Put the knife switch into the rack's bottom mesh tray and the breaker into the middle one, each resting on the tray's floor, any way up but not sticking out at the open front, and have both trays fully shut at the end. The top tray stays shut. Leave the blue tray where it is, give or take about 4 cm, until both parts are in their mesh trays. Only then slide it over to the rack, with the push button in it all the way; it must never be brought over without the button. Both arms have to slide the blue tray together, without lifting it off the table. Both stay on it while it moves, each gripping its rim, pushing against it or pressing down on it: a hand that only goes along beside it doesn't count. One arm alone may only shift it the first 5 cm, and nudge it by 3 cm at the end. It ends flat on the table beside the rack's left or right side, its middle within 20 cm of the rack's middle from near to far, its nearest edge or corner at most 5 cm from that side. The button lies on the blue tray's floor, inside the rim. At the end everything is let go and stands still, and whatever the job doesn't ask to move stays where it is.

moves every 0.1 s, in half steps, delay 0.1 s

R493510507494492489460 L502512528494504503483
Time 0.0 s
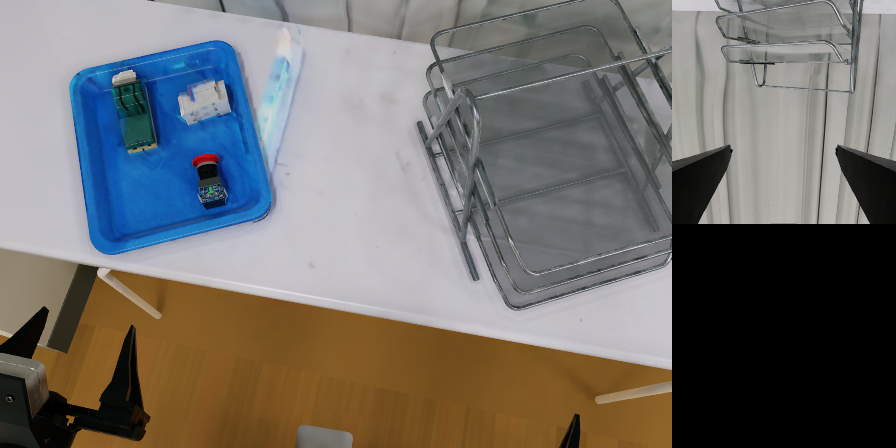C569 R567639259518511598402501518086 L442640281522516596402504521086

R488518514489484477460 L504526554491510505483
R488514512491484479467 L509510545497512505491
R486510514493482477486 L513498547503514506500
R484514516490480473495 L511506561497514508500
R486510512493484479500 L507506547499512506500
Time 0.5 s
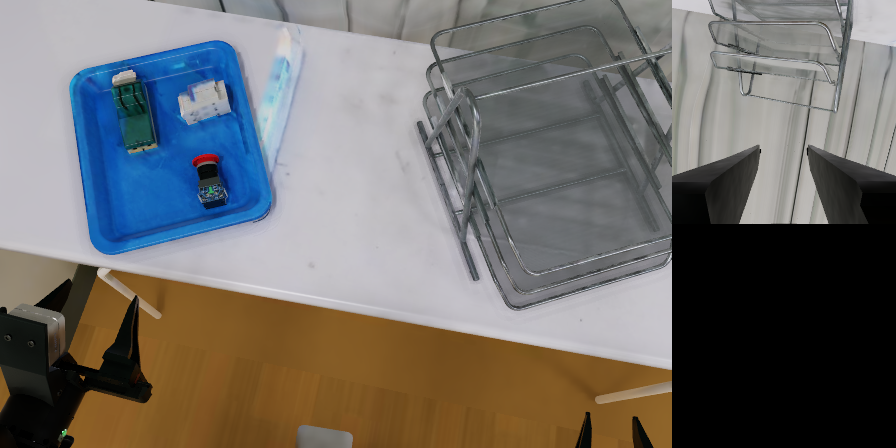C569 R565644262508520598402518505039 L443648292526529592404503526070

R486506514495484477500 L509502549501512506500
R485510518490482473500 L511514559495514507500
R488504514493484479500 L507512547497512507500
R488504514495482477500 L507512547497512507500
R484510516492480473500 L509520559493514507500
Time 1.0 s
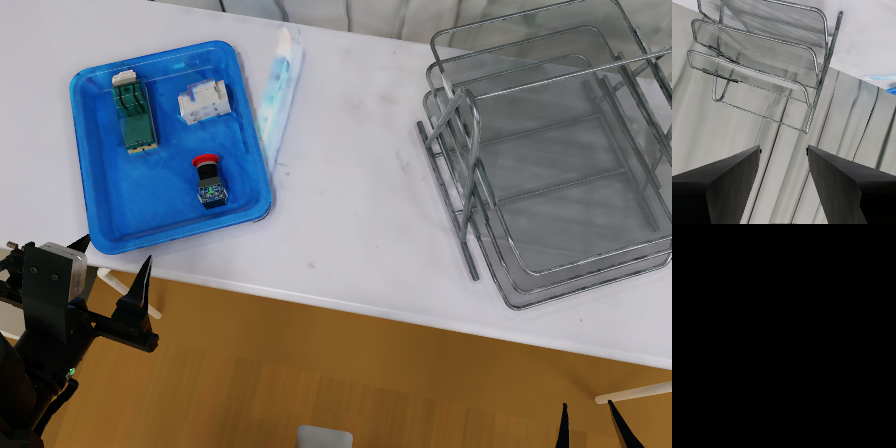C569 R562648264500527596406534490039 L443651304532534589406500534070

R488506514495484479500 L509516545495512507500
R488504516495484477500 L508520543493512507500
R485510518490480473500 L508526557491514507500
R486508514493484479500 L506524544491510505500
R486510514493482477500 L508526541491512507500
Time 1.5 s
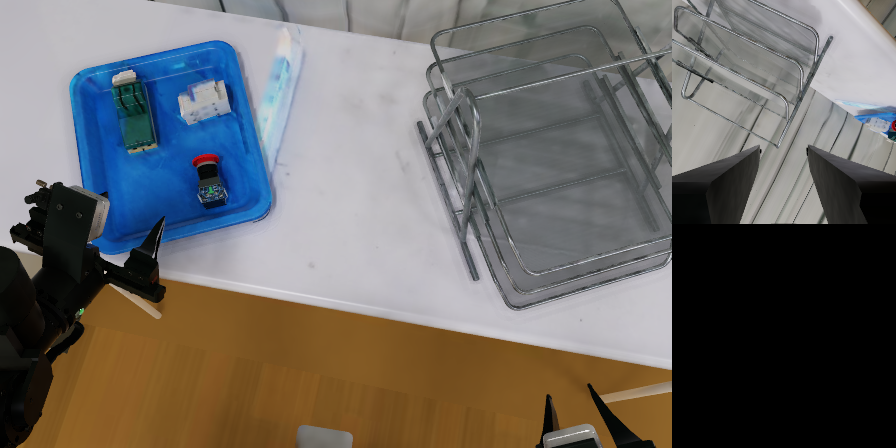C569 R559652268493537592418550474039 L445656318537542583409498542070

R485514518492480473500 L510532553489514508500
R488508514495484479500 L508528541491512505500
R486510514495482479500 L508528541489512506500
R485514518494480473500 L508532553487514508500
R486512514495484479500 L506528540489512506500
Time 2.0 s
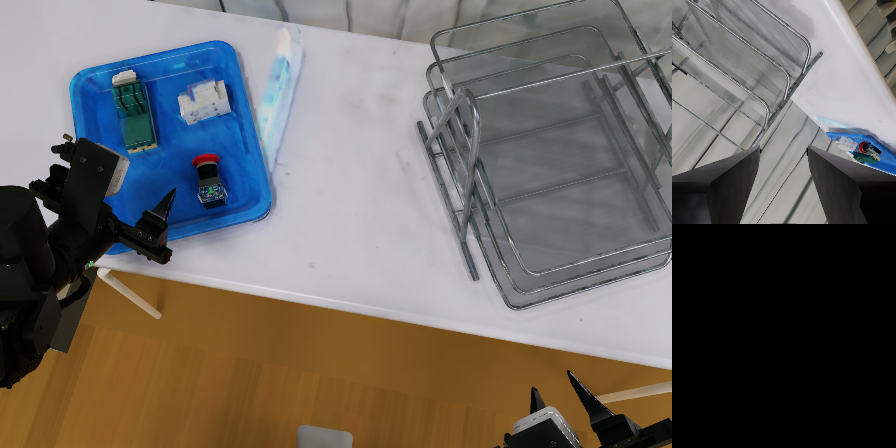C569 R556657271488546588433561458039 L445661331541550577413496549070

R488512516499484476500 L507534537487512506500
R487516522498480472500 L509536551485514506500
R488512518499484478500 L508530539489512506500
R488510518503482477500 L509534537489512506500
R485516520502478471500 L511538551487516506500
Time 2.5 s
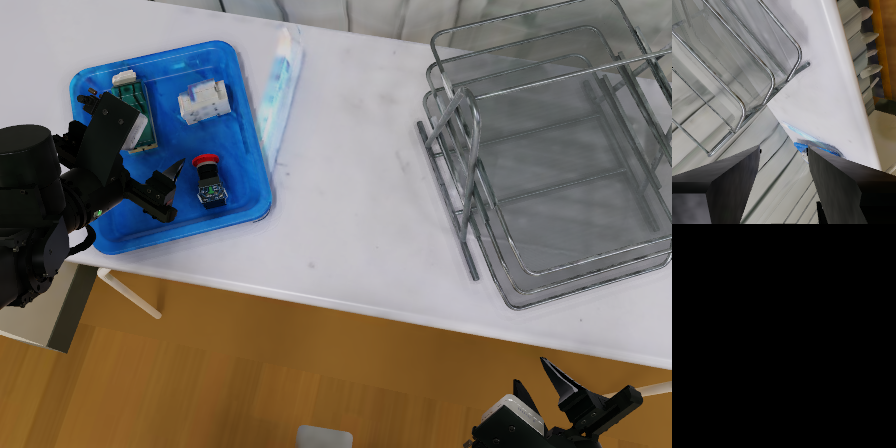C569 R554660274485551585449570450039 L446666341543557570416496555070

R488510518503482477500 L509532537488512504500
R488512518503482477500 L513534534486512504500
R485518522502480473500 L513538549485514506500
R486514516503484479500 L511534537487512506500
R488512518503482477500 L511538533484514504500
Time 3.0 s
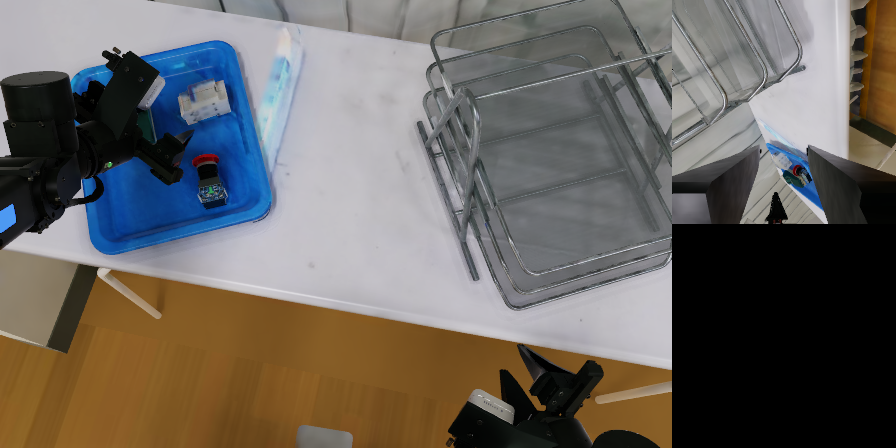C569 R550665278482554582474577443039 L447671355545565561421497561070

R485518520502478471500 L513540549485516506500
R486516516501484478500 L511536533486512504500
R488514514503484479500 L512538527486512504500
R488514516503484479500 L511536535486512504500
R488516516501484480500 L513536534486512504500
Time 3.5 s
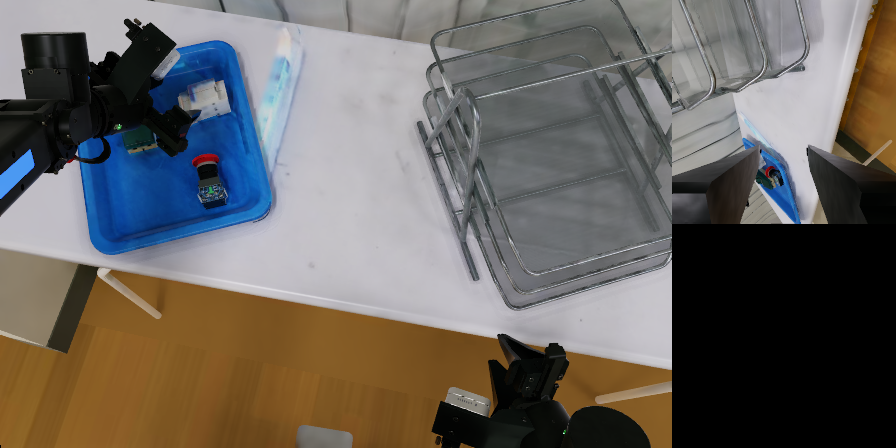C569 R548669281480557580494580441039 L447675366546570554426497567070

R492510511500488486500 L512532512488510502500
R495508509500490488500 L511530506490508501500
R493510507501492490500 L510526513490508501500
R493512505499492490500 L510526515490508501500
R493508507501492492500 L509528507490508501500
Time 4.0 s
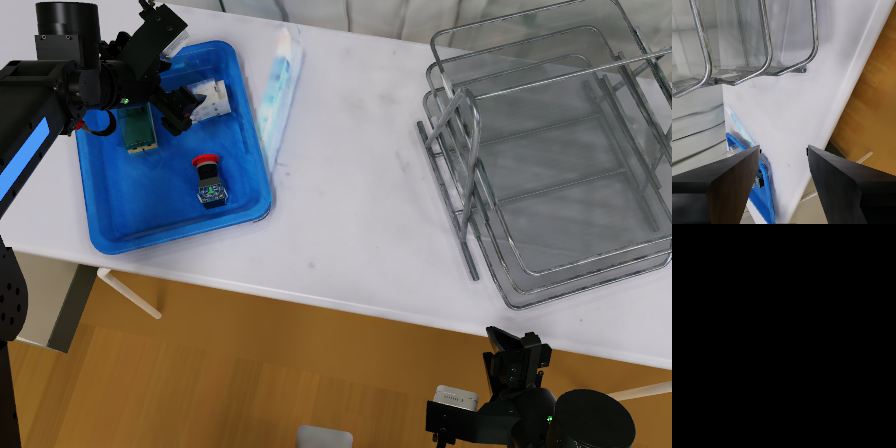C569 R546671284480559578508581441039 L448678373546574548429499570070

R495508505499494492500 L508528503492506499500
R495508505499494492500 L508526503492506499500
R495508505499494494500 L509524505492506499500
R494512503499494494500 L511524504492506501500
R496508501499496496500 L510524501494506499500
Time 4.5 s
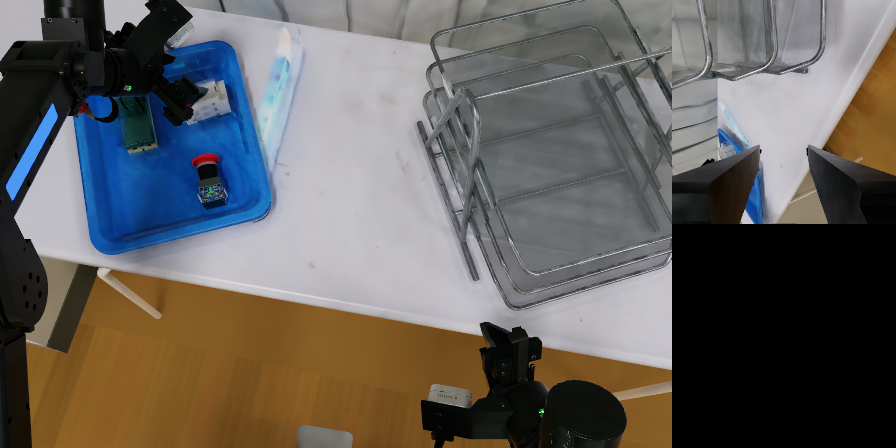C569 R545673285479560577515580442039 L448680376546576546430499572070

R496504501 L509522495494504499500
L507520493494504499500
L507518493
L507518491
L507520491
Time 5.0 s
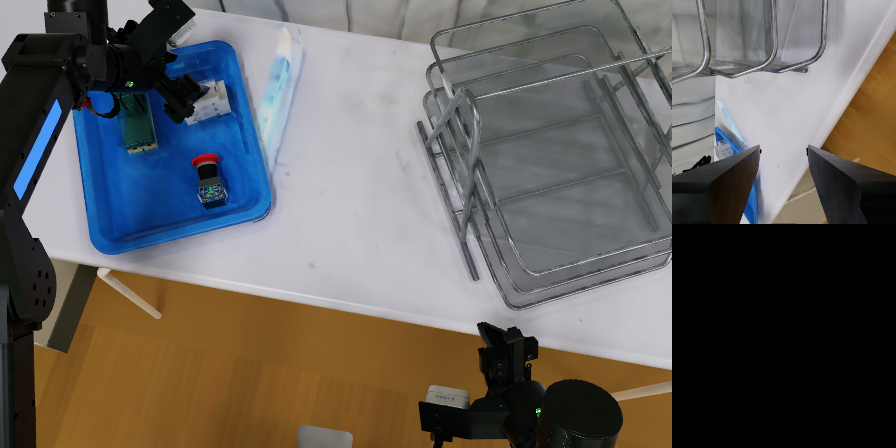C569 R545673285479560577516580442039 L449681376547577544431500572070

L507514493
L505510495
L504502497
hold
hold
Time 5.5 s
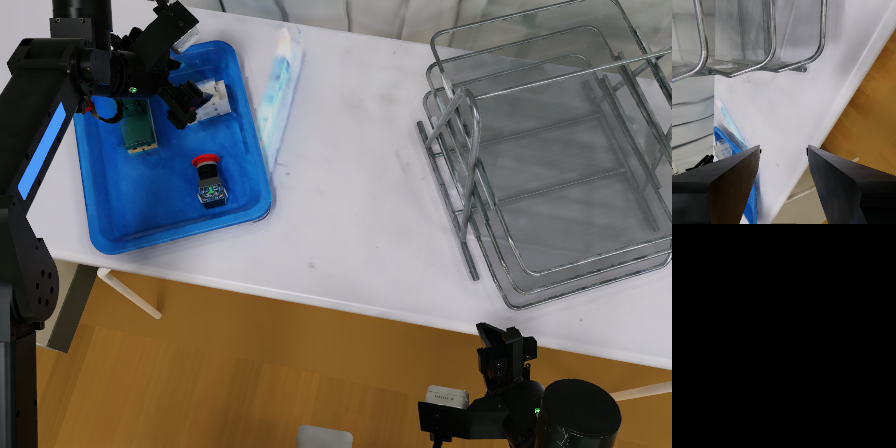C569 R545673285479560577516580442039 L449683375548577542432502573070

hold
R528500514 L496506501
R554500526 L490514497
R554500522 L488516498500498500500
R549504519500494498500 L488518498
R556506522498492498500 L494516503
R549504519 L496516503
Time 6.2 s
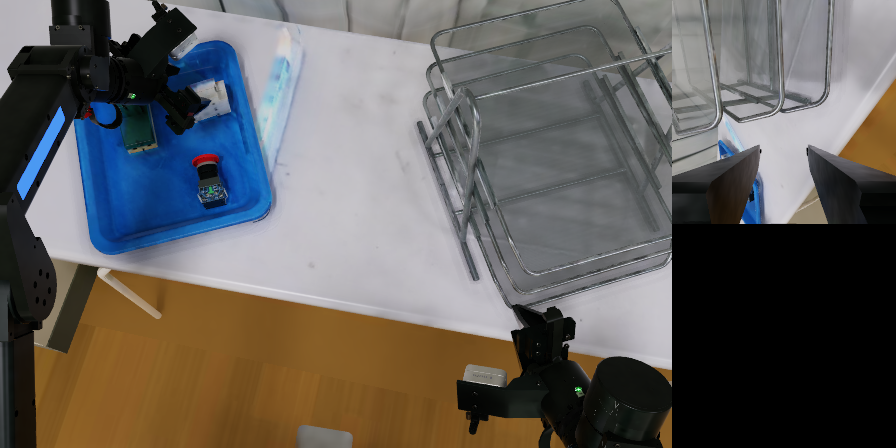C569 R559673292481559578516580443039 L448686374548577542432502573070

R547504519 L496520501
R554506522 L496524499
R549504519500496500500 L496522501
R524516523 L496522501
R505526532 L496526501
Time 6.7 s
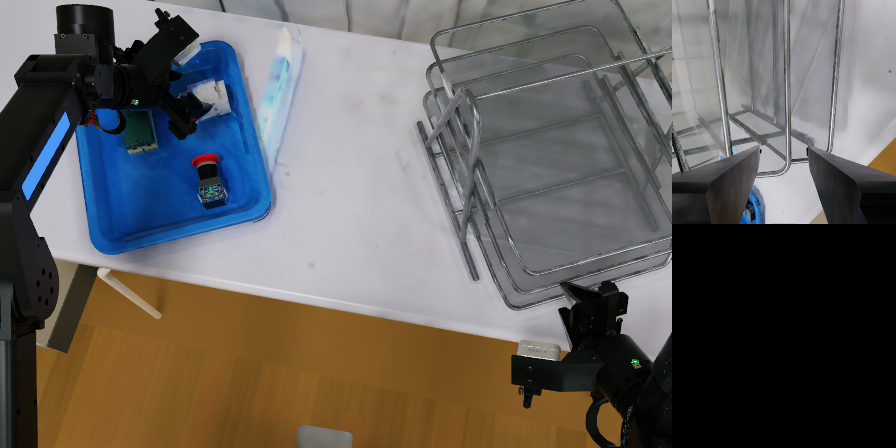C569 R570674298480559578517580443039 L448690375548577542432502573070

R495528535 L496528501
R489526534 L496530501
R493518519500500502461 L496520501500498500460
R499508506500500502461 L498510500500498500460
R502502500498500500477 L496502503502498500460
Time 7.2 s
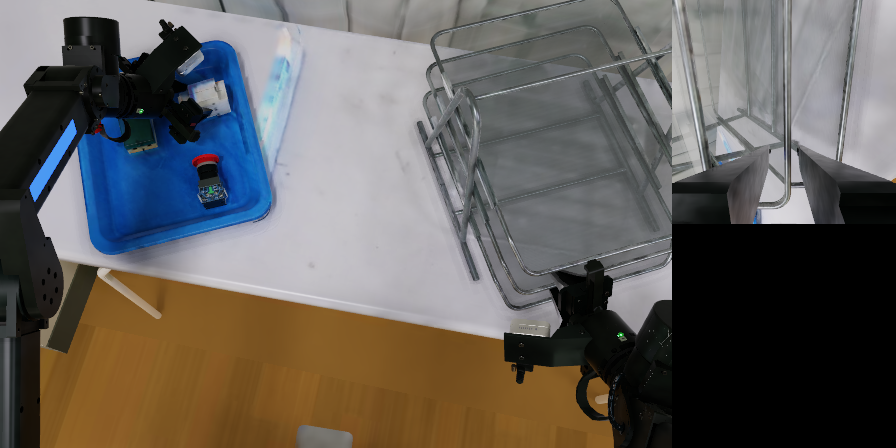C569 R569678304478559578518581444011 L448694374548577542432502573038

R500502498498500500490 L496502503500498500462
R500502498498500500490 L496502503500498500468
R500502498498500502490 L496502501500498500468
L496502501500498502468
R505502481 L496476501
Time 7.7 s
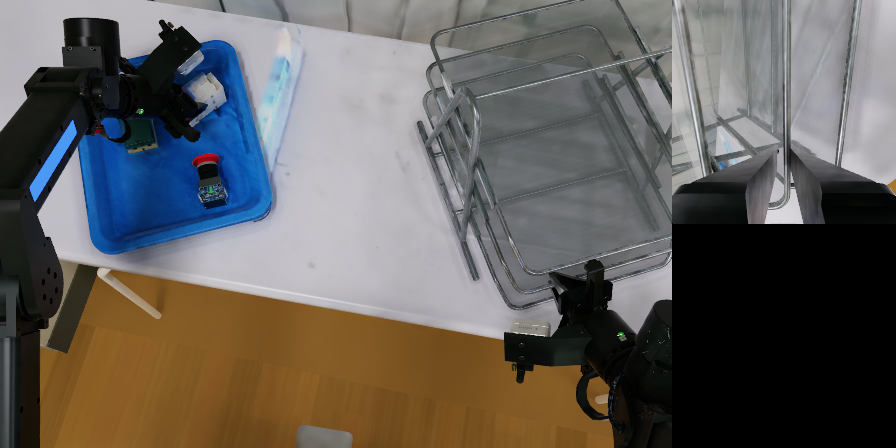C569 R569678304478559578518581444011 L448694375548577543432502573033

R511504464 L496452501
R516504443 L499432492
R518504433 L503416492
R511504454 L502438498506502497490
R510504458 L500456488
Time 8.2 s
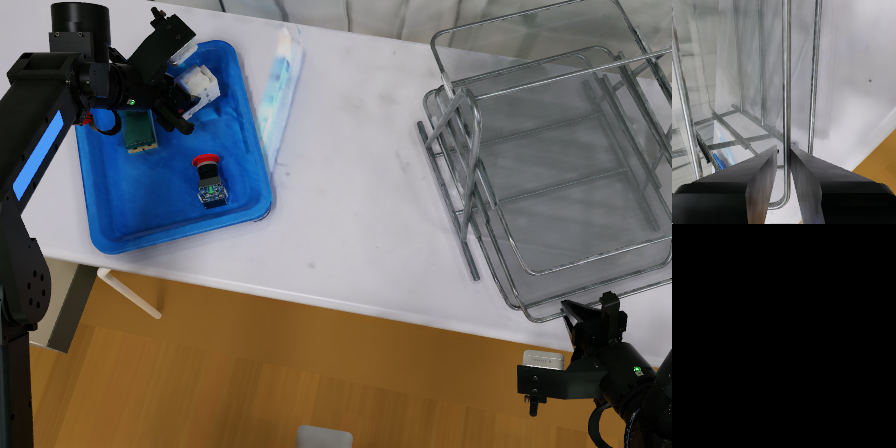C569 R572678294478559578518581444011 L447684373546578543431501572033

R511504454 L499464476
R513504452 L501454480
R508502471 L503456495508502497490
R506502475 L504464497508502497490
R506504473498502500490 L503470492506502497490
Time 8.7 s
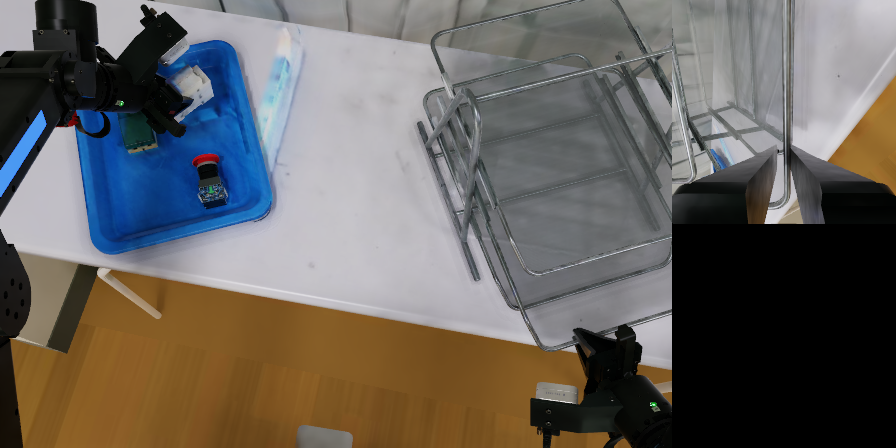C569 R575678286478559578518581444011 L446680367546579541430503572033

R506504473 L503466492506502497490
R505504477 L504464497508502497490
R505502479 L502466500508502497490
R505502479 L504470497506502497490
R505504479 L504470497506502497490
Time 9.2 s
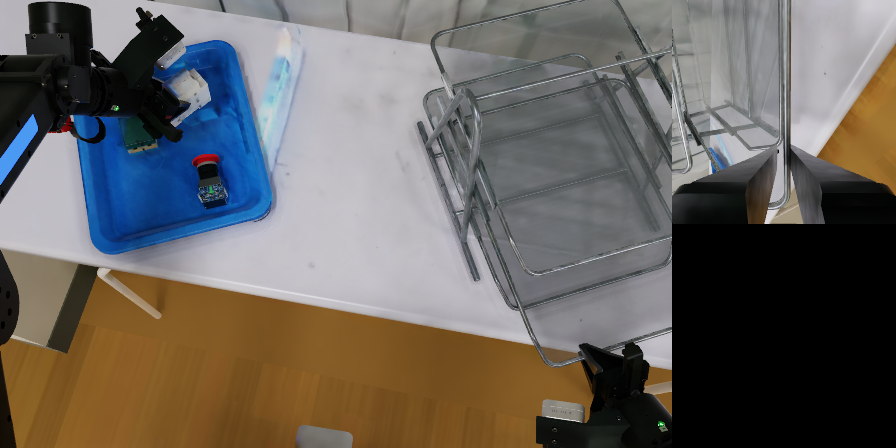C569 R576678282478559578518581444011 L446678364546579541430503571033

R503504481 L504470497506504497490
R502502488 L502474502506504497490
R501502492 L503478504506502497490
R501504494 L505482503505502495490
R501504494 L507480505505502495490
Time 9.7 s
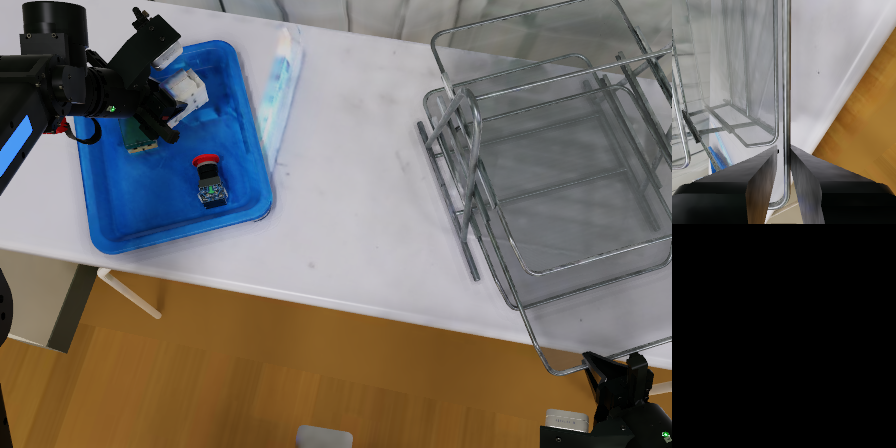C569 R576678280478559578518581444011 L446676363545579542430502572033

R499502494 L507478505506502497490
R499502496 L507478505506502497490
R499502496 L505482505504502497490
R499502496 L505492503
hold
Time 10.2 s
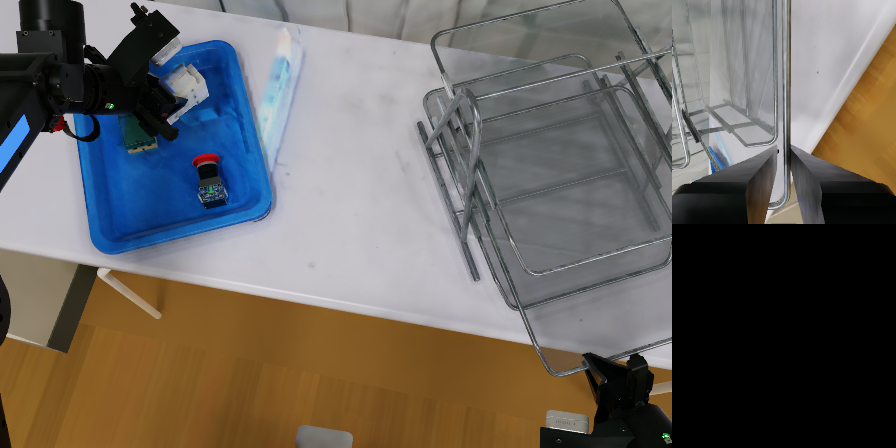C569 R576678280478559578518581444011 L446674364547577543431502572033

hold
hold
R500502498498500500526
R500502500498500500526
R501490490498500500540 L523498480500512500490
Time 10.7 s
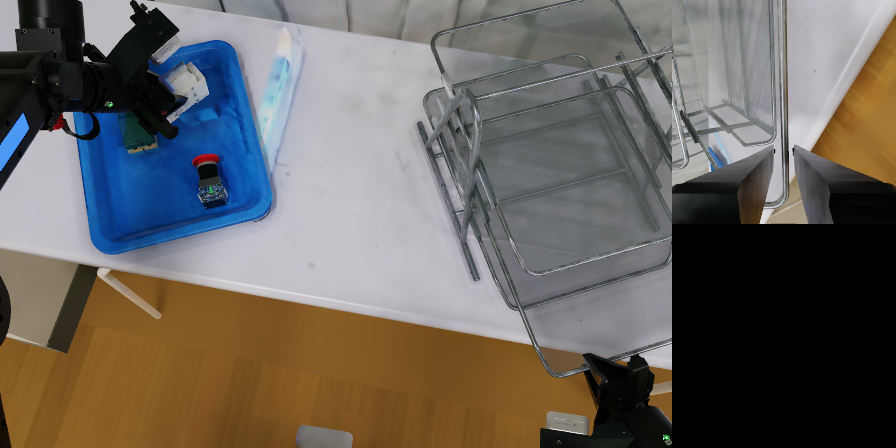C569 R576679279479561577516580442039 L447674364547577543431502573033

R503476479500500502530 L547494461500522500490
R502474473500498502518 L560490451500528498490
R484480484494496511505 L562482453502530498490
R467482495489498520500 L557482449502530500490
R464484501487500524500 L551486450500528502490
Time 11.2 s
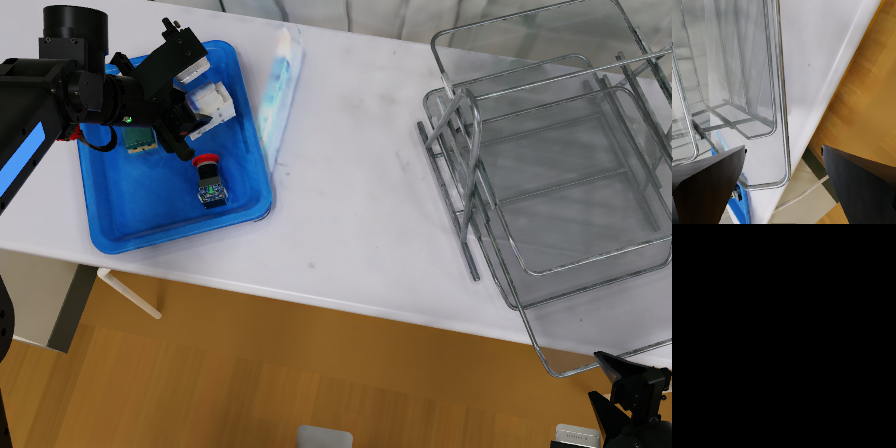C569 R575674275475563574508577437063 L460671354555577532448502585033

R464484501486502526500 L557486449500528500490
R462482502486502526500 L557488447500528500490
R462480502488502526500 L555488449500528500490
R464480501488502526500 L555486449500528500490
R462480504488502526500 L557486445500530500490
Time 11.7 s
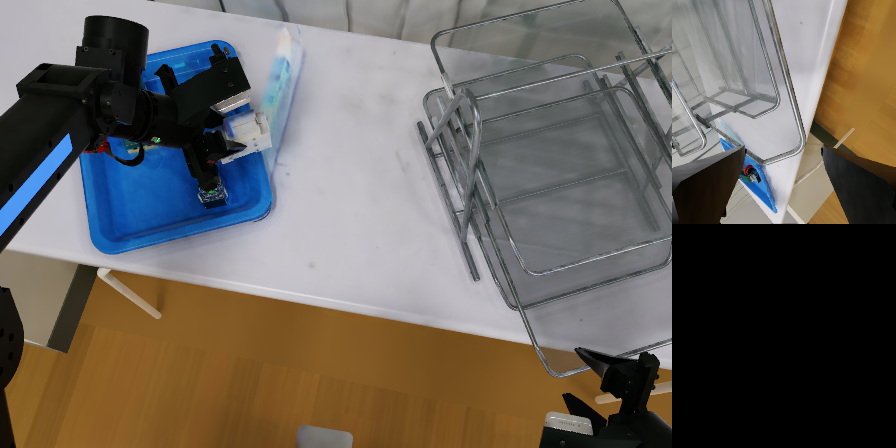C569 R567671275466566567490569428063 L473669344560578520467502594033

R464480503488502526500 L553488446500528498490
R464480505488502526500 L555486446500528498490
R463478507488502526500 L557486445500528498490
R463478507488500526500 L555486448500528500490
R465478511488502526500 L556486443498530498490
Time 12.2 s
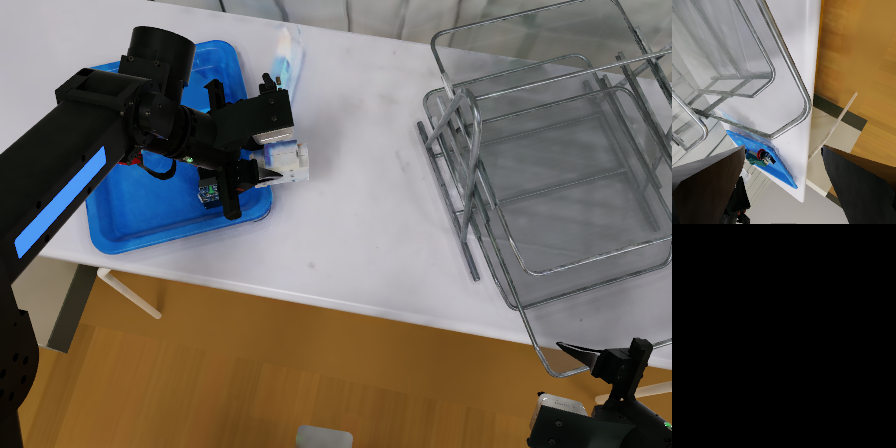C569 R560668276455566561475556421063 L487666333563577506489501599033

R464478513488502526500 L554486442498530500490
R466478513488502526500 L553484448498528498490
R466478517488502526500 L555482448500528498490
R465478521488502528500 L555482446498528498490
R467478521490502526500 L551486446498528498490
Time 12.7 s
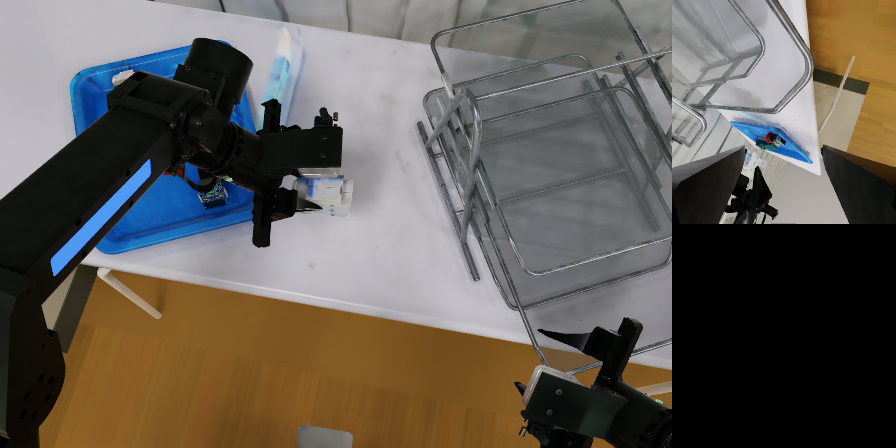C569 R553664279445563555462540417063 L500663322563578492511501599033

R467476523488502526500 L553484446498528498490
R467476525488502528500 L552488442498528500490
R467476523490502526500 L550490444496528501490
R467476525488502526500 L552492444496528501490
R468474527490500526500 L548492444496526501490
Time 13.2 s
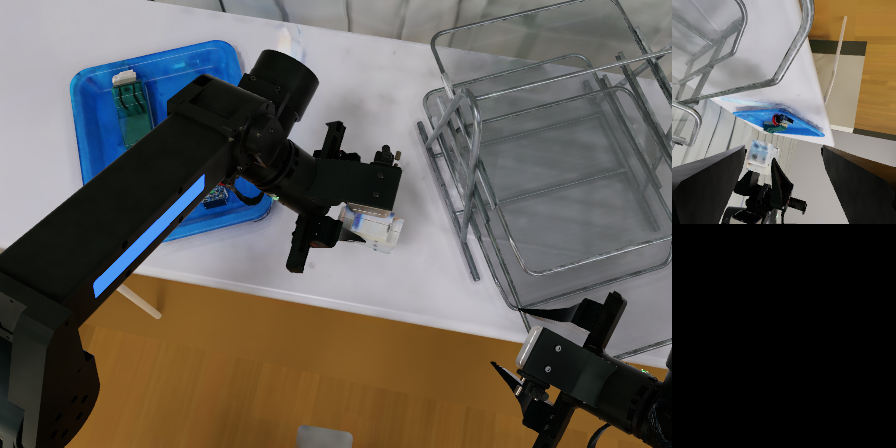C569 R547661283437558551453523415063 L512660312560577481530500595033

R471478522490500526500 L545492445496526501490
R480484515494500517500 L527494462496518501490
R482484515496500515500 L520496469494514501490
R482484515498498512500 L518496473496512501490
R482484517500498512500 L522496469496514501490
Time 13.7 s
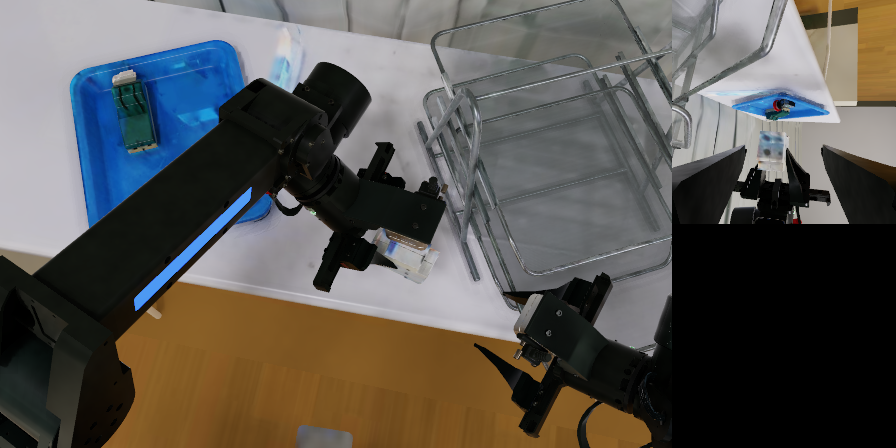C569 R543658287430553548448508415063 L521659305557578473543500590033

R484486514501498510500 L520496469496512501490
R488486512501498508500 L513498476494510501490
R490486512503498508500 L509498480494508501490
R490488512503498508500 L507498479494508501490
R488488512503496506500 L509498476496508501490
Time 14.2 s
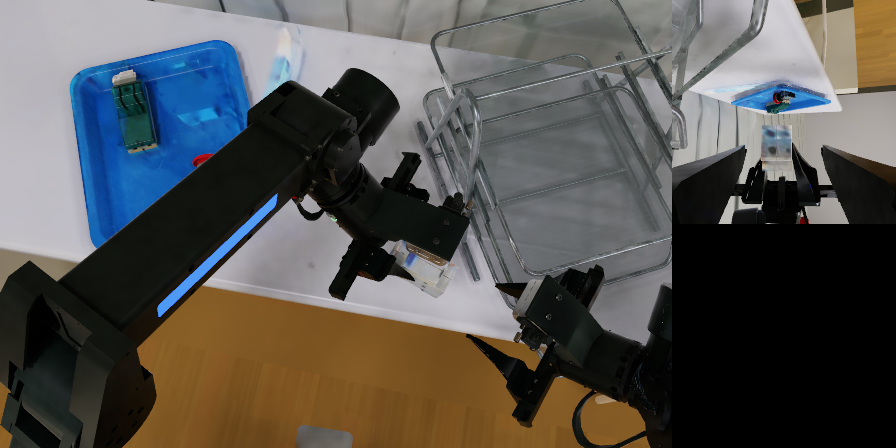C569 R541657288428551547446501416063 L525658302555578469549500587033

R487488510503496506500 L511498478496508501490
R489488508505496505500 L508498483496506501490
R493490507505496503500 L502500486494504501490
R495492507506496501500 L498500488
R495492505506496501500 L497500490
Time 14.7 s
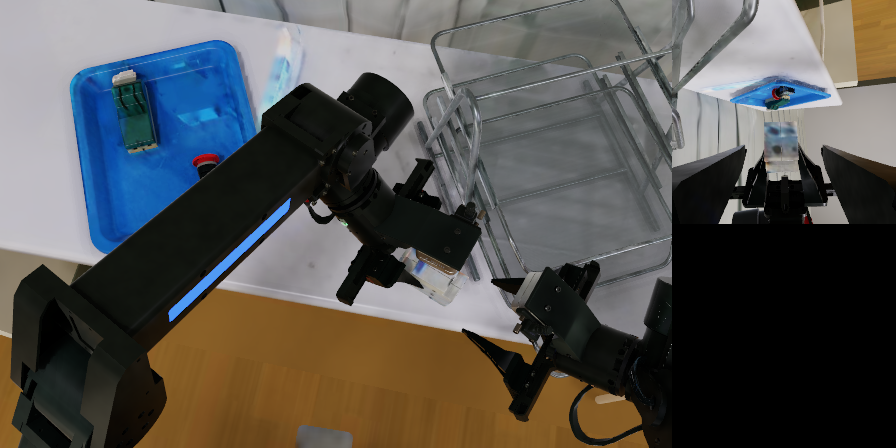C569 R540656289427549547446499416063 L527658300554578467552500585033

R495494505506496501500 L497500490
R495494505506496501500 L499500490
R496494503 L499500490
R498496502 L499500492
L499500494
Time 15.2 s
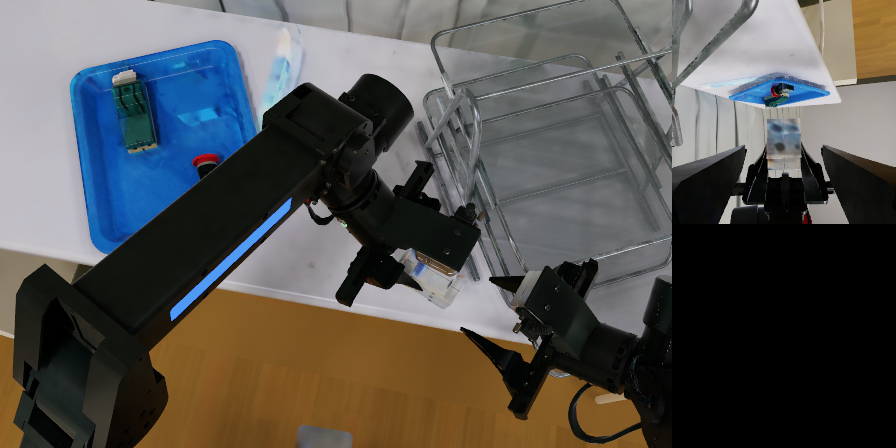C569 R539656289426548546447500415063 L527658299554577465553502585033

hold
hold
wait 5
R487504508
R474506518
R469510523
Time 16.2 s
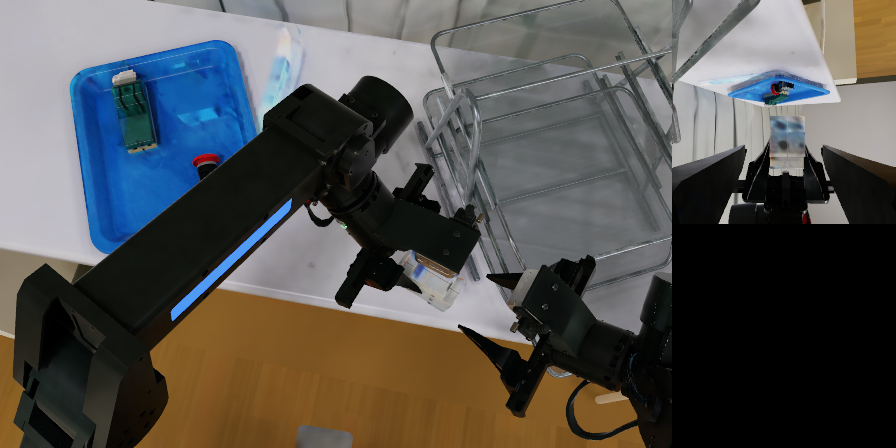C569 R536656291424547546449501414063 L527658299553577465553502585033

R471512524
R473512526
R472512526
R484508516500504498460
R499504508500504498460
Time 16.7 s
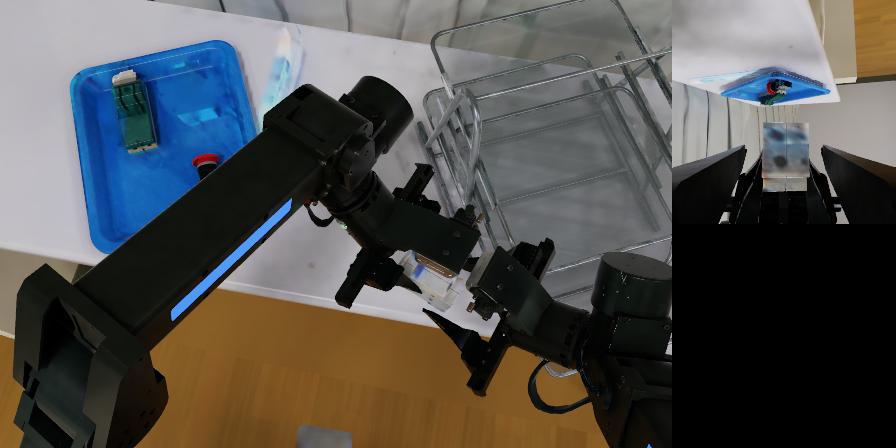C569 R529658295424547545449501414049 L527658299553577465553502585033

R507502505498504498460
R507504505498504498468
R507504505498504498468
R507504505498504498468
R507504503 L500500500500500502533
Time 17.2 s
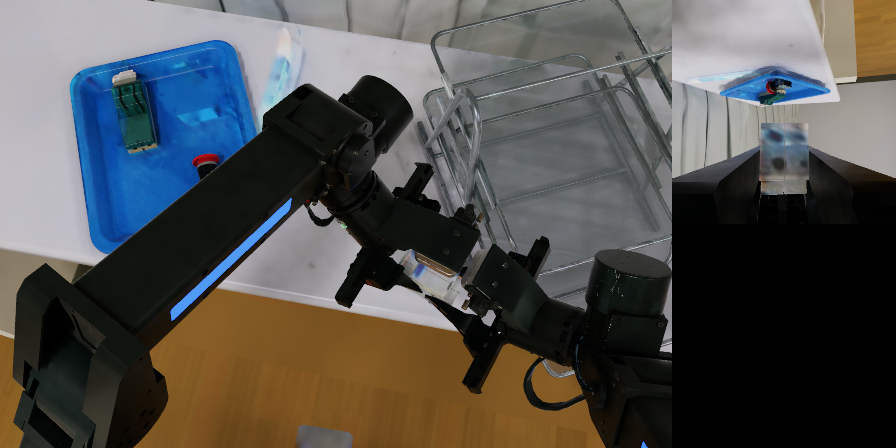C569 R529658296424547545449501414033 L527658299554577465553502585035

R507504503 L500500498500500502533
R504502501 L498500500502500502528
R494492499 L495508507503498504509
R492490497505496503490 L495510507
R492490497505496503490 L495510507
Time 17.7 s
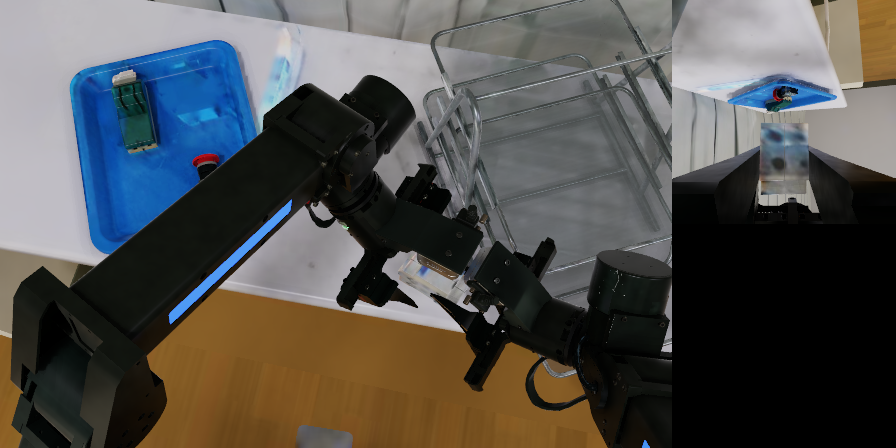C569 R531660296427549547446500416033 L527656298554576464553502585065

R494492499 L495508507
R496494499 L497506505
R520496487500504500490 L482484513
R545498475500510500490 L465458521500498500500
R562500471500514498490 L451444527
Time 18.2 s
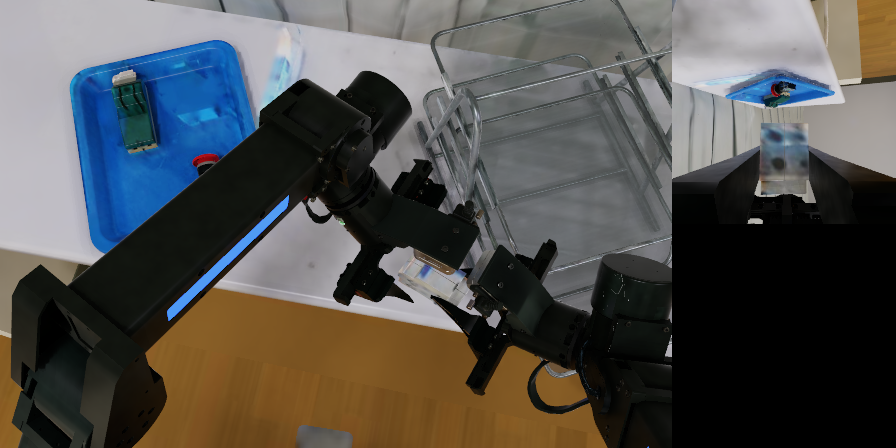C569 R533658294427548549444500417033 L524654301554577466552502586065

R542502480500508498490 L466458515
R542504482498516500490 L464486515500484498508
R557508477498528500490 L455508525498468498508
R573510477498538498490 L448510544501458496500
R578510483499542496490 L453510549505456495500
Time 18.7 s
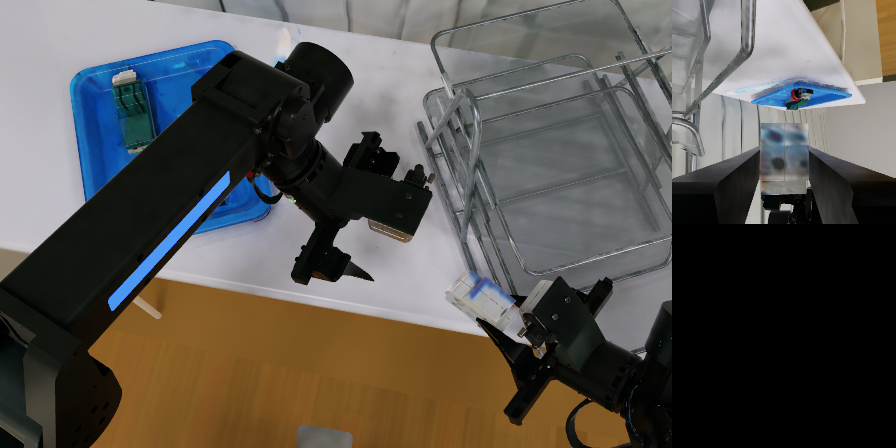C569 R546659288437548560431499428033 L512652307558578475537502593072

R579510484499542496490 L456514545503458495500
R581510486499542496490 L454514547505456495500
R584508494499544496490 L450514548503456495500
R587508501497544496490 L450514548506456497500
R585514518499540496490 L454512545506460497500
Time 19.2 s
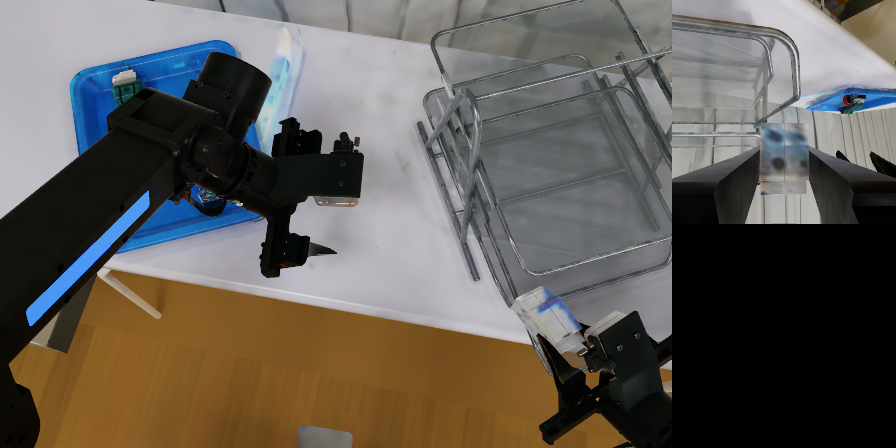C569 R564661284459550576412499453033 L498658316564577497503501600072

R581520529499538496490 L458510543504462497500
R565518527499530496490 L469504535504470497500
R543530520501520496490 L465508535504468497500
R526546514501512496490 L457510541506462497500
R517546508501508496490 L446514548506456497500
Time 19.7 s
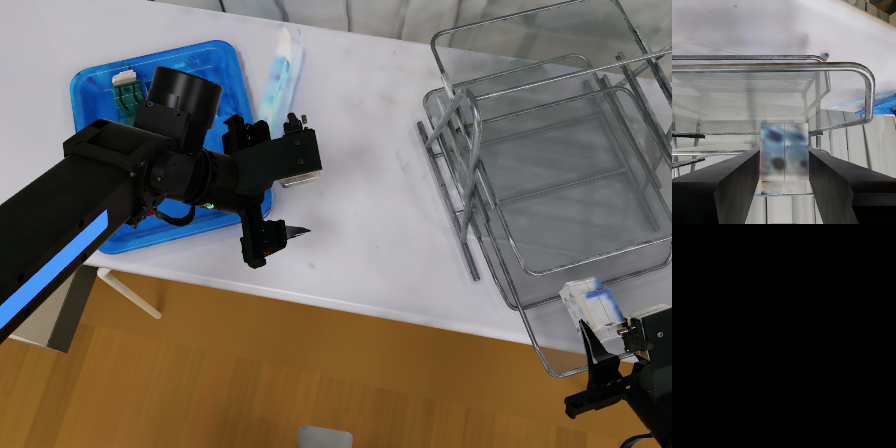C569 R575670288473551582405499470033 L486663324562576518471501596072

R513532506501506496490 L447512550506456497500
R511512506503504495525 L446510548506456497500
R510504503501504496525 L446510548506456497500
R517506475495504495521 L447510550506456497500
R524514446489506496500 L447510550506454497500
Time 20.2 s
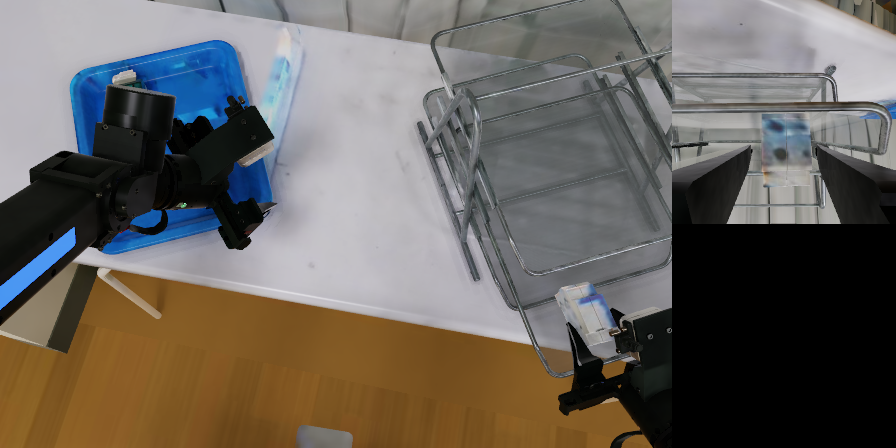C569 R577671287474550583405501470057 L473667332553575539440500580072

R528522427485504494500 L444512549506454497500
R525524424483502494500 L442516549506454497500
R519534439485502496500 L442516549506454497500
R513546452486502498500 L444514549506456497500
R508556473490502497500 L442512547506456497500
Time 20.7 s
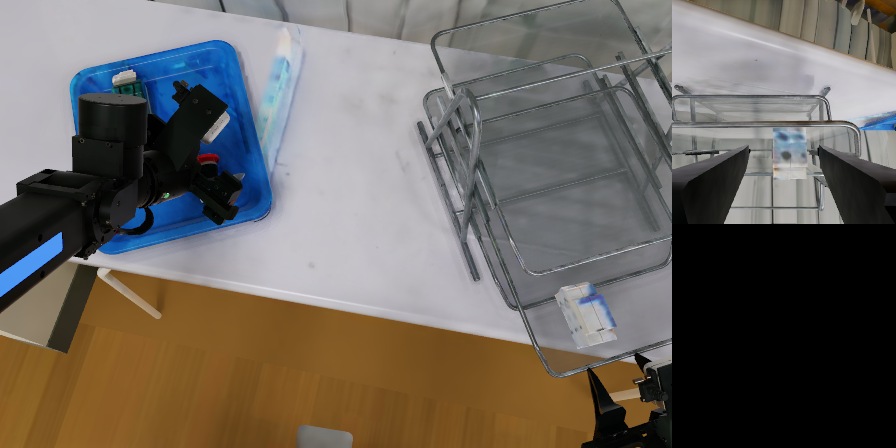C569 R581675275476555580404500471057 L461672340539574555418500558072

R506558485493502497500 L442514547506454497500
R505538493495502497500 L440514547506454499500
R505516495497504496500 L440512547506454499500
R505510495497504496500 L440508549508454499500
R503512493495504497500 L440508549508454499500
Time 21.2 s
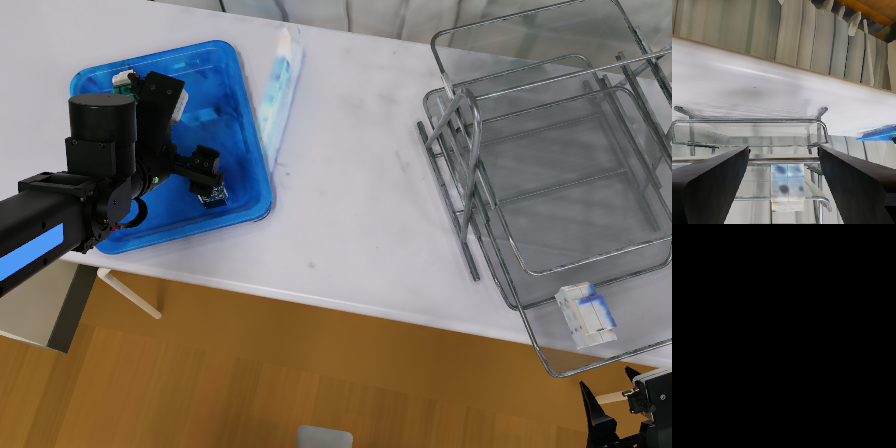C569 R581680274476556579405501470057 L447678348517573566403500526072

R503512493494504499500 L440510549508454497500
R503514492494504499500 L438510547508454497500
R505512493494504499500 L460502532506470499500
R503508495 L464500530506472499500
R502504498 L466500531506472499500
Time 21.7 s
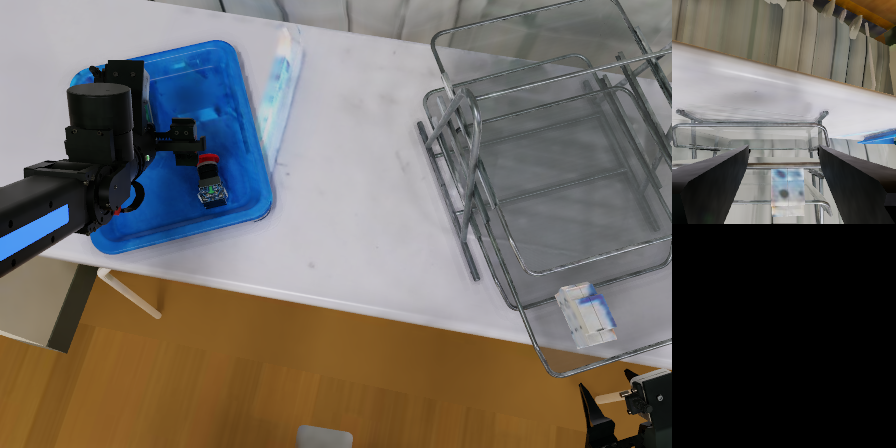C569 R581682273477558578404501471057 L437682355500572569400502498072

L460506528504470501500
L472500518502480502500
L478498515502484502500
L478498517504486499500
L476502516504484501500
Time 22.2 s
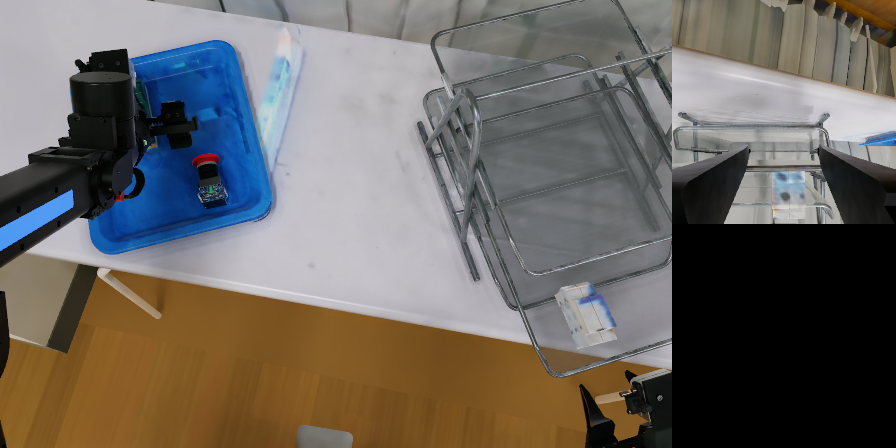C569 R581682273477558578404501472057 L431684359489572569402502482072

L478500515504486501500
L482498515504486501500
L484496514504488501500
L482498513502488502500
L484498512502488502500
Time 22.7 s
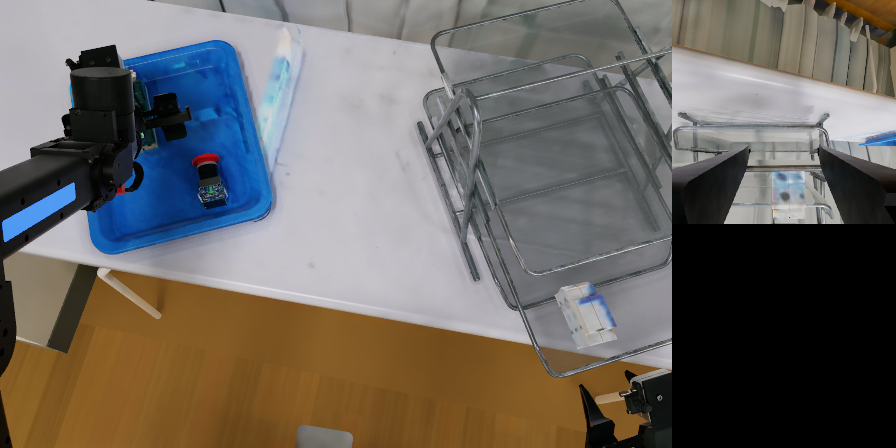C569 R581682273477558578404501472057 L428685361484572568403502474072

L487496508502492502500
L493494505
L495492505
L495492505
L495492507
L497494507
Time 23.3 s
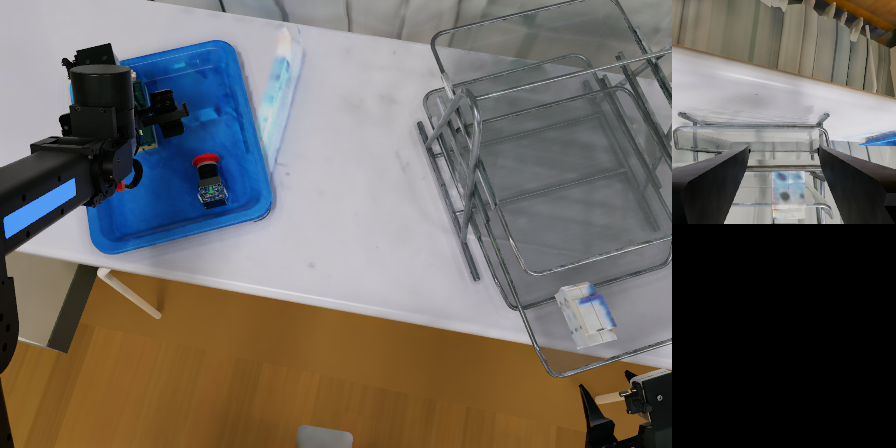C569 R581682273477558578404501472057 L427685362482571568404502472072

L499494504
hold
hold
hold
R493500521
R486500542
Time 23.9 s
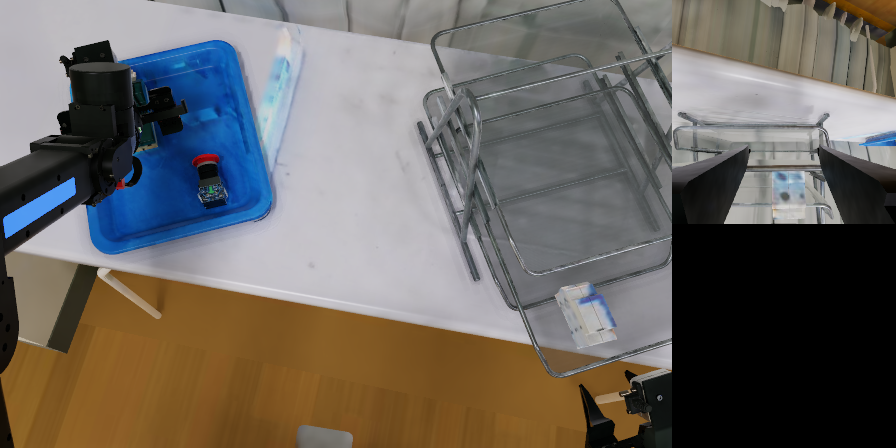C569 R580682275477559578404501471057 L427685362481571568404502472072

R483498563502500502500
R484496571504502501500
R489494552504504501500
R490490556506504501500
R485492567507502503500
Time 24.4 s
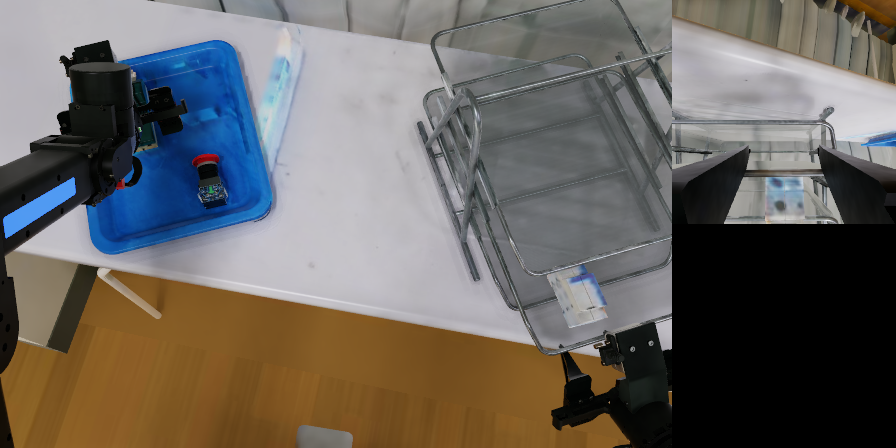C569 R576683288477558578404500471057 L427685362481571568404502471072

R488492554506502501500
R488490556506502501500
R485492567506502501500
R490492554
R493492537
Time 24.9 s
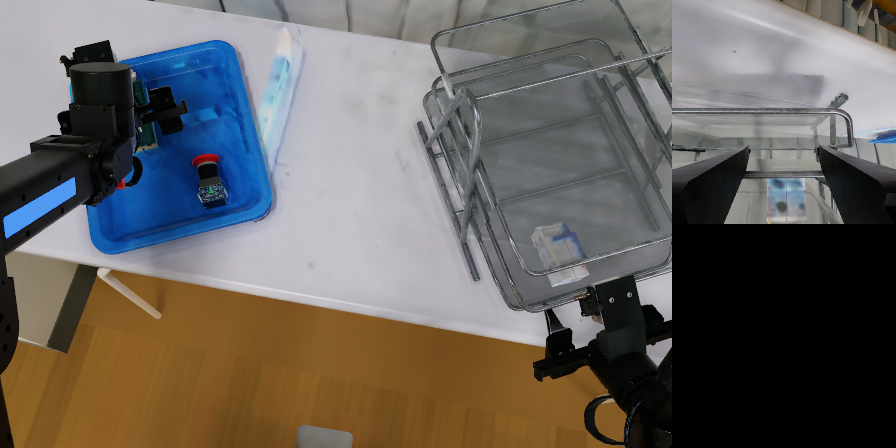C569 R572682300477556579404501471057 L427685362481571568404502472072

R494494531
R497496523
R500496514
R508496487504498499481
R514496470505496495481
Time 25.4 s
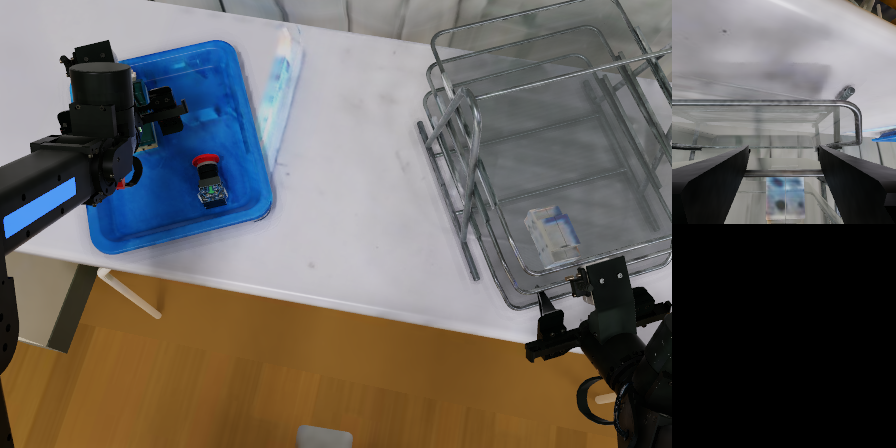C569 R572682301477556579404501471044 L427685362481571568404502472072

R515498461505494493490
R510496470505494493500
R506496483503496495500
R501496494506488485500
R498500498508480475500
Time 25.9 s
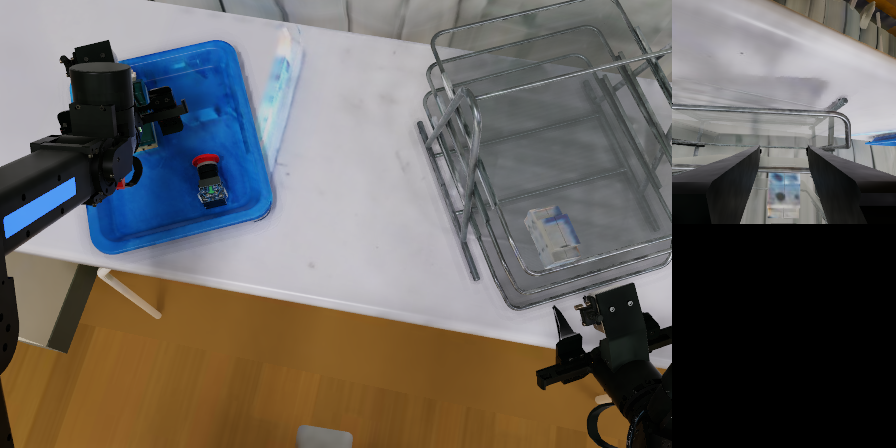C569 R574682296477556580406508468039 L427685362481571568404502472072

R498504498510476468500
R497506496509474466500
R497506496509474466500
R495508497509474466500
R495508497509474466500
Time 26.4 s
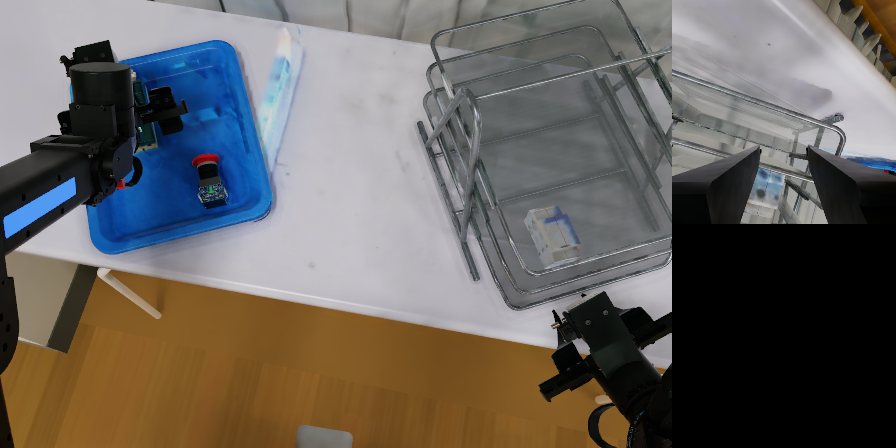C569 R574683296477556579421537451039 L427685362481571568404502472072

R495508497509474466500
R495508497509474466500
R495508495509474466500
R495508495509474464500
R495508497507474465500
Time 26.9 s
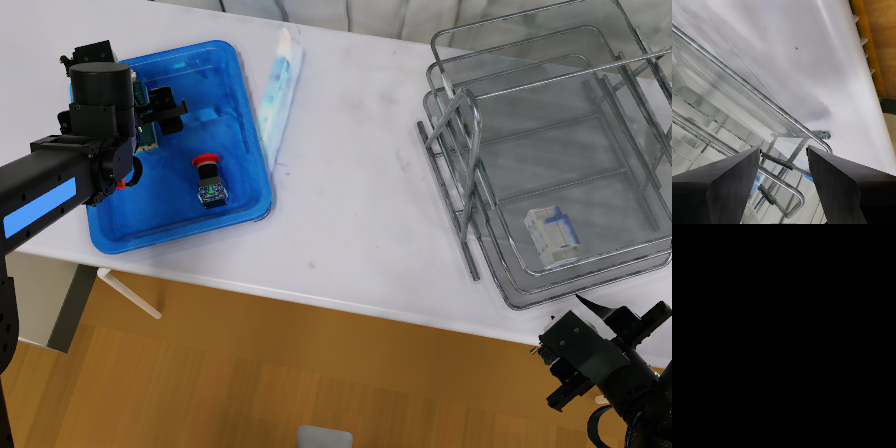C569 R573684295476557579446559441039 L427685362481571568404502472072

R497508496507476465500
R497508496507476467500
R497506496509476466500
R497508496509476466500
R497508496509476464500
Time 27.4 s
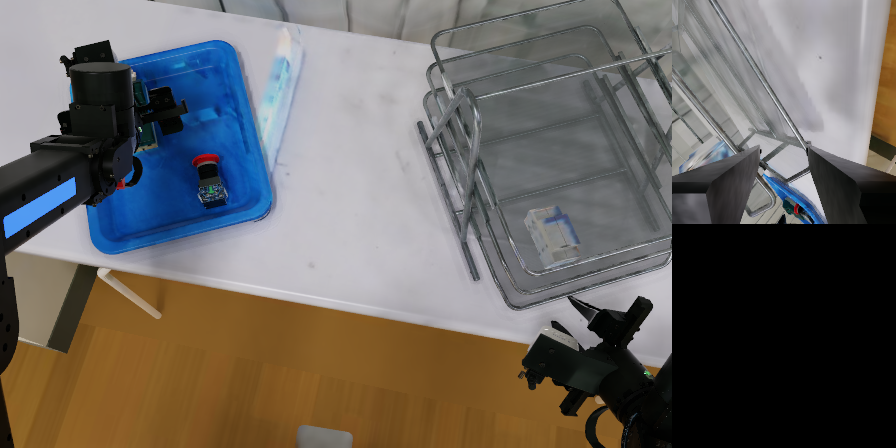C569 R573684295477558578472573437039 L427685362481571568404502472072

R499508496507476465500
R499508496507476465500
R497510496507476467500
R497510496507474467500
R497510496507476467500
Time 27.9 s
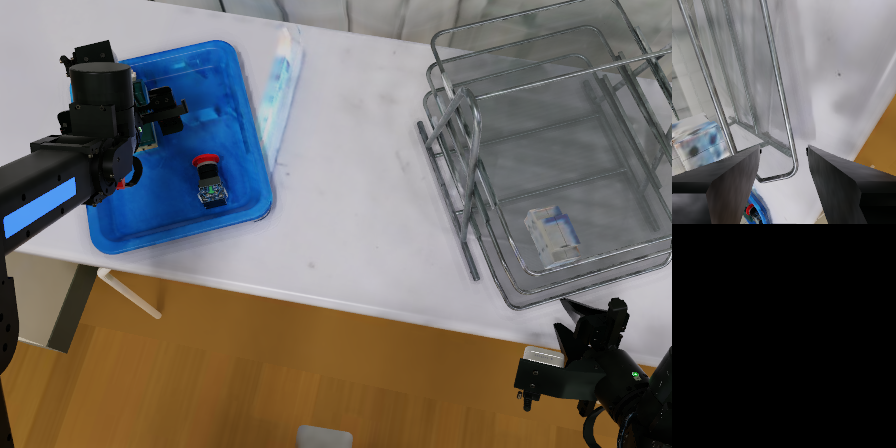C569 R573685295477559577506580441039 L427685362481571568404502472072

R497506496505484477500
R497506496503494490500
R500504498
hold
R500504498
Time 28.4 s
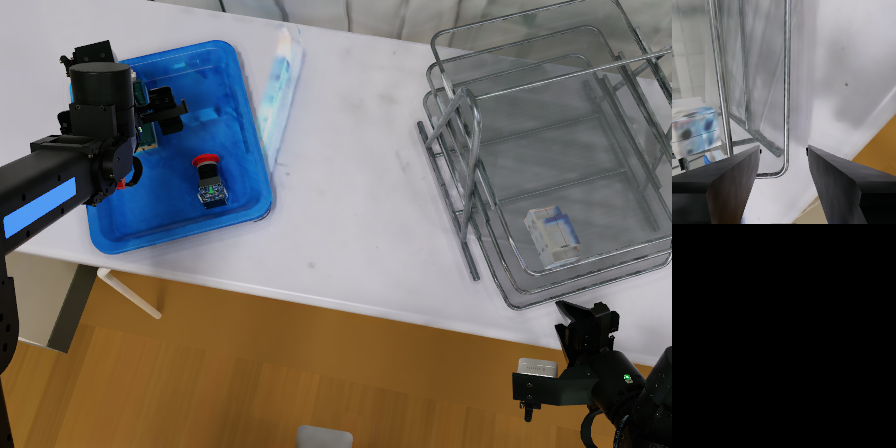C569 R572686295478559578518581444039 L427685362481571568404502472072

R500504498
hold
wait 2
R497508510 L500518500
R495516521 L500534502
R492518527 L500548500
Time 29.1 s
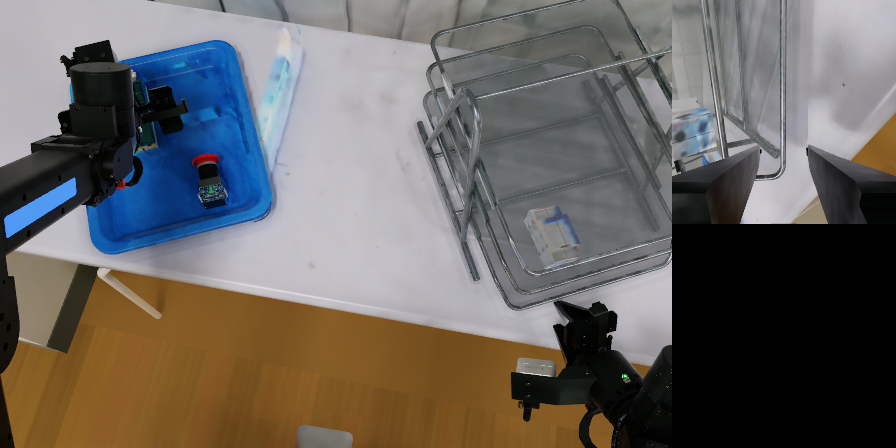C569 R572688296478560577518580443039 L427688363481571568404502472072

R492518529 L500550498
R492518529500500502500 L500546502
R492518529 L500546502
R495510519500502502462 L500530502500500500460
R499502506500502502462 L501510504502500500460
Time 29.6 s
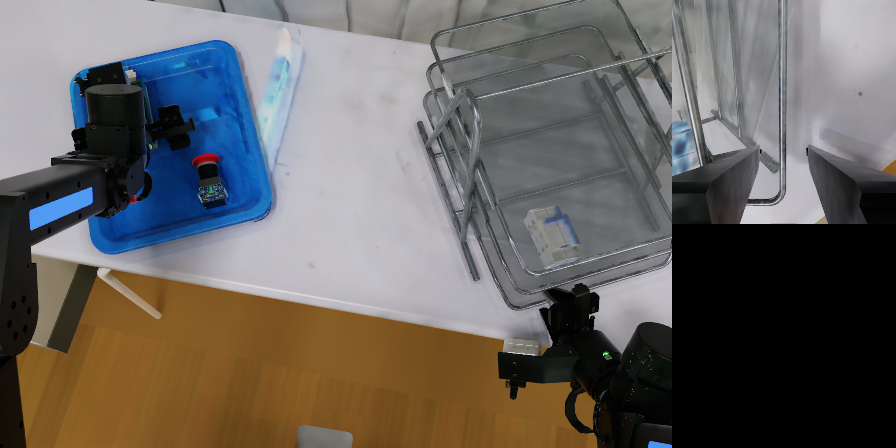C569 R570692302477559577518581443017 L427697362481571568404502472052

R502498502500500502477 L501498504504500499460
R502504498498502500490 L501500504502500500460
R504504497498502500490 L501500504502500500460
R504504497498502500490 L500500502502500500460
R508504483 L500470502
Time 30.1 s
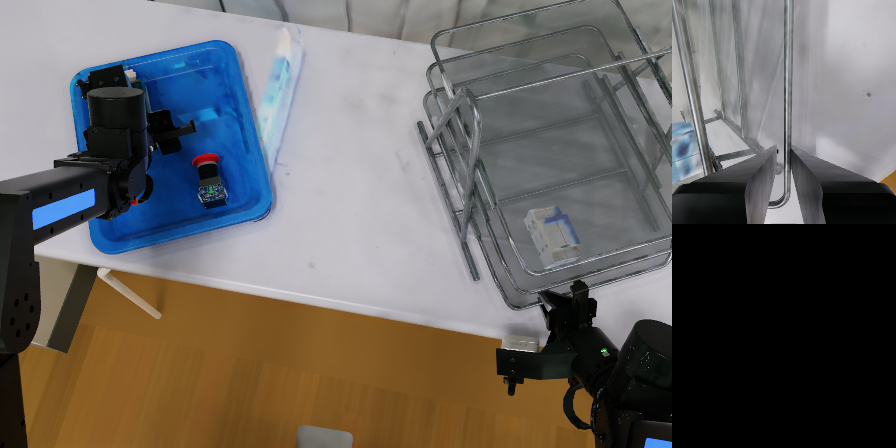C569 R570692302477559578518581444011 L427697362481571568404502471044

R512504470 L500440500
R510504472 L500440502
R516504457 L502438500504512499490
R521506436 L502446486502522500490
R517504453 L501460490502518500490
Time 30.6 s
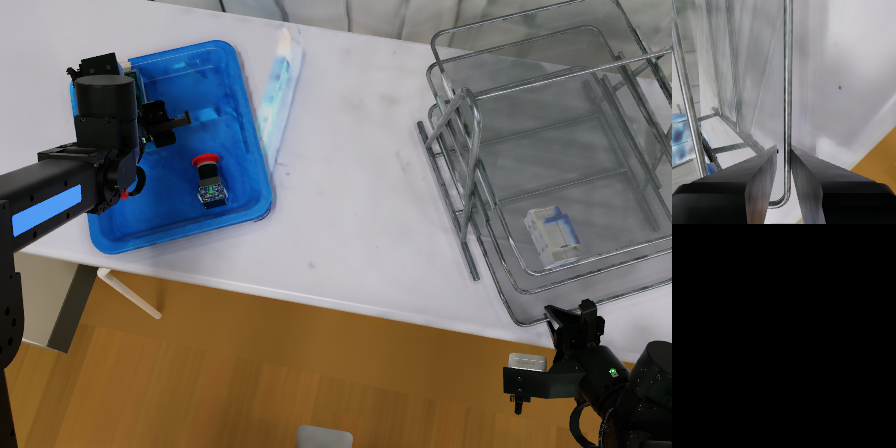C569 R572692293477558578517581444011 L427688360486572568403503477044

R517504453 L499462494504518501490
R519504439 L502466486504524501490
R517504451 L501470492504520501490
R516504457496500499490 L500464498506520501490
R515504453 L503464495506520501490
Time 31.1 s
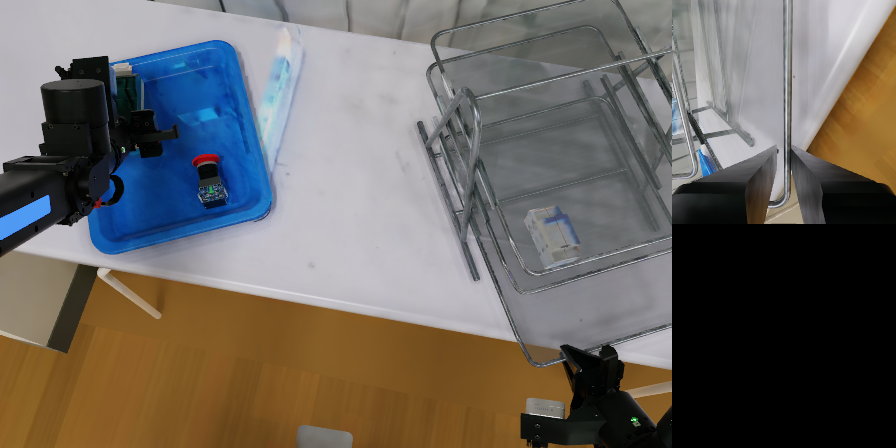C569 R575692283476558578517581444011 L427684356494573569401502490044

R517504451 L503464493506522499490
R510504468 L502472498506514501490
R508504475 L502476500506512501490
R508504473 L504476499506512499490
R510504472 L502474502506512499490
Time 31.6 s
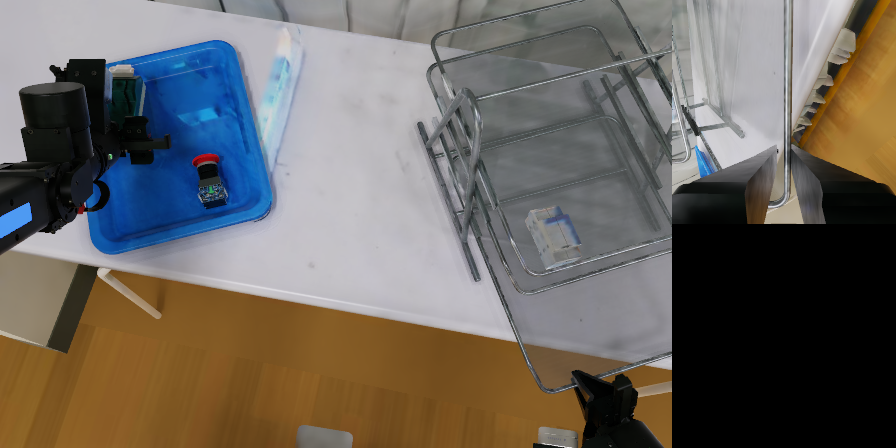C569 R578692275476559577518581444011 L427681354502573569400502500044

R509504476 L502474502506510499490
R507504479 L502478502504510499490
R505504481 L504480499504510499490
R505504481 L502478500504510499490
R505504481 L502478500506510499490
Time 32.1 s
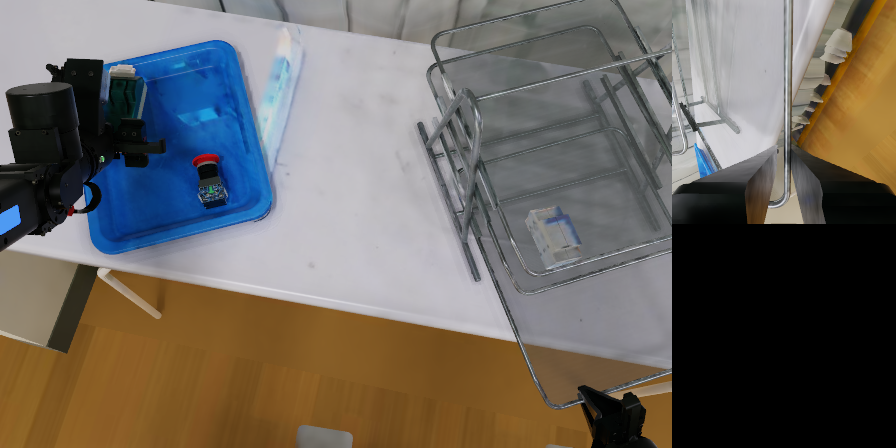C569 R579692271476558578518581444011 L427679353505572569400502506044

R504504485 L502480502506506499490
R503504492 L503482506504504499490
R503504493 L503482508506504499490
R503504493 L503482508506504499490
R503504495 L503480510506504499490
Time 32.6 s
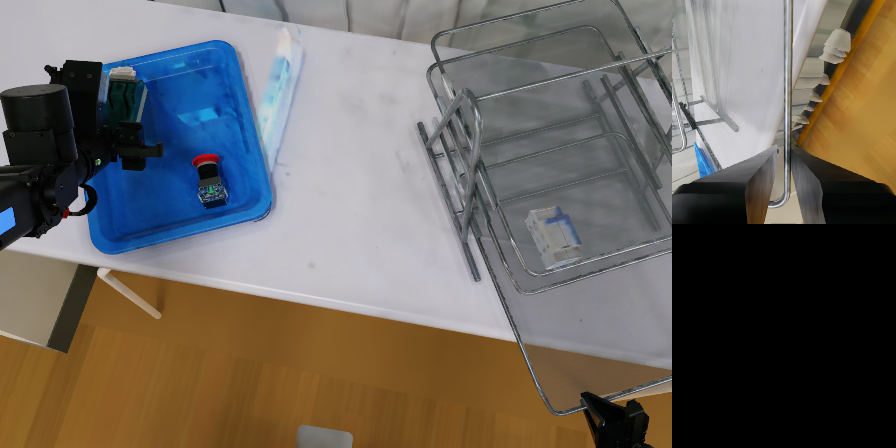C569 R580692270476558578518581444011 L427678352507572569400502508044

R501504496 L503484508
R501502496 L501490506
L499494504
L499496504
hold
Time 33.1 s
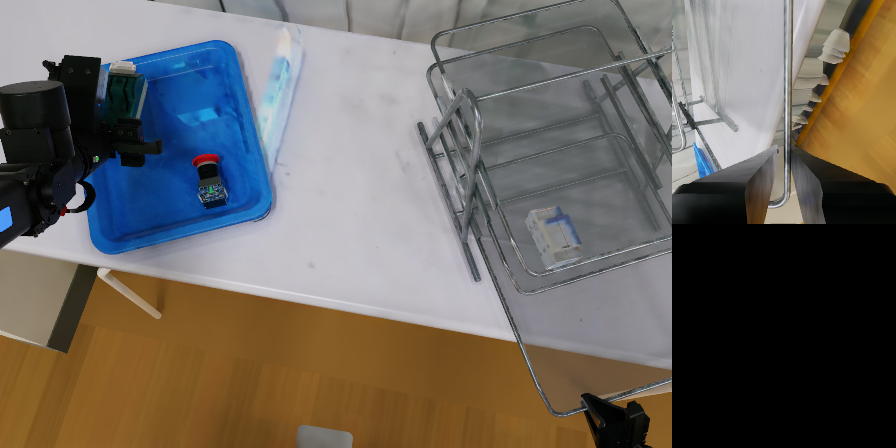C569 R580692270476559577518581444011 L427677353508571570400502509044

hold
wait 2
R500502500500502500526
R500502500500502500526
R500484488498500502540 L528496486500516500490
R497460476501496506540 L555490472500532500490
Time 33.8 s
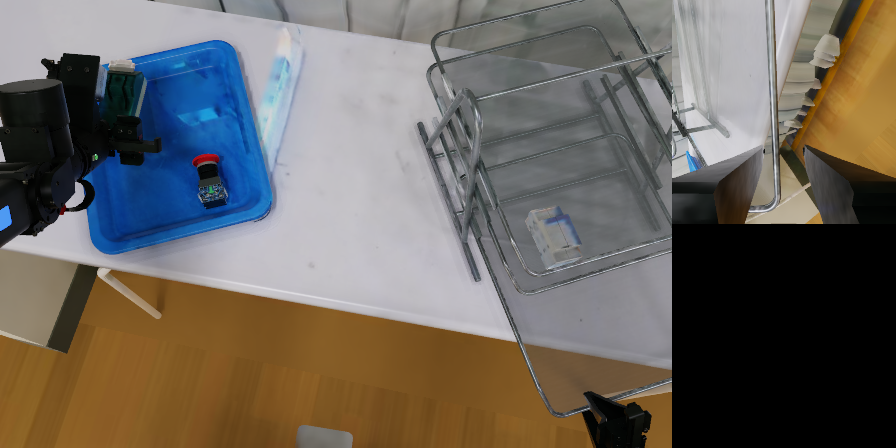C569 R582691267480562576516578440054 L429676352511571570401502514044

R468454490492496517528 L573486463500544500490
R439458513484494531511 L577488460498548500490
R429458527479498537500 L575492457498546500490
R433458526475502538500 L572494455496546501490
R433458526473504538500 L574494455496546501490
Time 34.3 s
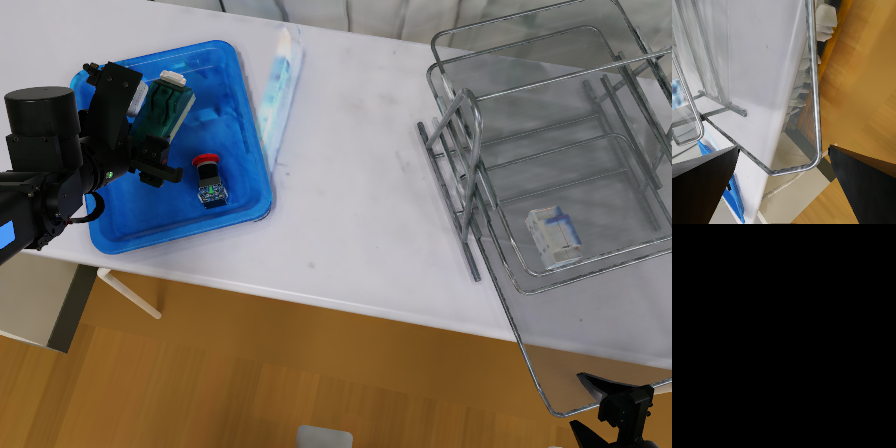C569 R570682271467567566501570429074 L445671345534570562412501547044

R433458526473504538500 L576492455496546501490
R433456528474504540500 L576492453498546500490
R436454532476504540500 L576492451496548499490
R457468522486502526500 L550496466496532499490
R455468525488500526500 L548494467496530499490
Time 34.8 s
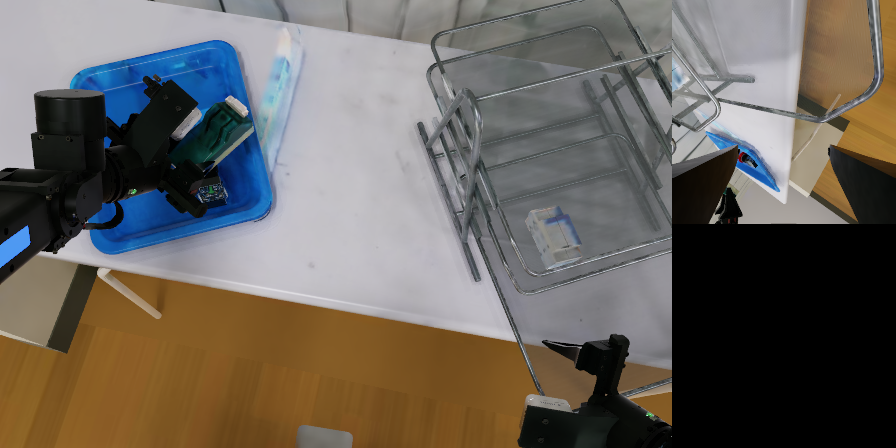C569 R559675276454570555484555418074 L459669339550571550430500571044

R447460536484500531500 L555492464496534499490
R456462533490498528500 L550492466495530497490
R454464533488498528500 L553492464495532497490
R447460540482500531500 L553492462496536499490
R453462537488498528500 L549492464495532497490
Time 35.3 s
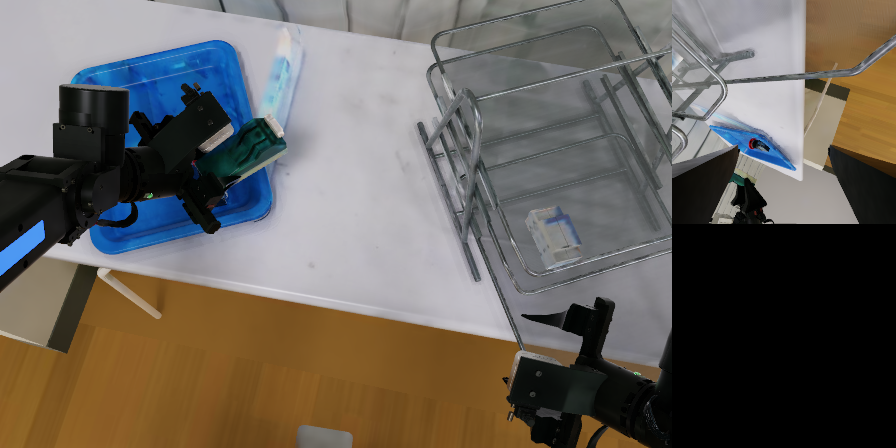C569 R550668284442568546473537411074 L470666334560571537449498586044

R455462537488500530500 L554496458493534495490
R450460546485500533500 L556498455492536497490
R453460541490498528500 L551498458493530497490
R453460539486498528500 L552496456493532495490
R450456546483500533500 L554494456492536497490
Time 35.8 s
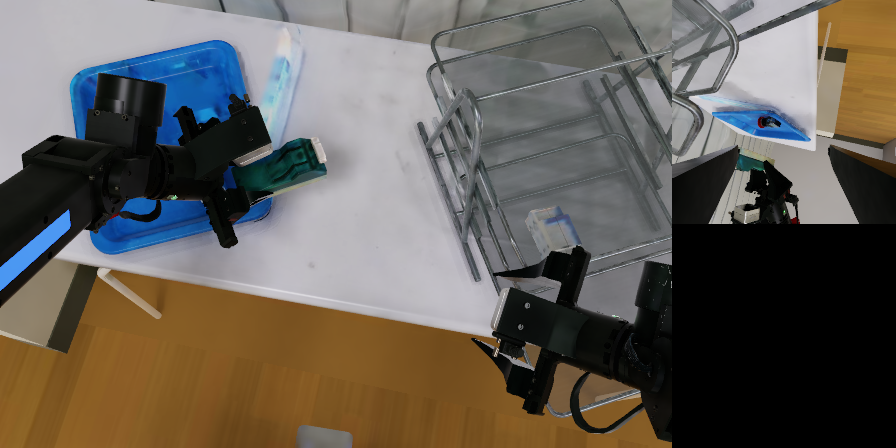C569 R541662293432562539466520408074 L481664329566572523470497595044

R455460539488500528500 L549494461491532495490
R455460537486498530500 L552494454489534496490
R452456547485498533500 L554494452490536497490
R457460539488498528500 L548496455491532495490
R472474518494498517500 L555494448489536494490
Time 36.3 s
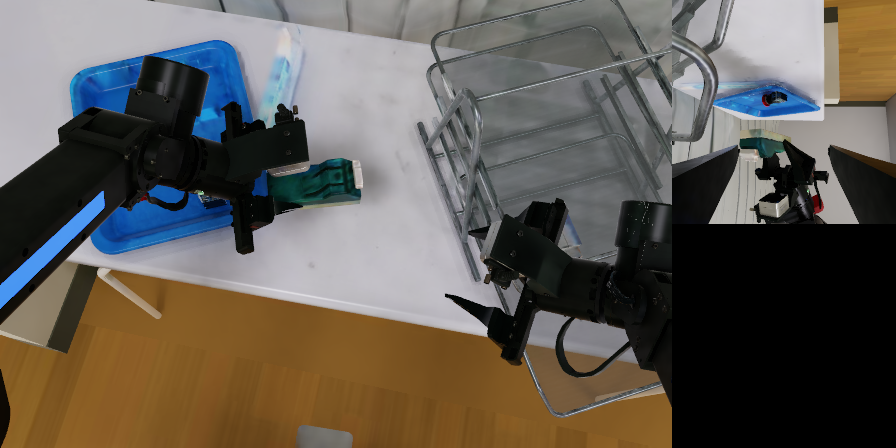C569 R533655302423554533462501408074 L493661324569572506494497600044

R485486506499498510500 L559492447489540496490
R490488503503496508500 L566488442490542497490
R491488505505496507500 L560488441487538496490
R489488506507494507500 L545492449485532496490
R491488505507496507500 L523498462485520496490
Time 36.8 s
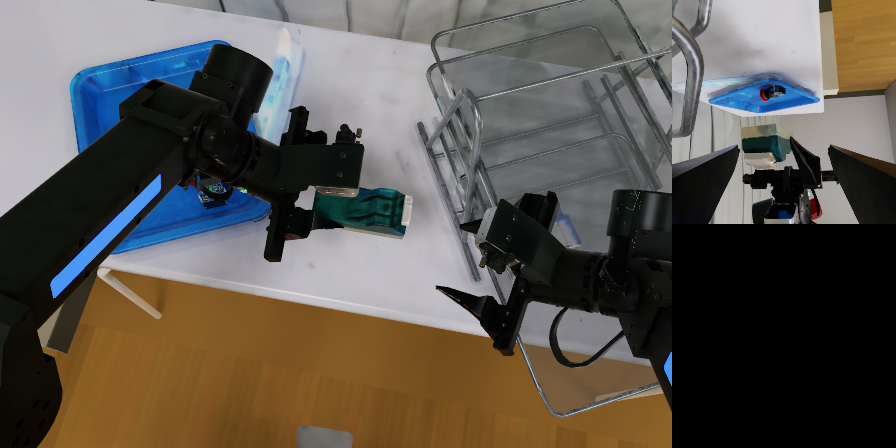C569 R532655302421553532462499408074 L505659318567573488521497598044

R493490505507496505500 L519498463488516498490
R496494503 L521496465488516498490
R496498501 L525496464488516498490
L519500465486514498490
L515500467486512498490
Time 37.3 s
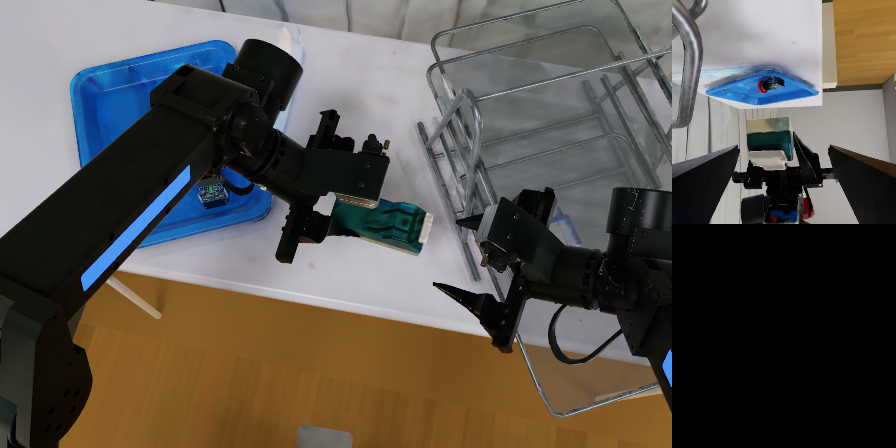C569 R531654303420551532463500407074 L510658316565574482530497595044

L515498467485510496490
L515498467485512496490
L517498467485512496490
L512498470486508498490
L506498473485504496490
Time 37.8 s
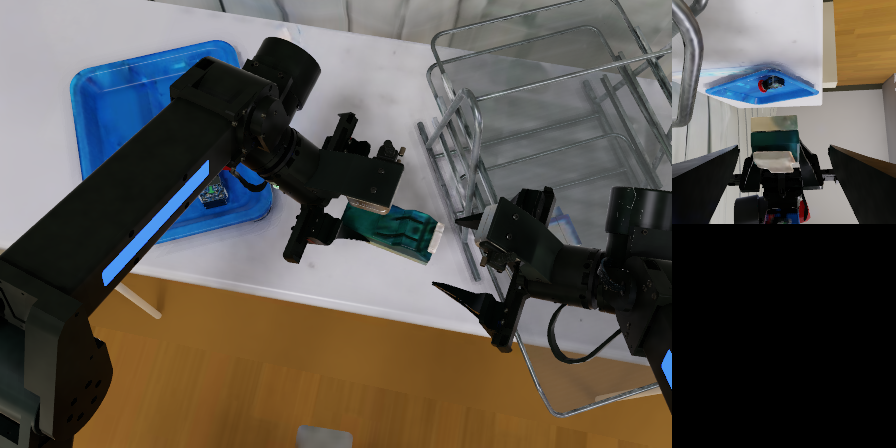C569 R531654303420551532463501407074 L513657314564574478537497593044

L502498475485502496490
L502500475485502496490
L502500475485502496490
L502500475486502498490
L501502482490500497490
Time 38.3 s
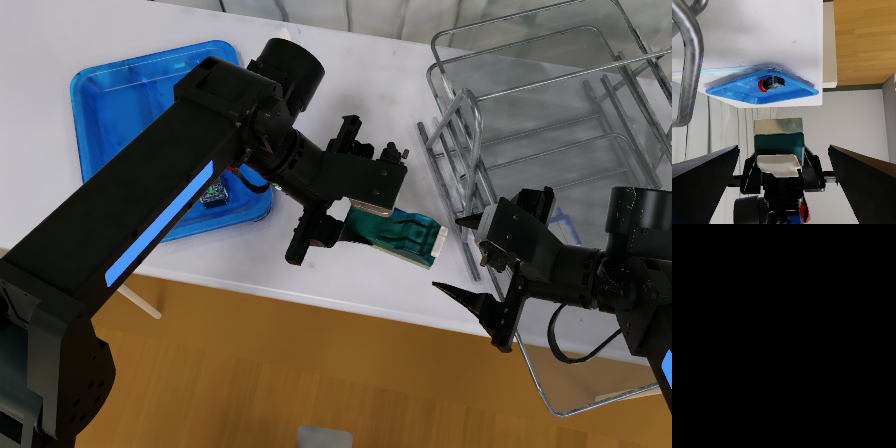C569 R531654303420551532463501407074 L513657312564572474537500593044

L500502488494500499490
L501498494
L502494498
L502496500
hold
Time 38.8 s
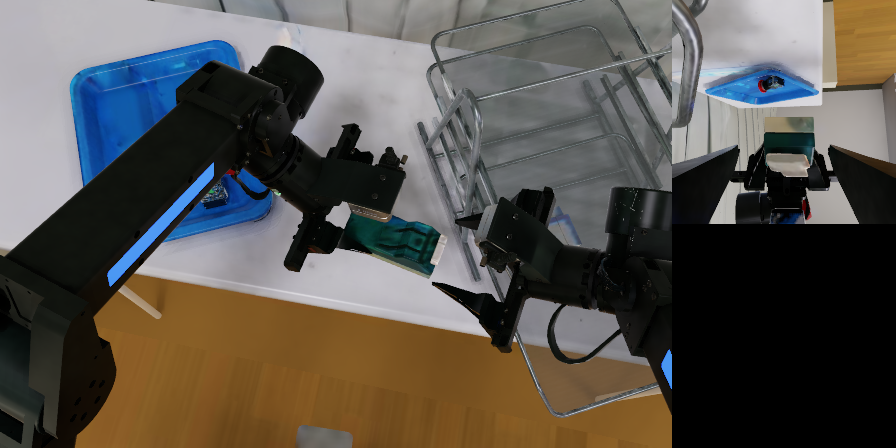C569 R531654303420550532463501407074 L513658311565571473538501593044

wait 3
R487502506
R473508510
R466510513
R466512515
R468512517
R468514519
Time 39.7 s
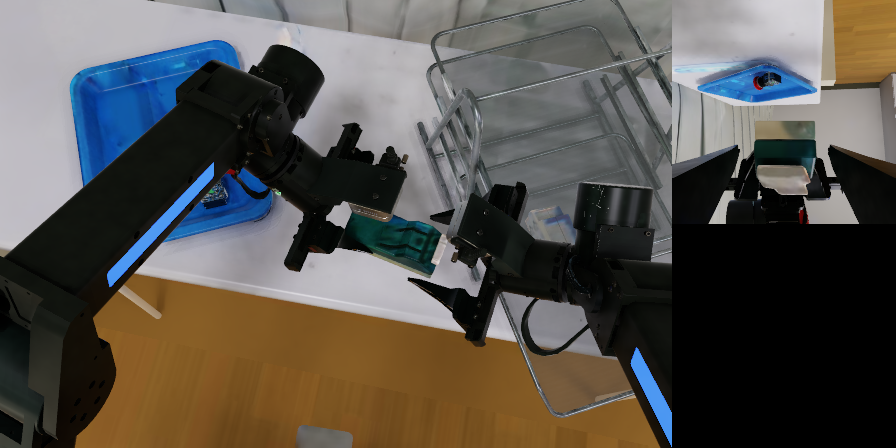C569 R522656305419550531464501407074 L513658311565571473538501593044

R482510513498504498460
R497506508500504498460
R505502505500504498460
R505502503499504496460
R505502503499504496460
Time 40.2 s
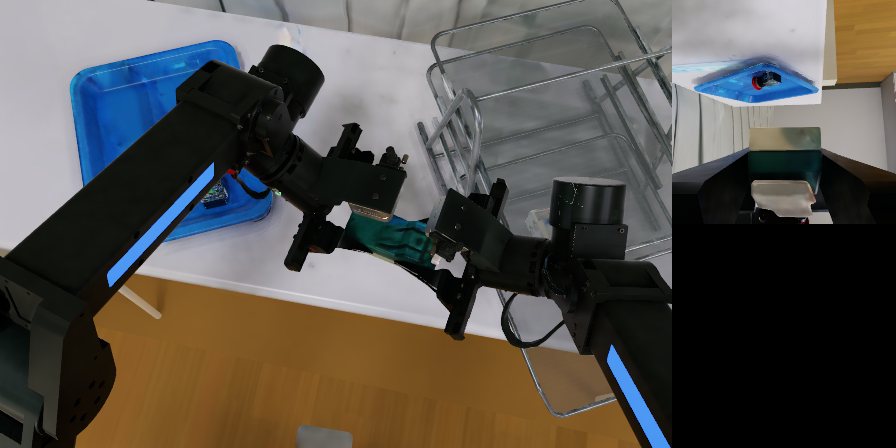C569 R520656306419549531464501407045 L513658311565571473538501593044

R505504505499504496460
R505502505 L500500500500500500533
R505502503 L500500500500500500533
L498502500500500502528
R494488499503496506490 L492514503501500506509
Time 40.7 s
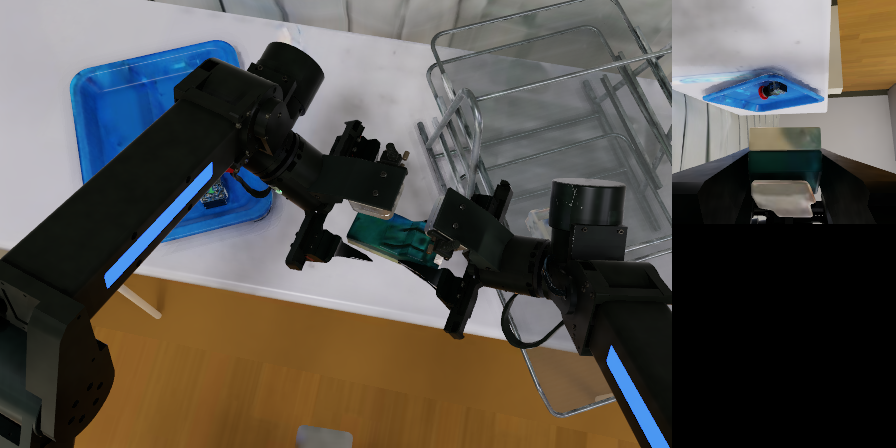C569 R522658307422553533461501408045 L514655311567569473538500593075

R494486499503496506490 L492516501501500508500
R494488499503496506490 L494514503501500506500
R496490501 L496512501
R525496488502502502490 L477486507
R551500474502508502490 L456462517498498502500
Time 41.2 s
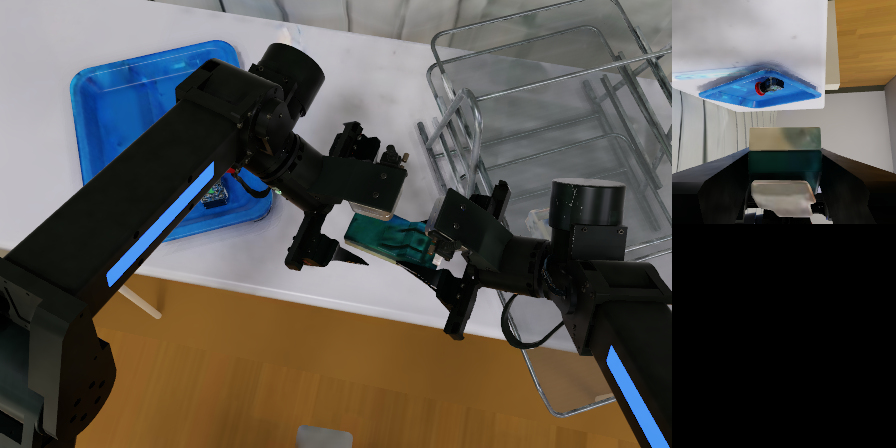C569 R522657306421551533462500408045 L513656311565571473538501593075

R569506464500512500490 L441450523
R541506478500506500490 L461468512
R534510473500512500490 L469494507498490500500
R541518460500518502490 L467508509498480500500
R558524457500526500490 L457506522500472500500
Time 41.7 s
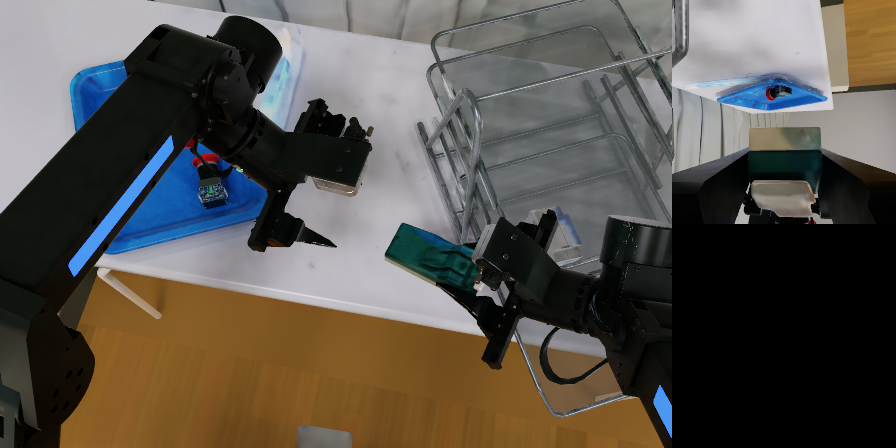C569 R536660296425551543450500413045 L501651315566572477529504596075

R541514478502518500490 L473498520502482500500
R539514478502518498490 L476504518502482500500
R548520469502522498490 L472512514500478500500
R563526460498528498490 L461512524500472502500
R543518478500520498490 L475506520502480502500
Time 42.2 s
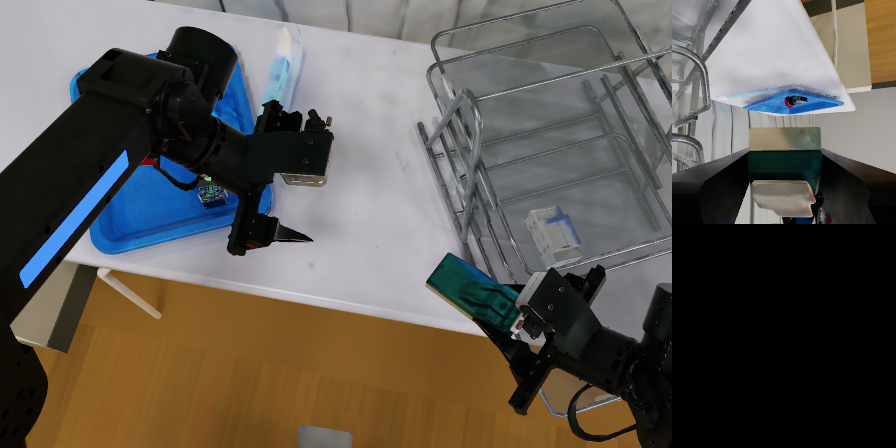C569 R546663289432550554437499422045 L494654318568572487514505599075

R541516478500520498490 L476506518502482500500
R550520468500524498490 L470508516502478500500
R563526459500528498490 L461512522502472502500
R541518476499518496490 L475504520502480502500
R543518480499520496490 L475506520502480500500
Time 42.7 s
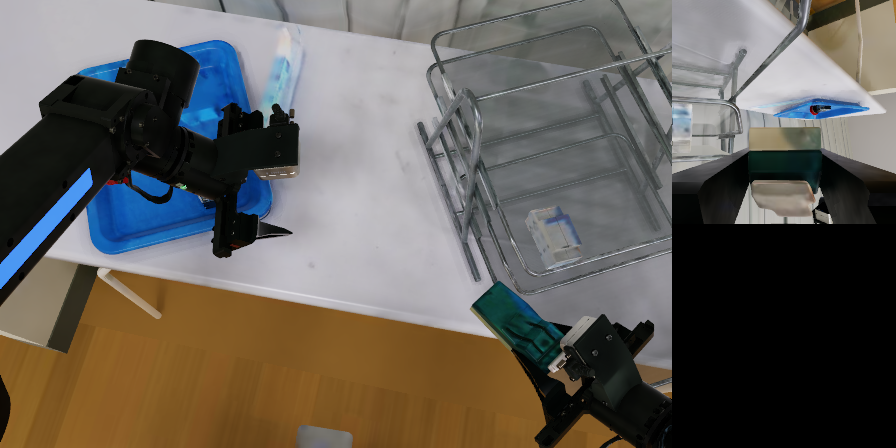C569 R558667281443550565425500434045 L486657320568573499495506600075

R555522472500526498490 L464510519500474500500
R560528467500530498490 L459512524502472502500
R564528479500532498490 L456514529502468502500
R571530488499536496490 L450516530502464502500
R554524494499528496490 L461510524502472502500
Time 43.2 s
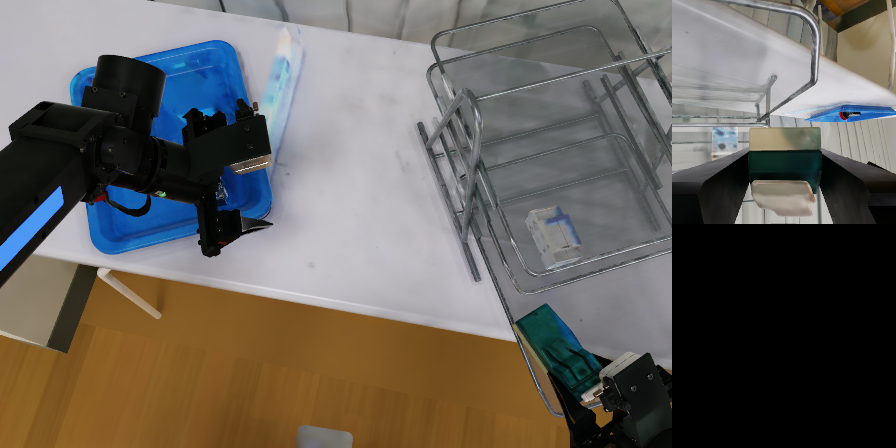C569 R570672276458550576412499452045 L477661323566574512475507596075

R543528518500528498490 L463508526502472502500
R544534538500532498490 L457510526502468502500
R541530534499530496490 L461510524502472502500
R529540522501522496490 L457510526502470502500
R518558514502514498490 L450514530502464502500
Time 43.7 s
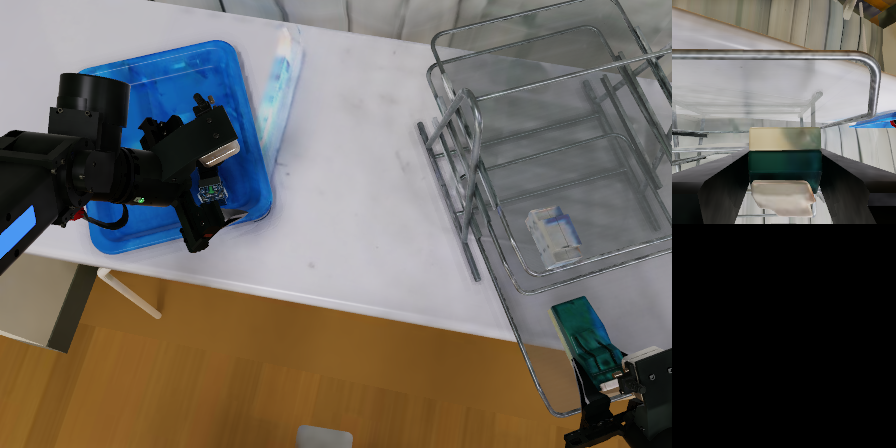C569 R578682281472550582405499469045 L467665327560576526451508587075

R513556506499510496490 L436518534503458504500
R511536504501506496490 L436518536503456504500
R509516505503504495524 L438516535503456504500
R507506503501504496524 L436516536503456504500
R514506470493504495520 L436516534502456502500
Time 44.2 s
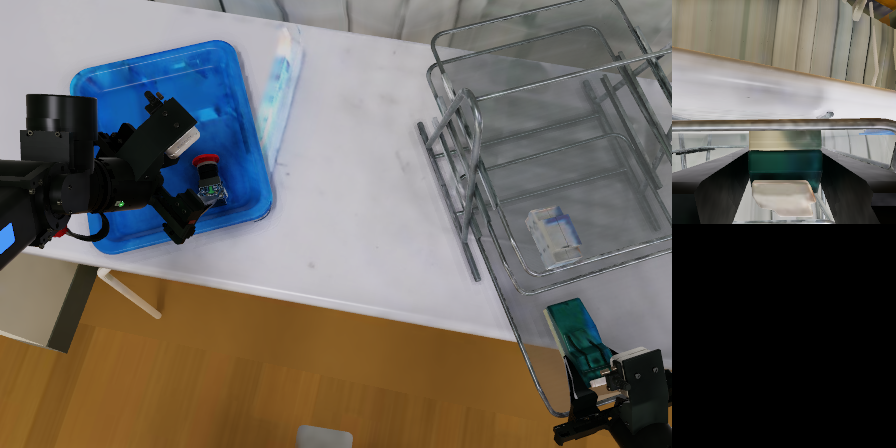C569 R579687283474548583405501470064 L454671332547578541427508568075

R521512436487506496500 L436516534502456502500
R518516445488506498500 L459510524502472502500
R514518441486504498500 L459510524503472504500
R518514431485502496500 L449514526503466504500
R514516441485502496500 L457512522503472504500
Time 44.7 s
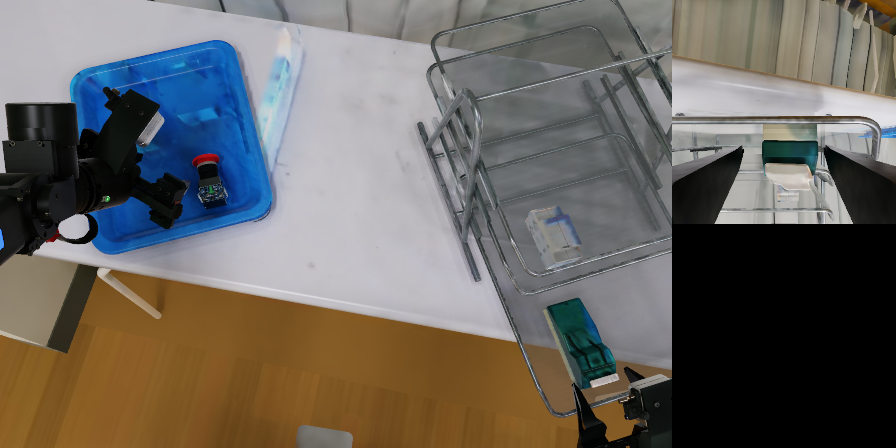C569 R584686271476553582404501472067 L442675336533579551412507546075

R507530449488502498500 L455512523503470504500
R506538447488502498500 L447514528502464502500
R506554459488502498500 L432518532503456504467
R499562478492500499500 L430516532503456504467
R499544490494502499500 L432514534503456506479
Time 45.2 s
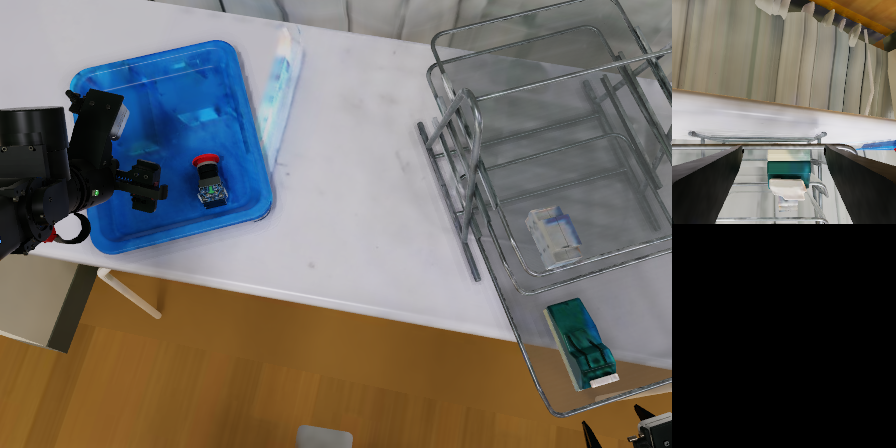C569 R585694263476556579404499471067 L429681340514581556402506516045

R501518494495502497500 L432514534503454506495
R501510494495502497500 L455506525505470503500
R497512490494502499500 L459504522505474503500
R497512490494504499500 L459504524505474503500
R497512490494504499500 L455508523505472503500
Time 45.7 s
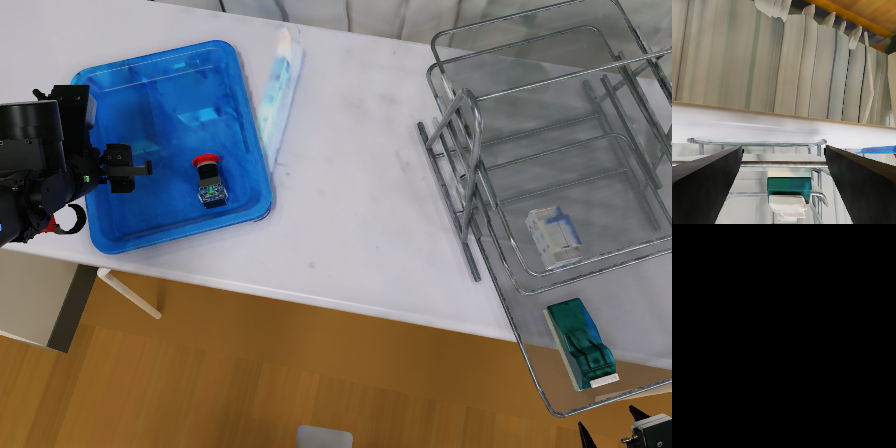C569 R585695263476556579404501471067 L421685343501582557400504495043

R501512492494504499500 L468502517505480503500
R501508494 L472498516505484503500
R499504496 L474496518505484503500
R499504496 L472500514503484504500
L475502510503486504500
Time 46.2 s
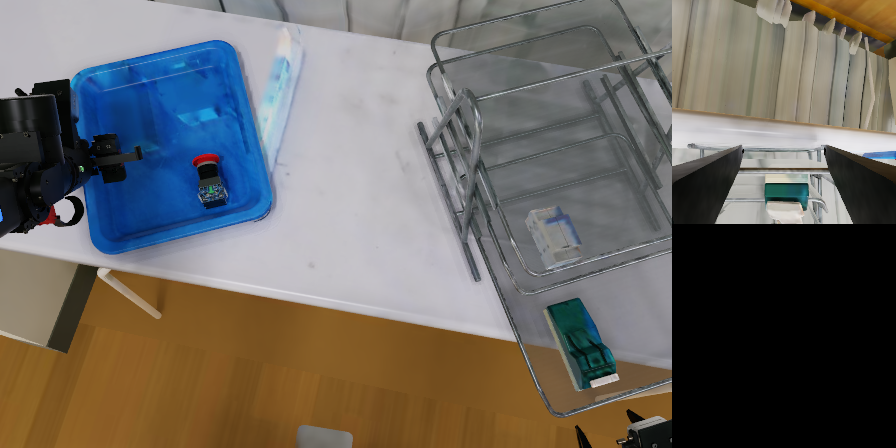C569 R585696262478558578404501472067 L416686345493582557402504482043

L477500509503488504500
L477500511503488504500
L476498514503488504500
L479498509503490504500
L485498506503492504500
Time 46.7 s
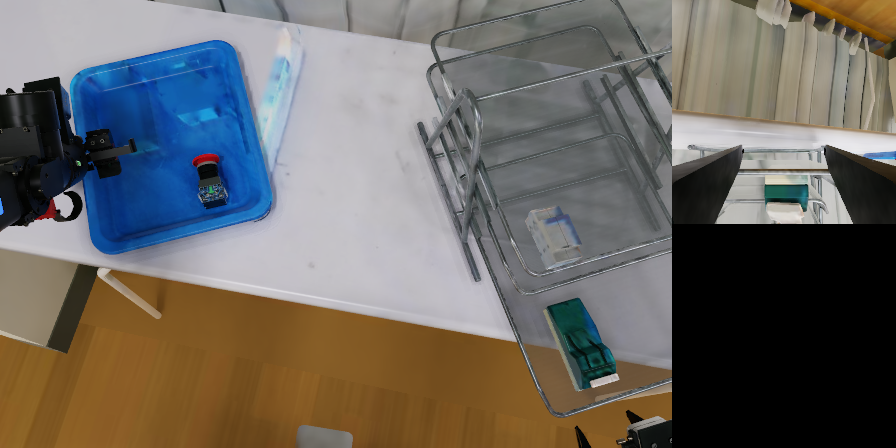C569 R585696262478558578404501472067 L412688346488582555403503475043

L489496506504496501500
L491494507
L493494507
L495494507
L495494507
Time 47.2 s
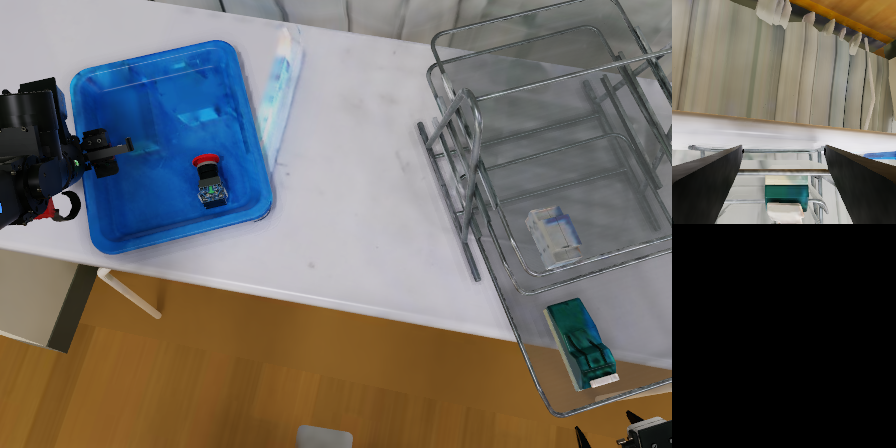C569 R585696262478558578404501472067 L412688346487582555403503474043

L495496505
L496498503
hold
hold
hold
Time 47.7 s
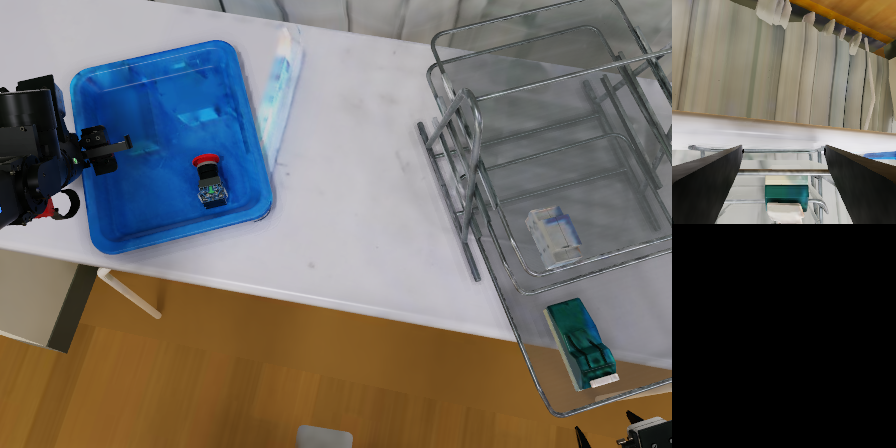C569 R585696263478558578404500472067 L411687347487581557404503474043

R495498519
R491498538500498500500
R486496559
R485496565
R482496571504502499500
R481492576506500501500
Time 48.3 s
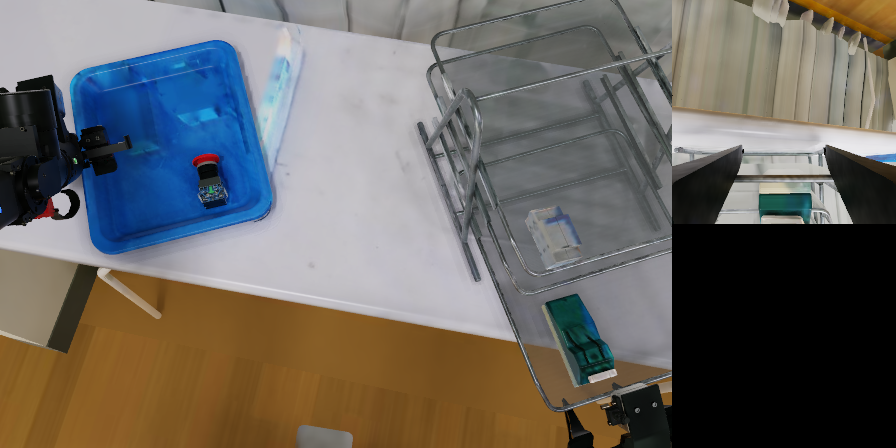C569 R581697274477559577404500471067 L411687347487581557404503474043

R481490578508500501500
R481490576506502501500
R481490576506502501500
R481490576506502501500
R480490574508500501500
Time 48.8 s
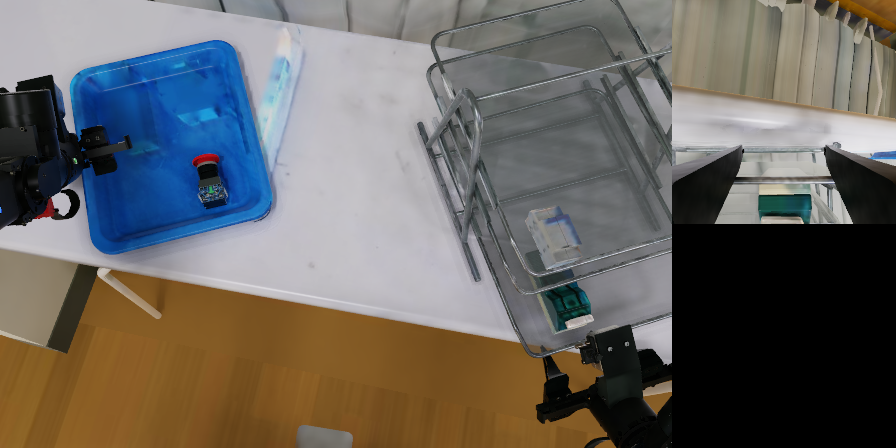C569 R576697290476558578404500471067 L411687347487581557404503474043

R482490571506500501500
R486490557
R490492542
R495494523
R500494512
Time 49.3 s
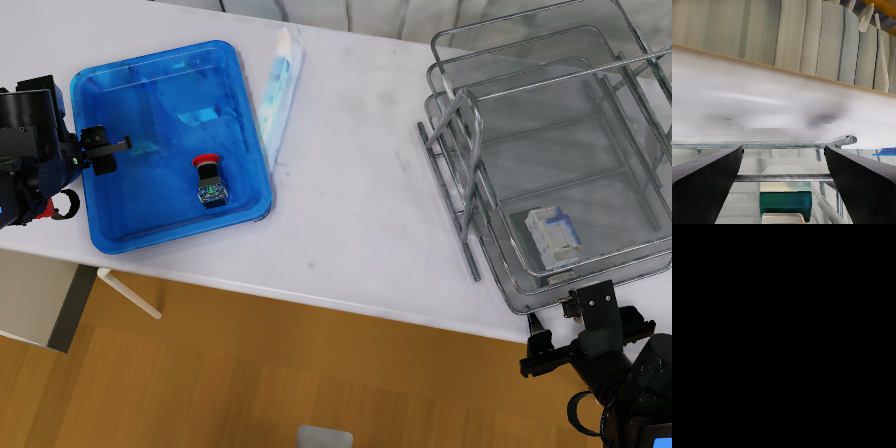C569 R573696301476556579404499471067 L411687347487581557404503474043

R493490479502500498475
R485484450502500498475
R487482453502500498486
R469476482501500496500
R445470498499500494500
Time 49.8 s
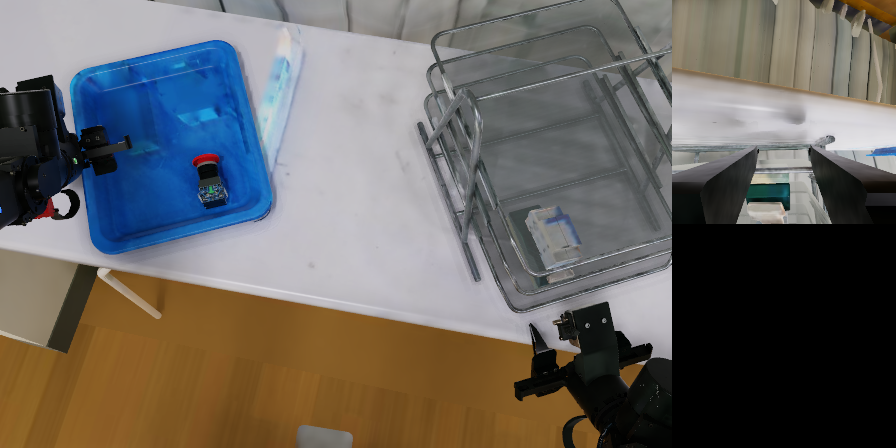C569 R570694292477558578404499472043 L411687347487581557404503474043

R429468500497500496500
R455480498
R458486506496502499500
R445484512493502497500
R428478517493500497500
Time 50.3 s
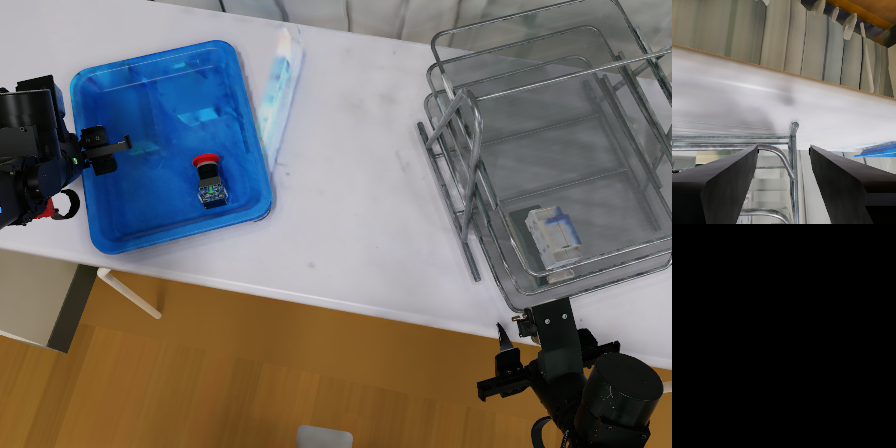C569 R553689293477562575404500470043 L411687347487581557404503474043

R455486513
R460490520496504499500
R450490532493504497500
R433486540493502497500
R457492526
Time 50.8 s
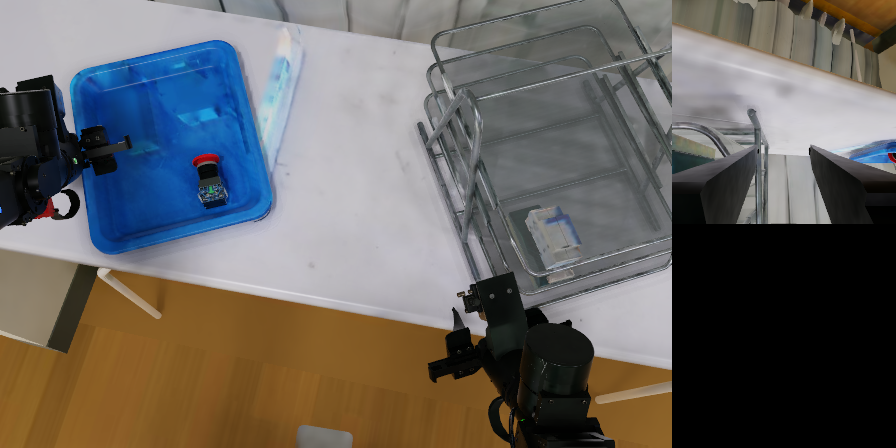C569 R541687298478566571405500470043 L411687347487581557404503474043

R462496528496504499500
R455498539495504497500
R438496549496502499500
R460498532
R464500532495504497500
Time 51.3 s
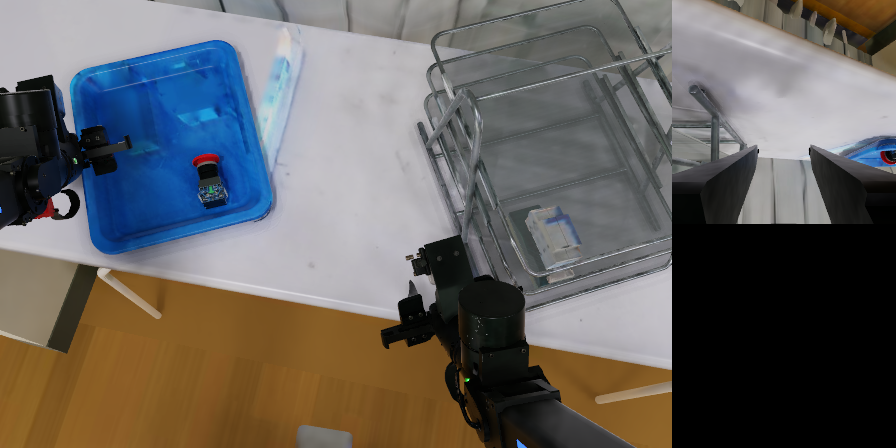C569 R529687306479570568404499471043 L411687347487581557404503474043

R453500541493504497500
R438496549493500497500
R460498530
R464502530495502497500
R453502541493504497500
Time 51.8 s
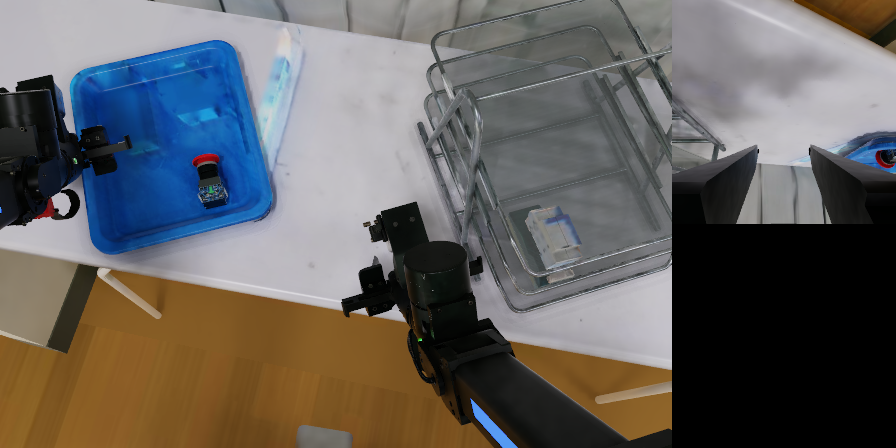C569 R518687315481574565404500472043 L411687347487581557404503474043

R438496547494502499500
R460498528
R464502530495502497500
R453502541495504495500
R438498547495502497500
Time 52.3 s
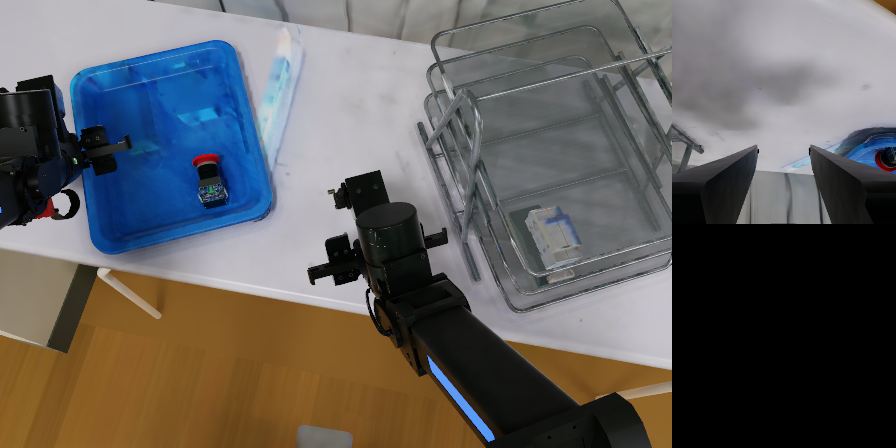C569 R506687324482577561404500472043 L411687347487581557404503474043

R458500528
R464502528493502497500
R455502541493502497500
R446500542493502497500
R459502526493500497500
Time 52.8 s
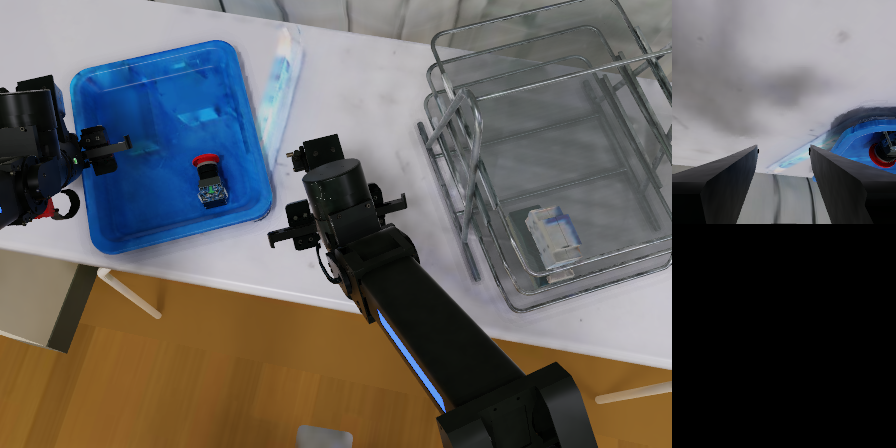C569 R496687332482580558404499472043 L411687347487581557404503474043

R471504520495502497500
R473502524497502496500
R475502524
R474502516498502498500
R478504513
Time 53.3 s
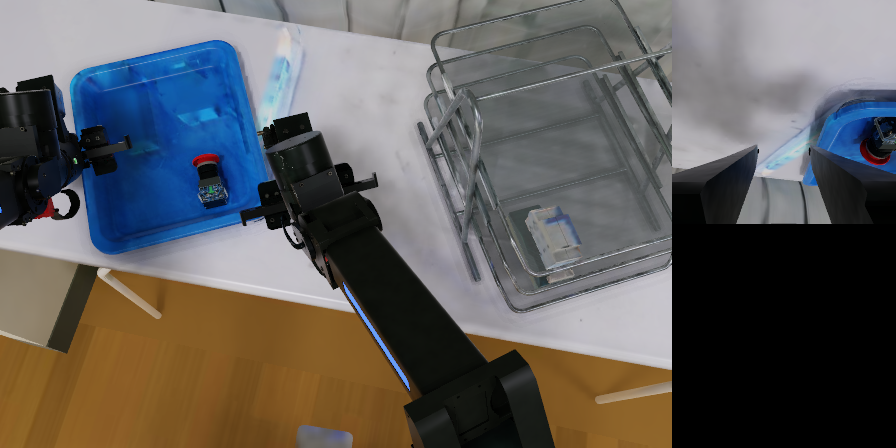C569 R488687337483582555404499473043 L411687347487581557404503474043

R484502512498502498500
R488502512
R488502512
R488502512500500498500
R485502510
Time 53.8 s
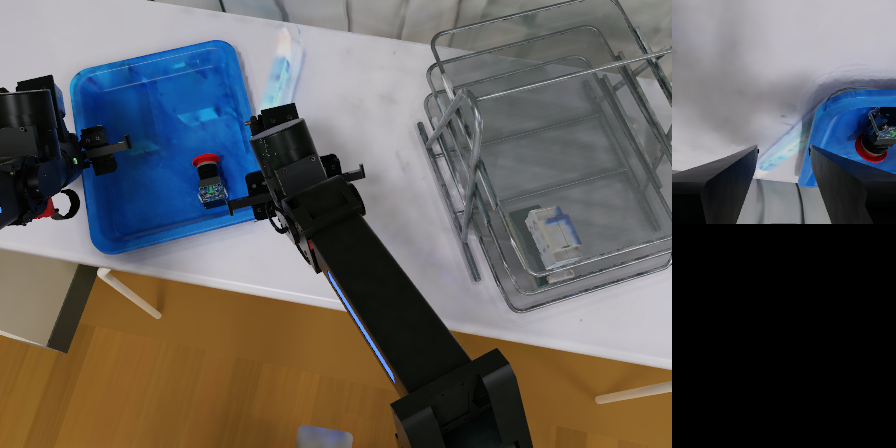C569 R486687340484583554404499473043 L411687347487581557404503474043

R491502505
R494502503
R497502505
R499502504
R499502504
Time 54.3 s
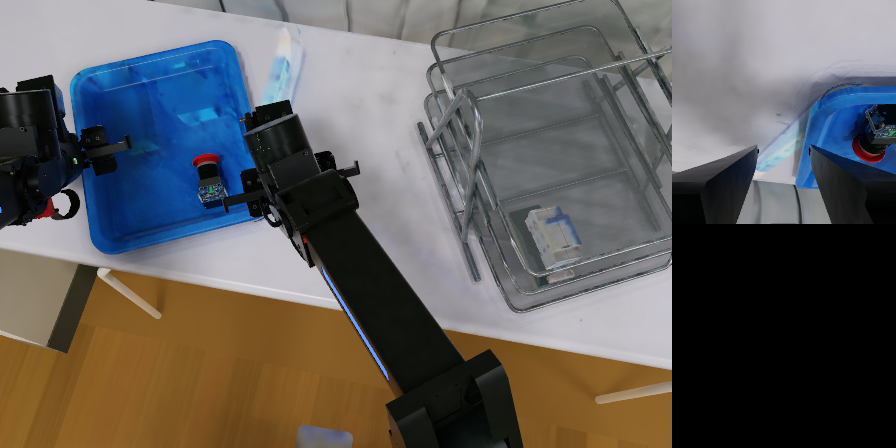C569 R485688340484583553404499473043 L411687347487581557404503474043

R499500504
R497500505
R496498503
hold
hold
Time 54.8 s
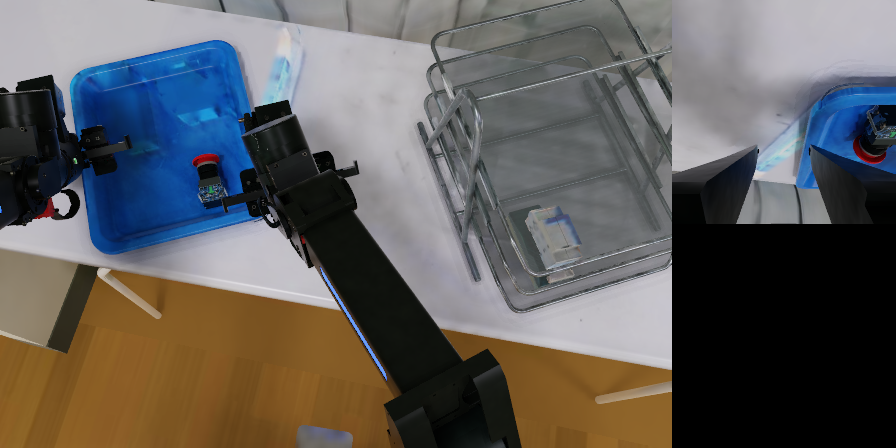C569 R485688340484583554404499473043 L411687347487581557404503474043

hold
hold
L500520500
L500540500
L500554498
L500552500498500502500
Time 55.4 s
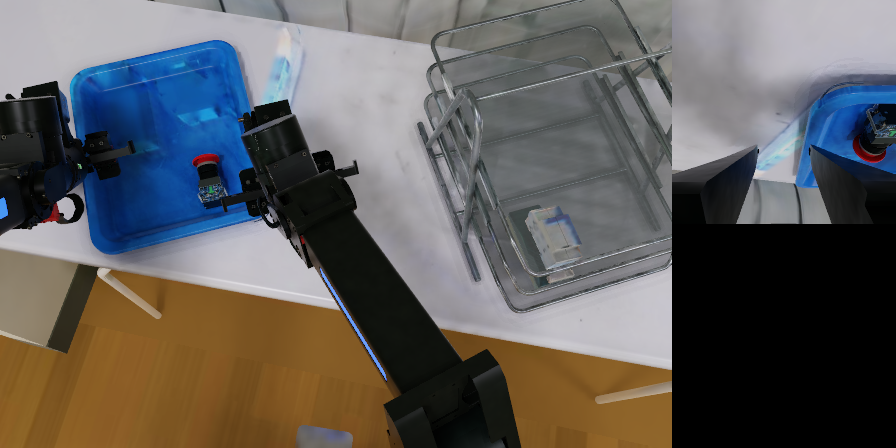C569 R485688340484583554404499473043 L411695347487582556404502474043

L499528504
L499508504502500502494
L497494508504498499494
L499496504502498500488
L498498502500500500488
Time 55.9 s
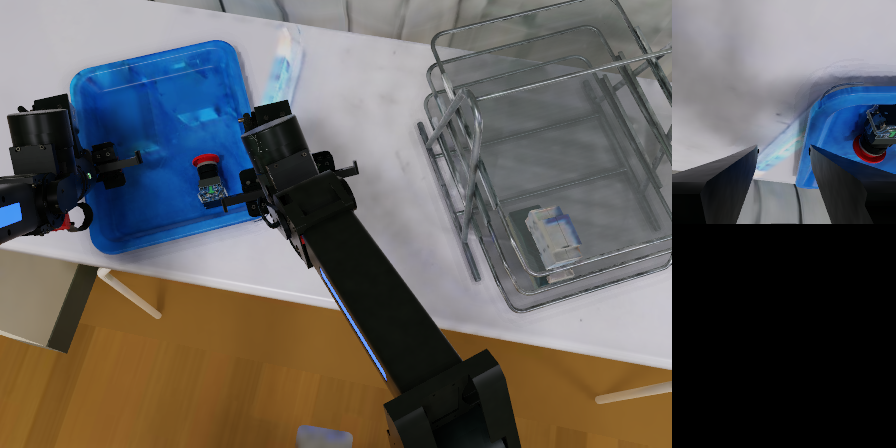C569 R485688340484583554404500473043 L411697347486582556404502473031

L498498502500500500488
L498498502500500500488
L500500500500500500488
L500500500500500500494
L500500500500500500494
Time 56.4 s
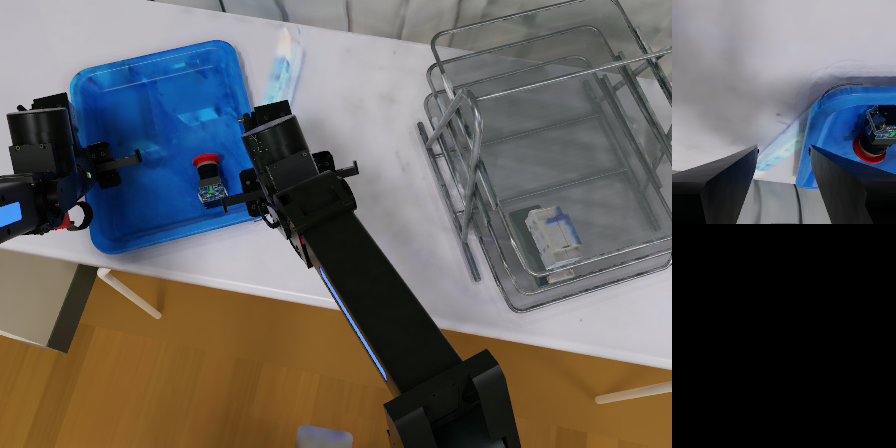C569 R485688340484583554404500473043 L411697347486582556404502473025

L512500496500500500494
L523500495500500500504
L533500493
L533500493
L527500494
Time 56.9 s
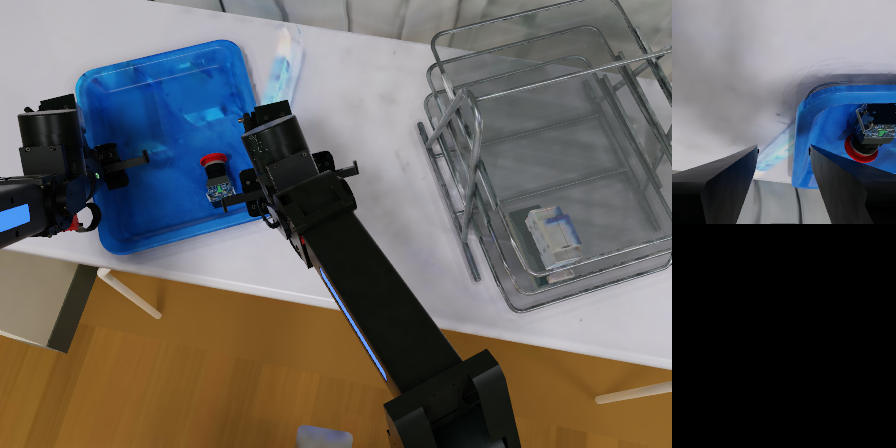C569 R485688340484583554404500473043 L416697346486581556404503472025

L515500494
L513500494
L515500494
L520500495
L521500495
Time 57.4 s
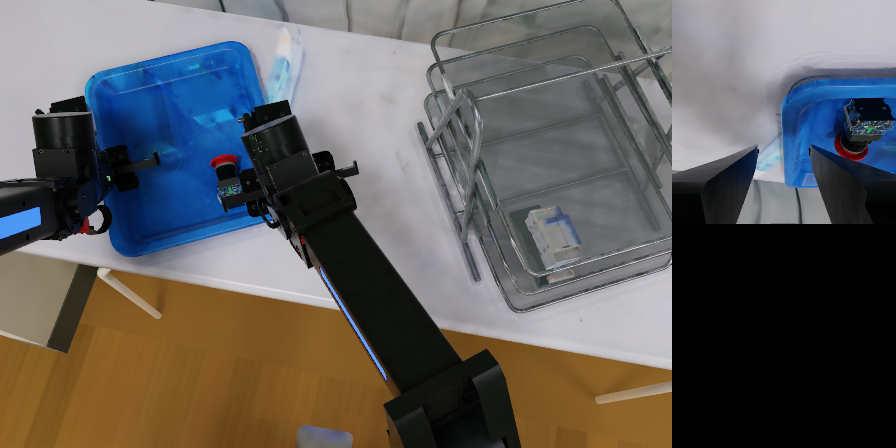C569 R485688340484583554404500473043 L419697346486581556404503472025

L516500496
L508500497
L503500495
L503500495
L503500495
hold
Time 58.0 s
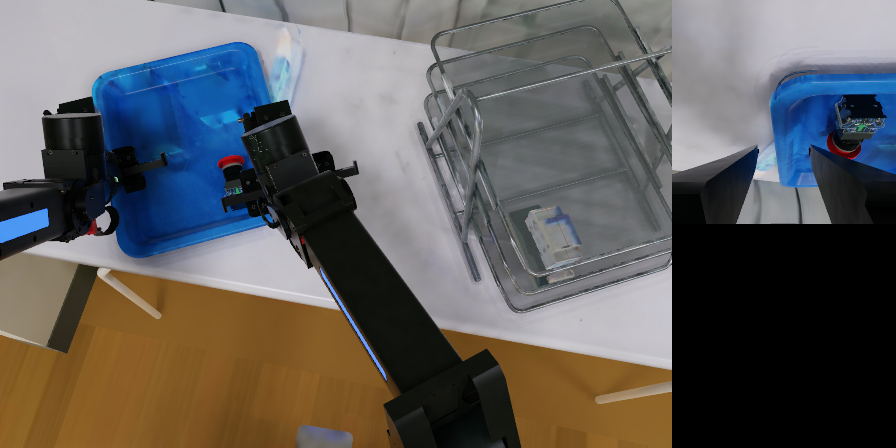C569 R485688340484583554404500473043 L420697345486581556404503472025

hold
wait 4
R501522506500498498500
R500544512 L500502500
R501560510
R502560502
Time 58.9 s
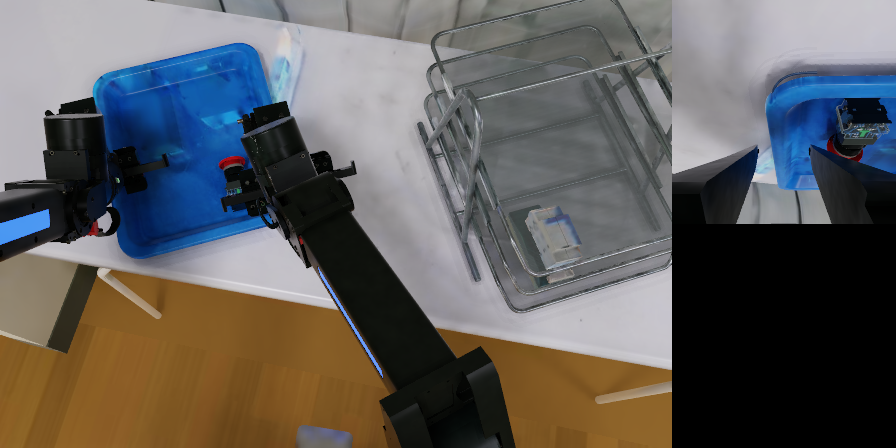C569 R484694341485583553404500473043 L421697345486581556404502473025

R501532504500498500494
R501514504500498500494
R500506502500498500488
R500506500500498500488
R500506500500498500488
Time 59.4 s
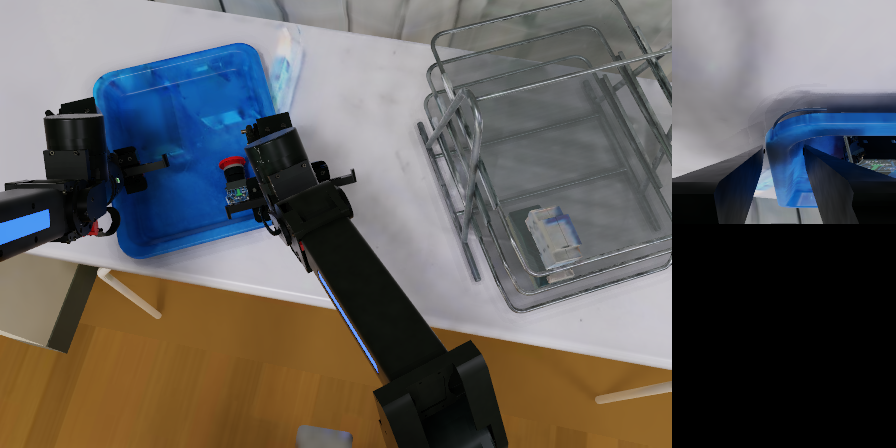C569 R484697342485583554404500472026 L421697345486581556404502473025

R500506500500498500488
R500504500500498500488
R500504500500498500494
R500504500500498500494
R505504493500502500494 L506500497500502500500
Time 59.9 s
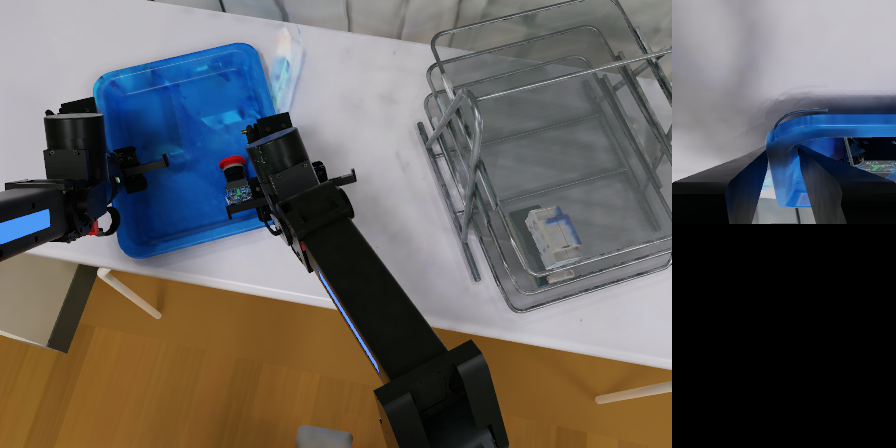C569 R484697342484583554404500472025 L421697345486581556404502473025

R512504486500504500504 L514500496500504500500
R525504474498510498500 L528500496500510500500
R535506465495514497500 L538500495500514498500
R546506455495518497500 L549500493500518498500
R553506448495522497500 L559500491500520498500
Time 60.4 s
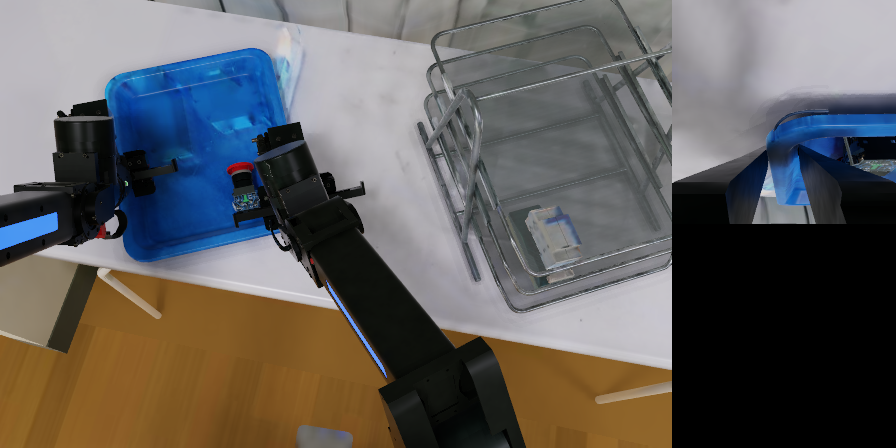C569 R490697335487582556402498480025 L427697344490582557402501481025

R556508443497522496500 L565500490500522498500
R556508443497524496500 L567500490501522496500
R557508445497524496500 L569500490501524496500
R558508443495524497500 L572500492499524496500
R560508441495526495500 L575500491499524494500
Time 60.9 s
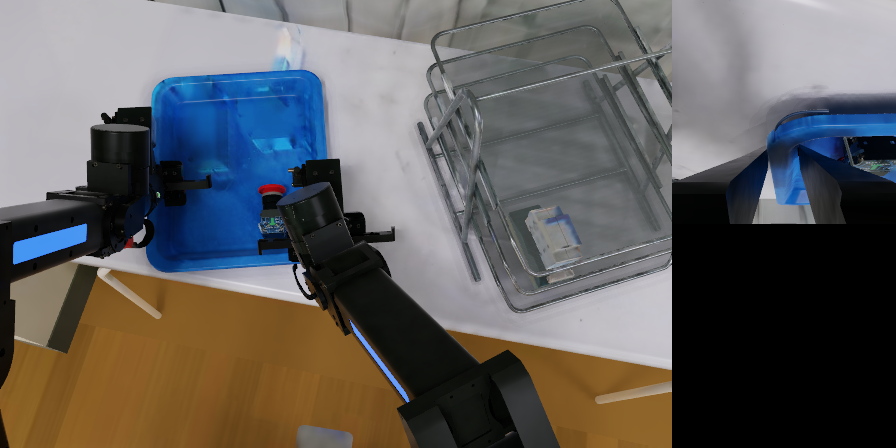C569 R501697323496582557400497497025 L441697343498581558400499498025

R558508439495524495500 L577500489499524494500
R556508443495524495500 L573500489499524494500
R549508450495522495500 L567500490499520494500
R540508458495518495500 L557500492499518494500
R530508471495512495500 L540500494499512494500
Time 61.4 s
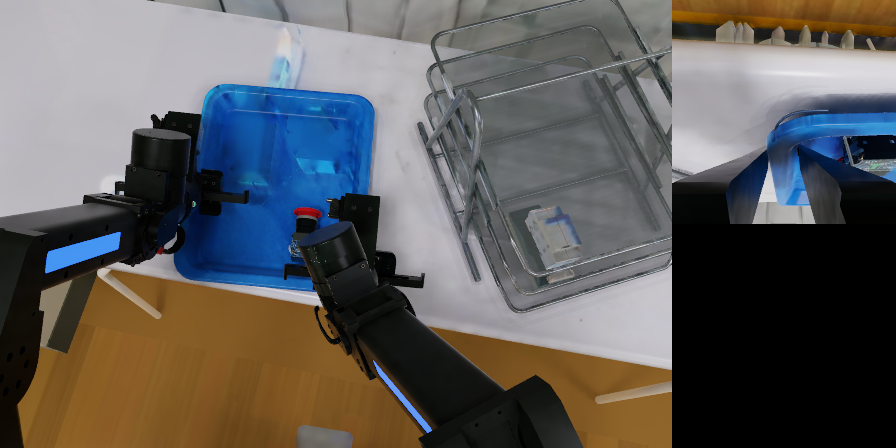C569 R510697314504582557401497511024 L452697342506582558401499511025

R527508476495510495500 L536500495499510494500
R527508474495510495500 L538500495499510494500
R526508472495510495500 L540500494499512494500
R525508474495510495500 L536500495499510492500
R521508477495508495500 L532500495499510492500
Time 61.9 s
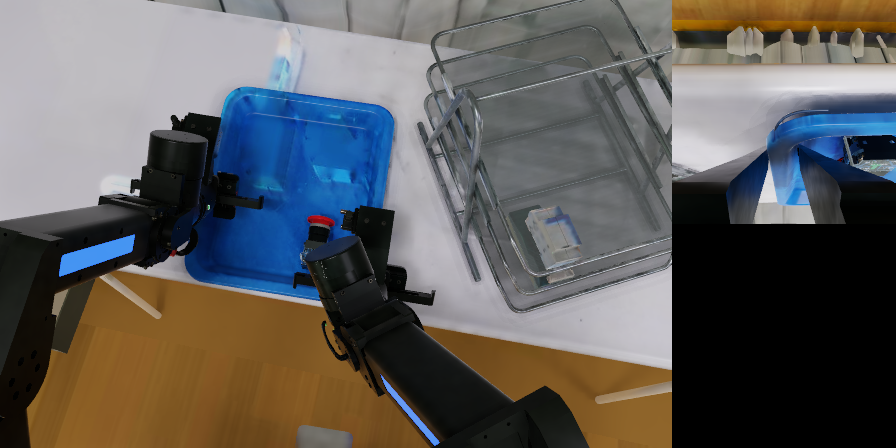C569 R513697311507582557401497516024 L457697341508582557401498516025

R521508479495508495500 L532500495499508492500
R523508476495508495500 L531500493499508492500
R523508476495508495500 L533500493499510492500
R519508481495506495500 L527500494499508492500
R516508484493504495500 L524500497499506492500
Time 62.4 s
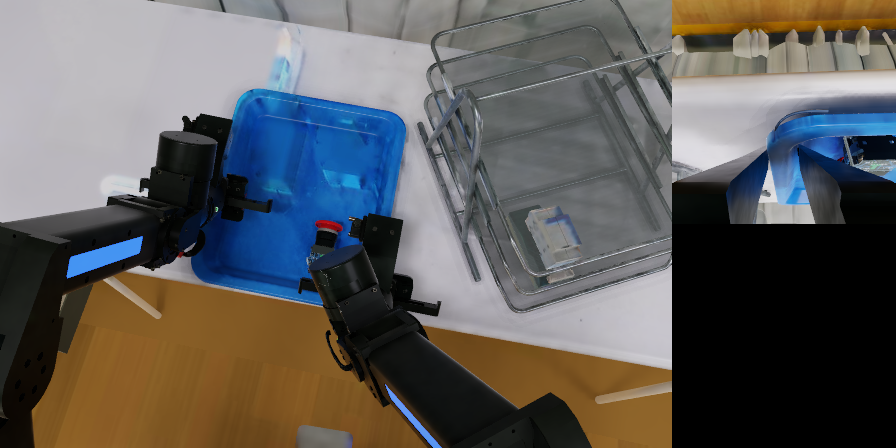C569 R514697308509582557402497519024 L459697341510581557402498520025

R514508486493504495500 L520500497497504492500
R514508486493504495500 L520500495497504492500
R512508486495502495500 L518500495499504492500
R512506486495502495500 L518500495499504492500
R511506490495502497500 L518500495499504492500
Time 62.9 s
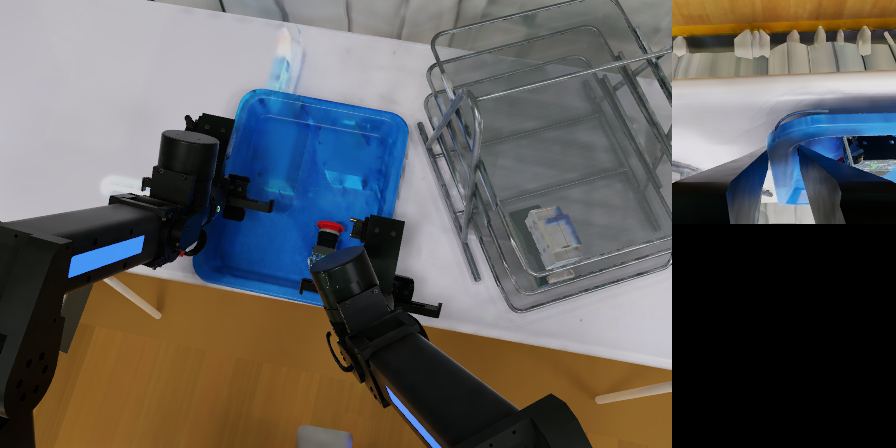C569 R515697308509582556402497520024 L460697341511582557402499521025

R509506493 L514500496499502494500
R507506493 L512500496
R507506493 L510500497
R505504493 L508500497
R503504495 L508500497
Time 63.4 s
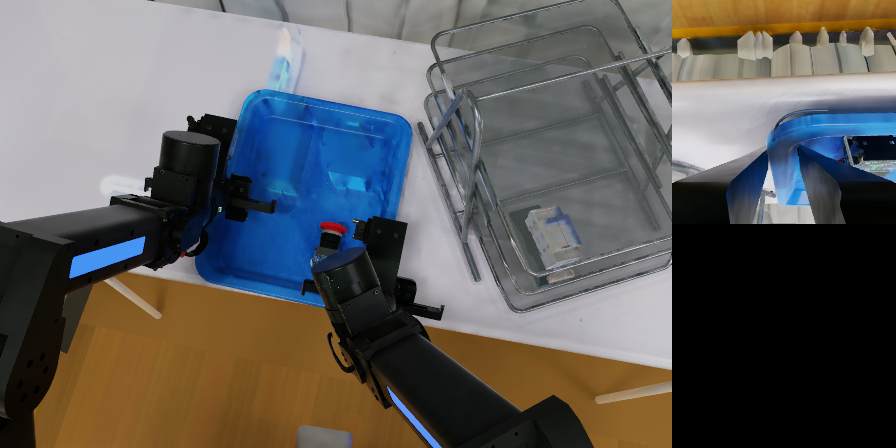C569 R516697307510582556402498521024 L461697341513581557402500521025

R503506495 L506500497
R501504496 L504500497
R501504496 L504502497
R500502498 L502500500
R500500500500500500500 L498500502500500500500
R500500500500500500518 L498500500500500502518
R498500500500500500518 L498500500500500502518
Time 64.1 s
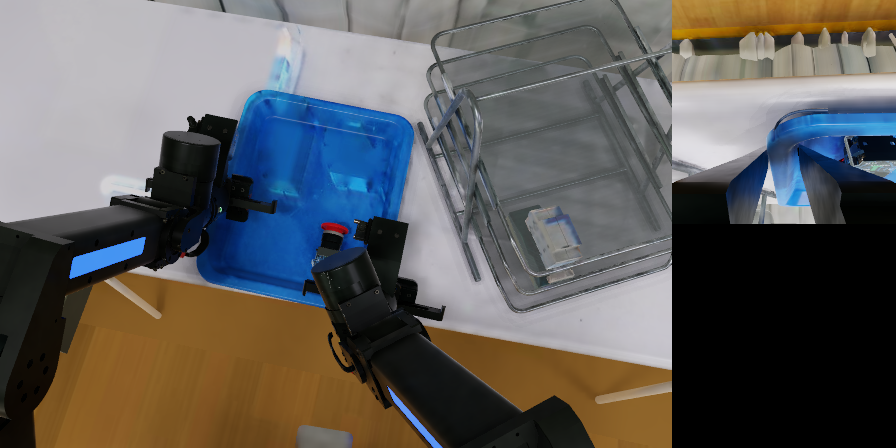C569 R516698307512583554402500521030 L463697340515582556403503523030

R497498505502500502511 L489498506503496504512
R490490512507498505500 L474496514505492505500
R490488514507498505500 L472496516505490507500
R490488512505500505500 L474496516505492507500
R491490509 L482496513505494505500
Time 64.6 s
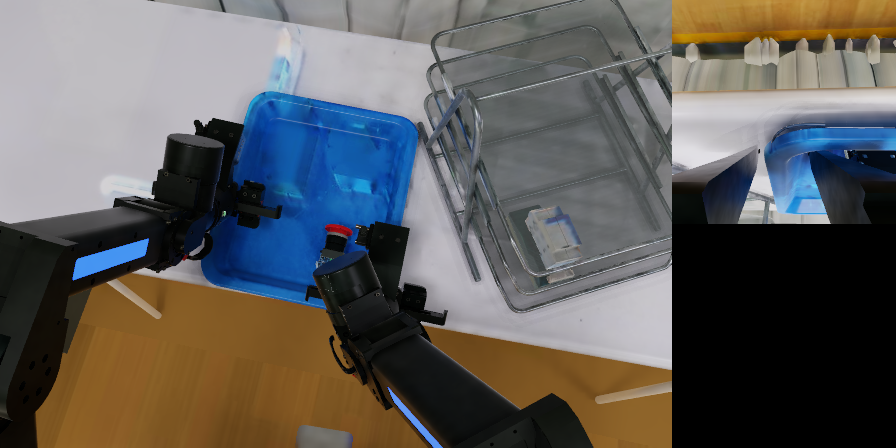C569 R517699306512584553402501521041 L463698340516582555403503523042

R493464507 L489472510505496503500
R497438505 L493452505
R521422491506494501500 L496426499
R545424475510488499500 L497418490
R564456466512484498500 L494434471
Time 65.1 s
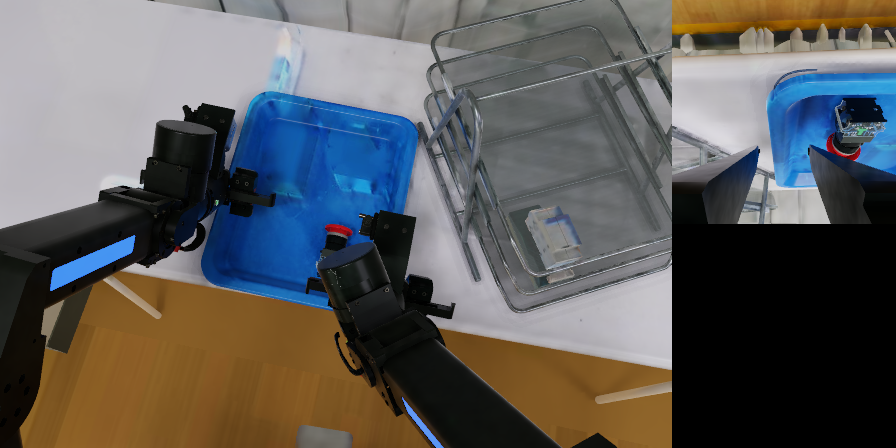C569 R520686304509582557402498518041 L462685340514581557402501522042

R562480469514482500500 L491456455
R560494471514480500500 L490470445
R538490484512486500500 L495478462
R539490490514484502500 L495474466
R550494485516482502500 L491472455
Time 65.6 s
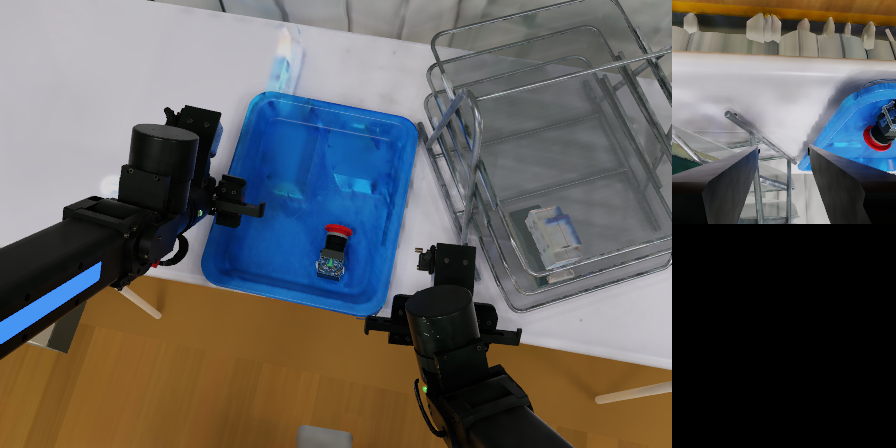C569 R534684297502577564400497507041 L460677331514581557403501522042

R566498480518482499500 L491466449
R541492490516484500500 L495476464
R540496496516482500500 L497490482
R550502495516480502500 L499498492
R565510490516480500500 L499498496
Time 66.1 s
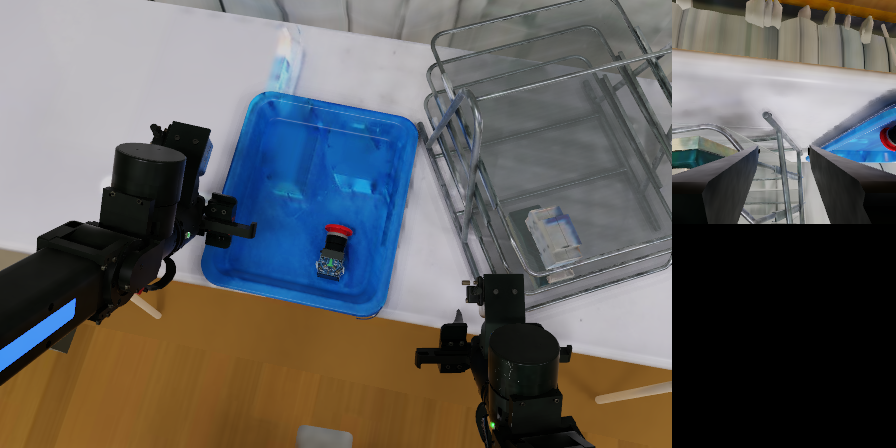C569 R549686292495570571400497496041 L459673324514581557403501522042

R542504496514484500500
R538506500514482500500
R549514503516480500500
R561520499516480500500
R538510500514482500500
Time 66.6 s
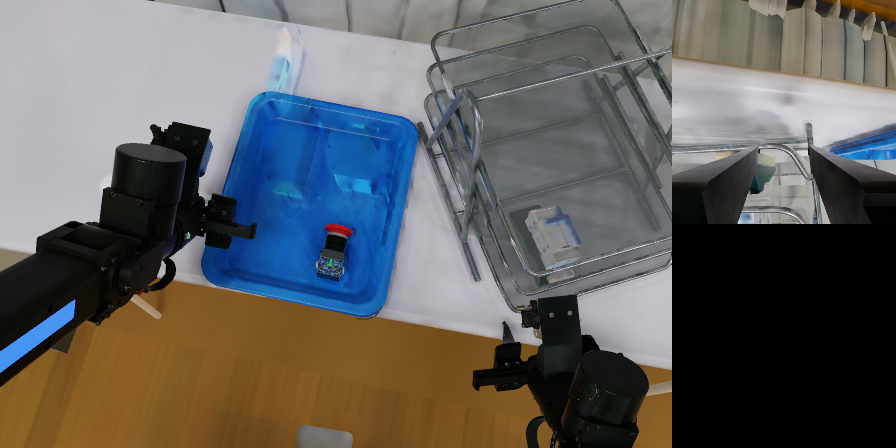C569 R565692291487563576401498485041 L459672324514581557402501522042

R529504502514484500500
R527504504512486500500
R529508502510488499500
R521506503508488499500
R514504502508490501500
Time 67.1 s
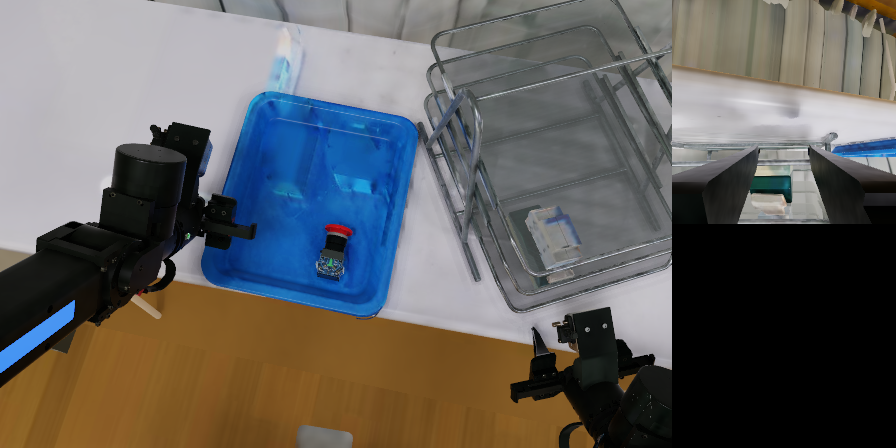C569 R572694291482559579402500478041 L459672324513581557402501522042

R512502500506492501500
R508500499506492501500
R508500501504492501500
R508502501504492501500
R508504499504494501500
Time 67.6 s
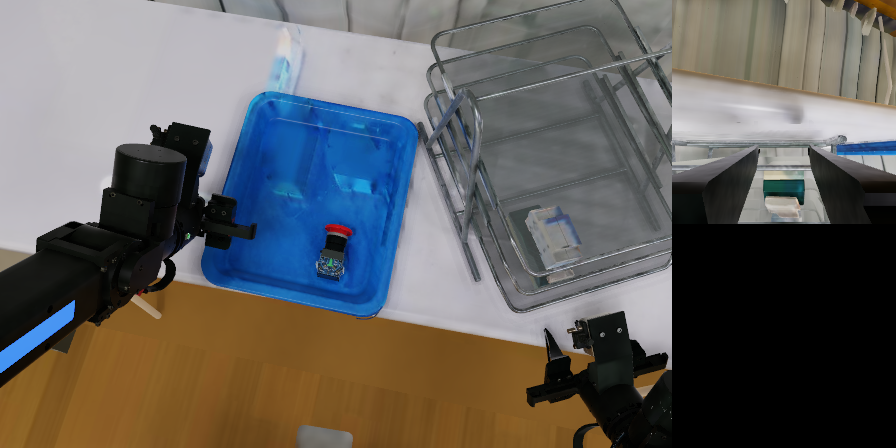C569 R577696291479556580403501474041 L459672324513581557402501522042

R501504496502494502500
R498498500
R494496501
R494498499
R493498497
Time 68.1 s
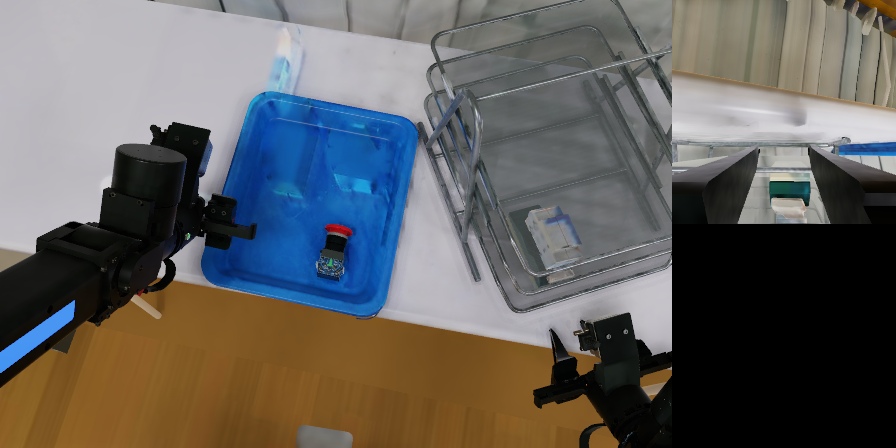C569 R577696291478555580404501473041 L459672324513581557402501522042

R493498497
R496500499
R498500498
hold
hold
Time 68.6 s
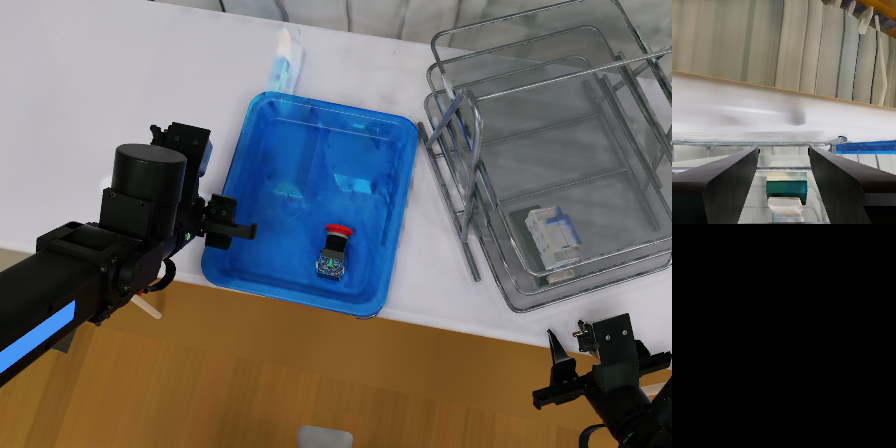C569 R577696291477555580404500472041 L459672324513581557402501522042

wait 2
R490498530500500500515
R482498557500500500515
R485500547500500500508
R494504525
R499506518
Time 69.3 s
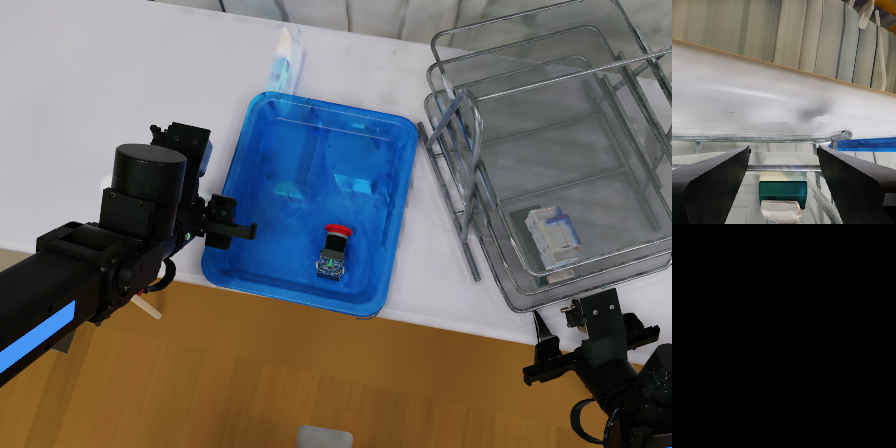C569 R574695299475554580405501470056 L459672324513581557402501522042

R495502523
R495504521
R496500515
R499498510
R508496485
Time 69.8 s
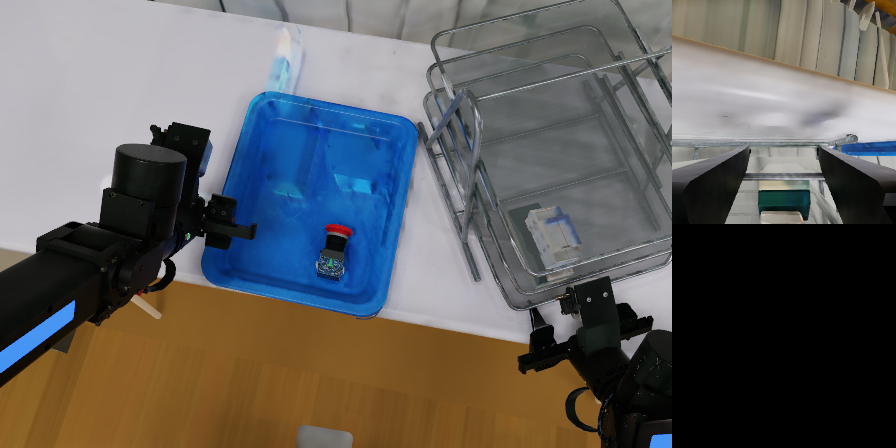C569 R573696301476556579404500471056 L459672324513581557402501522042

R513496468
R517496461
R509494480
R506494485
R508494483
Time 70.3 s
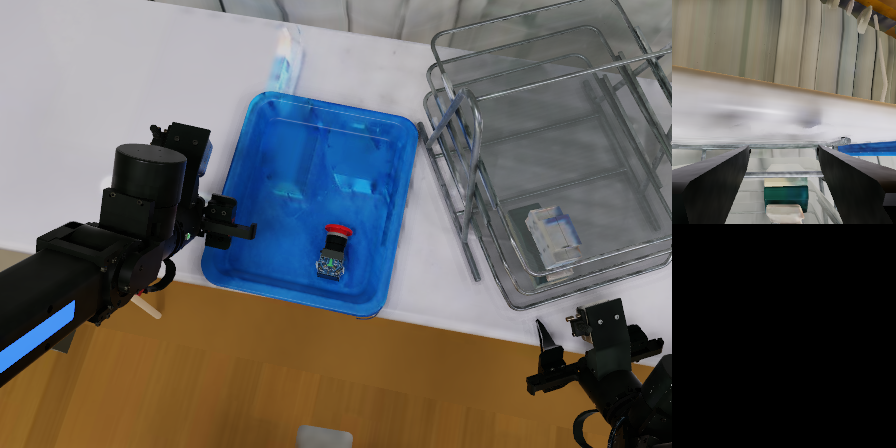C569 R575696294476556579404499472056 L459672324513581557402501522042

R510496482
R506496487
R504494489
R504494489
R506494489
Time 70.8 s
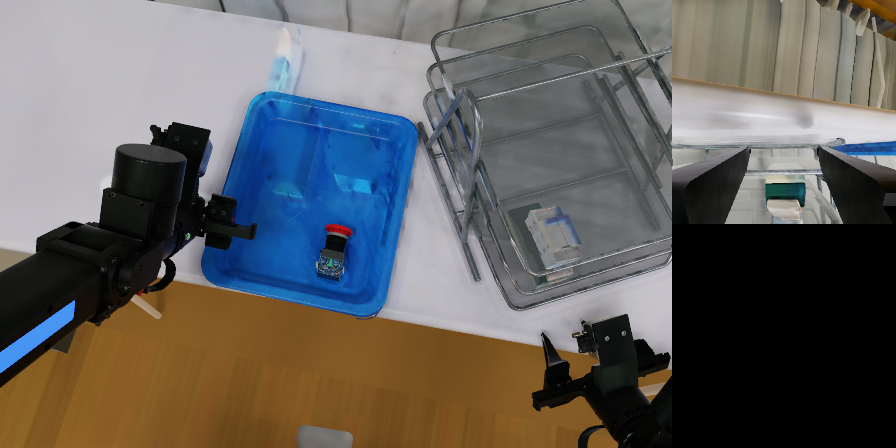C569 R577696290476556580404499472056 L459672324513581557402501522042

R506496489
R503496493
R502496500
R501496504
R501496504
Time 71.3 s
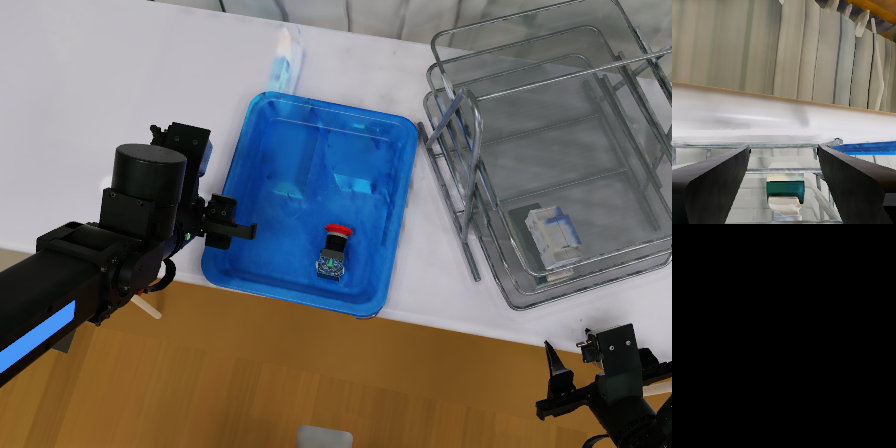C569 R577696288476555580404499471056 L459672324513581557402501522042

R501496504
R501496504
R500496502
hold
hold
hold
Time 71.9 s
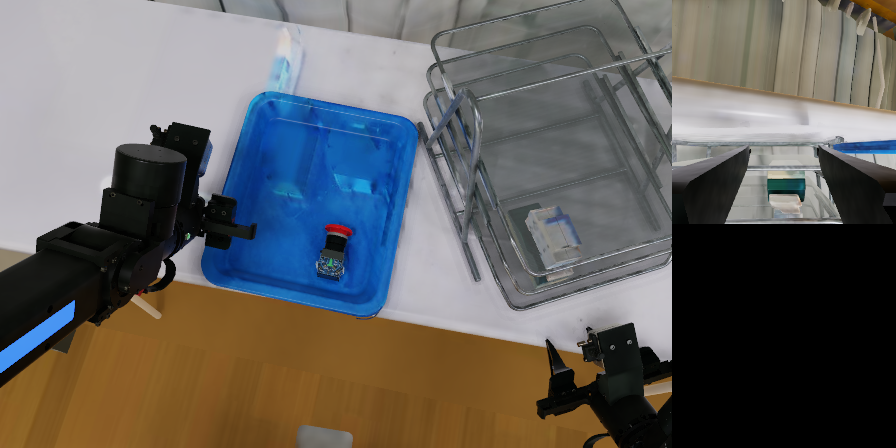C569 R577696289476555580404500471056 L459672324513581557402501522042

hold
hold
hold
hold
hold
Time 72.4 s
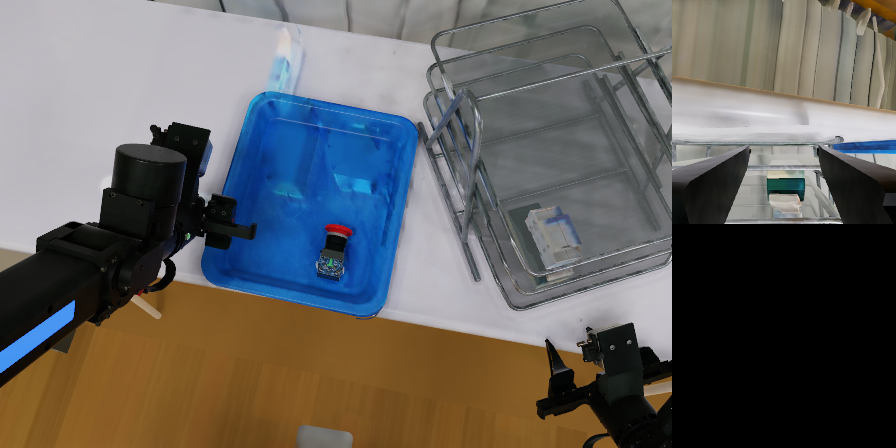C569 R577696289476555580404500471056 L459672324513581557402501522042

hold
hold
hold
hold
hold
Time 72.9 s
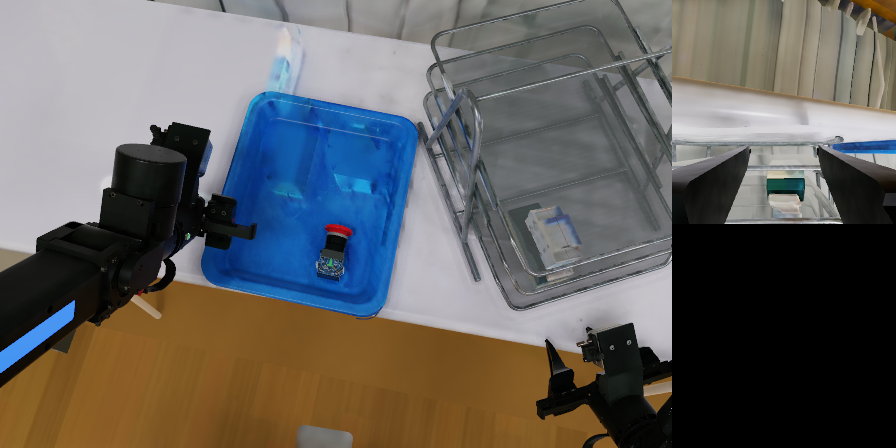C569 R577696289476555580404500471056 L459672324513581557402501522042

done
